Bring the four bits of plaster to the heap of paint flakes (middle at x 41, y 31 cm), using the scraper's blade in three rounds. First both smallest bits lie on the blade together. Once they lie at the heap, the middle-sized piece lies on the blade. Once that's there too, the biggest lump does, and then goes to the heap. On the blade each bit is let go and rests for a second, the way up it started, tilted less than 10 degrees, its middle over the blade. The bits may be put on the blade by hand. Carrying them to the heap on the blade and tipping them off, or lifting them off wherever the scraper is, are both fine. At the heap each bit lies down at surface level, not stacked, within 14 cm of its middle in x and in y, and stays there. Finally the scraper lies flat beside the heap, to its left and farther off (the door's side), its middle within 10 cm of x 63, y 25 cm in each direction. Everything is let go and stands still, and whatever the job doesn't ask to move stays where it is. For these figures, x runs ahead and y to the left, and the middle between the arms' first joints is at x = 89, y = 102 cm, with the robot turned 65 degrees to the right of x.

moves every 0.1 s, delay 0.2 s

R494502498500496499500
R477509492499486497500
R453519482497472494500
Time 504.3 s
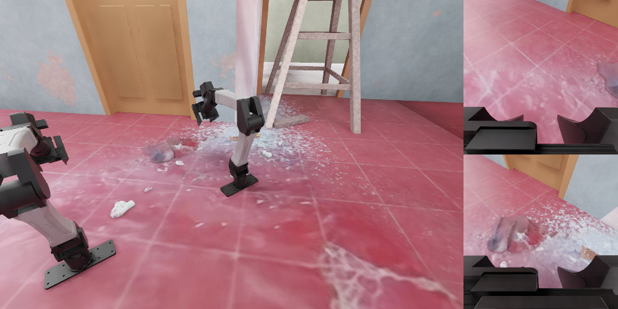C532 R463617519458568560581498559074 L324620417456570556579500562074

R426532465496455491500
R408546446495441488500
R402554425495430488500
R403556406496424491500
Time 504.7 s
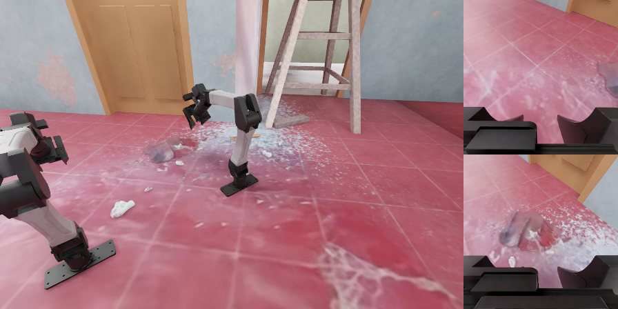C532 R443624511445573540554495584074 L324620417456570556579500562074

R412557391497421495500
R445538421498445499500
R456537418497447501500
R462538411496447503500
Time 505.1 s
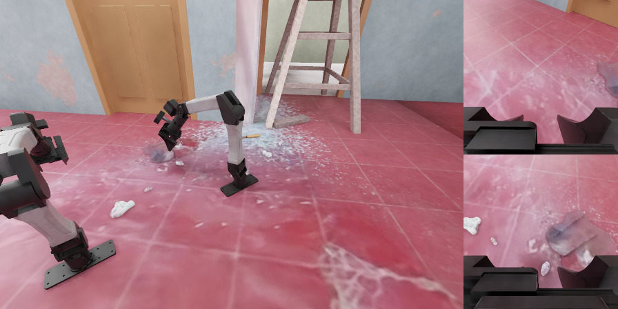C532 R414641479440579490480498598074 L324620417456570556579500562074

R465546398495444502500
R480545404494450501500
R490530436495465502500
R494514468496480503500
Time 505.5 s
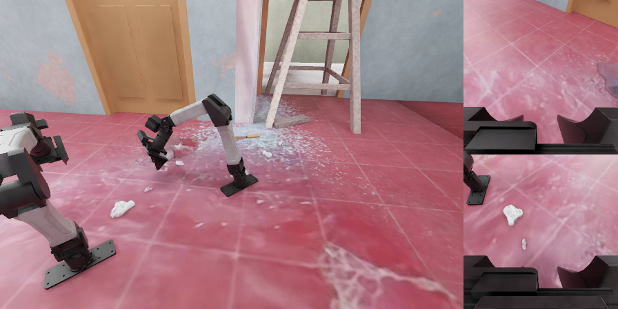C532 R404653451453578458434501575074 L324620417456570556579500562074

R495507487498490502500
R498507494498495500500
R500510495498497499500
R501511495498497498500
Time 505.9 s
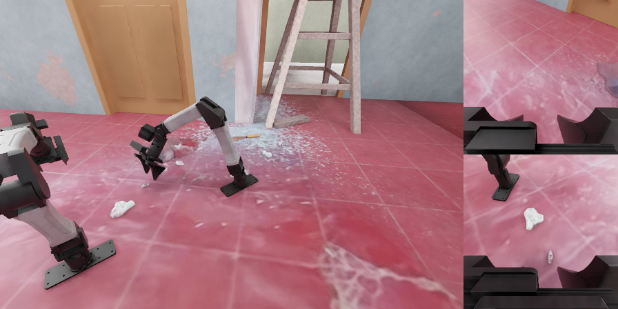C532 R402653444457575450424499565074 L324620417456570556579500562074

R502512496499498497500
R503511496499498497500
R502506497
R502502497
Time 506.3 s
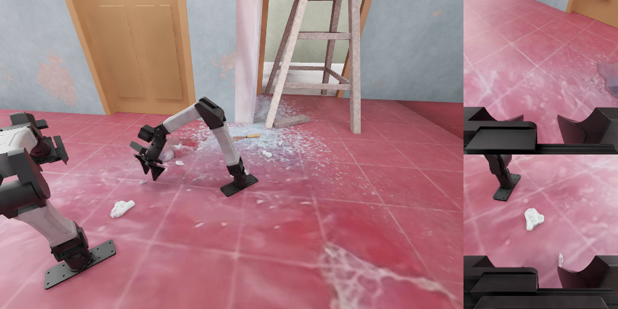C532 R402656444458575449423501564074 L324620417456570556579500562074

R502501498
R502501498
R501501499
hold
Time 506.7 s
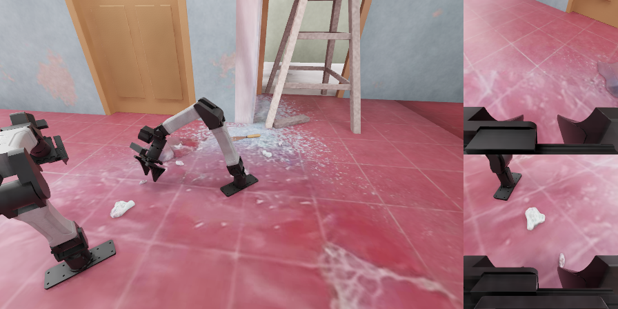C532 R402656443459575448422501563074 L324620417456570556579500562074

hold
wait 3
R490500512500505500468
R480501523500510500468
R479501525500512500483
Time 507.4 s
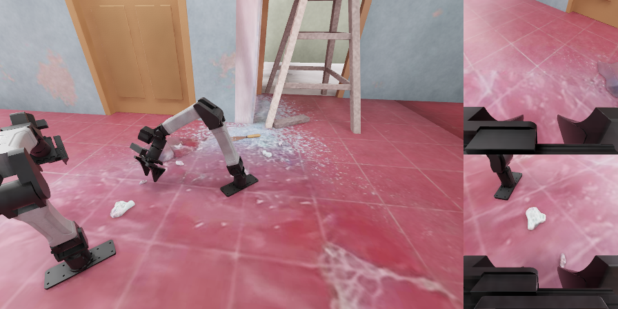C532 R402656443459575448422501563060 L324620417456570556579500562074

R476505530500515500505
R475508532501516500500
R479508527501514499500
R486512517501510498500
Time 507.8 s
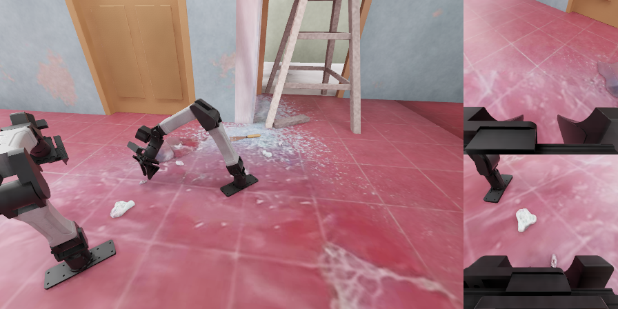C532 R394658449454574451428501569043 L324620417456570556579500562074

R488513508501507499500
R489514505502505500500
R491513504502505500500
R492511502501504500500
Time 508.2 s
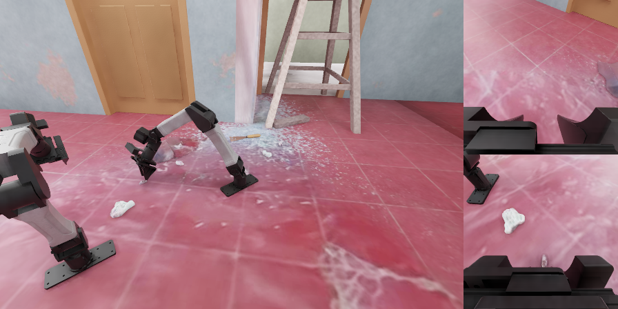C532 R390662451452574453432502573043 L324620417456570556579500562074

R494509500501504499500
R495510500501503499500
R496507502501503500500
R495506502502503500500
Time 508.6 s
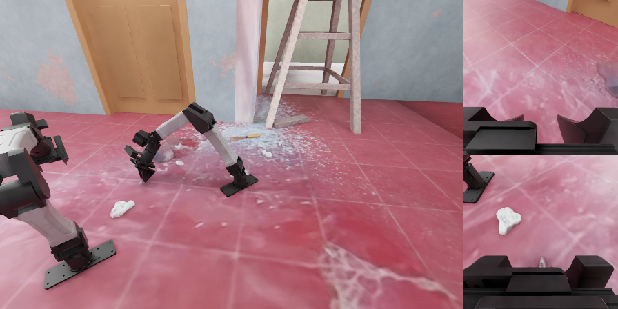C532 R389665450452575454433502574043 L324620417456570556579500562074

R495506502502503500500
R495508501501503499500
R496506502501503499500
R496503504501503500500
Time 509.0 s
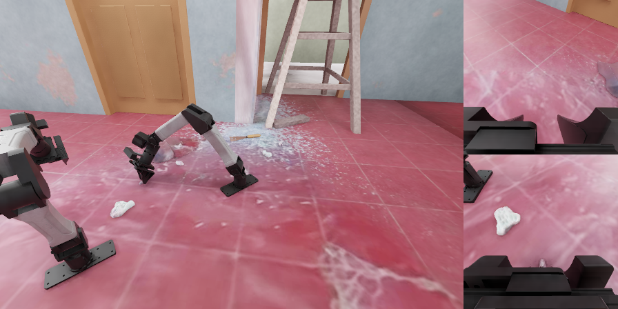C532 R388667450452575454433502574043 L324620417456570556579500562074

R496499504502503501500
R496499504502503501500
R497500504501503500500
R497500504501503500500
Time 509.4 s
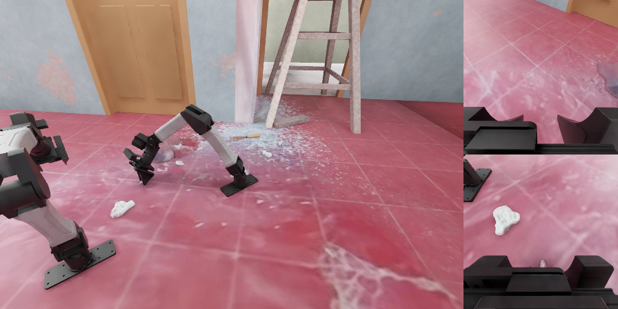C532 R388668449452575454433502574043 L324620417456570556579500562074

R498500504
R498500503
R499500502
hold
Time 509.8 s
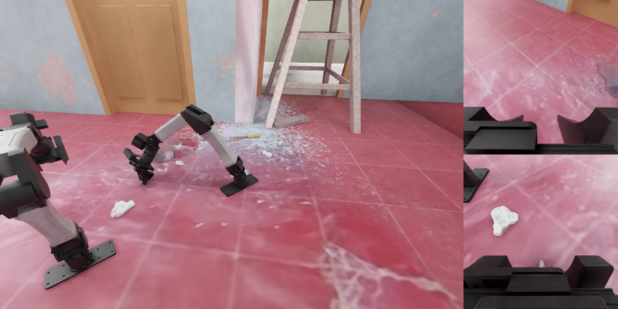C532 R387668450451575456434502576043 L324620417456570556579500562074

hold
R499500501500500501460
R499500500500500501460
R501500500500500500472
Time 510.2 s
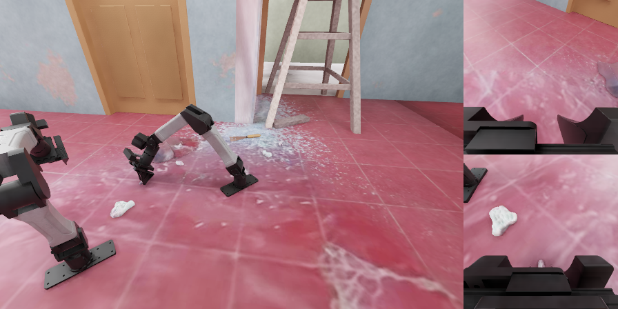C532 R387668450451575456435501576028 L324620417456570556579500562074

R502501500500500499486
R502501500500500499486
R502501500500500499486
R502487500
R502473500
R508467510500506501490
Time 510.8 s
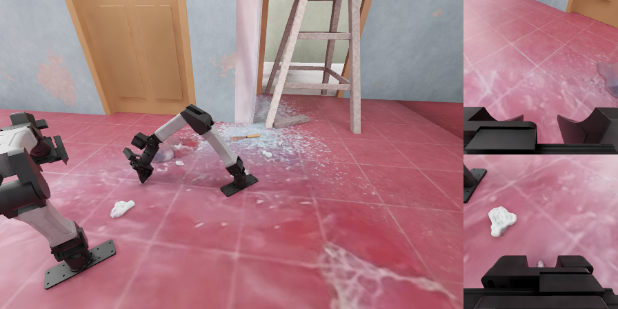C532 R387668450451576456435502576014 L324620417456570556579500562074

R513464521501511505490
R519465524501514505490
R527473531501517503490
R531484534501519501490
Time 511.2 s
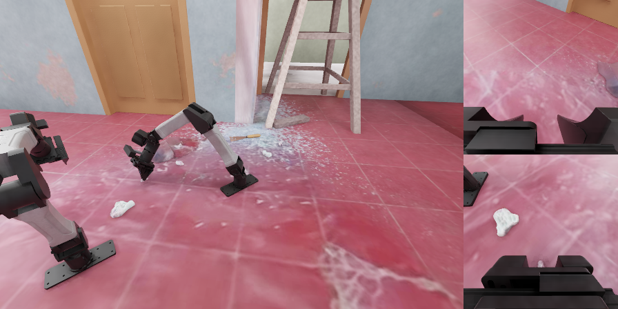C532 R390661453449576459440502580014 L324620417456570556579500562074

R532492529500518499490
R533494530500519500490
R534493531500520501490
R532492529500518501490
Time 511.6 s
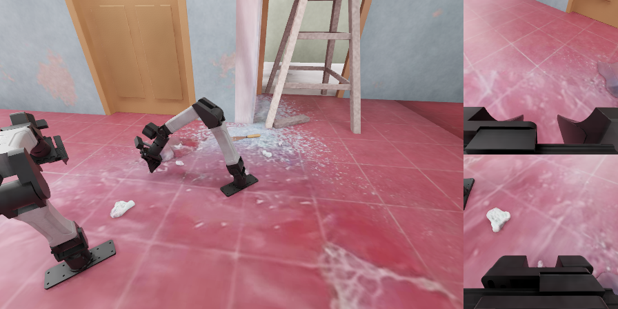C532 R398659463442576470455502589014 L324620417456570556579500562074

R533492530500519501490
R534492530500519501490
R533494527500518500490
R533494529501518501490
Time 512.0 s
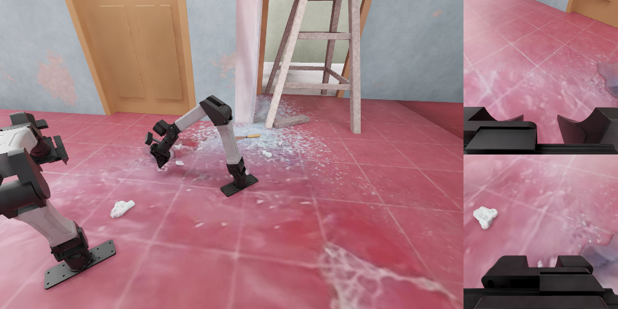C532 R408658472437576481473502596014 L324620417456570556579500562074

R534494530501519501490
R533495527501518501490
R533495529501518501490
R534496529500519501490
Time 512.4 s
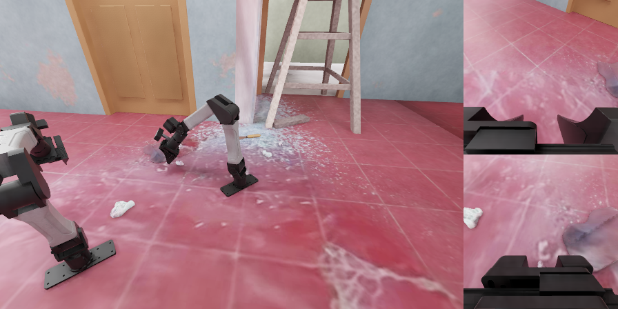C532 R417657482435576494492501600014 L324620417456570556579500562074

R533497526500517501490
R533496527501518501490
R535496527501518501490
R533497525501517501490
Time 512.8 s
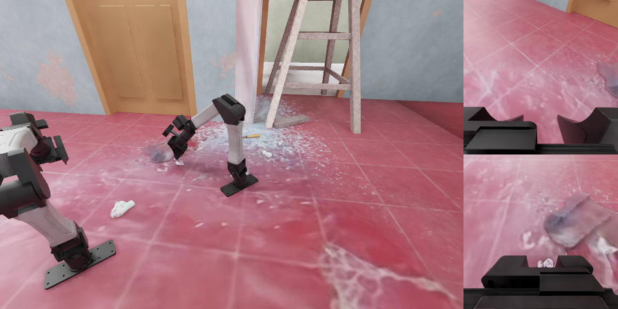C532 R426657491435576506510501599014 L324620417456570556579500562074

R534497527501518501490
R535498527500519501490
R533498524500517501490
R533498525501518501490
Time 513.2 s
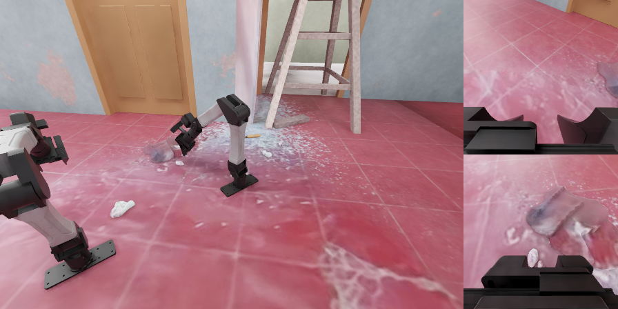C532 R435657501438576518529501596014 L324620417456570556579500562074

R534498525501518501490
R533498523501517500490
R534498524501518500490
R535498525501518501490
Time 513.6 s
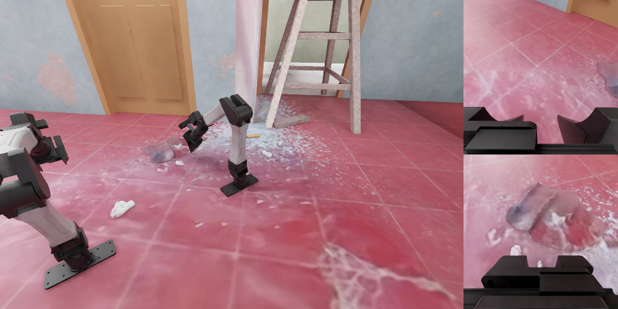C532 R444656510442576530547501588014 L324620417456570556579500562074

R534498522501517501490
R535499523501518500490
R535498524501518500490
R532498522501517501490
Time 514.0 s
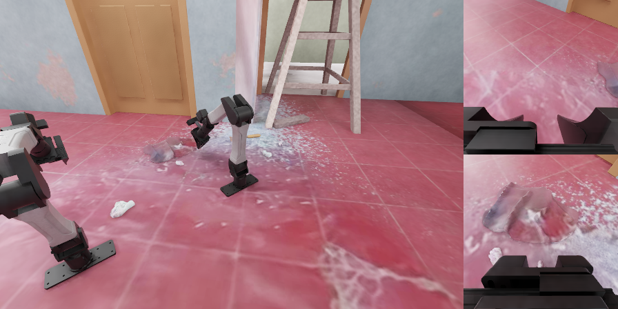C532 R454656519449576540562500578014 L324620417456570556579500562074

R532498525501517501490
R533498526501518501490
R530498525501517500490
R530498528501518500490
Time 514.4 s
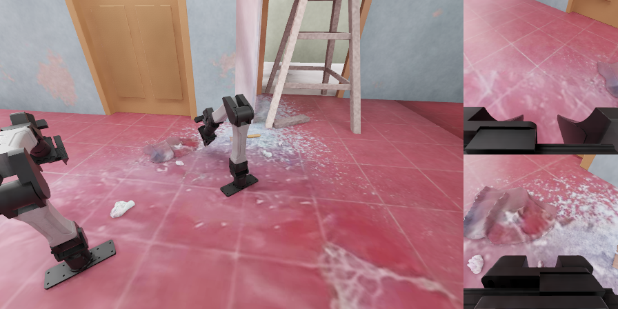C532 R464656527457576549575501566014 L324620417456570556579500562074

R530496532501518501490
R528494531502517501490
R529494532502518501490
R530494532502519501490
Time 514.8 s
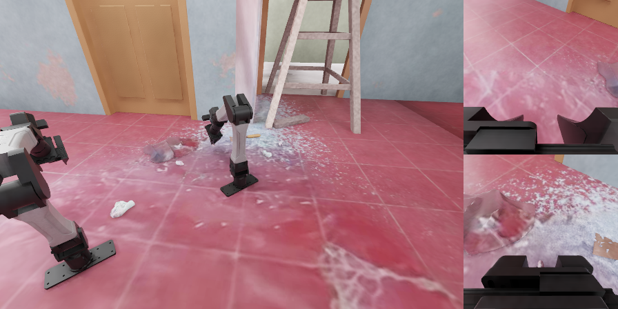C532 R474657535467577555586500551014 L324620417456570556579500562074

R529494530502518501490
R531494531502518500490
R531494532503519500490
R529495530502518500490
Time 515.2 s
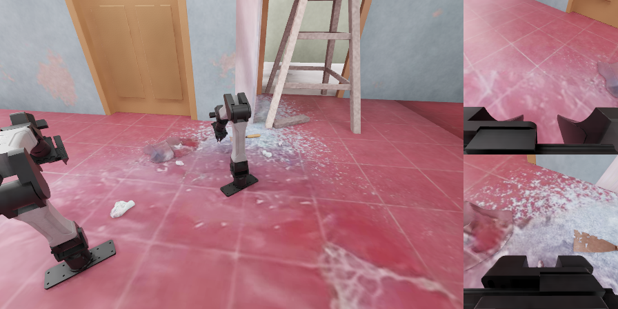C532 R482657544478577560594500534014 L324620417456570556579500562074

R531495529502518500490
R531495529502518501490
R531495527501517501490
R522497518501513500490
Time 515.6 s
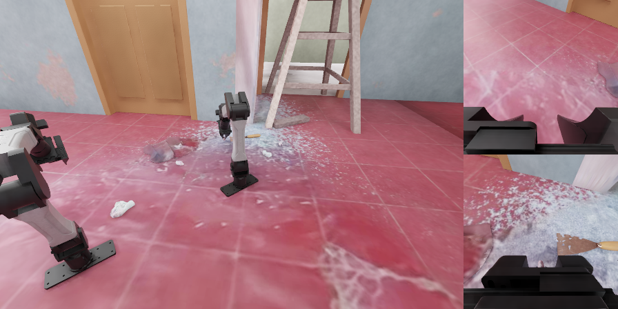C532 R491657554489576564599500517014 L324620417456570556579500562074

R518497514501511500490
R516497513501510500490
R517497514501509500490
R517497512500509500490
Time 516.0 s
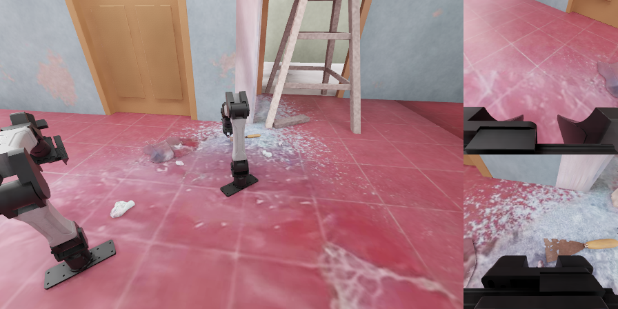C532 R496657559496576565600500506014 L324620417456570556579500562074

R515497509500507500490
R513497509501506500490
R512497508501506500490
R512497508500506500490
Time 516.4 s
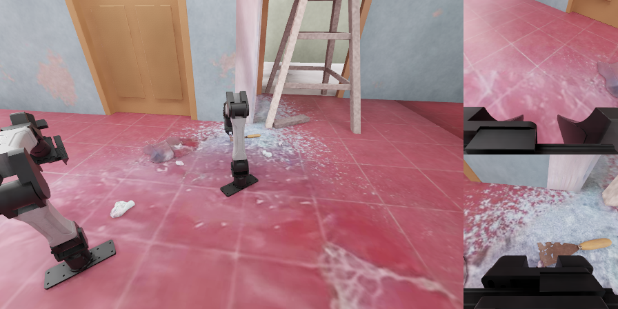C532 R500657562502576565600500498014 L324620417456570556579500562074

R511497508500506500490
R510497507501505500490
R508497504501503500490
R506498502
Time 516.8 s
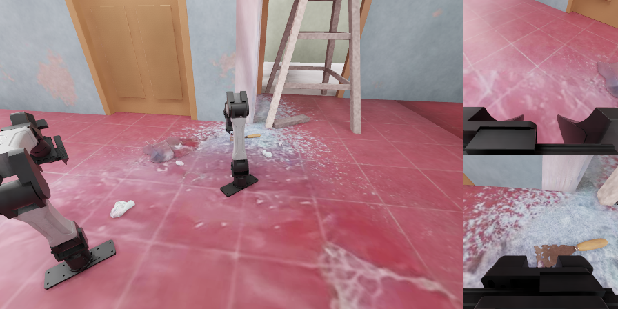C532 R502657564505576565600499494014 L324620417456570556579500562074

R506498502
R505498502
R505497502
R504497502
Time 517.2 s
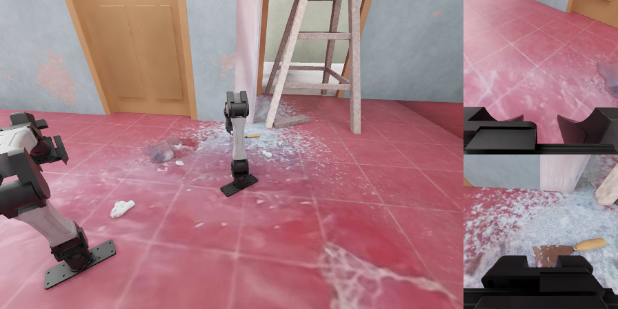C532 R503657565505576565600499493014 L324619417456570556579500562074

R502498502
R501498501
hold
hold
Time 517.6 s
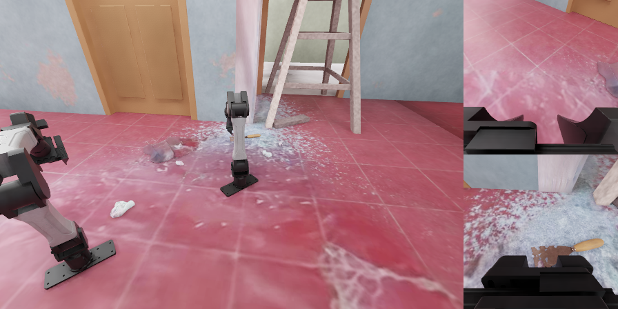C532 R504656565506575565600499492014 L324619417456570556579500562074

R502506509
R502511515
R503514516
R501516512
R500513509
R499511508
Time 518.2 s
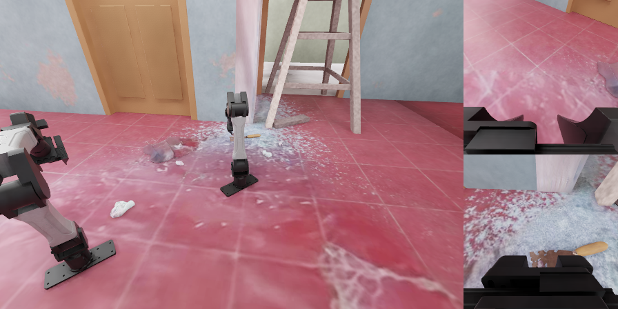C532 R505660569507576565600499491014 L324619417456570556579500562074

R499510506
R499509506
R499506504
R499507503
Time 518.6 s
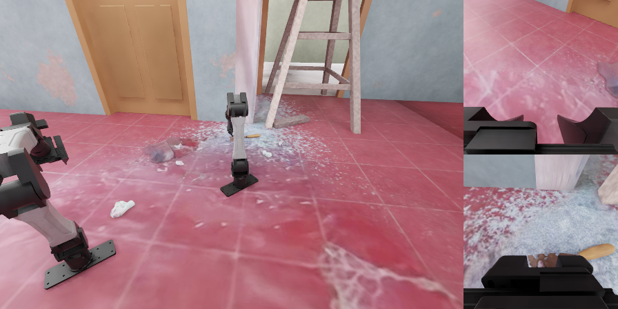C532 R505664571507576565600499490014 L324619417456570556579500562074

R499507502
R498509501
R498509499
R499508497
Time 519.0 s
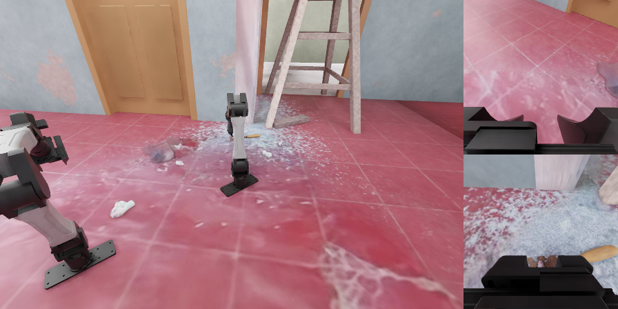C532 R505665573507575566600500490014 L324619417456570556579500562074

R499506497
R499506497
R498506497
R498506497
R498506496
R499506496
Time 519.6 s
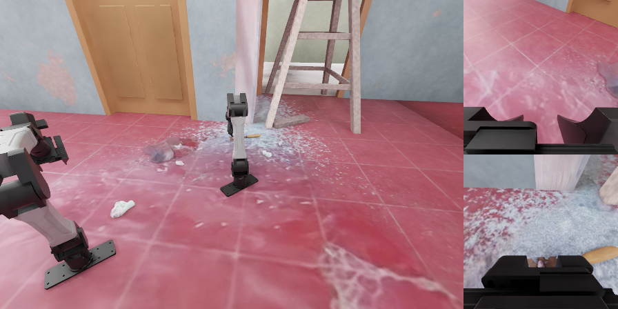C532 R505665573507575566600500490014 L324619417456570556579500562074

R499505496
R499506495
R499505495
R499504496
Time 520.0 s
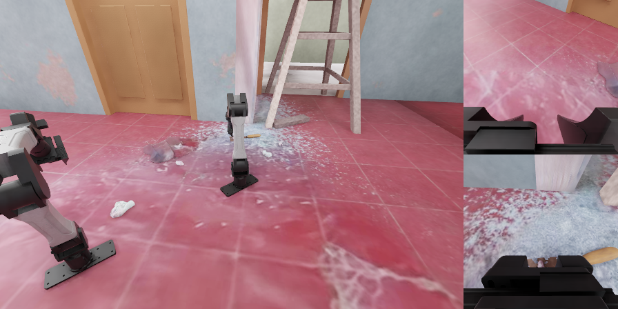C532 R505666573507575566600499491014 L324619417456570556579500562074

R499502498
hold
hold
hold
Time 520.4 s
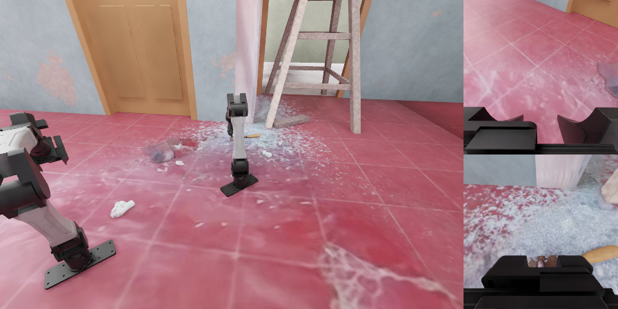C532 R505667572506575565600499491014 L324619417456570556579500562074

R500500500500500500526
R500500500500500500526
R500500500500500500523
hold
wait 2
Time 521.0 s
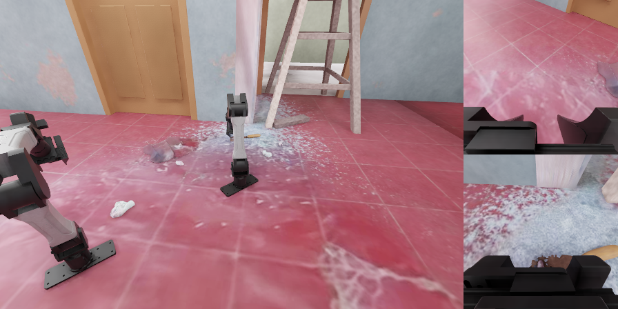C532 R505667572506575565600499492039 L324619417456570556579500562074

hold
R500486500
R500472500
R514467498501504500500
R527463498504508501500
R537460499507511501500
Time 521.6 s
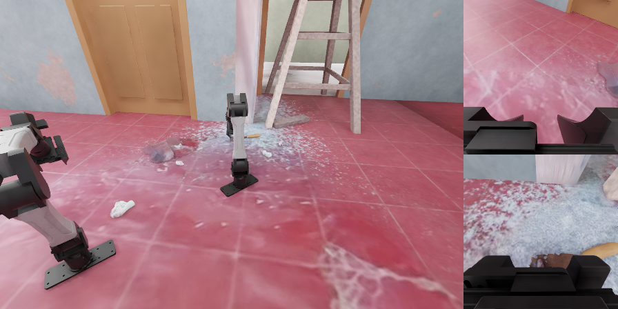C532 R506667569507579561600498492039 L324619417456570556579500562074

R542462497508513500500
R542470492506513500500
R542479487504514500500
R530483490503510500500
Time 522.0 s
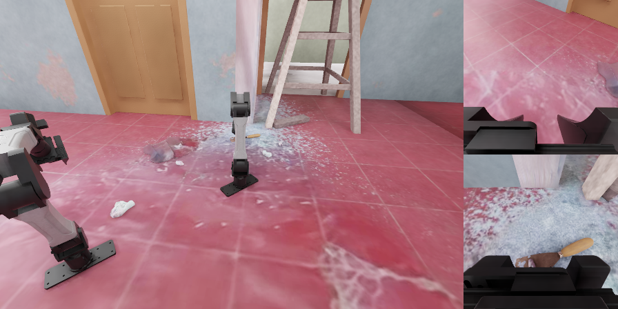C532 R518661568513577562598499481039 L324619417456570556579500562074

R530482491504511500500
R534480490504512499500
R541479488505514499500
R533479492505511499500
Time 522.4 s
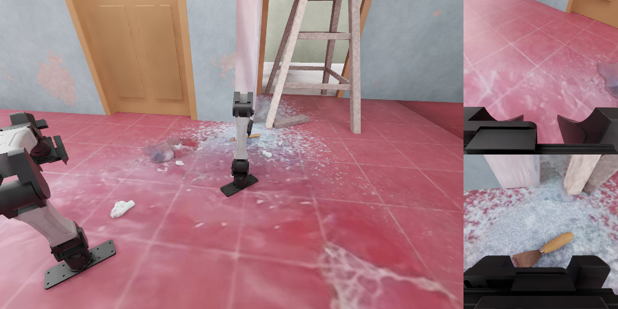C532 R528662564518578559596499472039 L324619417456570556579500562074

R533480491505511498500
R535480491505512498500
R541480489505514498500
R534479493505511498500
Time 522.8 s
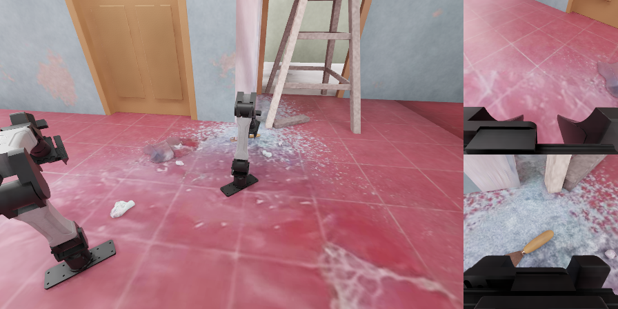C532 R539662560524579557593499462039 L324619417456570556579500562074

R534479492505511498500
R535479491505512498500
R541479489505513498500
R532479492505511498500
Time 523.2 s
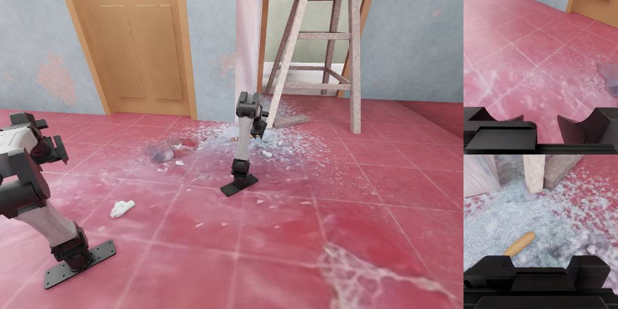C532 R550662557530579554588499452039 L324619417456570556579500562074

R533479492505511497500
R536479492505512497500
R539479491505513497500
R535479494505511497500
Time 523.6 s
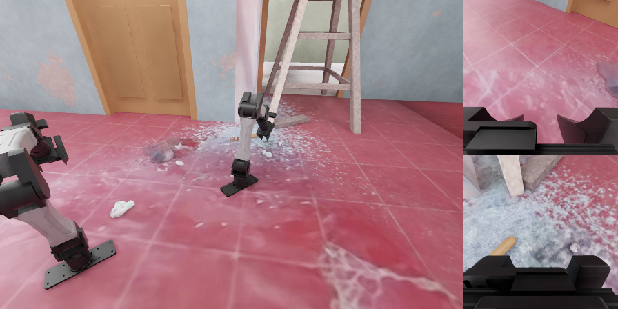C532 R560662552535579551583499444039 L324619417456570556579500562074

R530479497504510497500
R526479500504509497500
R526478502505508497500
R526480502505508497500
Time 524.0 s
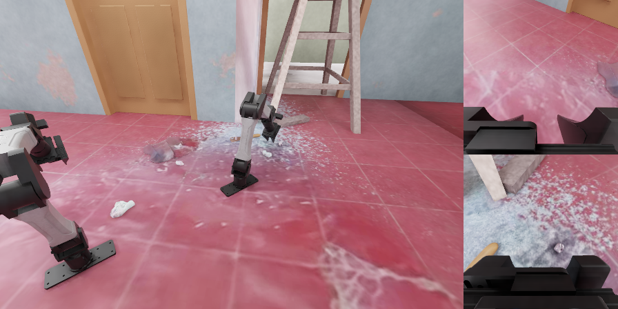C532 R569661548540579547577499437039 L324619417456570556579500562074

R523482502504507497500
R520483504504507497500
R518484505503506497500
R518486504503506497500
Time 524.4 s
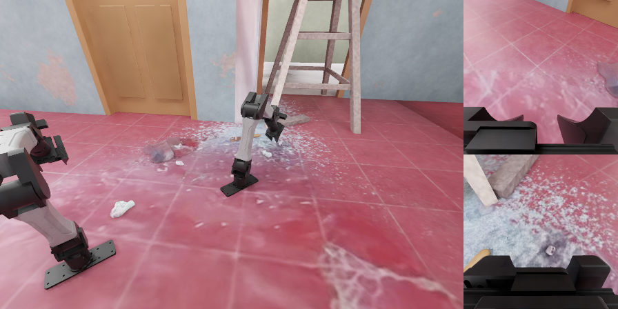C532 R574660547543578546574499433039 L324619417456570556579500562074

R518486503503506498500
R518486502503506498500
R515485504503505497500
R511486506503504497500
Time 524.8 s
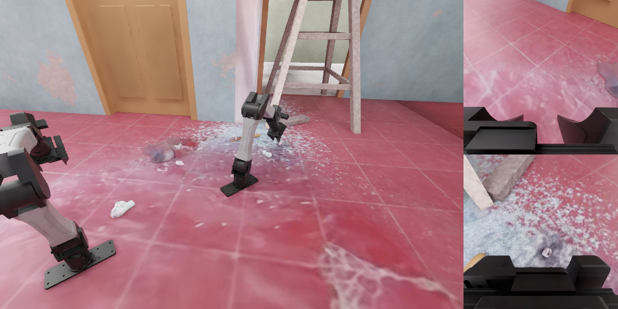C532 R577660546544578545572499431039 L324619417456570556579500562074

R509486507503504498500
R509486507503503498500
R509486507503503497500
R509486506503503497500
R508488505502503498500
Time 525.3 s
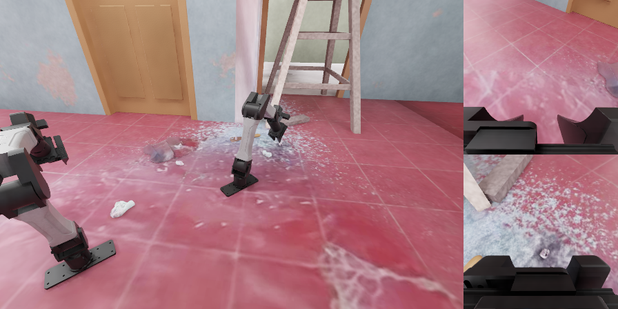C532 R578659546545577545571500430039 L324619417456570556579500562074

R505492503
R503496501
hold
R500501498
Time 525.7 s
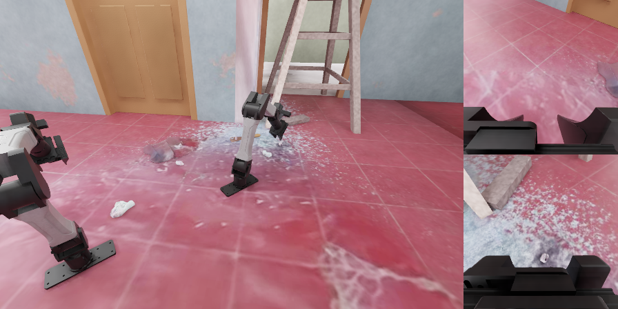C532 R580656548547575546570500428039 L324619417456570556579500562074

hold
hold
hold
hold
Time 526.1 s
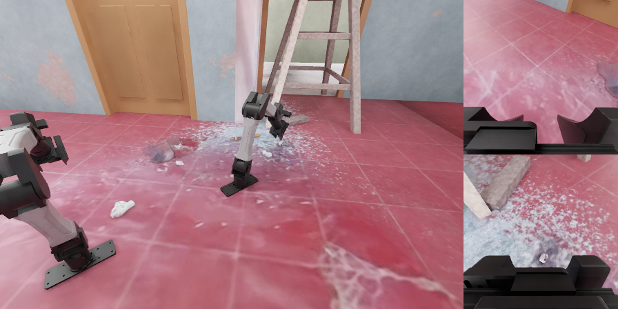C532 R580656547548575545569500428039 L324619417456570556579500562074

R501503501500507500511
R502505501500515500511
R503507502500521500505
R503506504501524499500
R502504507502525498500
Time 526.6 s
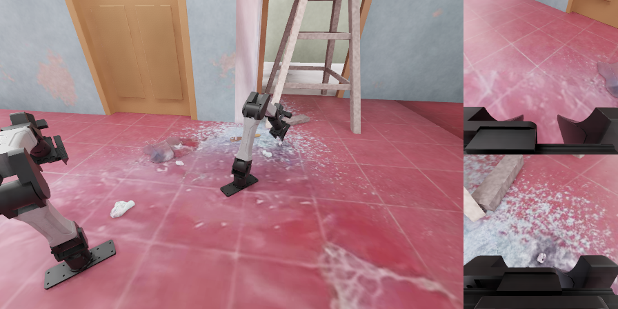C532 R582658546552577538560499420051 L324619417456570556579500562074

R502503508502525498500
R503502507503526498500
R503502507503526497500
R505505508504521497500
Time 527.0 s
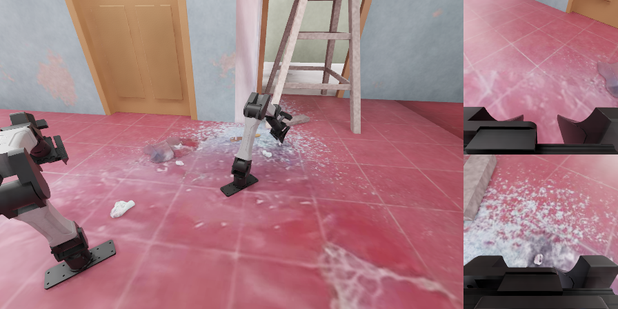C532 R583661546559577522539496408051 L324619417456570556579500562074

R506508509504515497500
R505509507503510498500
R504509505502506499500
R503507505501504499500
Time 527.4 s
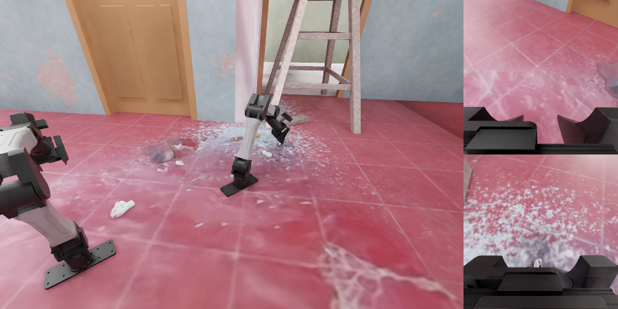C532 R585664547564576512521497402051 L324619417456570556579500562074

R503505505501503499500
R503505505
R503505504
R503505504
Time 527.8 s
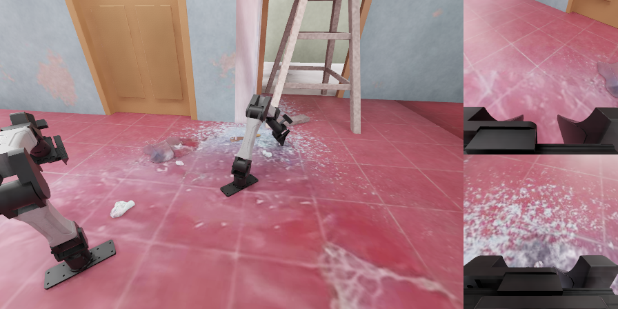C532 R586666548565576509517497402051 L324619417456570556579500562074

R503503505
R502501505
R502499504
R502499504
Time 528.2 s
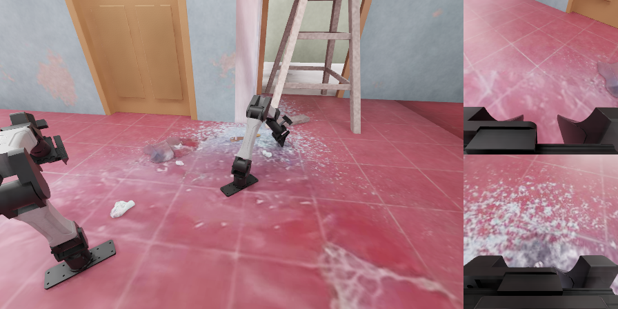C532 R586668548565576509517497402051 L324619417456570556579500562074

R502499504
R502499504
R501499503
R501500502
hold
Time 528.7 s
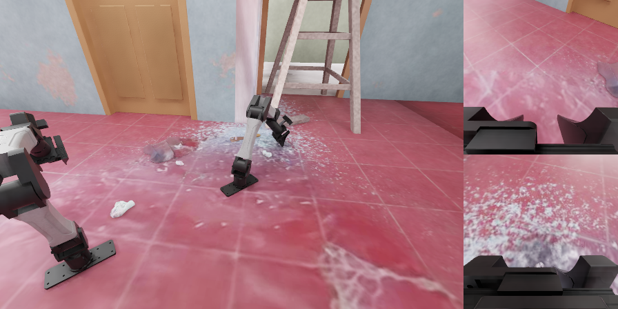C532 R586668549565575510517498402051 L324619417456570556579500562074

hold
R500500500500500500460
R500500500500500500460
R500499500500500500464
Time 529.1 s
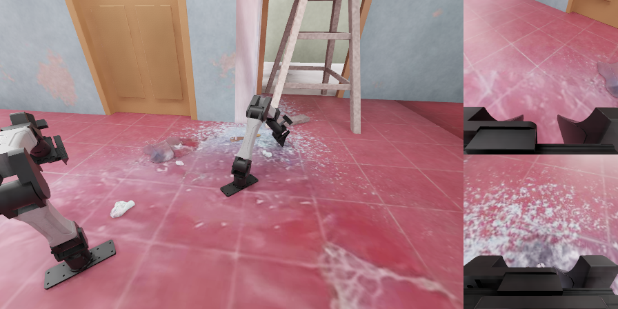C532 R587668549565575510517498402035 L324619417456570556579500562074

R500500500500500500480
R500500500500500500480
R500500500500500500480
R500480500
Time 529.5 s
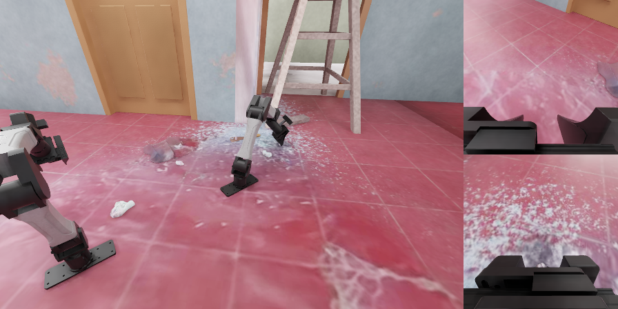C532 R587668549565575510517498402020 L324619417456570556579500562074

R500460500
R486460504501497499490
R472466508504494498490
R460472507503492499490
R462479504502492500490
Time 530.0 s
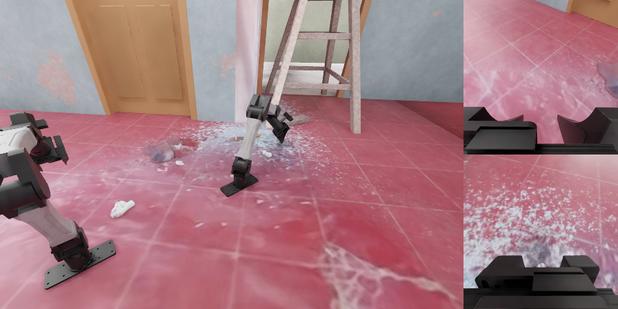C532 R586661549565576509518497402020 L324619417456570556579500562074

R460486501501492500490
R458491498500493500490
R451492499500492500490
R461489500501493500490
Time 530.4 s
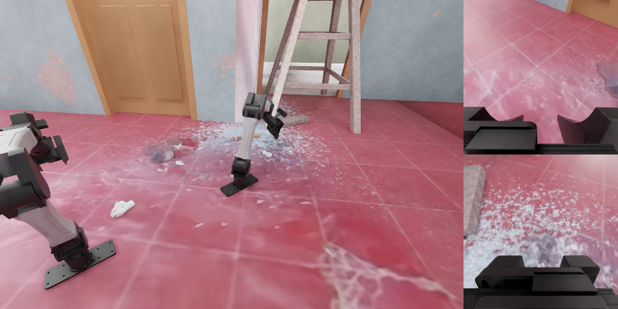C532 R575658552564575515526497404020 L324619417456570556579500562074

R461488500502493500490
R460488498502493500490
R454489498501492500490
R462490499501493500490
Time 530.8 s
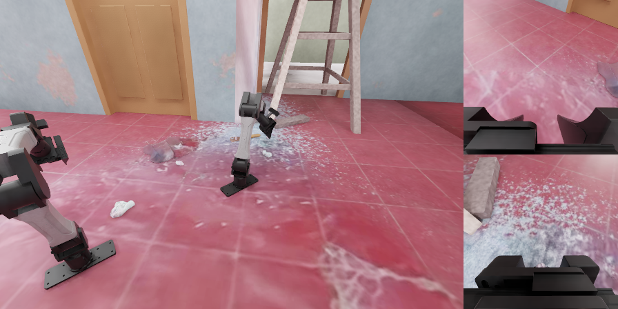C532 R563657554563575520534497406020 L324619417456570556579500562074

R462490498501494500490
R461491495500494500490
R454490495500492500490
R462490495501493501490
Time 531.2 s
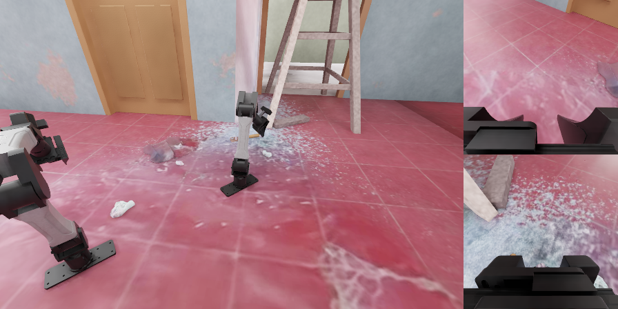C532 R552656557561575526542497409020 L324619417456570556579500562074

R463490495501494501490
R462491494501494501490
R454491496501492500490
R463490496501493500490
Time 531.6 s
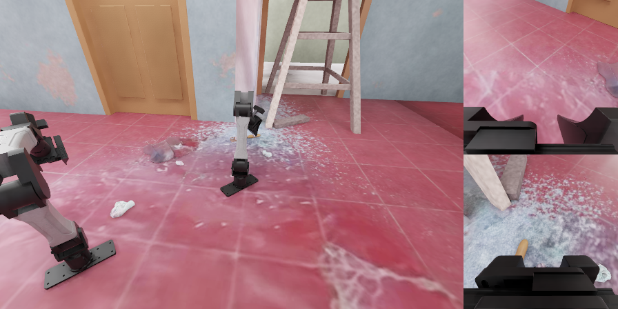C532 R540655559559575530549497413020 L324619417456570557579500562074

R464490495501493500490
R463489496501493500490
R460488497501493500490
R464487498502494501490
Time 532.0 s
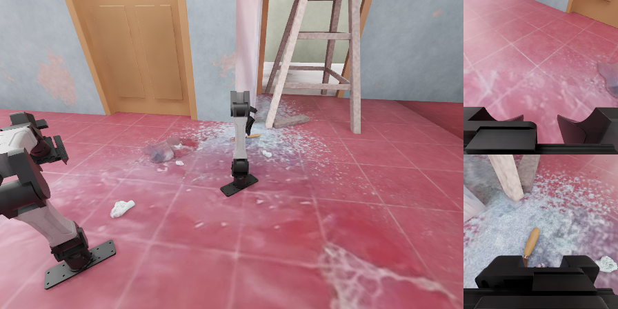C532 R528655560556575535556496417020 L324619417456570557579500562074

R470485501503495501490
R475485503504496501490
R475486503503496501490
R477488501502496501490
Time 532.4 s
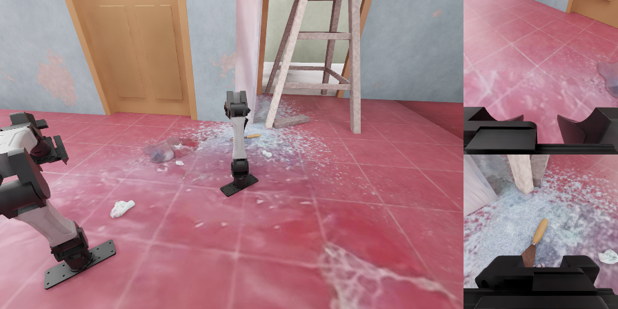C532 R518654560553576538561496421020 L324619417456570557579500562074

R480490501502497500490
R484493500502497500490
R485494499
R485495499501497500490
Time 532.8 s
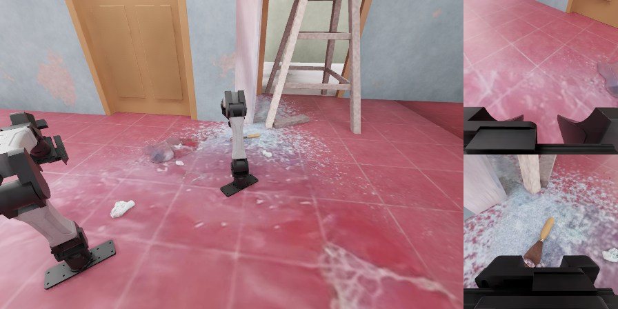C532 R513652562552575541564498423020 L324619417456570557579500562074

R485495500
R485495500500497500490
R489496499
R492499498
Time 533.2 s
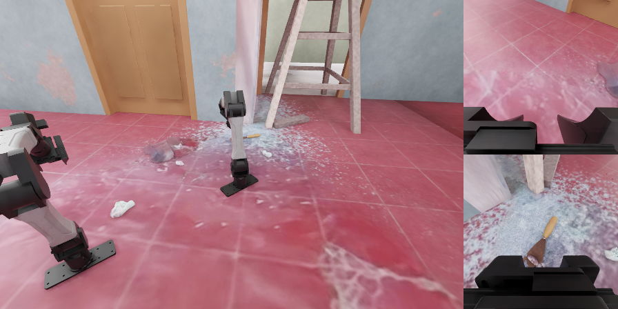C532 R510651562551575543566498425020 L324619417456570557579500562074

R494501497
R494501497
R494501497
R495500498
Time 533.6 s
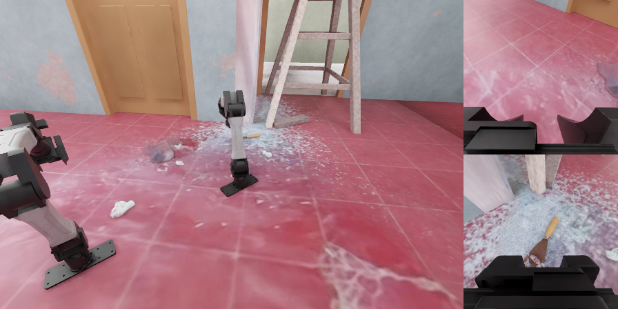C532 R509651562551575543566498425020 L324619417456570557579500562074

R497500499
R499500499
hold
hold
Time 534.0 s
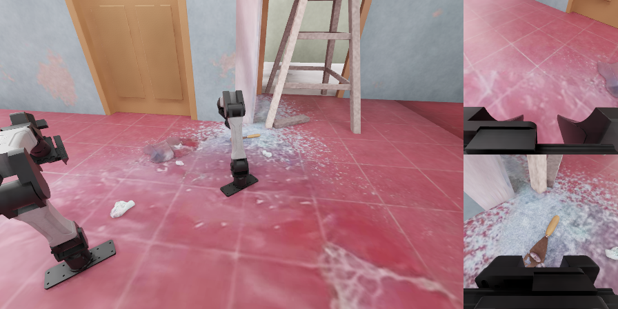C532 R508651562550575543567498426020 L324619417456570557579500562074

R510506508
R520512518
R521514519
R525516517
R522515515
R517513516
R515512513499498502490
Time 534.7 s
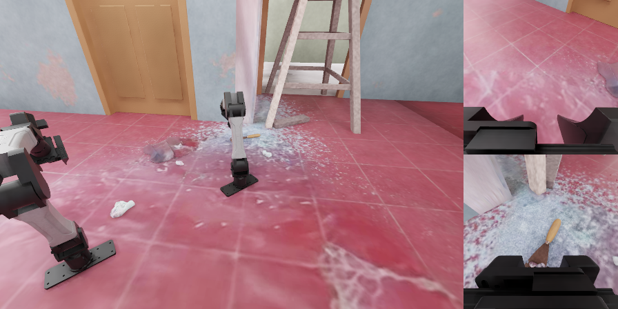C532 R514656567552574543566498425020 L324619417456570557579500562074

R510508509499498502490
R506509506
R503509504
R503511503
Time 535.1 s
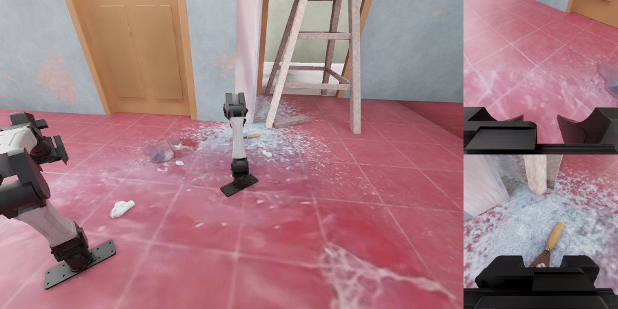C532 R517659571552574543566497425020 L324619417456570557579500562074

R503514500
R504516497498498502490
R504519495497499501490
R505521492496499501490
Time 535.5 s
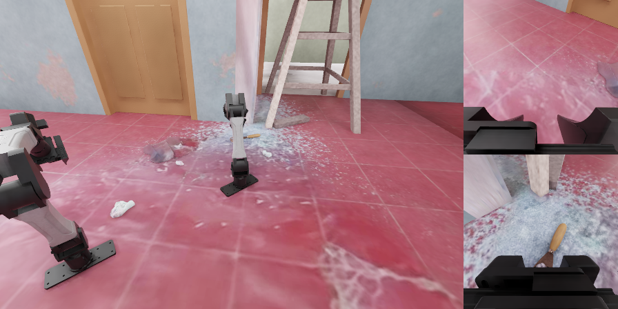C532 R517660573551573546566500425020 L324619417456570557579500562074

R505520491495499501490
R505518490495499501490
R505515491495499501490
R505514491496499501490
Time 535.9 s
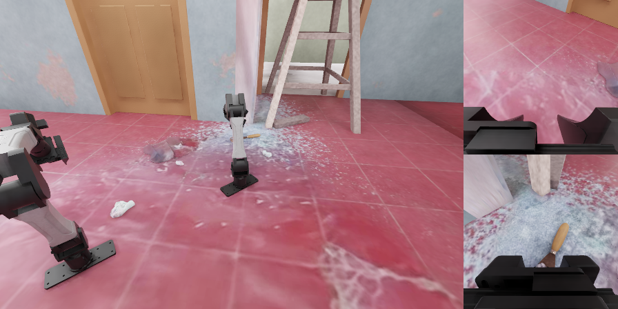C532 R517661574551573546566501425020 L324619417456570557579500562074

R505514491496499501490
R505514491496499501490
R504511493496499501490
R502506497
R501503499
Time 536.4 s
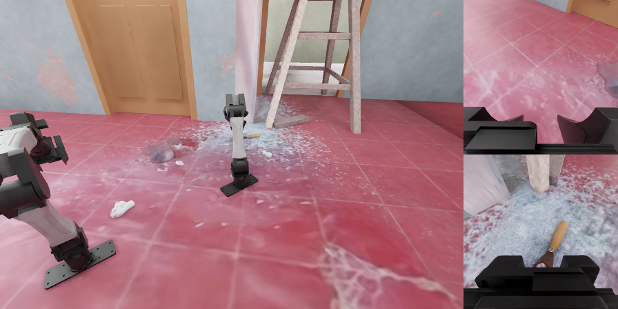C532 R518664572550574544567499425020 L324619417456570557579500562074

R500502499
hold
hold
hold
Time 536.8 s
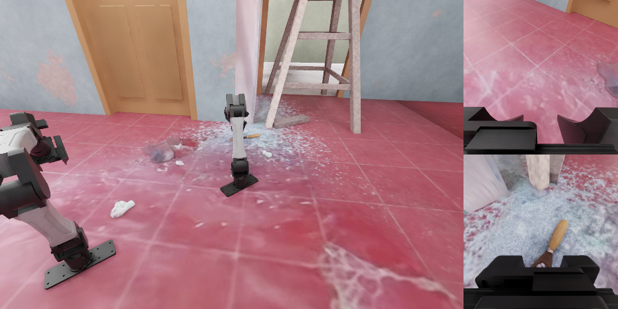C532 R518665571550575543567498426020 L324619417456570557579500562074

hold
R500500500500500500527
R500500500500500500527
R500500500500500500525
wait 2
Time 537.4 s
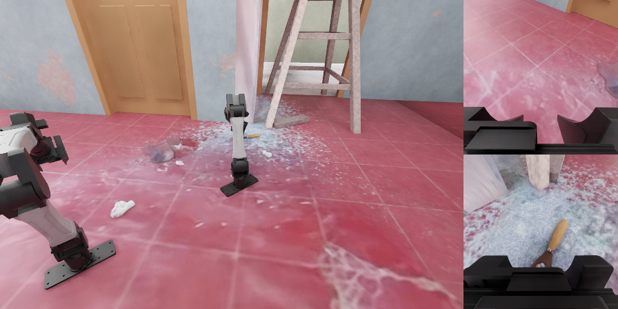C532 R518665571550575543567498426048 L324619417456570557579500562074

hold
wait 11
R500500500500500500460
R500500500500500500460
R500499500500500500468
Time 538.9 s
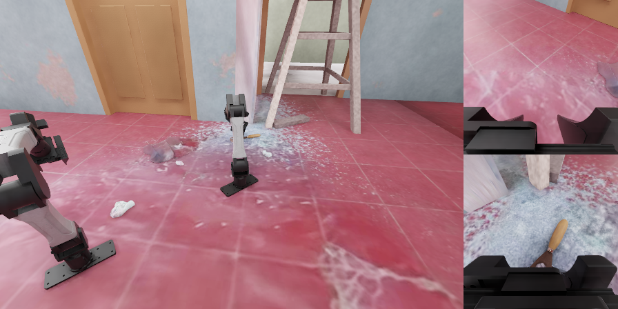C532 R518665571550575543567498426032 L324619417456570557579500562074

R500500500500500500481
R500500500500500500482
R500500500500500500482
R500480500
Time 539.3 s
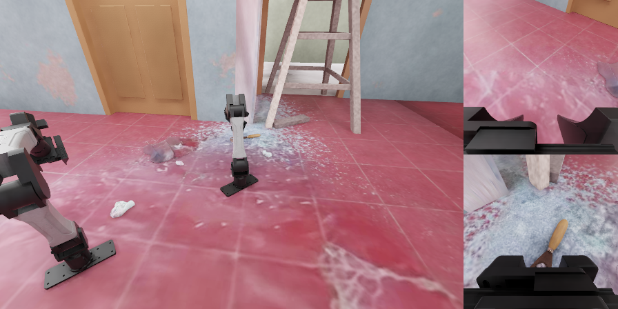C532 R518665571550575543567498426019 L324619417456570557579500562074

R500460500
R510453512502495500490
R519449531508489501490
R522455531508487501490
R526464530506484500490
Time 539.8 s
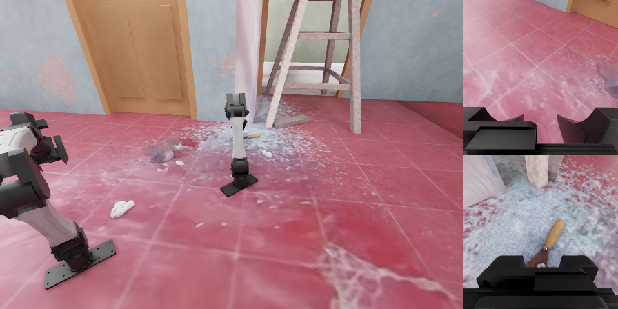C532 R521660571548577541569495428019 L324619417456570557579500562074

R525471532504480500490
R519474530504481500490
R522482531503479500490
R523490531501478500490
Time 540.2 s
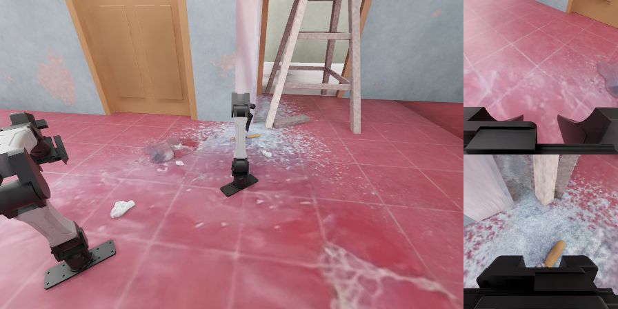C532 R531653580542576550579498438019 L324619417456570557579500562074

R519492529501480500490
R522493529502479500490
R522492531503478500490
R519492530503480500490
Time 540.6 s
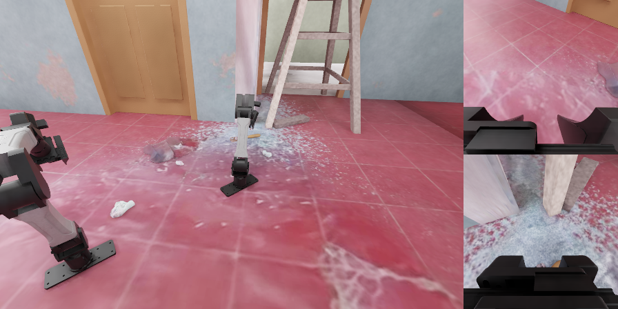C532 R539655586533577555587498451019 L324619417456570557579500562074

R516500525503482500490
R510507520502485500490
R507510518502487500490
R506507517503489500490
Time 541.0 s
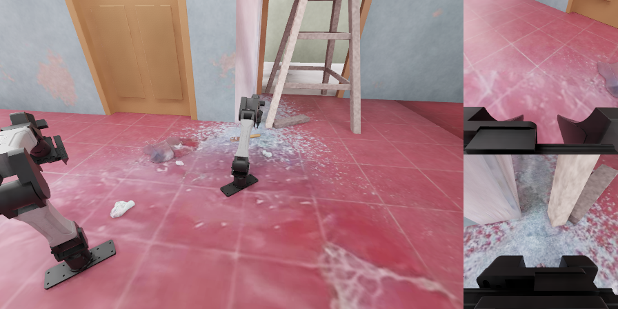C532 R548658593522578559594499467019 L324619417456570557579500562074

R506500515504492499490
R504495514505495499490
R502493512505497499490
R500494511505498499490
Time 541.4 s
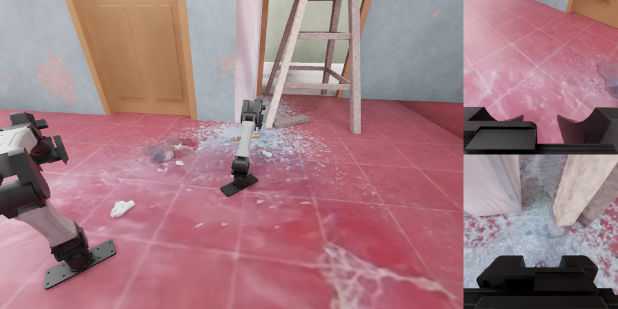C532 R550665595516579560597499475019 L324619417456570557579500562074

R500497508504498499490
R499501505
R499507501
R498509500
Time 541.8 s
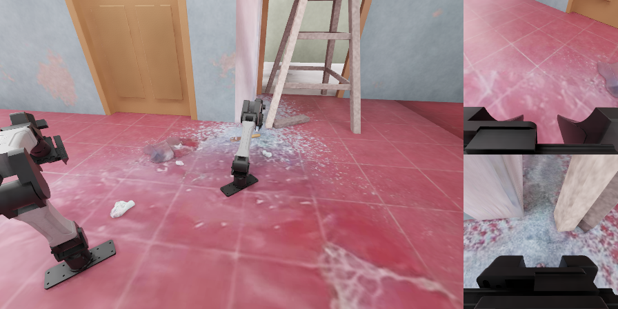C532 R550664598516575564597499476019 L324619417456570557579500562074

R498508499
R499506499
R499504500
R499502500
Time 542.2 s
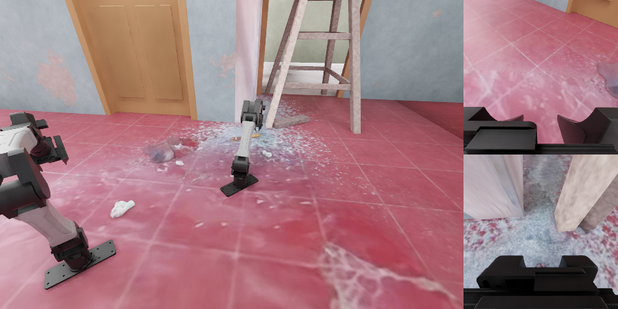C532 R550666597516575564597499477019 L324619417456570557579500562074

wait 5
R499500500500500500529
R499499500500500500529
R499480500500500500525
R500461500
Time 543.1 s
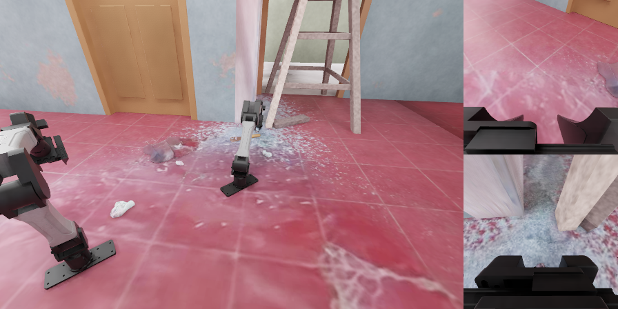C532 R550666597515576564597499477042 L324619417456570557579500562074

R489456494502498500500
R480453494507496499500
R473460484506494499500
R466461479506493499500
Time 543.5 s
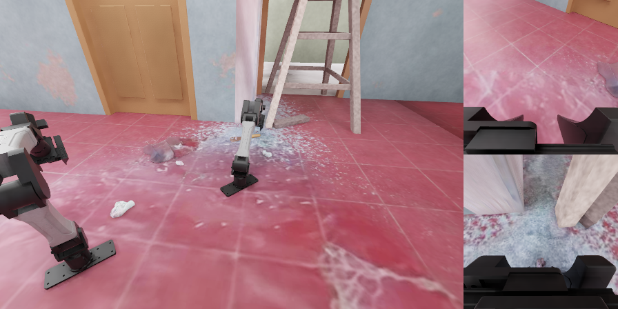C532 R548664593514579559597500477046 L324619417456570557579500562074

R460461479507491499500
R459464478506491499500
R460468477506492499500
R461470476506492499500
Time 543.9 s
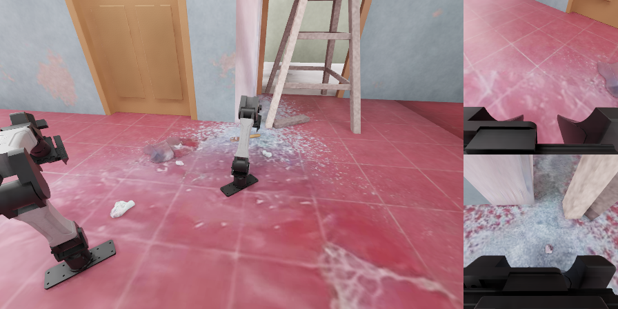C532 R538661584509579561599500484046 L324619417456570557579500562074

R463472475505492499500
R463472476505492499500
R463472477506492499500
R465473479506493500500
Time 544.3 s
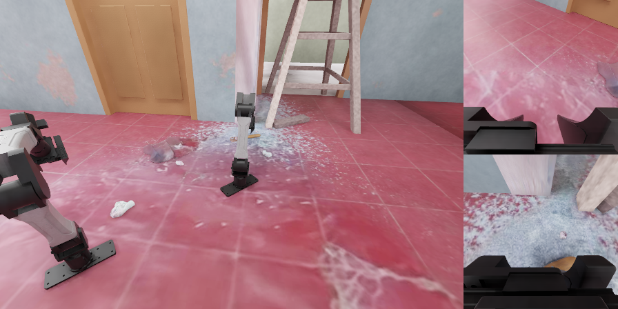C532 R527660575505579561600500492046 L324619417456570557579500562074

R474474485506494500500
R478477489506495500500
R481480490506496500500
R481481490505496500500
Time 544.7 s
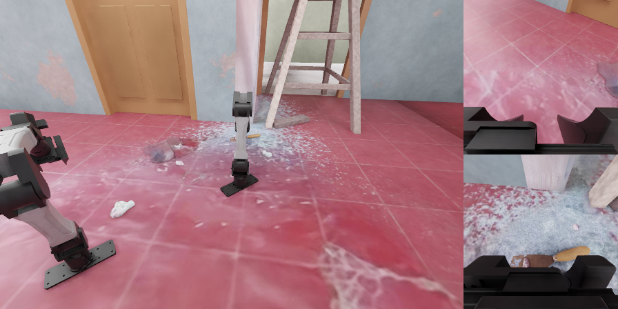C532 R519659568501579562600500499046 L324619417456570557579500562074

R482480492505497500500
R485478495506497500500
R487478496506498500500
R487478496506498500500
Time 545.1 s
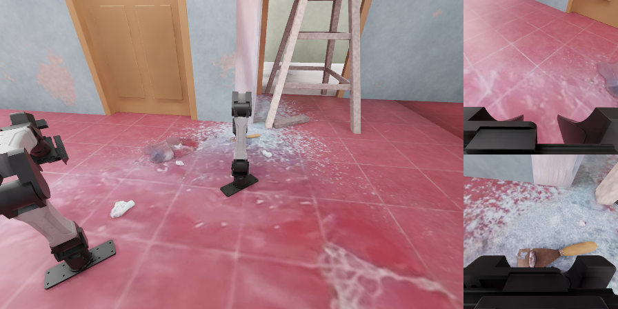C532 R515660565499579561600500502046 L324619417456570557579500562074

R488479496506498500500
R488479497505498500500
R489479498505499500500
R491478500506499500500
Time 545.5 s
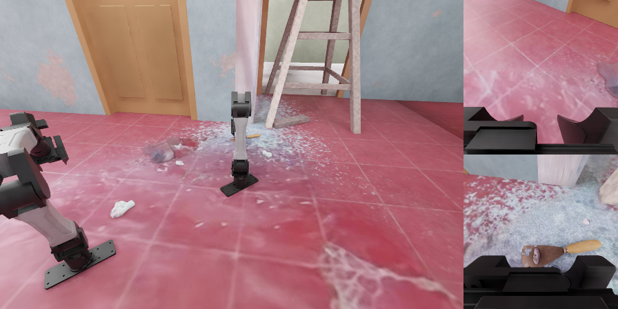C532 R512661562497579562600500504046 L324619417456570557579500562074

R493479500505500500500
R495478502506500500500
R495478502506500500500
R495478502505500500500
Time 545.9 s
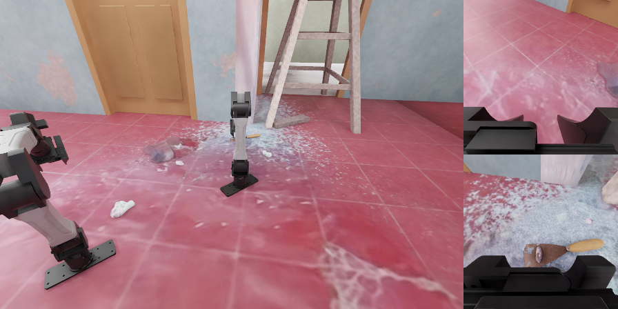C532 R511661562497579562600500505046 L324619417456570557579500562074

R495478502505500500500
R496481502505500500500
R499488501
R500496500
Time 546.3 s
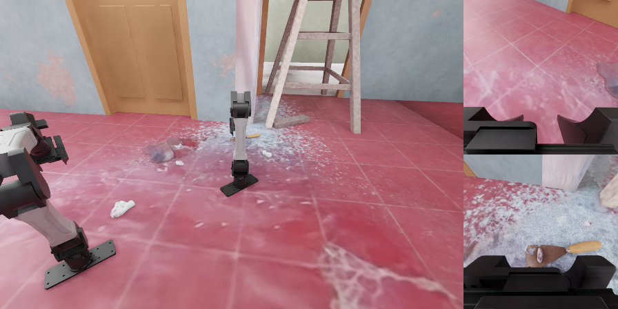C532 R510656562496576565600500506046 L324619417456570557579500562074

hold
hold
hold
hold
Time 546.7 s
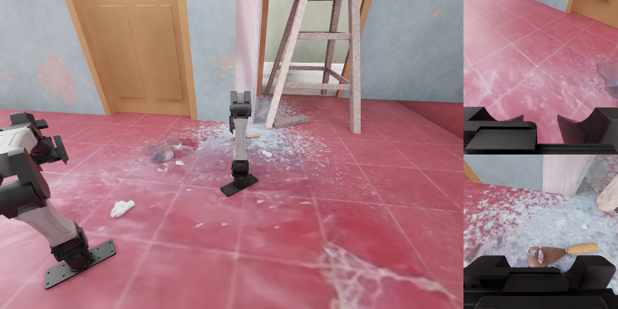C532 R510655562496575566600500506046 L324619417456570557579500562074

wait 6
R500510506
R500517512
R500523515
R500526513497501499500
R500519513
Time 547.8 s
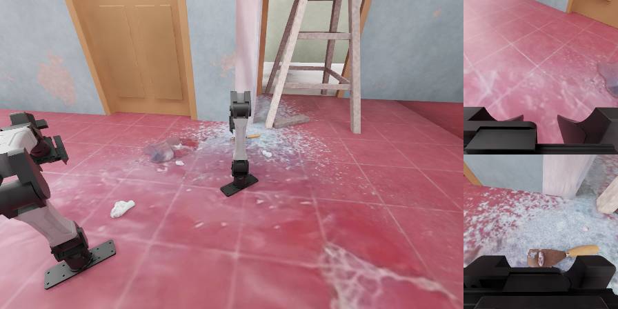C532 R510658564496575567600500506046 L324619417456570557579500562074

R500511515
R501506517
R501505517
R500502516
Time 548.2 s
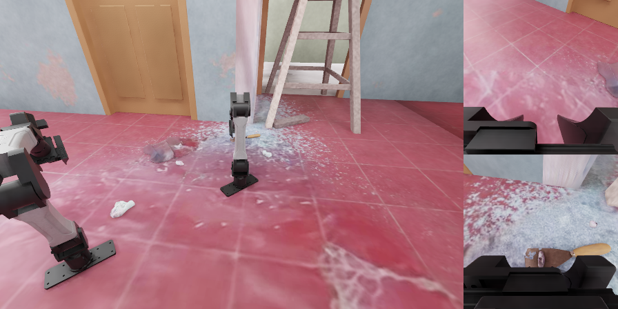C532 R510664565497577564600500505046 L324619417456570557579500562074

R500501516
R500501517
R500502517
R500501515
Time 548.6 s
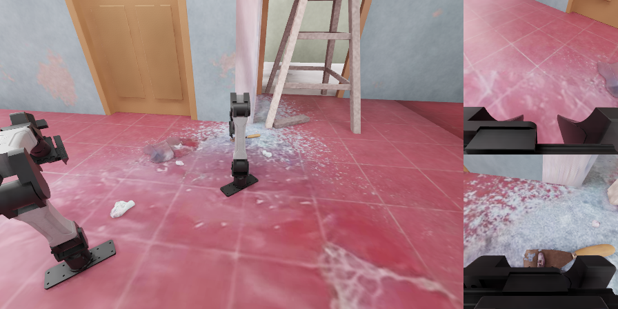C532 R510666567497577564600500505046 L324619417456570557579500562074

R500500513
R500497513
R500498513
R500498513
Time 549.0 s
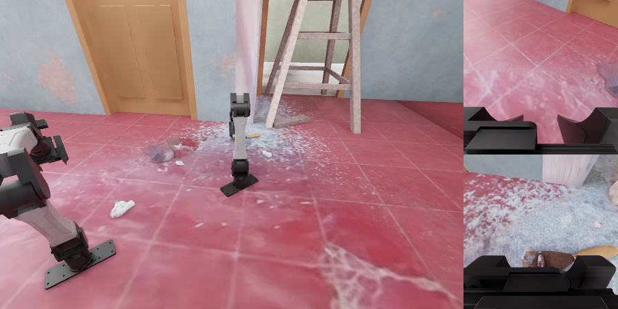C532 R510667567497577564600500505046 L324619417456570557579500562074

R500498513
R500498509
R500499505
R500499503
R500500501
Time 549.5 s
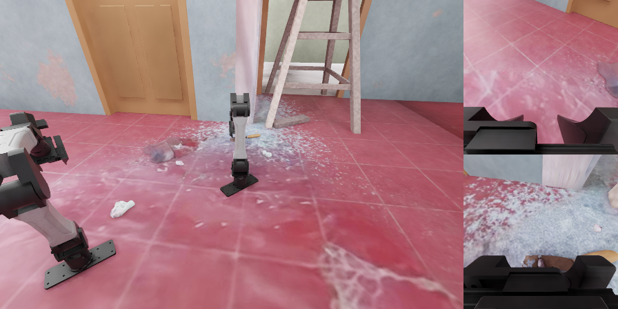C532 R510666570497576565600500505046 L324619417456570557579500562074

hold
hold
R500500500500500500460
R500500500500500500460
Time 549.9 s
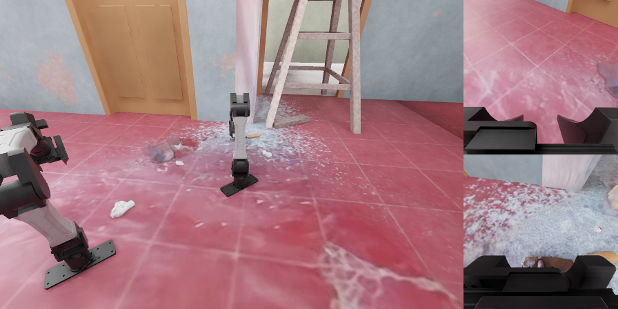C532 R510666570497576565600500505046 L324619417456570557579500562074

R500500500500500500469
R500500500500500500486
R500500500500500500487
R500500500500500500487
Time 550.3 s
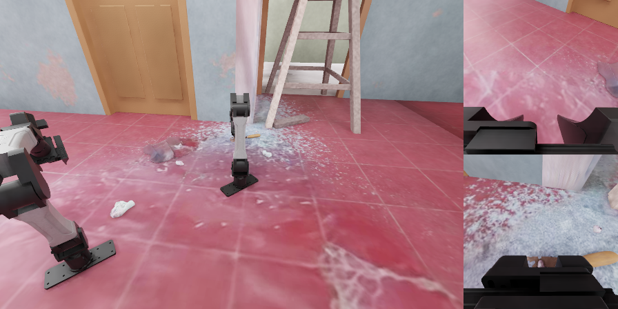C532 R510666570497576565600500505014 L324619417456570557579500562074

R500480500
R500460500
R511461513
R521465527505501501490
R525475528505501501490
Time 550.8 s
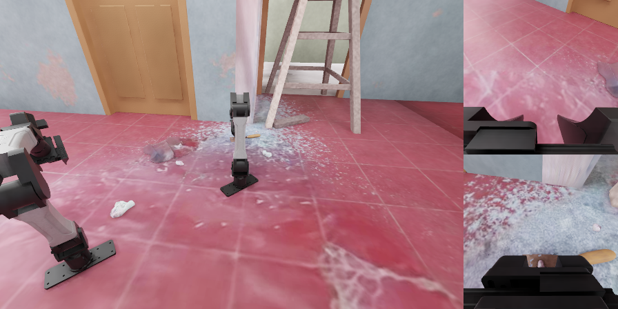C532 R510662570497579562600500505014 L324619417456570557579500562074

R532493525
R532508521497499500490
R527509520497498500490
R527504522
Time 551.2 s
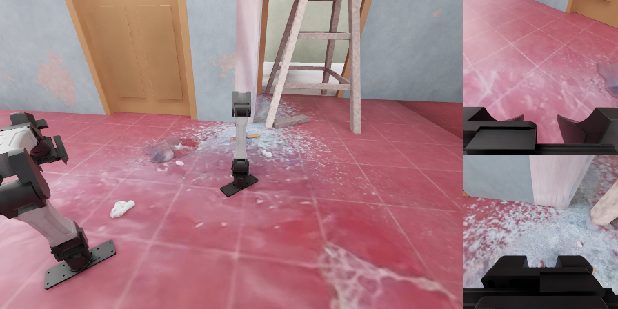C532 R518655582500575566600499501014 L324619417456570557579500562074

R529500526
R527500524
R526507520
R522513515
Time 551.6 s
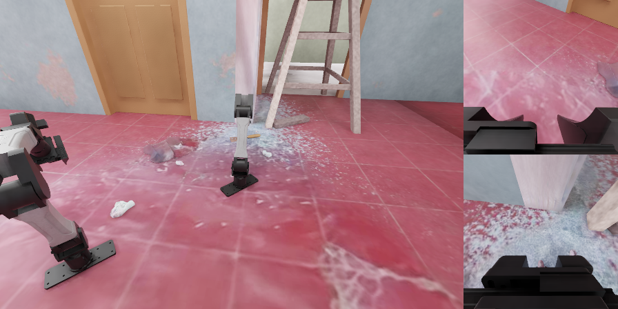C532 R527656591501575566600499500014 L324619417456570557579500562074

R518515513499498501490
R515514509
R512509505
R508508501
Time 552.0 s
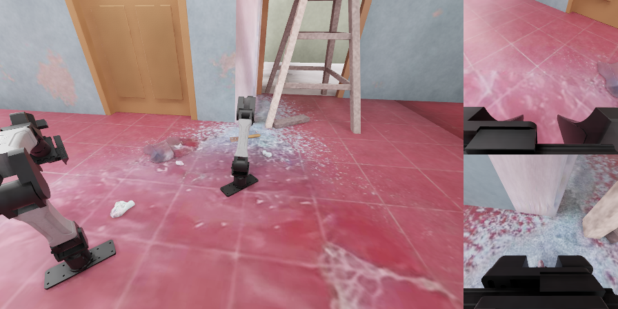C532 R532660597501575566600499500014 L324619417456570557579500562074

R506509499
R505511498
R504514497
R504516495498498501490
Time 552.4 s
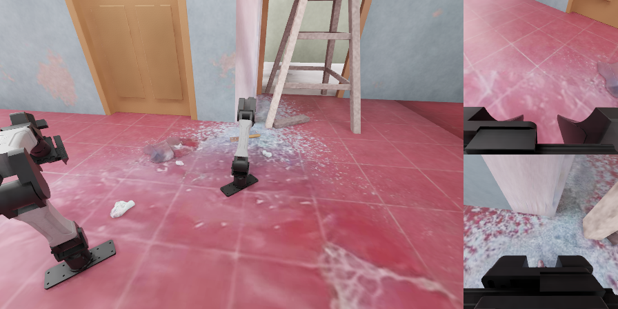C532 R533661598501575566600499500014 L324619417456570557579500562074

R504519493497498501490
R504522491496498502490
R504523490495498502490
R503522489495498502490
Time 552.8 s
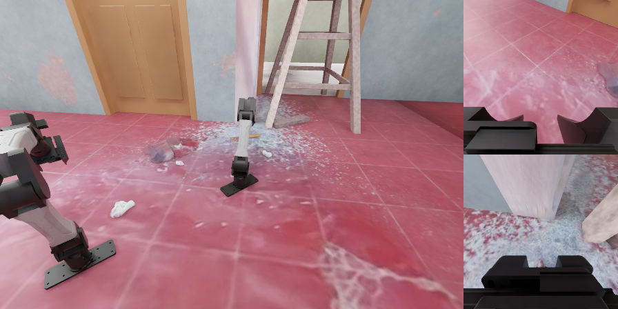C532 R533661600501573569600498501014 L324619417456570557579500562074

R504519489495498501490
R504517489496498501490
R504516489496499501490
R504517489495499502490
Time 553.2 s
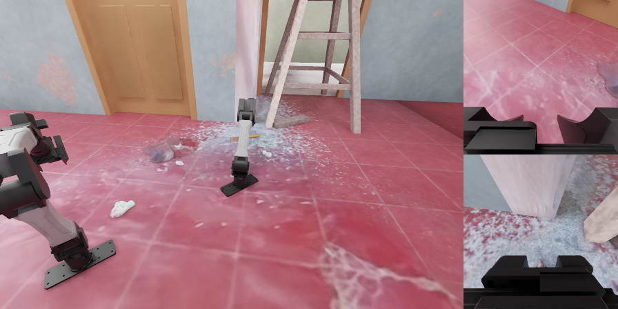C532 R533662600500573568600499501014 L324619417456570557579500562074

R504512491496499501490
R502507494
R500505496
R498503497
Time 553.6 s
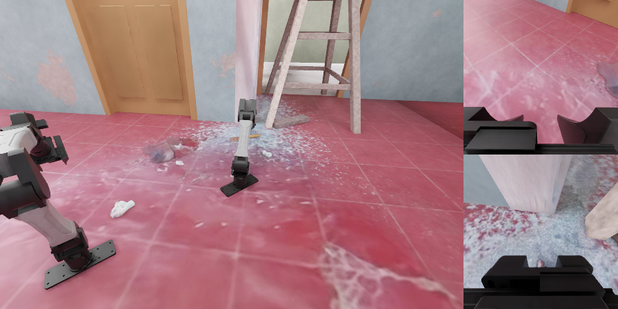C532 R535666597499575566600500501014 L324619417456570557579500562074

hold
hold
R499498500500500500526
R499497500500500500526
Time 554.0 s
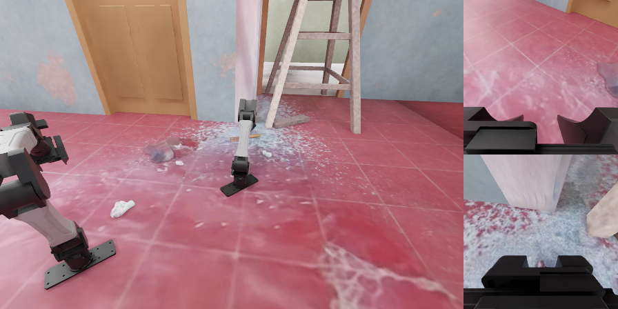C532 R535667597499576565600500502014 L324619417456570557579500562074

R499478501500500500523
R500458502
R490454498504496499500
R481458495509493499500
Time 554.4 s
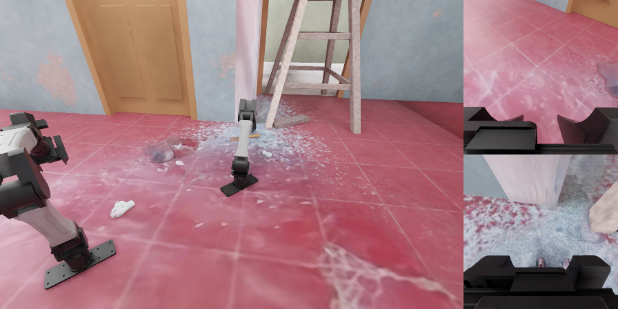C532 R534667592498581559600502502039 L324619417456570557579500562074

R473468481507490499500
R476471486506491499500
R471470488506490499500
R469471485506489499500
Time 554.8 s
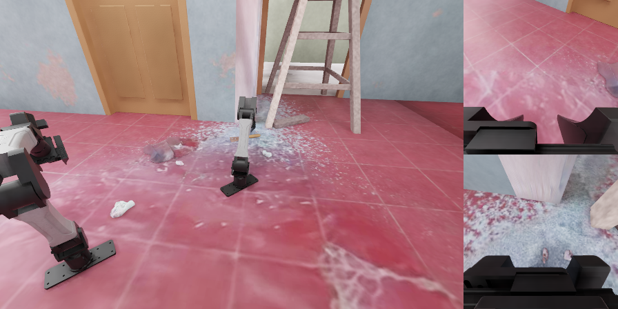C532 R530664587494580559600502508039 L324619417456570557579500562074

R465472477505488499500
R473471487507491499500
R473471487507490500500
R472473484507490500500
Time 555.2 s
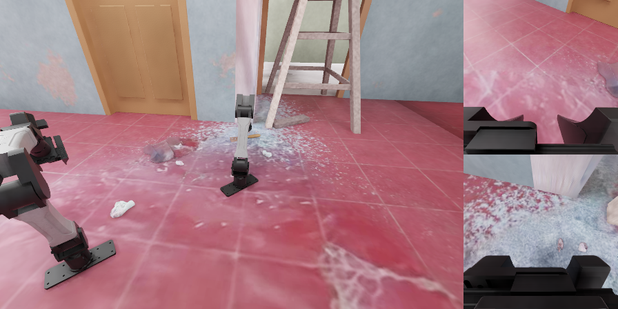C532 R521663579488581557598502518039 L324619417456570557579500562074

R467475477505488499500
R473474487506490499500
R472474487507490500500
R472476482506490500500
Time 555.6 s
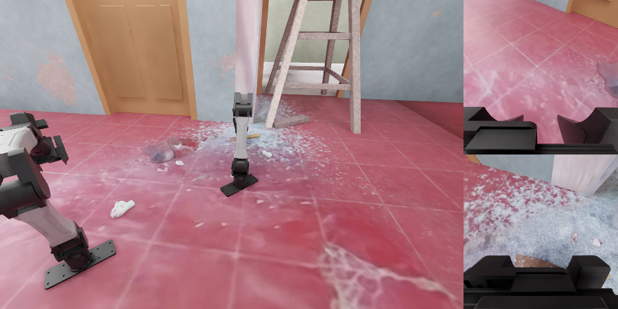C532 R514662572483581555596503526039 L324619417456570557579500562074

R467477475505488500500
R474476486506491500500
R473477486507491500500
R473479482506490499500
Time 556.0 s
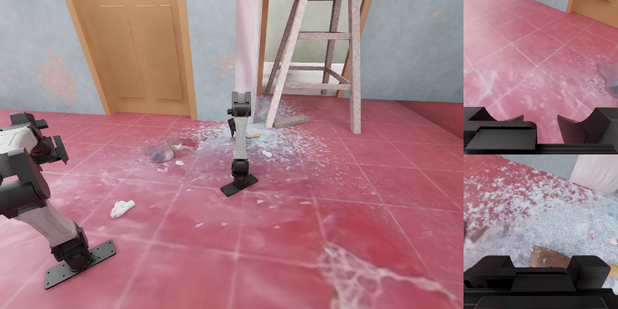C532 R505661563476582552593503537039 L324619417456570557579500562074

R467480475505488499500
R474479485506491500500
R474480484506491500500
R473481481505491500500
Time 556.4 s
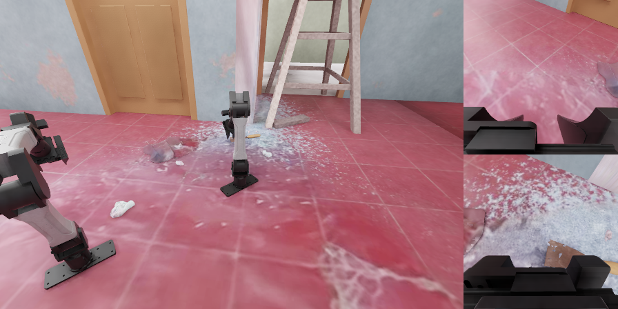C532 R497660555471582549588503547039 L324619417456570557579500562074

R467482475505489500500
R475481485506491500500
R475482484505491501500
R474483480505491500500
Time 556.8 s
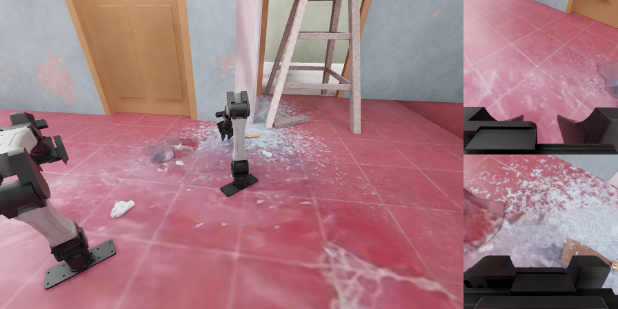C532 R488660547467582546583503555039 L324619417456570557579500562074

R467484473504489500500
R475483482505492501500
R477484482505492501500
R475486478504491500500
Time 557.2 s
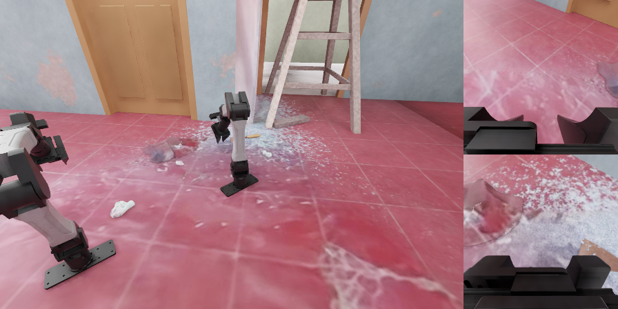C532 R480659540462582542577503563039 L324619417456570557579500562074

R467486472504489500500
R476485482504492500500
R479486482504493500500
R477487479504493500500
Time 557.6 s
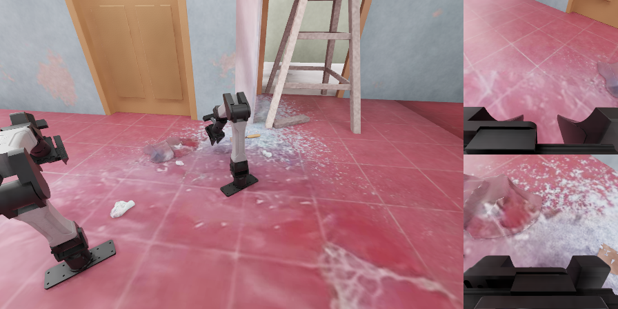C532 R473659532459583538571503570039 L324619417456570557579500562074

R470487472503491500500
R479487481504494500500
R480487482504495500500
R478488479504495500500
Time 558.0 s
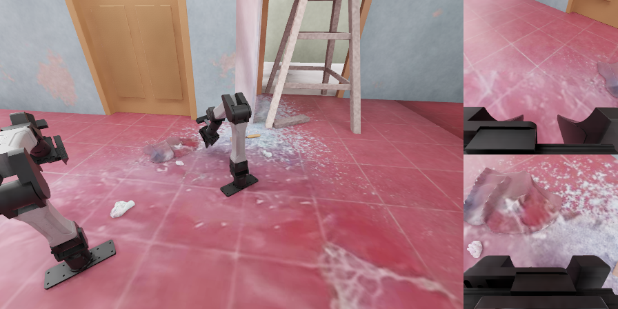C532 R464658523454583532561503579039 L324619417456570557579500562074

R471488472503492500500
R480488481503496500500
R480488482503496500500
R478489479504495500500
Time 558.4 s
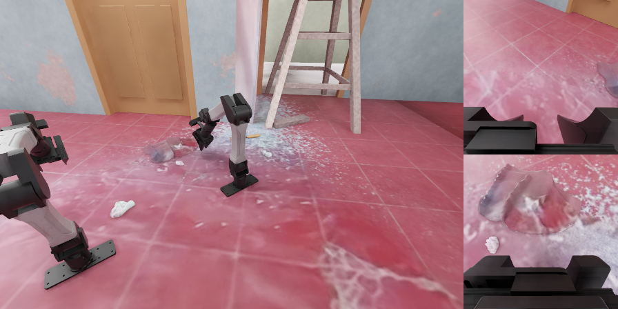C532 R456658515452584527553503585039 L324619417456570557579500562074

R471488473503493501500
R480488482503496501500
R480488483503496501500
R477488480504495501500
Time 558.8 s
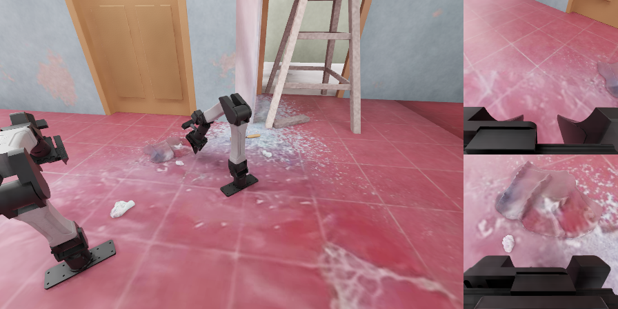C532 R448658507451585521544503590039 L324619417456570557579500562074

R471487475504493501500
R477487483503496502500
R480488489503498502500
R481488493504499502500
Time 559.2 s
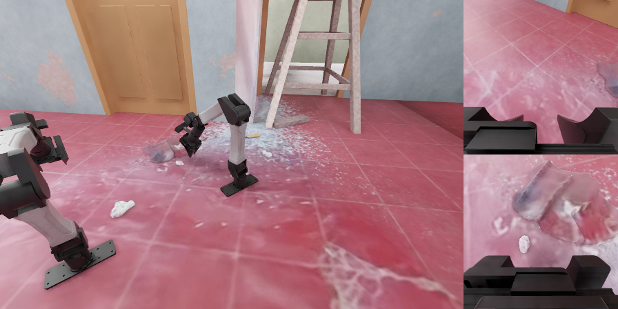C532 R442658499450585517536503593039 L324619417456570557579500562074

R480489492504498502500
R480489494503498502500
R482489497503499502500
R482487500504500503500
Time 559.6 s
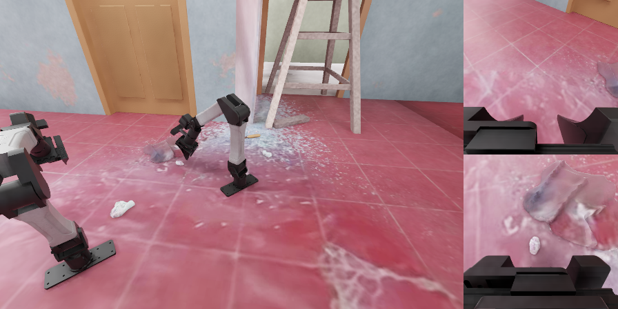C532 R438659493450586513531503595039 L324619417456570557579500562074

R482486501504500503500
R482486502504501503500
R482486502504500504500
R483486501504500504500
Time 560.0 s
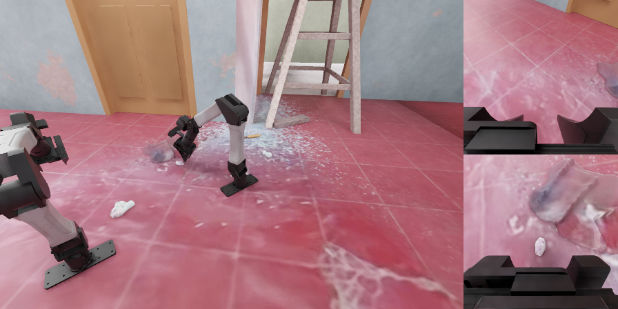C532 R436660490451586512528503596039 L324619417456570557579500562074

R485486503504501504500
R486486505504502504500
R487485507504502504500
R487486508504502504500
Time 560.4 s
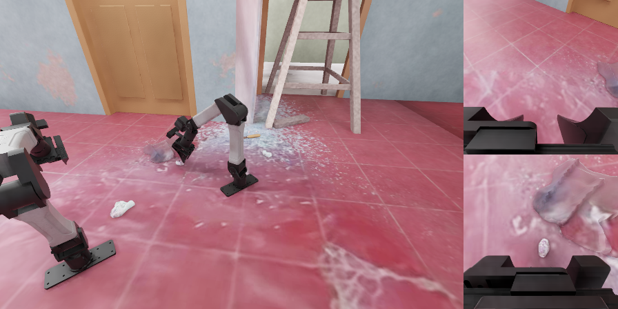C532 R435660489451586511527503596039 L324619417456570557579500562074

R487486508504502504500
R487485507504502504500
R489487506503502504500
R493492504502501502500
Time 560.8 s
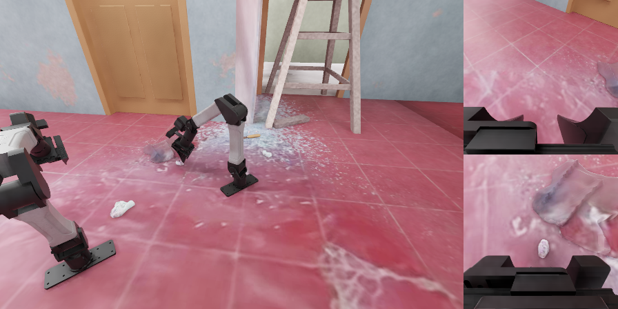C532 R434659489450586512527502596039 L324619417456570557579500562074

R497496502
R499497501
hold
hold
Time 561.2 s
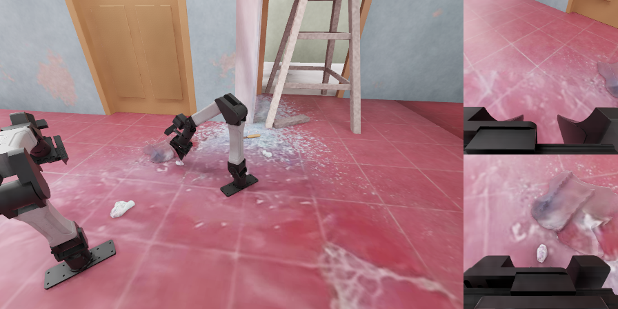C532 R432656491448584515528501596039 L324619417456570557579500562074

hold
R495508502500505500518
R490515505500509500518
R491516504500509500508
R494518503499507498500
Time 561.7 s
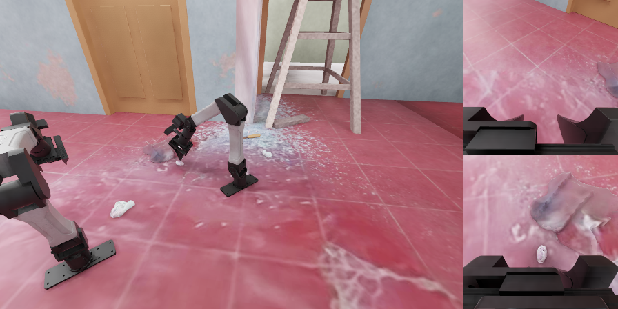C532 R430657492448583517531500595059 L324619417456570557579500562074

R494516504499505499500
R494517504499504499500
R494514503500503499500
R495511503
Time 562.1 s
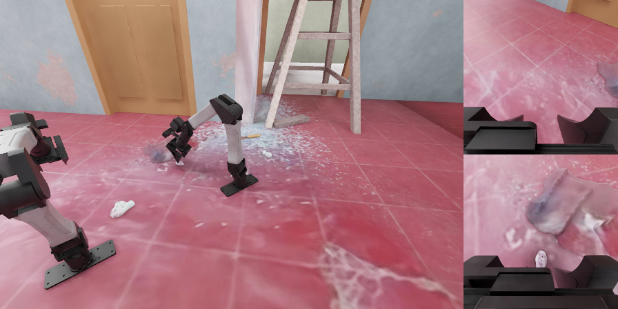C532 R427663493450584519537501593058 L324619417456570557579500562074

R495510502
R496507502
R496507502
R495507503
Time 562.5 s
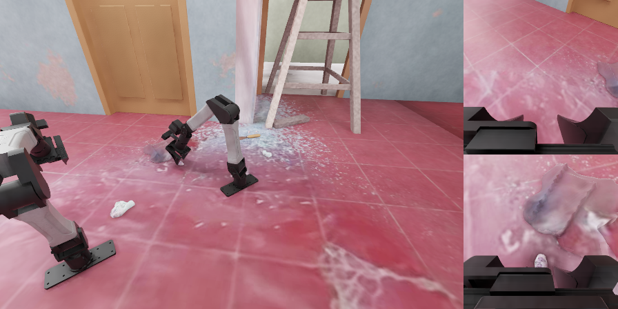C532 R426666493451585520538500592058 L324619417456570557579500562074

R495507503
R497506501
R498504501
R498502501
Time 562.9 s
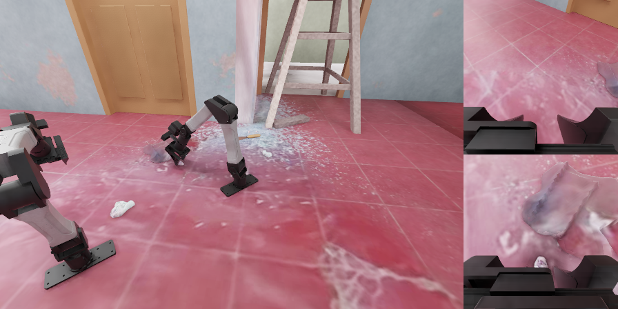C532 R425667494451585520538500592058 L324619417456570557579500562074

R499503501
R499503500
R499503500
R500503500
R500502500
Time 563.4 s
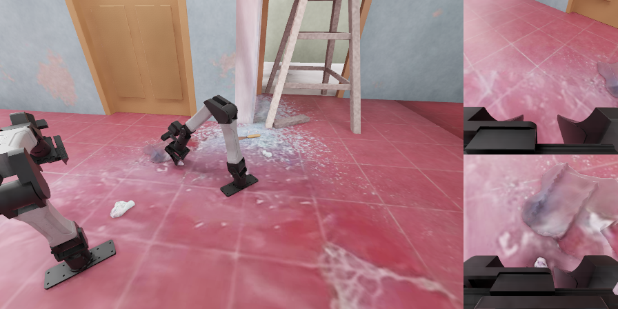C532 R425667494450584521538500592058 L324619417456570557579500562074

hold
hold
hold
R500500500500501500460
R500500500500501500460
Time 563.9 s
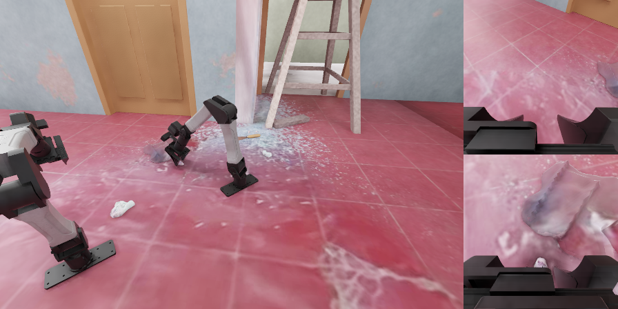C532 R425668494451584521538500592058 L324619417456570557579500562074

R500500500500500500460
R500500500500500500472
R500500500500500500472
R500500500500500500472
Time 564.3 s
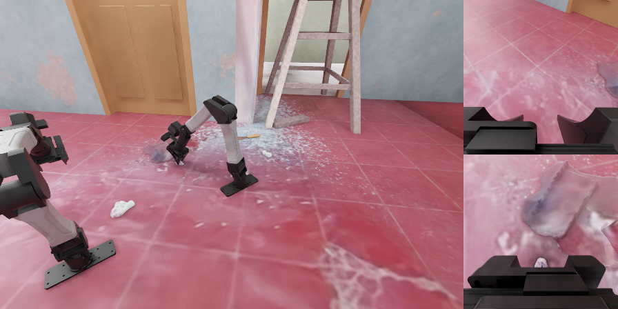C532 R425668494451584521539500592028 L324619417456570557579500562074

R500480500
R500460500
R509459511501504502490
R516464524503508506490
R527474530502512505490
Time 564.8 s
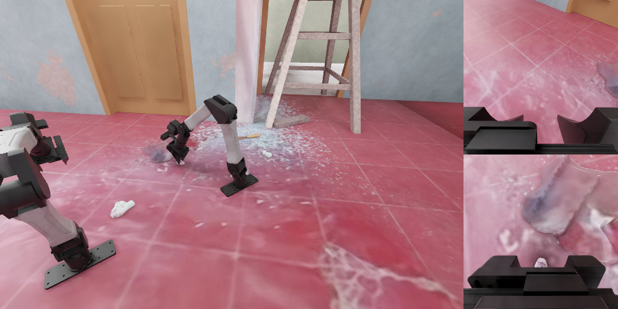C532 R426663494454587519539500592028 L324619417456570557579500562074

R536485533501514502490
R539491530500514501490
R540495527500513500490
R532499515499509499490
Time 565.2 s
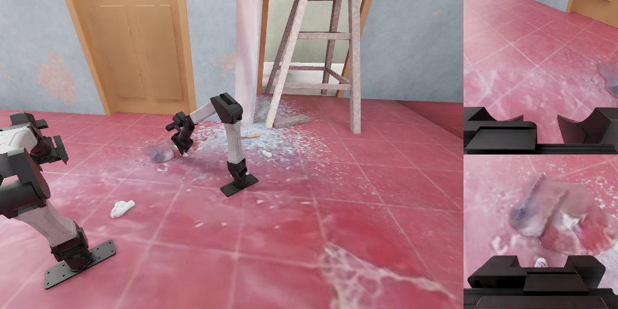C532 R433656505453584528551500586028 L324619417456570557579500562074

R533501513498509499490
R537501516498510499490
R543501522499513499490
R534500514499509499490
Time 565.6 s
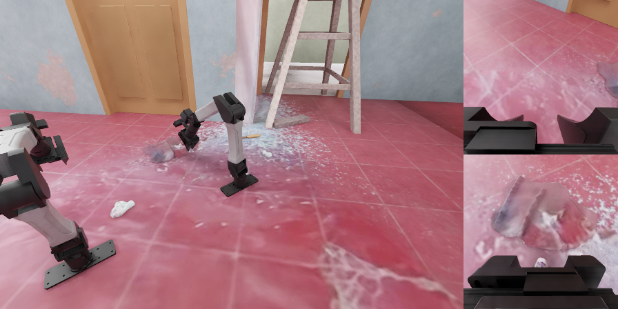C532 R441656513457584533561500579028 L324619417456570557579500562074

R533500513499508499490
R535499516499510500490
R541499521499512500490
R532499513499508500490
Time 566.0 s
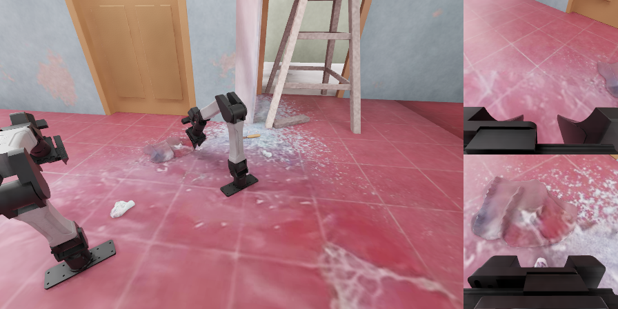C532 R450656521461584538570500571028 L324619417456570557579500562074

R530499513499508500490
R532499516499509500490
R537499522499511500490
R528499515499507500490
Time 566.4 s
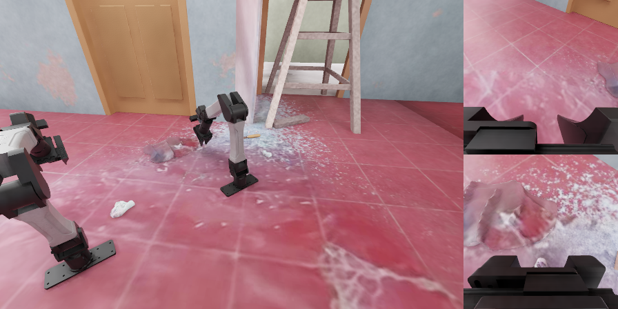C532 R459656528466584543578500562028 L324619417456570557579500562074

R525499517499507500490
R527499522499508500490
R533499528499511500490
R526499519499508500490
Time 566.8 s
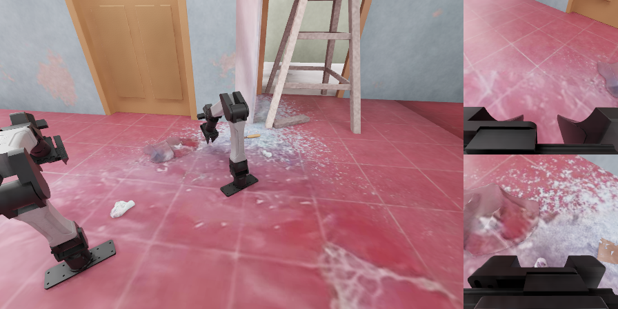C532 R468656535471584546585500553028 L324619417456570557579500562074

R525499518499507500490
R528500521499509500490
R534500528499511500490
R527500519499509500490
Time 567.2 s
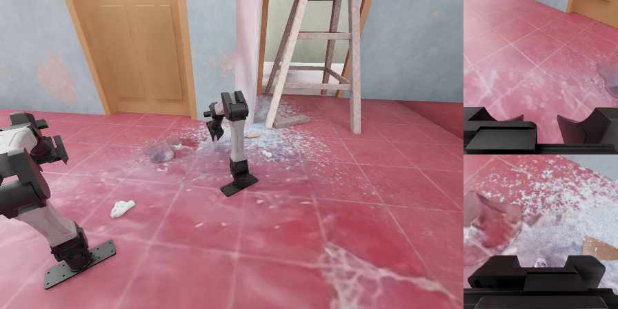C532 R476656543476584549590500544028 L324619417456570557579500562074

R526499518499509500490
R529499521499510500490
R534499528500512500490
R528500519499510500490
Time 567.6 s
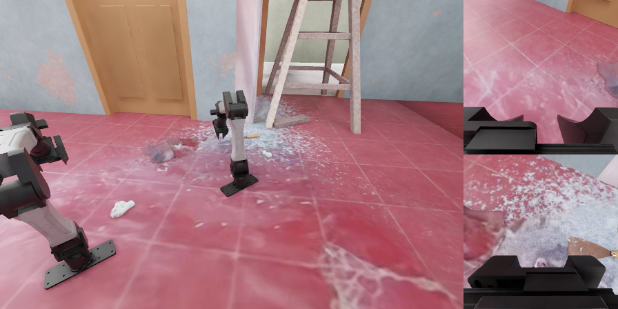C532 R484656551481584551594500535028 L324619417456570557579500562074

R528501517499510500490
R530501520499511500490
R536501527499513500490
R530501518499511500490
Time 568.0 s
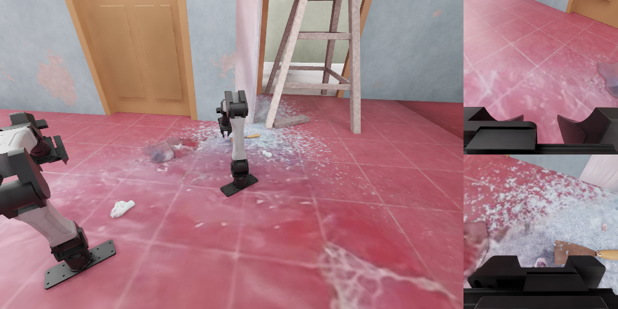C532 R492656558486584553597500525028 L324619417456570557579500562074

R527505516499511500490
R524508514499510500490
R524510516499509500490
R525509514499509500490
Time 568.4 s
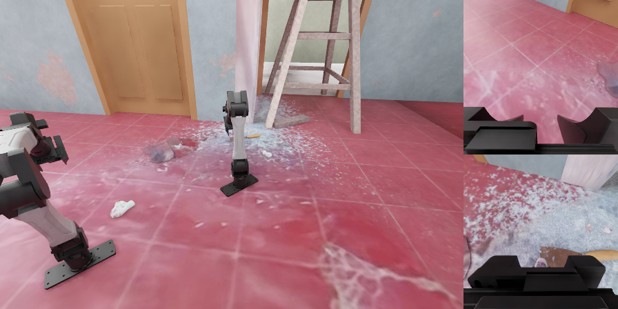C532 R500657565492584554599500515028 L324619417456570557579500562074

R522506512499508500490
R515506508500505500490
R510508503500503500490
R508510501
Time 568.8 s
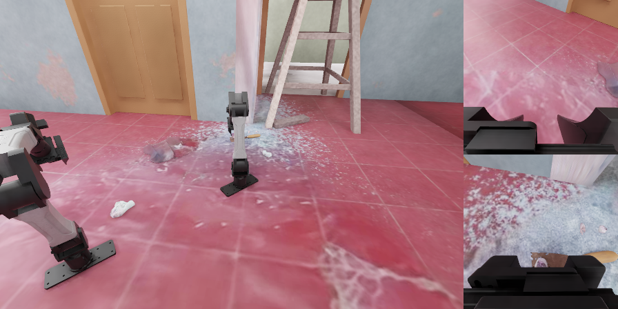C532 R505661569496584554600500507028 L324619417456570557579500562074

R508512498
R508515495498502500490
R508517494497502500490
R508519491496502500490
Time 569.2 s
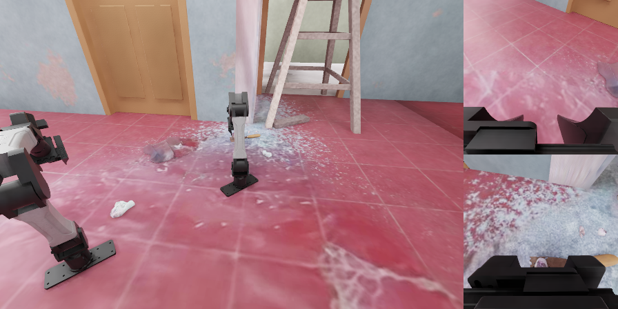C532 R505661572496583556600500507028 L324619417456570557579500562074

R508520489495502500490
R508518488495502500490
R508515488495502500490
R508514489496502500490
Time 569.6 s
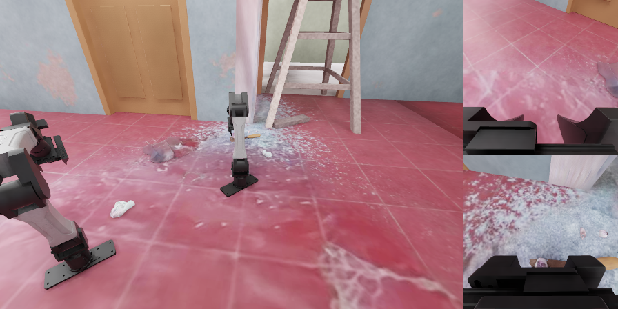C532 R505662572496582557600500507028 L324619417456570557579500562074

R508514489496502500490
R508514489496502500490
R507510491496502500490
R504505495
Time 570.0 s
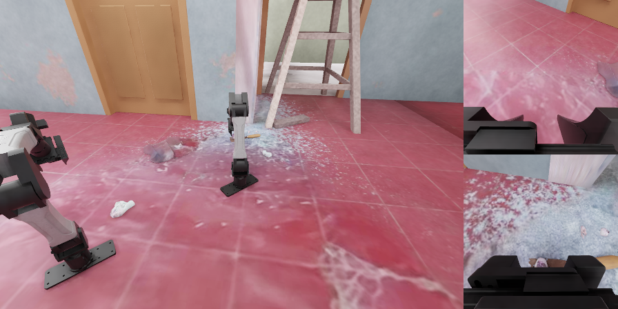C532 R506665571496583555600500506028 L324619417456570557579500562074

R502503497
R500502497
R500502497
R500501498
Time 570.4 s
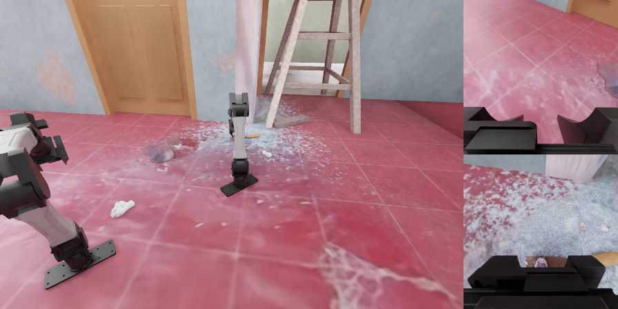C532 R507665570497584554600500505028 L324619417456570557579500562074

hold
hold
R500500500500500500526
R500500500500500500526
R500500500500500500525
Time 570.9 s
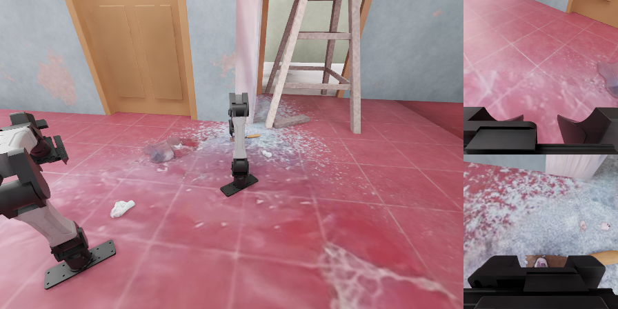C532 R507666570497584554600500505029 L324619417456570557579500562074

hold
hold
hold
hold
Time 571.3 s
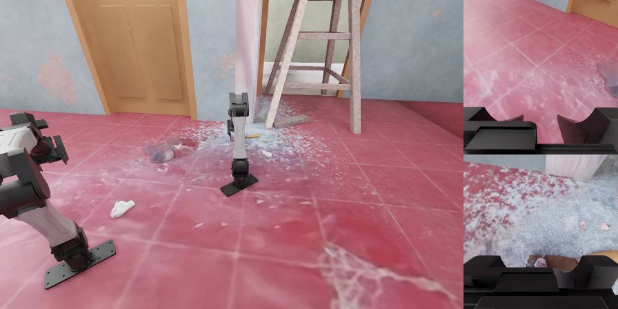C532 R507666570497584554600500505054 L324619417456570557579500562074

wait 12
R500500500500500500460
R500500500500500500460
R500500500500500500461
R500500500500500500473
R500500500500500500473
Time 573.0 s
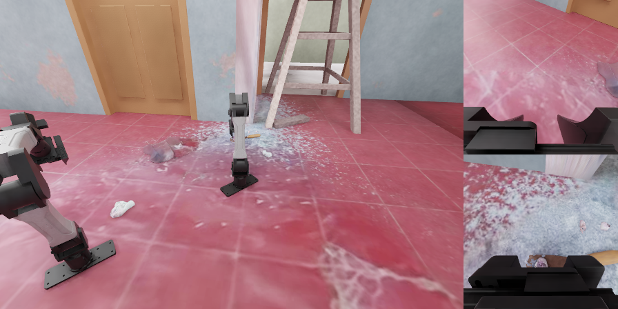C532 R507666570497584554600500505027 L324619417456570557579500562074

R500500500500500500473
R500480500
R500460500
R507461517502506500490
R515462540508513500490
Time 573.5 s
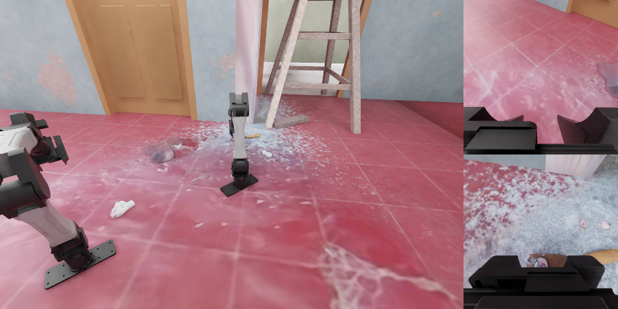C532 R507666566497588547600500505027 L324619417456570557579500562074

R516469547510515499490
R520485542506518499490
R521494540503520500490
R518493538504518500490
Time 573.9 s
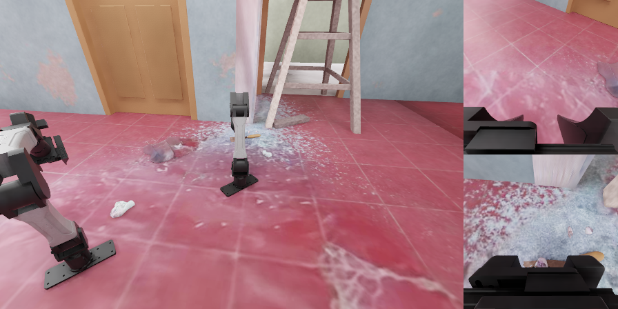C532 R512658576504586550600500492027 L324619417456570557579500562074

R518493537506517500490
R515493533506515499490
R513496531506514499490
R511498526505512500490
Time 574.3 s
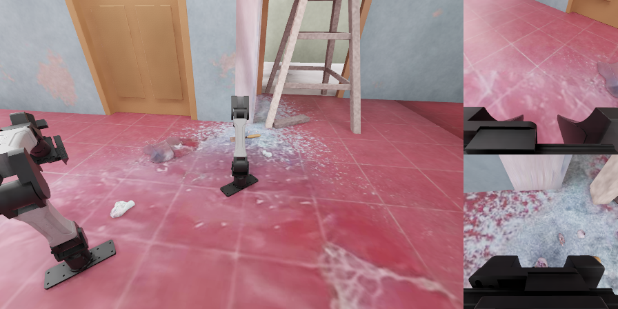C532 R517661585513586548597499475027 L324619417456570557579500562074

R509495521504509500490
R506495515505506500490
R503495513506503500490
R501496511505502500490
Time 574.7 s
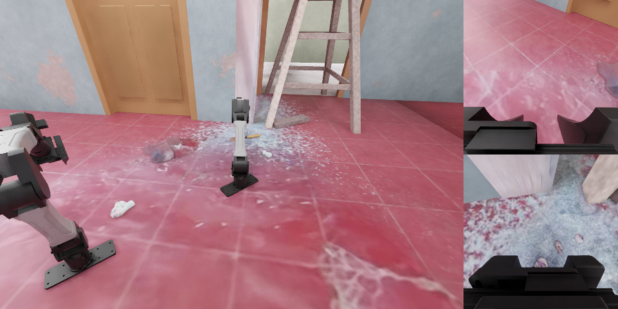C532 R520664589518587546594498467027 L324619417456570557579500562074

R500501506
R500505504
R501507504
R500509503
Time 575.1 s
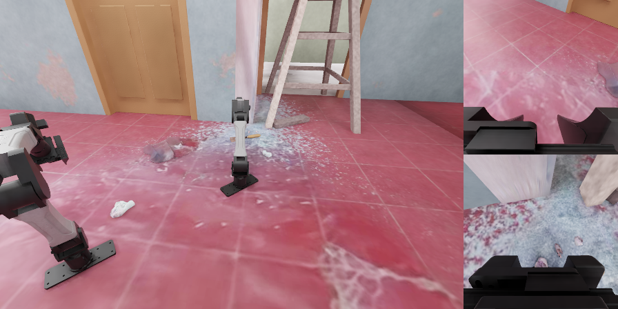C532 R520664592519585549594499465027 L324619417456570557579500562074

R500506502
R500504503
R500502503
R500501503
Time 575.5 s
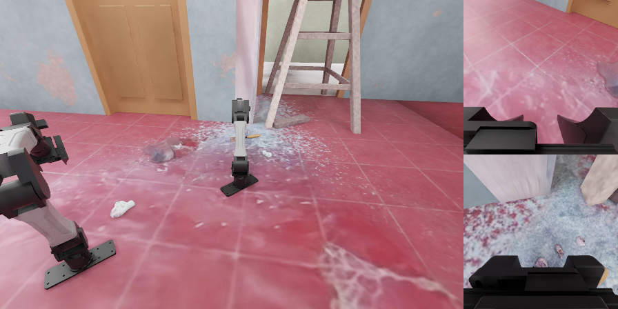C532 R520666591519585549594499465027 L324619417456570557579500562074

R500501503
R500501503
R500501502
R500502501
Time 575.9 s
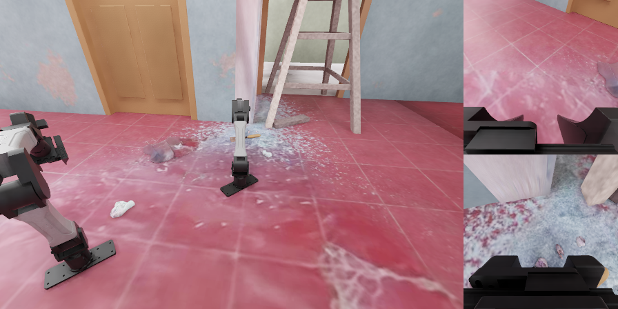C532 R520666592519585549593500465027 L324619417456570557579500562074

hold
hold
hold
hold
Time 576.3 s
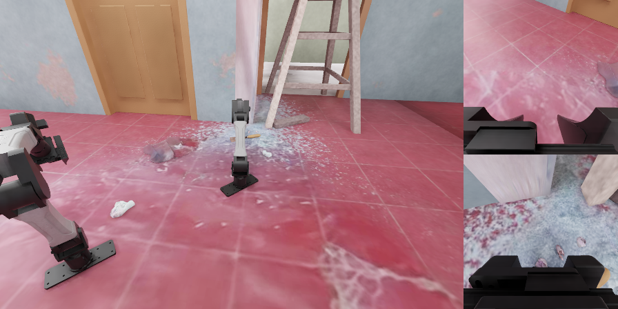C532 R520666592519585549593500464027 L324619417456570557579500562074

R500499500500500500528
R500498500500500500528
R500479500500500500526
R500459500500500500505
R505456492503503500500
R511458486508507499500
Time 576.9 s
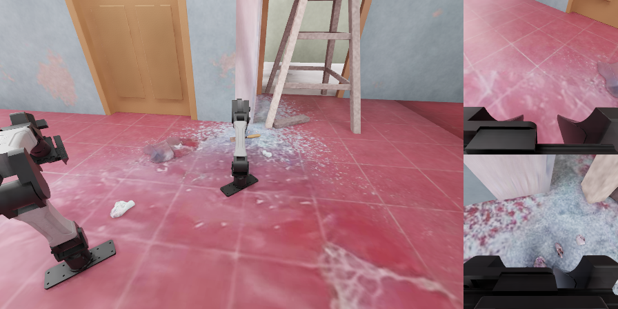C532 R520665589519588544593497464054 L324619417456570557579500562074

R514467473505509499500
R518467466505510499500
R519466467507511499500
R517468466507511500500
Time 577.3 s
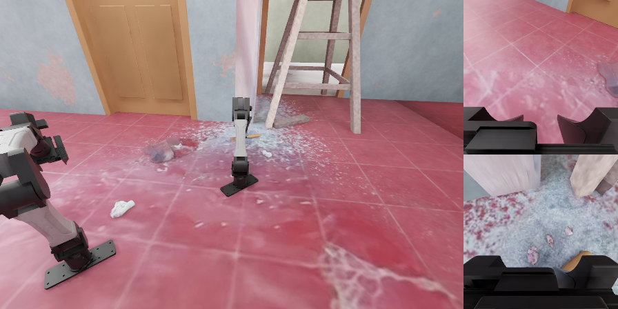C532 R524662582523587543591497458054 L324619417456570557579500562074

R517470465506512500500
R517473464506512500500
R516475466506511499500
R517475466506511499500
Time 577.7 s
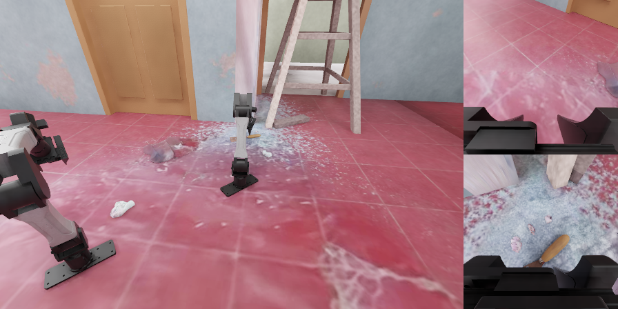C532 R529660568528587540585497448054 L324619417456570557579500562074

R517476465506512499500
R516477466506511499500
R517477466506512499500
R517478465506512499500
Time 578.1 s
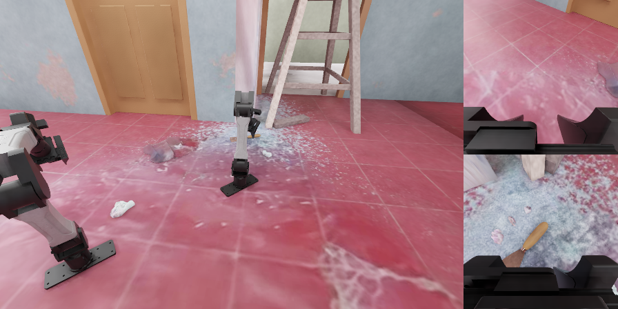C532 R535659555534587537578496438054 L324619417456570557579500562074

R516479466506511499500
R517480466506511499500
R517481465506511499500
R516482466506511499500
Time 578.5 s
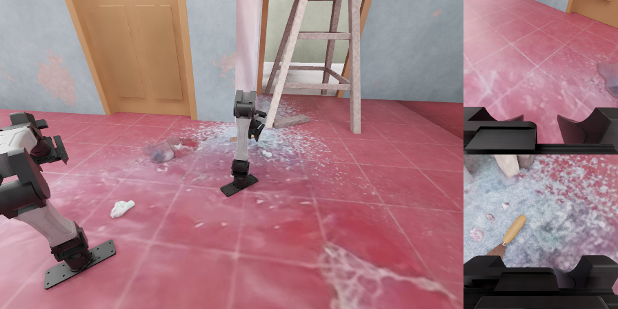C532 R540657542538586533570496429054 L324619417456570557579500562074

R516483465505511498500
R515485467505510498500
R514486469505510498500
R511487478505507499500
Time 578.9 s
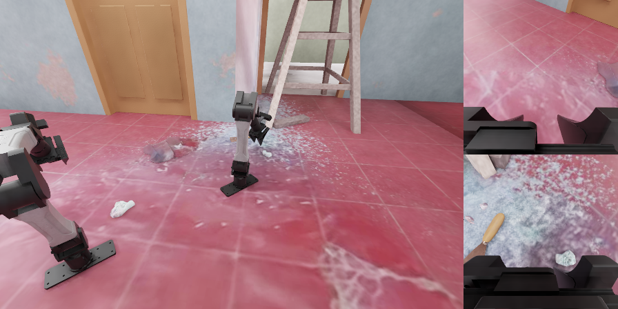C532 R545656529542586528561496421054 L324619417456570557579500562074

R509489483505506499500
R507492486505504499500
R506493486504504499500
R505493489504503499500
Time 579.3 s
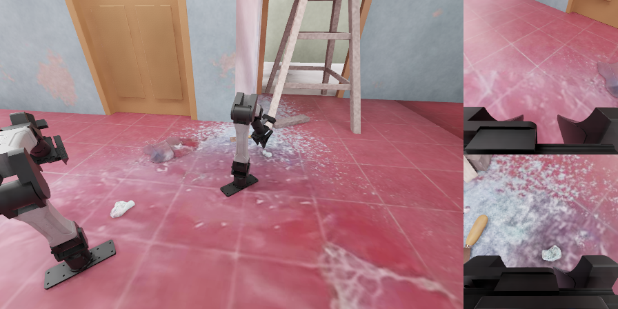C532 R548657521545586526555496416054 L324619417456570557579500562074

R504491492504503498500
R504491493505502498500
R504490494505502498500
R505491494504502499500
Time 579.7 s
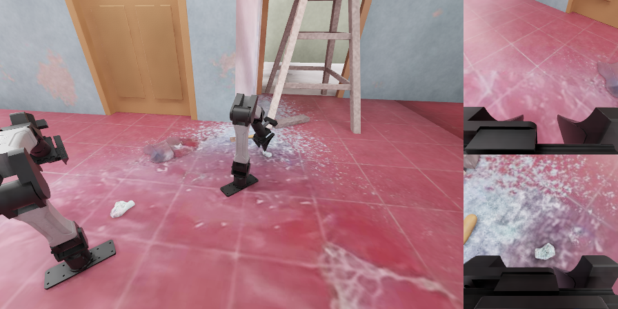C532 R550658517546586524552496415054 L324619417456570557579500562074

R504491494504502499500
R503491496504502499500
R502489499504501499500
R501488501505500498500
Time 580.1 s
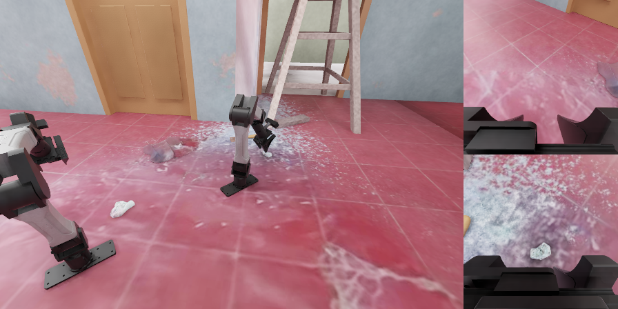C532 R551659515546586523550496413054 L324619417456570557579500562074

R501488502505500498500
R501488502504500498500
R501489502504500499500
R500491502503500499500
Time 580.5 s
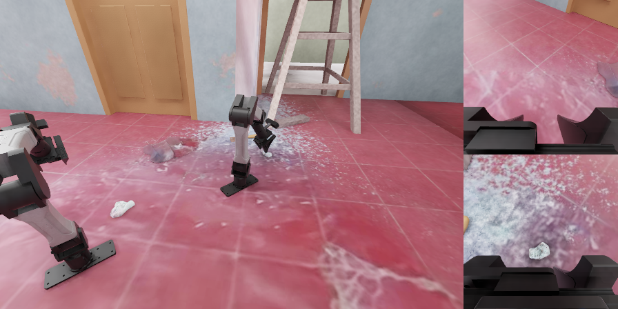C532 R551659514547585523549497413054 L324619417456570557579500562074

R500494501
R500497501
hold
hold
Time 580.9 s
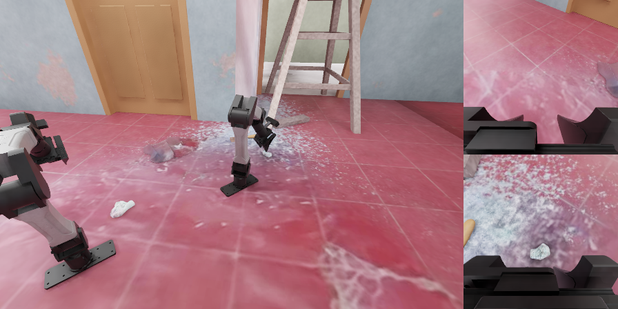C532 R551657515548584525549499413054 L324619417456570557579500562074

R506506503500494500520
R512513506500489500520
R510514504499489501508
R504523500495489503500
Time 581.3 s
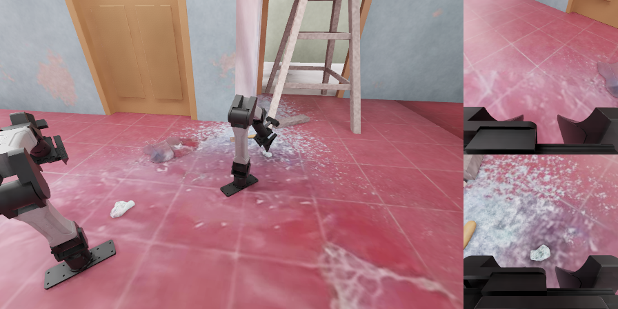C532 R554656517549582530550501413075 L324619417456570557579500562074

R501526501495491503500
R501527502495492503500
R500525500495493503500
R500522500496494503500
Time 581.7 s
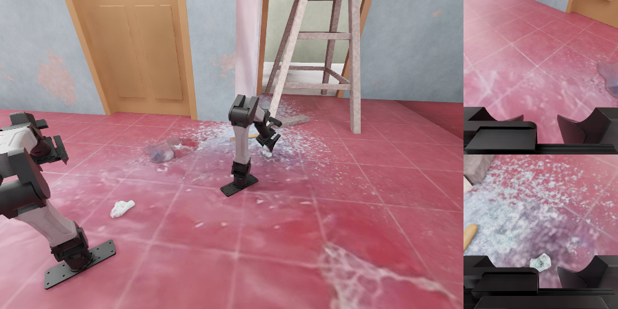C532 R557659518548582532555501417074 L324619417456570557579500562074

R500520499496495503500
R499518499496496503500
R498518499496496503500
R499518500497497503500
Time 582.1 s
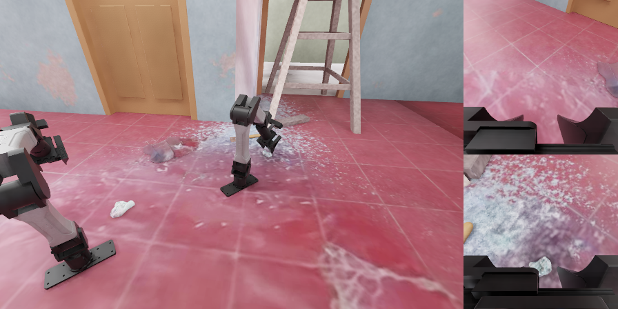C532 R559662519547582532557500418074 L324619417456570557579500562074

R499518500497497503500
R498517498497497503500
R497515498497497503500
R496513497497497503500
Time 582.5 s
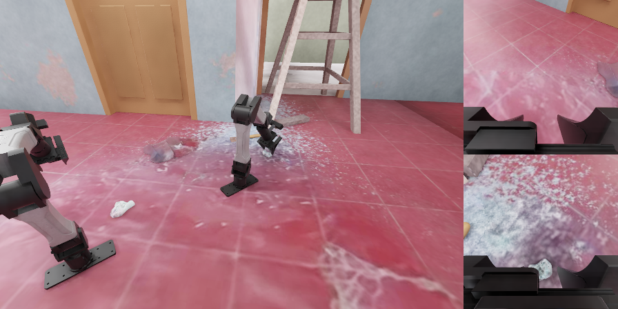C532 R560664520547582533558500418074 L324619417456570557579500562074

R496513497497497503500
R496513498497497502500
R496513498497497502500
R496511497497498502500
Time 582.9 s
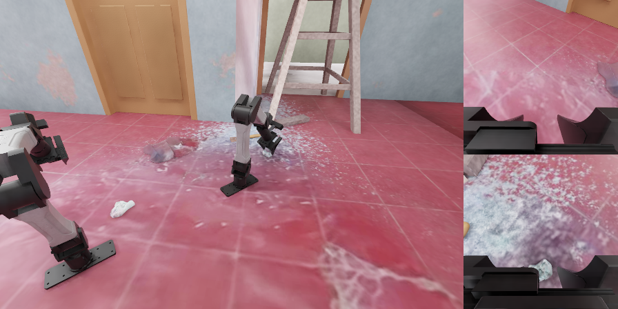C532 R560665520546582533558500419074 L324619417456570557579500562074

R497506499
R499502500
hold
hold
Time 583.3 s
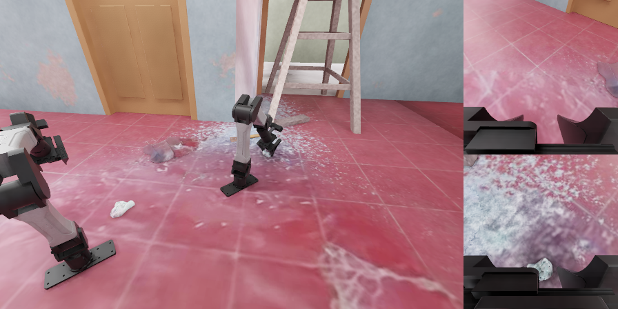C532 R559667519544584532559499420074 L324619417456570557579500562074

R500500500500500500460
R500500500500500500460
R500500500500500500460
R500500500500500500460
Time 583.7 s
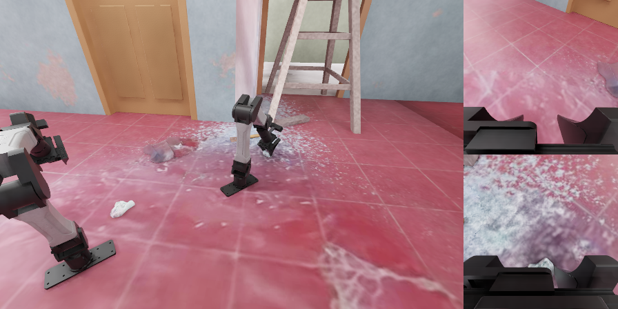C532 R559667519544584532560499420055 L324619417456570557579500562074

R500500500500500500460
R500500500500500500460
R500480500
R500460500
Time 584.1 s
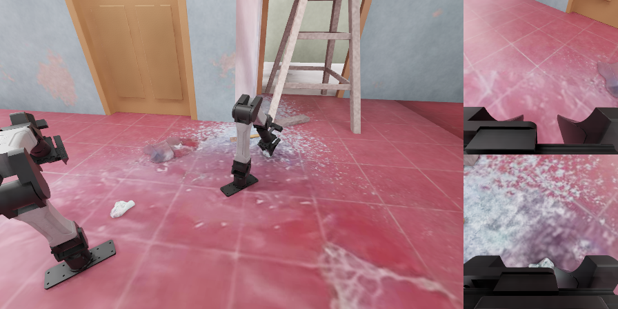C532 R559667519544584532560499420055 L324619417456570557579500562074

R491458513501497499490
R487458536507494496490
R482465543509493496490
R476475540507493497490
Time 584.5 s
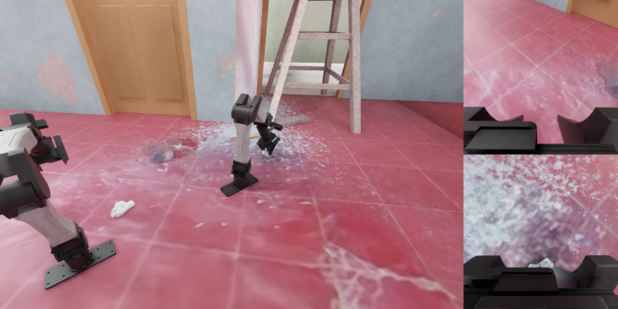C532 R556663517540588527561496421055 L324619417456570557579500562074

R475483538505494498490
R476487537503495498490
R475487537503495498490
R475486538504495498490
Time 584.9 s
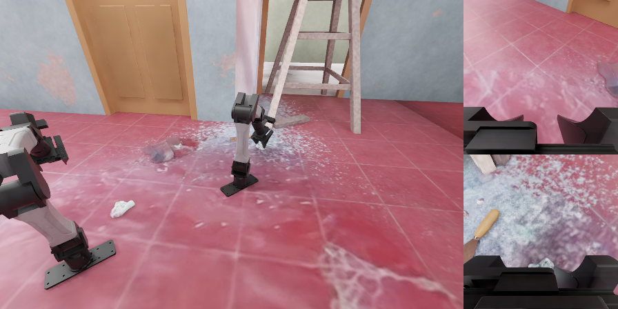C532 R546659529536586535571499430055 L324619417456570557579500562074

R476486538504495498490
R475486538504495498490
R473487538504495498490
R474487537504495498490
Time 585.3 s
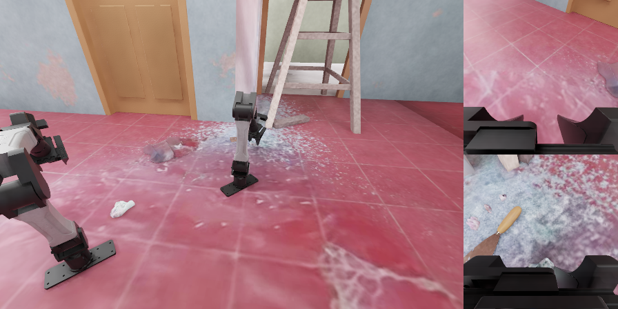C532 R537659539533586538577499436055 L324619417456570557579500562074

R473487538504495498490
R472487538504494498490
R473487537504494498490
R472487537504494498490
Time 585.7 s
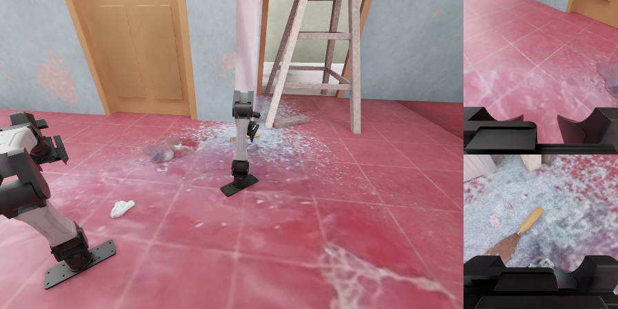C532 R527659549530586542583499444055 L324619417456570557579500562074

R471488538503494498490
R472488537503494499490
R473492535504494499490
R476495531504495499490
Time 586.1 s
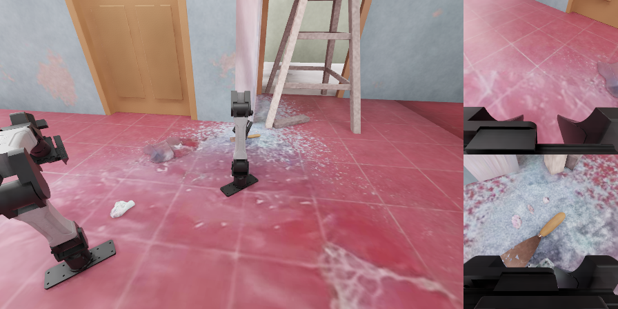C532 R518660559526586544587498451055 L324619417456570557579500562074

R478497527503495499490
R481496525503496499490
R486493520504497499490
R491494515504498499490
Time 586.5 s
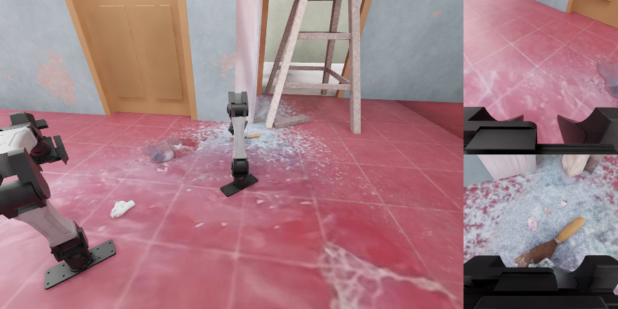C532 R511662566524586545590498456055 L324619417456570557579500562074

R494496512504499499490
R495498511503499499490
R495501508
R495502507
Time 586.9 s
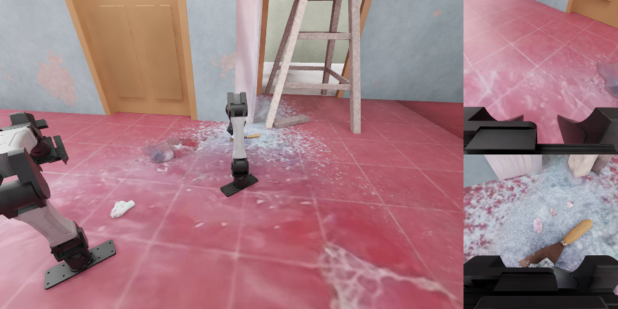C532 R510663568523586546590499457055 L324619417456570557579500562074

R495503507
R496504505
R496503502
R496502501
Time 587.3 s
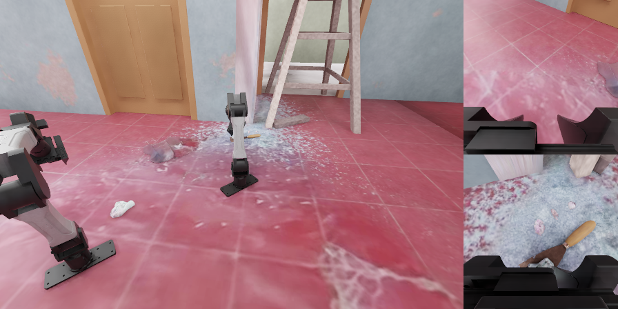C532 R510665569523585548590500457055 L324619417456570557579500562074

R496501500
R496501500
R496501500
R496501500
R497501500
hold
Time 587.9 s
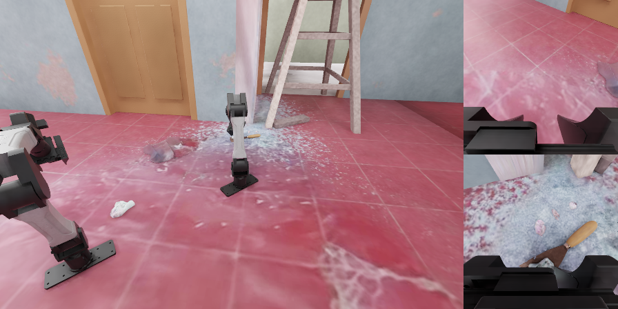C532 R509665569523585548591500458055 L324619417456570557579500562074

hold
hold
hold
R500500501501500500520
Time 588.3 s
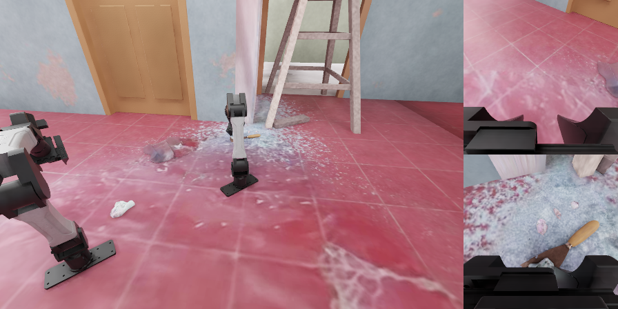C532 R509665569523585548591499458055 L324619417456570557579500562074

R500500501500500500520
R500500499500500500519
hold
hold
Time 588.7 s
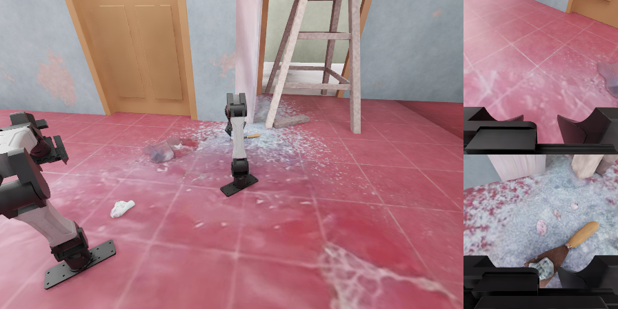C532 R509665570524584549591499458074 L324619417456570557579500562074

hold
hold
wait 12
R500499500500500500460
R500499500500500500460
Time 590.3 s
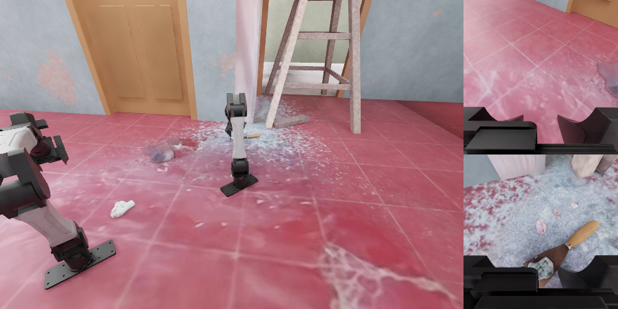C532 R509666570524584548591499458074 L324619417456570557579500562074

R500499501500500500460
R500499500500500500460
R500499501500500500460
R500499501500500500460
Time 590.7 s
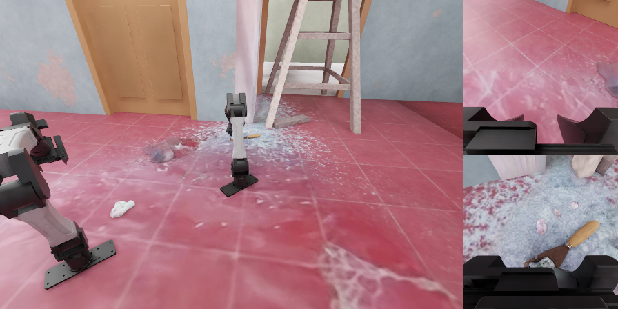C532 R509666570524584548591499458054 L324619417456570557579500562074

R500480502
R499462503
R495463522503504501490
R491466547508506501490
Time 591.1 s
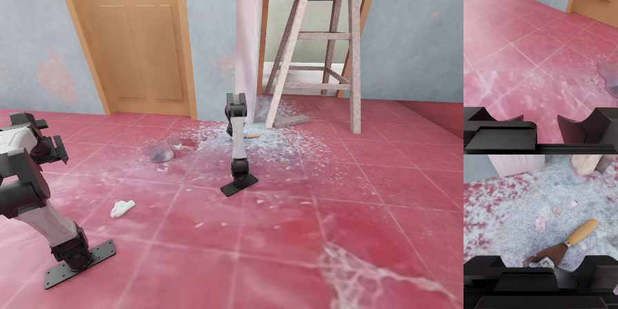C532 R509665566524587542591495458054 L324619417456570557579500562074

R489480554508508501490
R490505544503509501490
R493516535501509500490
R495514531502509500490
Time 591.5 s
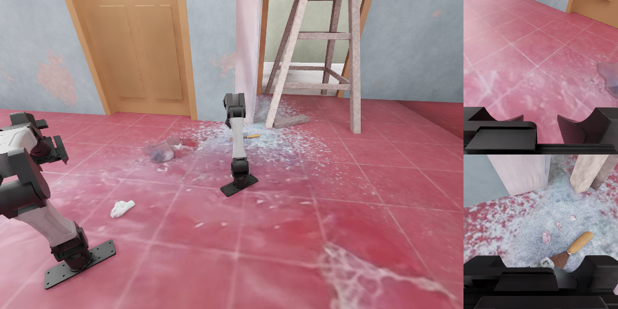C532 R506656579526585546589498454054 L324619417456570557579500562074

R496507528504508500490
R497501524505506501490
R498503517505505501490
R500507511504504501490
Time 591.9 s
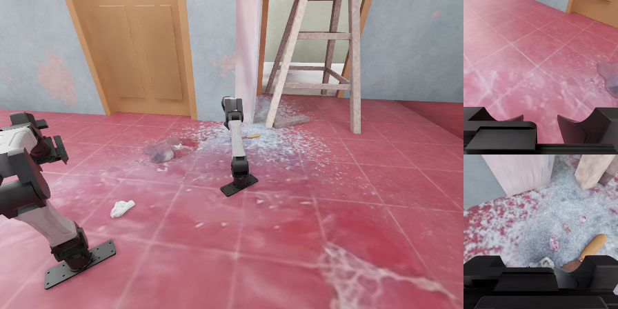C532 R505661586529585543586497449054 L324619417456570557579500562074

R500510508503503500490
R500514505
R500518501
R500520499
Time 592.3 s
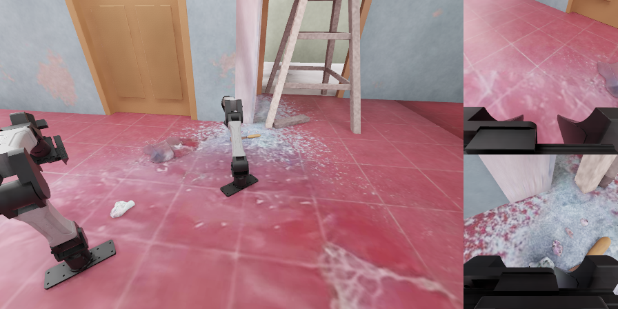C532 R504660589529584546585499448054 L324619417456570557579500562074

R500518500
R500515500
R500511501
R500509501
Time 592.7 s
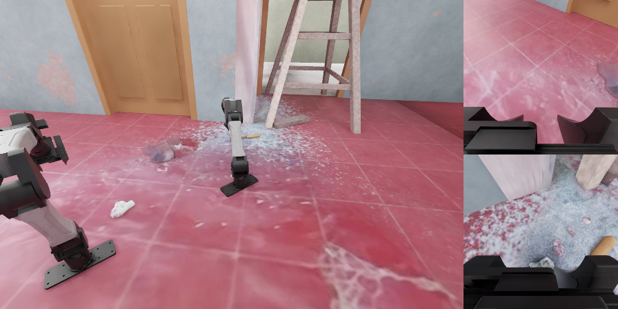C532 R504664588529584546585499447054 L324619417456570557579500562074

R500509501
R500509501
R500509501
R500509500
R501509500
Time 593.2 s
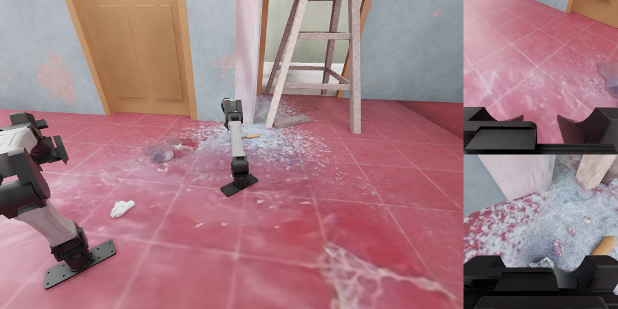C532 R504664589530584546585499447054 L324619417456570557579500562074

R500506500
R500502500
hold
hold
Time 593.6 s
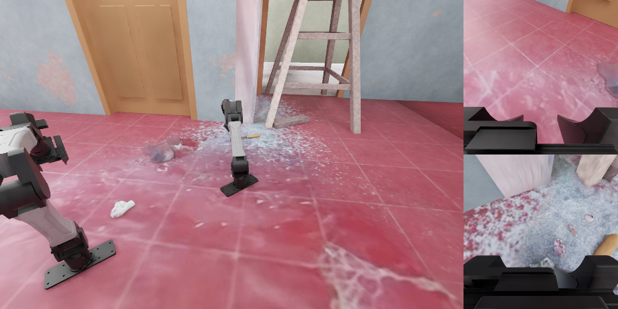C532 R505666589530584545584498446054 L324619417456570557579500562074

hold
R500498500500500500520
R500497500500500500520
R500479500500500500519
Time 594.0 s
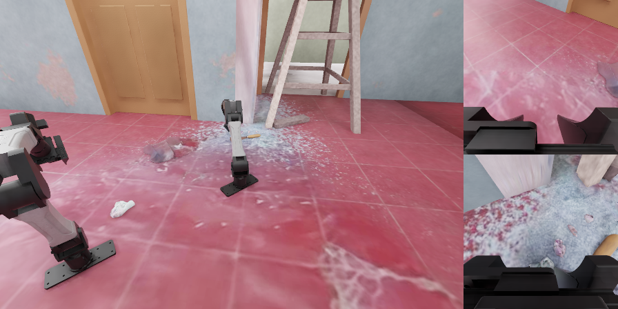C532 R505666589530584545584498446055 L324619417456570557579500562074

R501461500
R509460501504508500500
R516468502509515499500
R525481492507521498500
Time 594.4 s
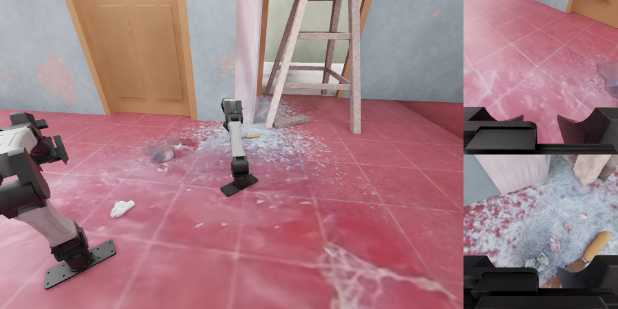C532 R505661587531585542584496445074 L324619417456570557579500562074

R530480487507524497500
R532474488509526497500
R536473487509527496500
R538472486509528496500
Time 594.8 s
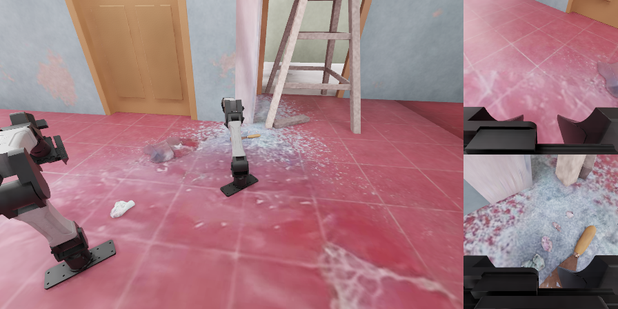C532 R509662584540584537574494432074 L324619417456570557579500562074

R538471487510528496500
R535471489510526496500
R531472490509523496500
R527473493509520497500
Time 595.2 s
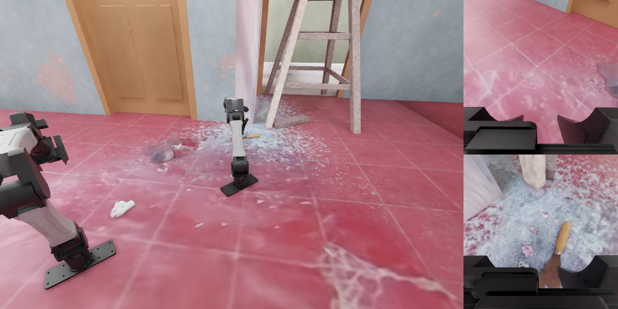C532 R519661577554580525551492414074 L324619417456570557579500562074

R519473499510514498500
R517473502510512498500
R516473501508510498500
R516473500508510499500
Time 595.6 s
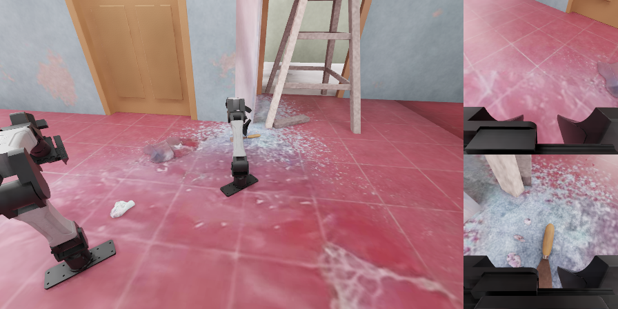C532 R524660574561577518537492408074 L324619417456570557579500562074

R517473503509510499500
R517474503508510499500
R516474503508510499500
R513478505508508499500
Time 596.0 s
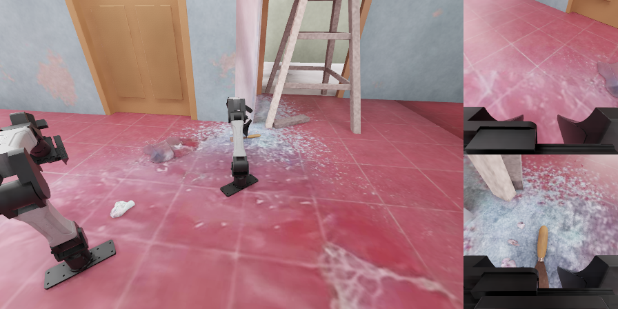C532 R526659571563576513530492405074 L324619417456570557579500562074

R511483505506506499500
R509485504505504500500
R508486506505503500500
R508489505504502500500
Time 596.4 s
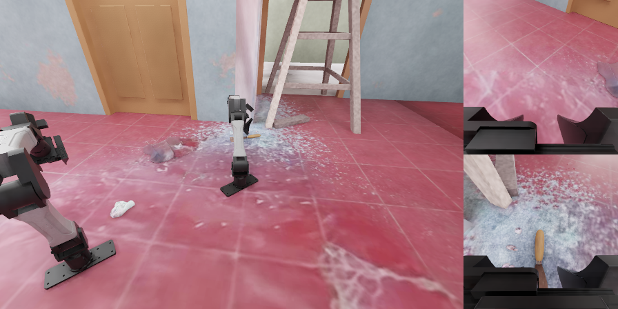C532 R528656572565575512525494403074 L324619417456570557579500562074

R508489505504502500500
R507491503503501500500
R504492503
R501494502
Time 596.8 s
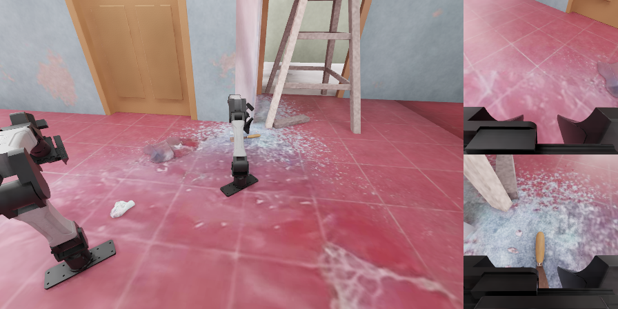C532 R530655572565575513523496403074 L324619417456570557579500562074

R499494502
R499496501
R499496501
R499496501
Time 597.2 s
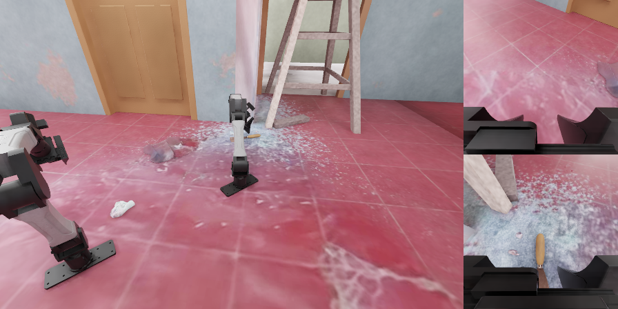C532 R530654573565575513523497403074 L324619417456570557579500562074

R499496500
R499496500
R499496500
R499496499
R499496499
R500497499
hold
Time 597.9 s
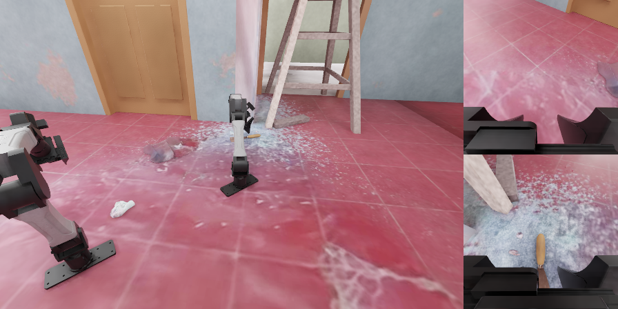C532 R530654573565575514523498403074 L324619417456570557579500562074

hold
R499503499
R499504499
R500503499
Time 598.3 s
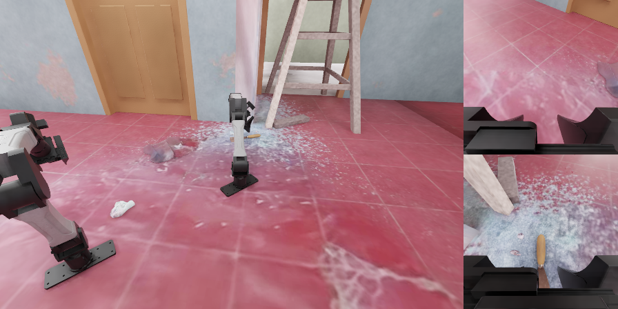C532 R530652573565574514523499403074 L324619417456570557579500562074

R509514501499501500483
R516523503499501500483
R519527500
R520528496495501500500
R516526496495500500500
R512526497495499501500
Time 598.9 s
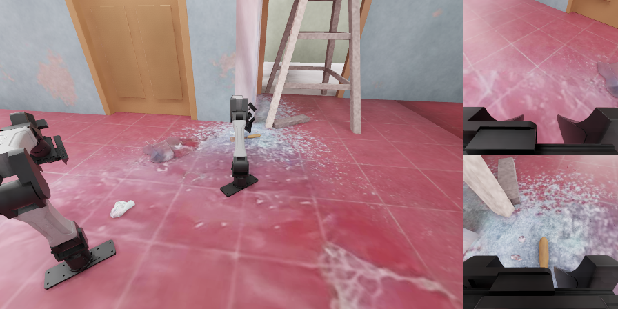C532 R535657575566574516522502402058 L324619417456570557579500562074

R509527495495499501500
R508526495495500501500
R506525494494500501500
R505522496495500501500
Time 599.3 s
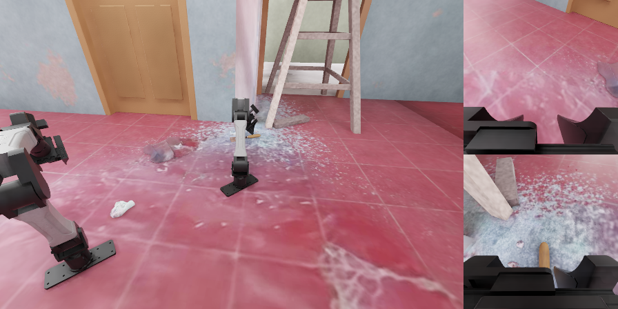C532 R538660576566573516522502403058 L324619417456570557579500562074

R505524496495500502500
R505527496495500502500
R505529495494500502500
R503529493494500502500
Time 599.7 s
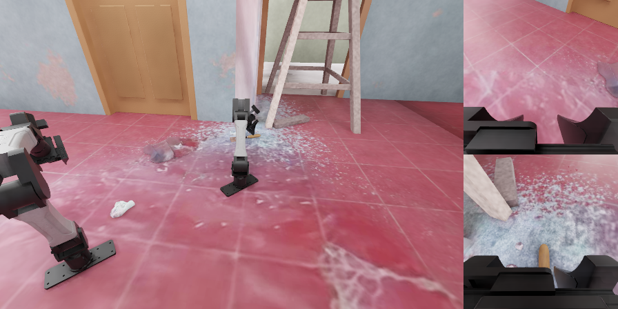C532 R540660577566573518522503403058 L324619417456570557579500562074

R501528493494500502500
R500527492493500502500
R500524493494500502500
R500524494494500502500
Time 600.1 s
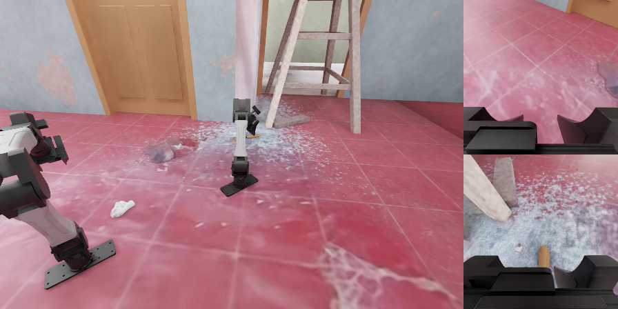C532 R541661577566573517522503403058 L324619417456570557579500562074

R500524494494500502500
R500523494494500502500
R500519495495500502500
R499510496
R499502498
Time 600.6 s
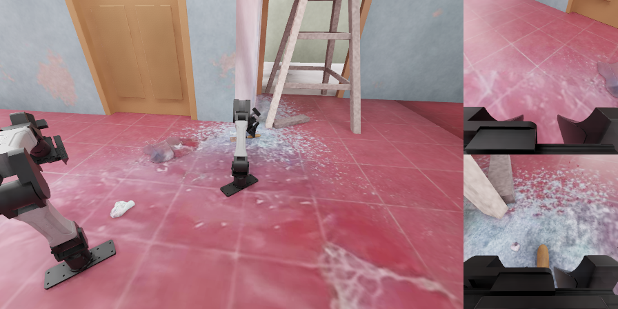C532 R541667576565574514522499403058 L324619417456570557579500562074

hold
hold
hold
R500499501501500499460
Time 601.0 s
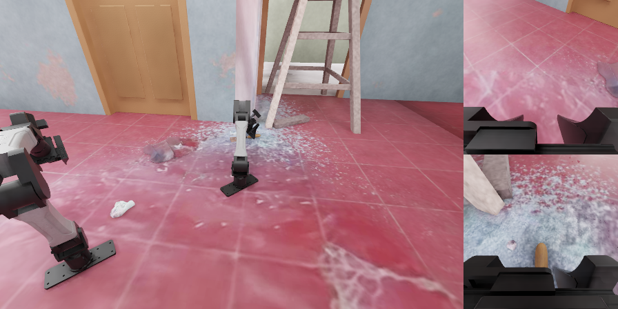C532 R541667575565575513522498403058 L324619417456570557579500562074

R500498501501500499460
R500499500500500499460
R500498501501500499475
R500498501501500499475
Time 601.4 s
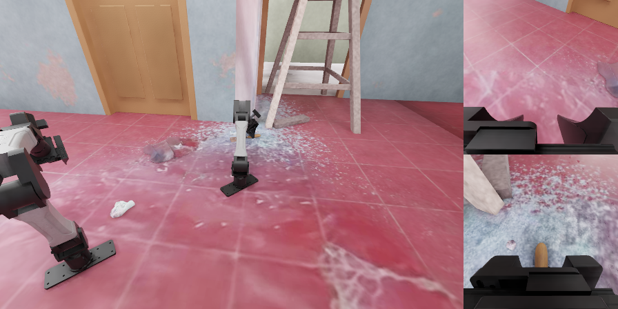C532 R541668575565575513522498403025 L324619417456570557579500562074

R500498501501500499475
R500478501
R500458500
R489451510502493500490
R478452526508486500490
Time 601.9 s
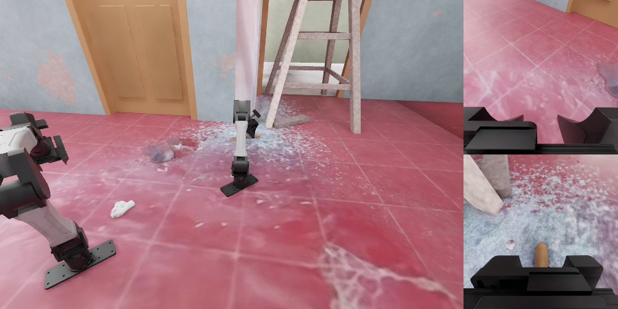C532 R541666571565576508522491403025 L324619417456570557579500562074

R466466526506480500490
R456473524504475501490
R452473522504473501490
R454474517502473501490
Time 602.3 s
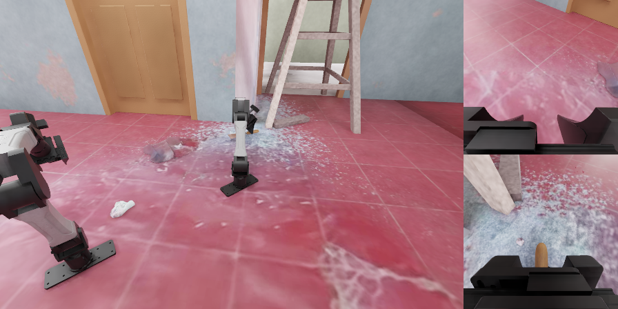C532 R534660579563575521536496407025 L324619417456570557579500562074

R457474516501473501490
R458474517502473501490
R457475517502473501490
R455475516502473501490
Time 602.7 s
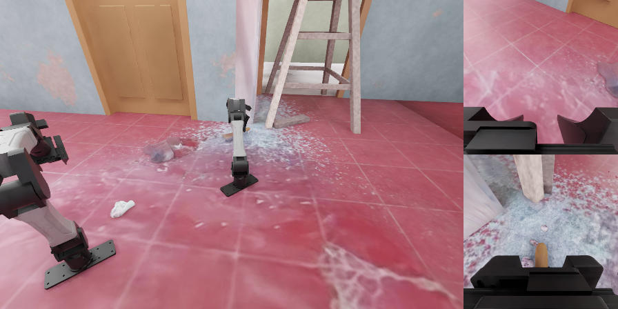C532 R521660585554576536559496420025 L324619417456570557579500562074

R454475516503473501490
R453475518503473501490
R454476518503472501490
R454476520503472502490
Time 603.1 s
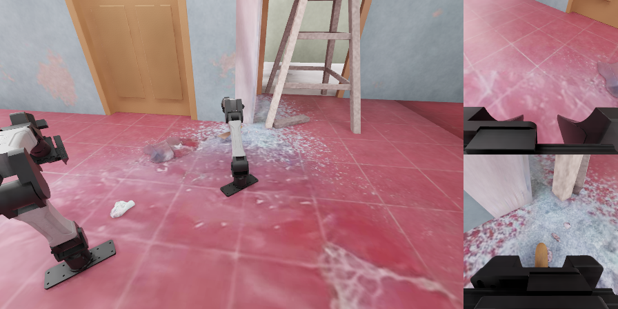C532 R508659590543576548578496437025 L324619417456570557579500562074

R453476524505472502490
R451481525504472502490
R451493523502472501490
R450502520501472501490
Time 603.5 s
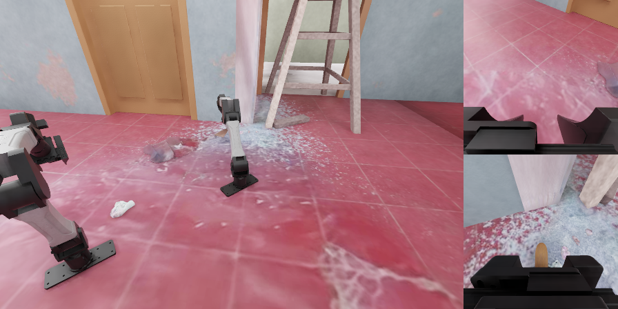C532 R496654596528576559591498459025 L324619417456570557579500562074

R464502513500479501490
R470505511501483501490
R475505511502486501490
R476505512503487501490
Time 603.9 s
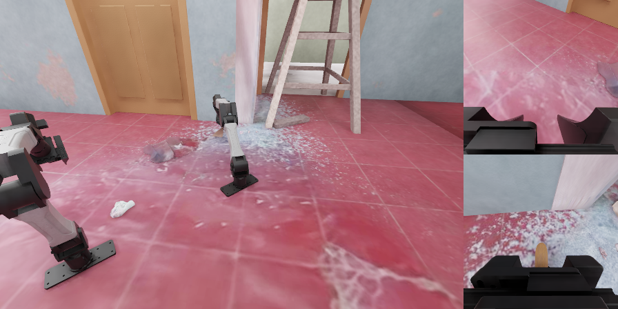C532 R485659599514577562598497480025 L324619417456570557579500562074

R476505511503488502490
R479500509503491502490
R484498508504493502490
R487497508504496502490
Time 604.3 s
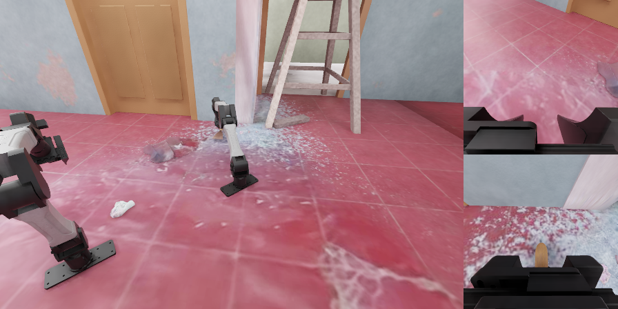C532 R482665601509578562599497490025 L324619417456570557579500562074

R490500505503497501490
R491505500
R492508500
R491508499
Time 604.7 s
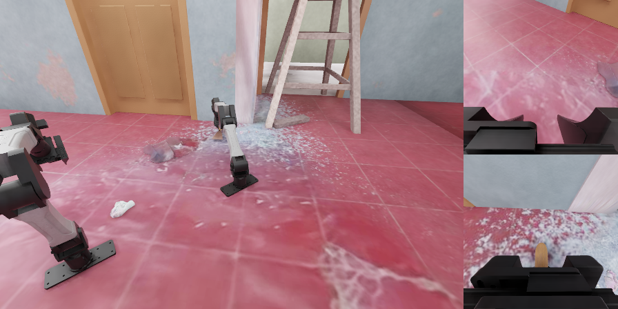C532 R480665603507576565600498491025 L324619417456570557579500562074

R491507500
R491505499
R491502499
R491500500
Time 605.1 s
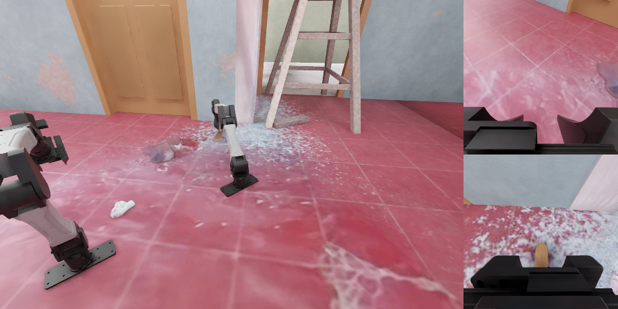C532 R481668603507576564600498491025 L324619417456570557579500562074

R491500500
R491500500
R493500499
R495500500
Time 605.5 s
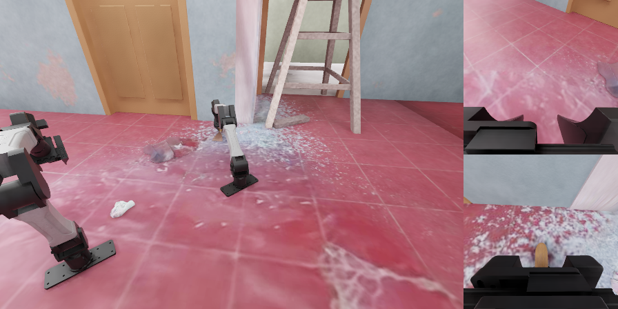C532 R480667603507576565600498492025 L324619417456570557579500562074

hold
hold
hold
R501499501500500501536
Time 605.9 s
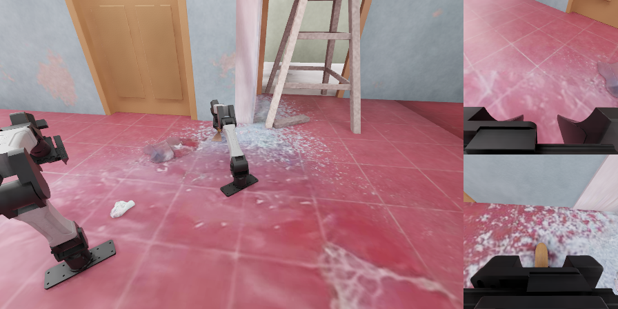C532 R478668602506576565600498493025 L324619417456570557579500562074

R501499501500500501536
R501499501500500501533
R502499501500500500512
R502499501
R502499501
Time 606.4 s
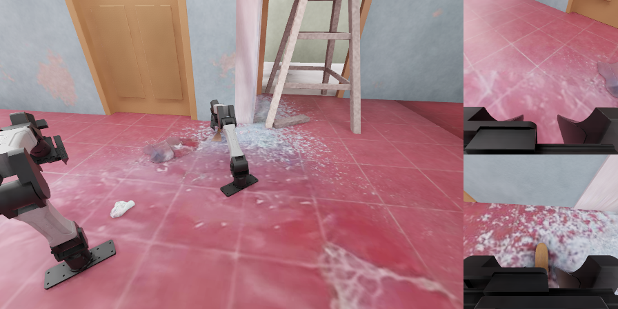C532 R478668602505576565600499494061 L324619417456570557579500562074

R502499501
hold
R500479501
R500459501
R506446492501500501500
R513444483501500502500
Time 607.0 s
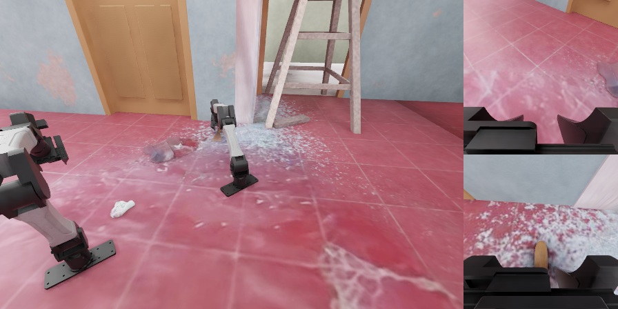C532 R478664601506579561600497494061 L324619417456570557579500562074

R519449467497500501500
R525442463497501502500
R527436462498501502500
R527436461498501502500
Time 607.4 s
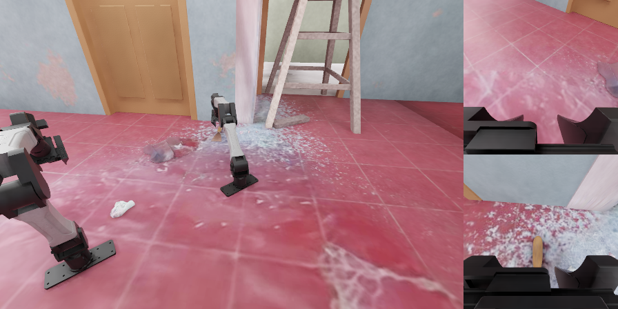C532 R482653593505582557600497494061 L324619417456570557579500562074

R525441459497500502500
R524446459496500502500
R524449458496499502500
R524448459497499502500
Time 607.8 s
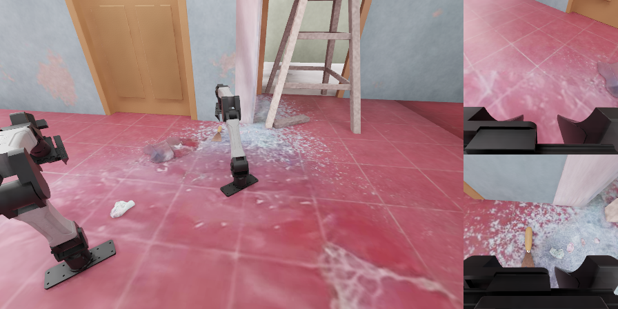C532 R491637580505586551600498493061 L324619417456570557579500562074

R524444460499500502500
R524440461500500502500
R516449477504500502500
R508462491507499502500
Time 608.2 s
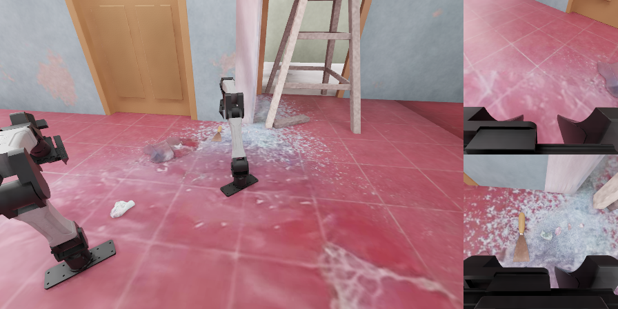C532 R499627566505592539600497493061 L324619417456570557579500562074

R502475497506499501500
R500483496504499501500
R501483497505500501500
R501485497504500501500
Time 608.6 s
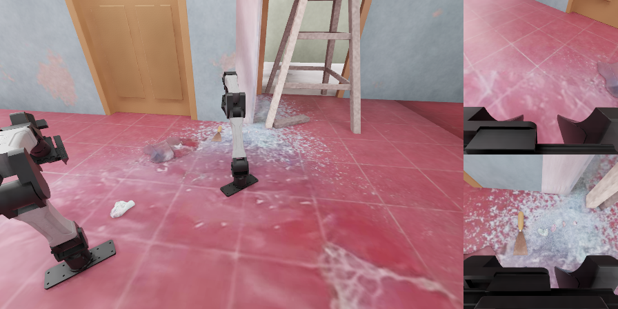C532 R500621564504591541600499494061 L324619417456570557579500562074

R501486497504500501500
R502489497
R502495498
R502501499
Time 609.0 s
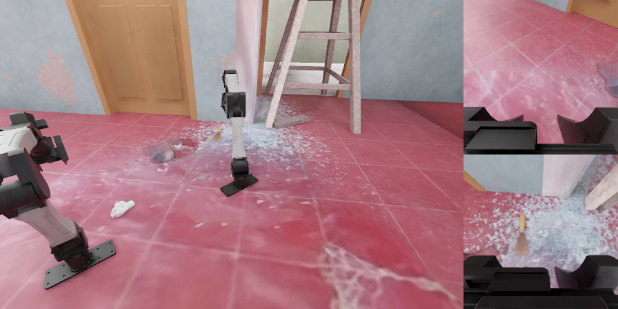C532 R500617564503589545600500494061 L324619417456570557579500562074

R501505499
R500505500
R500504500
R500503501
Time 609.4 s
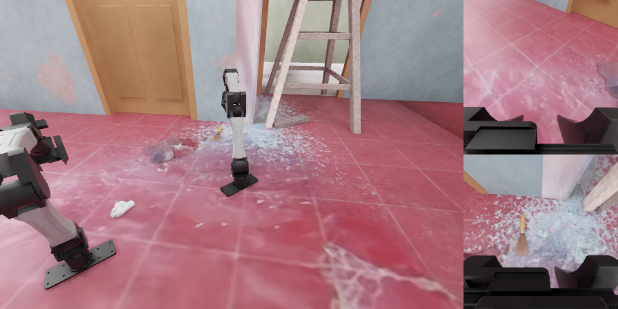C532 R501616563503589546600500494061 L324619417456570557579500562074

R500503500
hold
hold
hold
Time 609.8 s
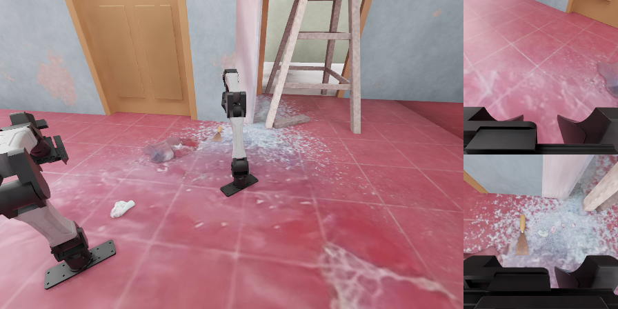C532 R501617563503589545600500494061 L324619417456570557579500562074

hold
hold
hold
hold
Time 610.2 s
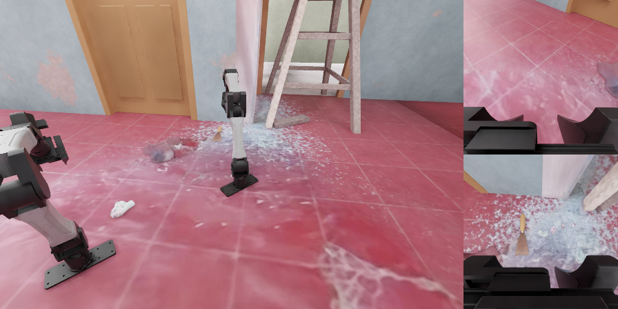C532 R501617563503589545600500494061 L324619417456570557579500562074

hold
hold
hold
hold
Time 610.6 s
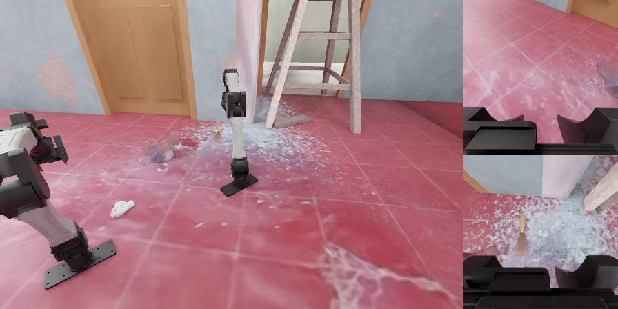C532 R501617563503589545600500494061 L324619417456570557579500562074

hold
hold
hold
hold
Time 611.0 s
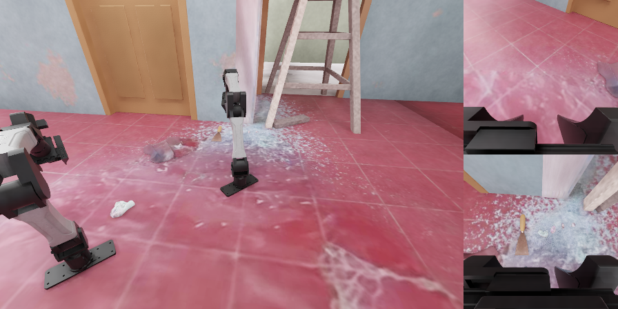C532 R501617563503589545600500494061 L324619417456570557579500562074

done
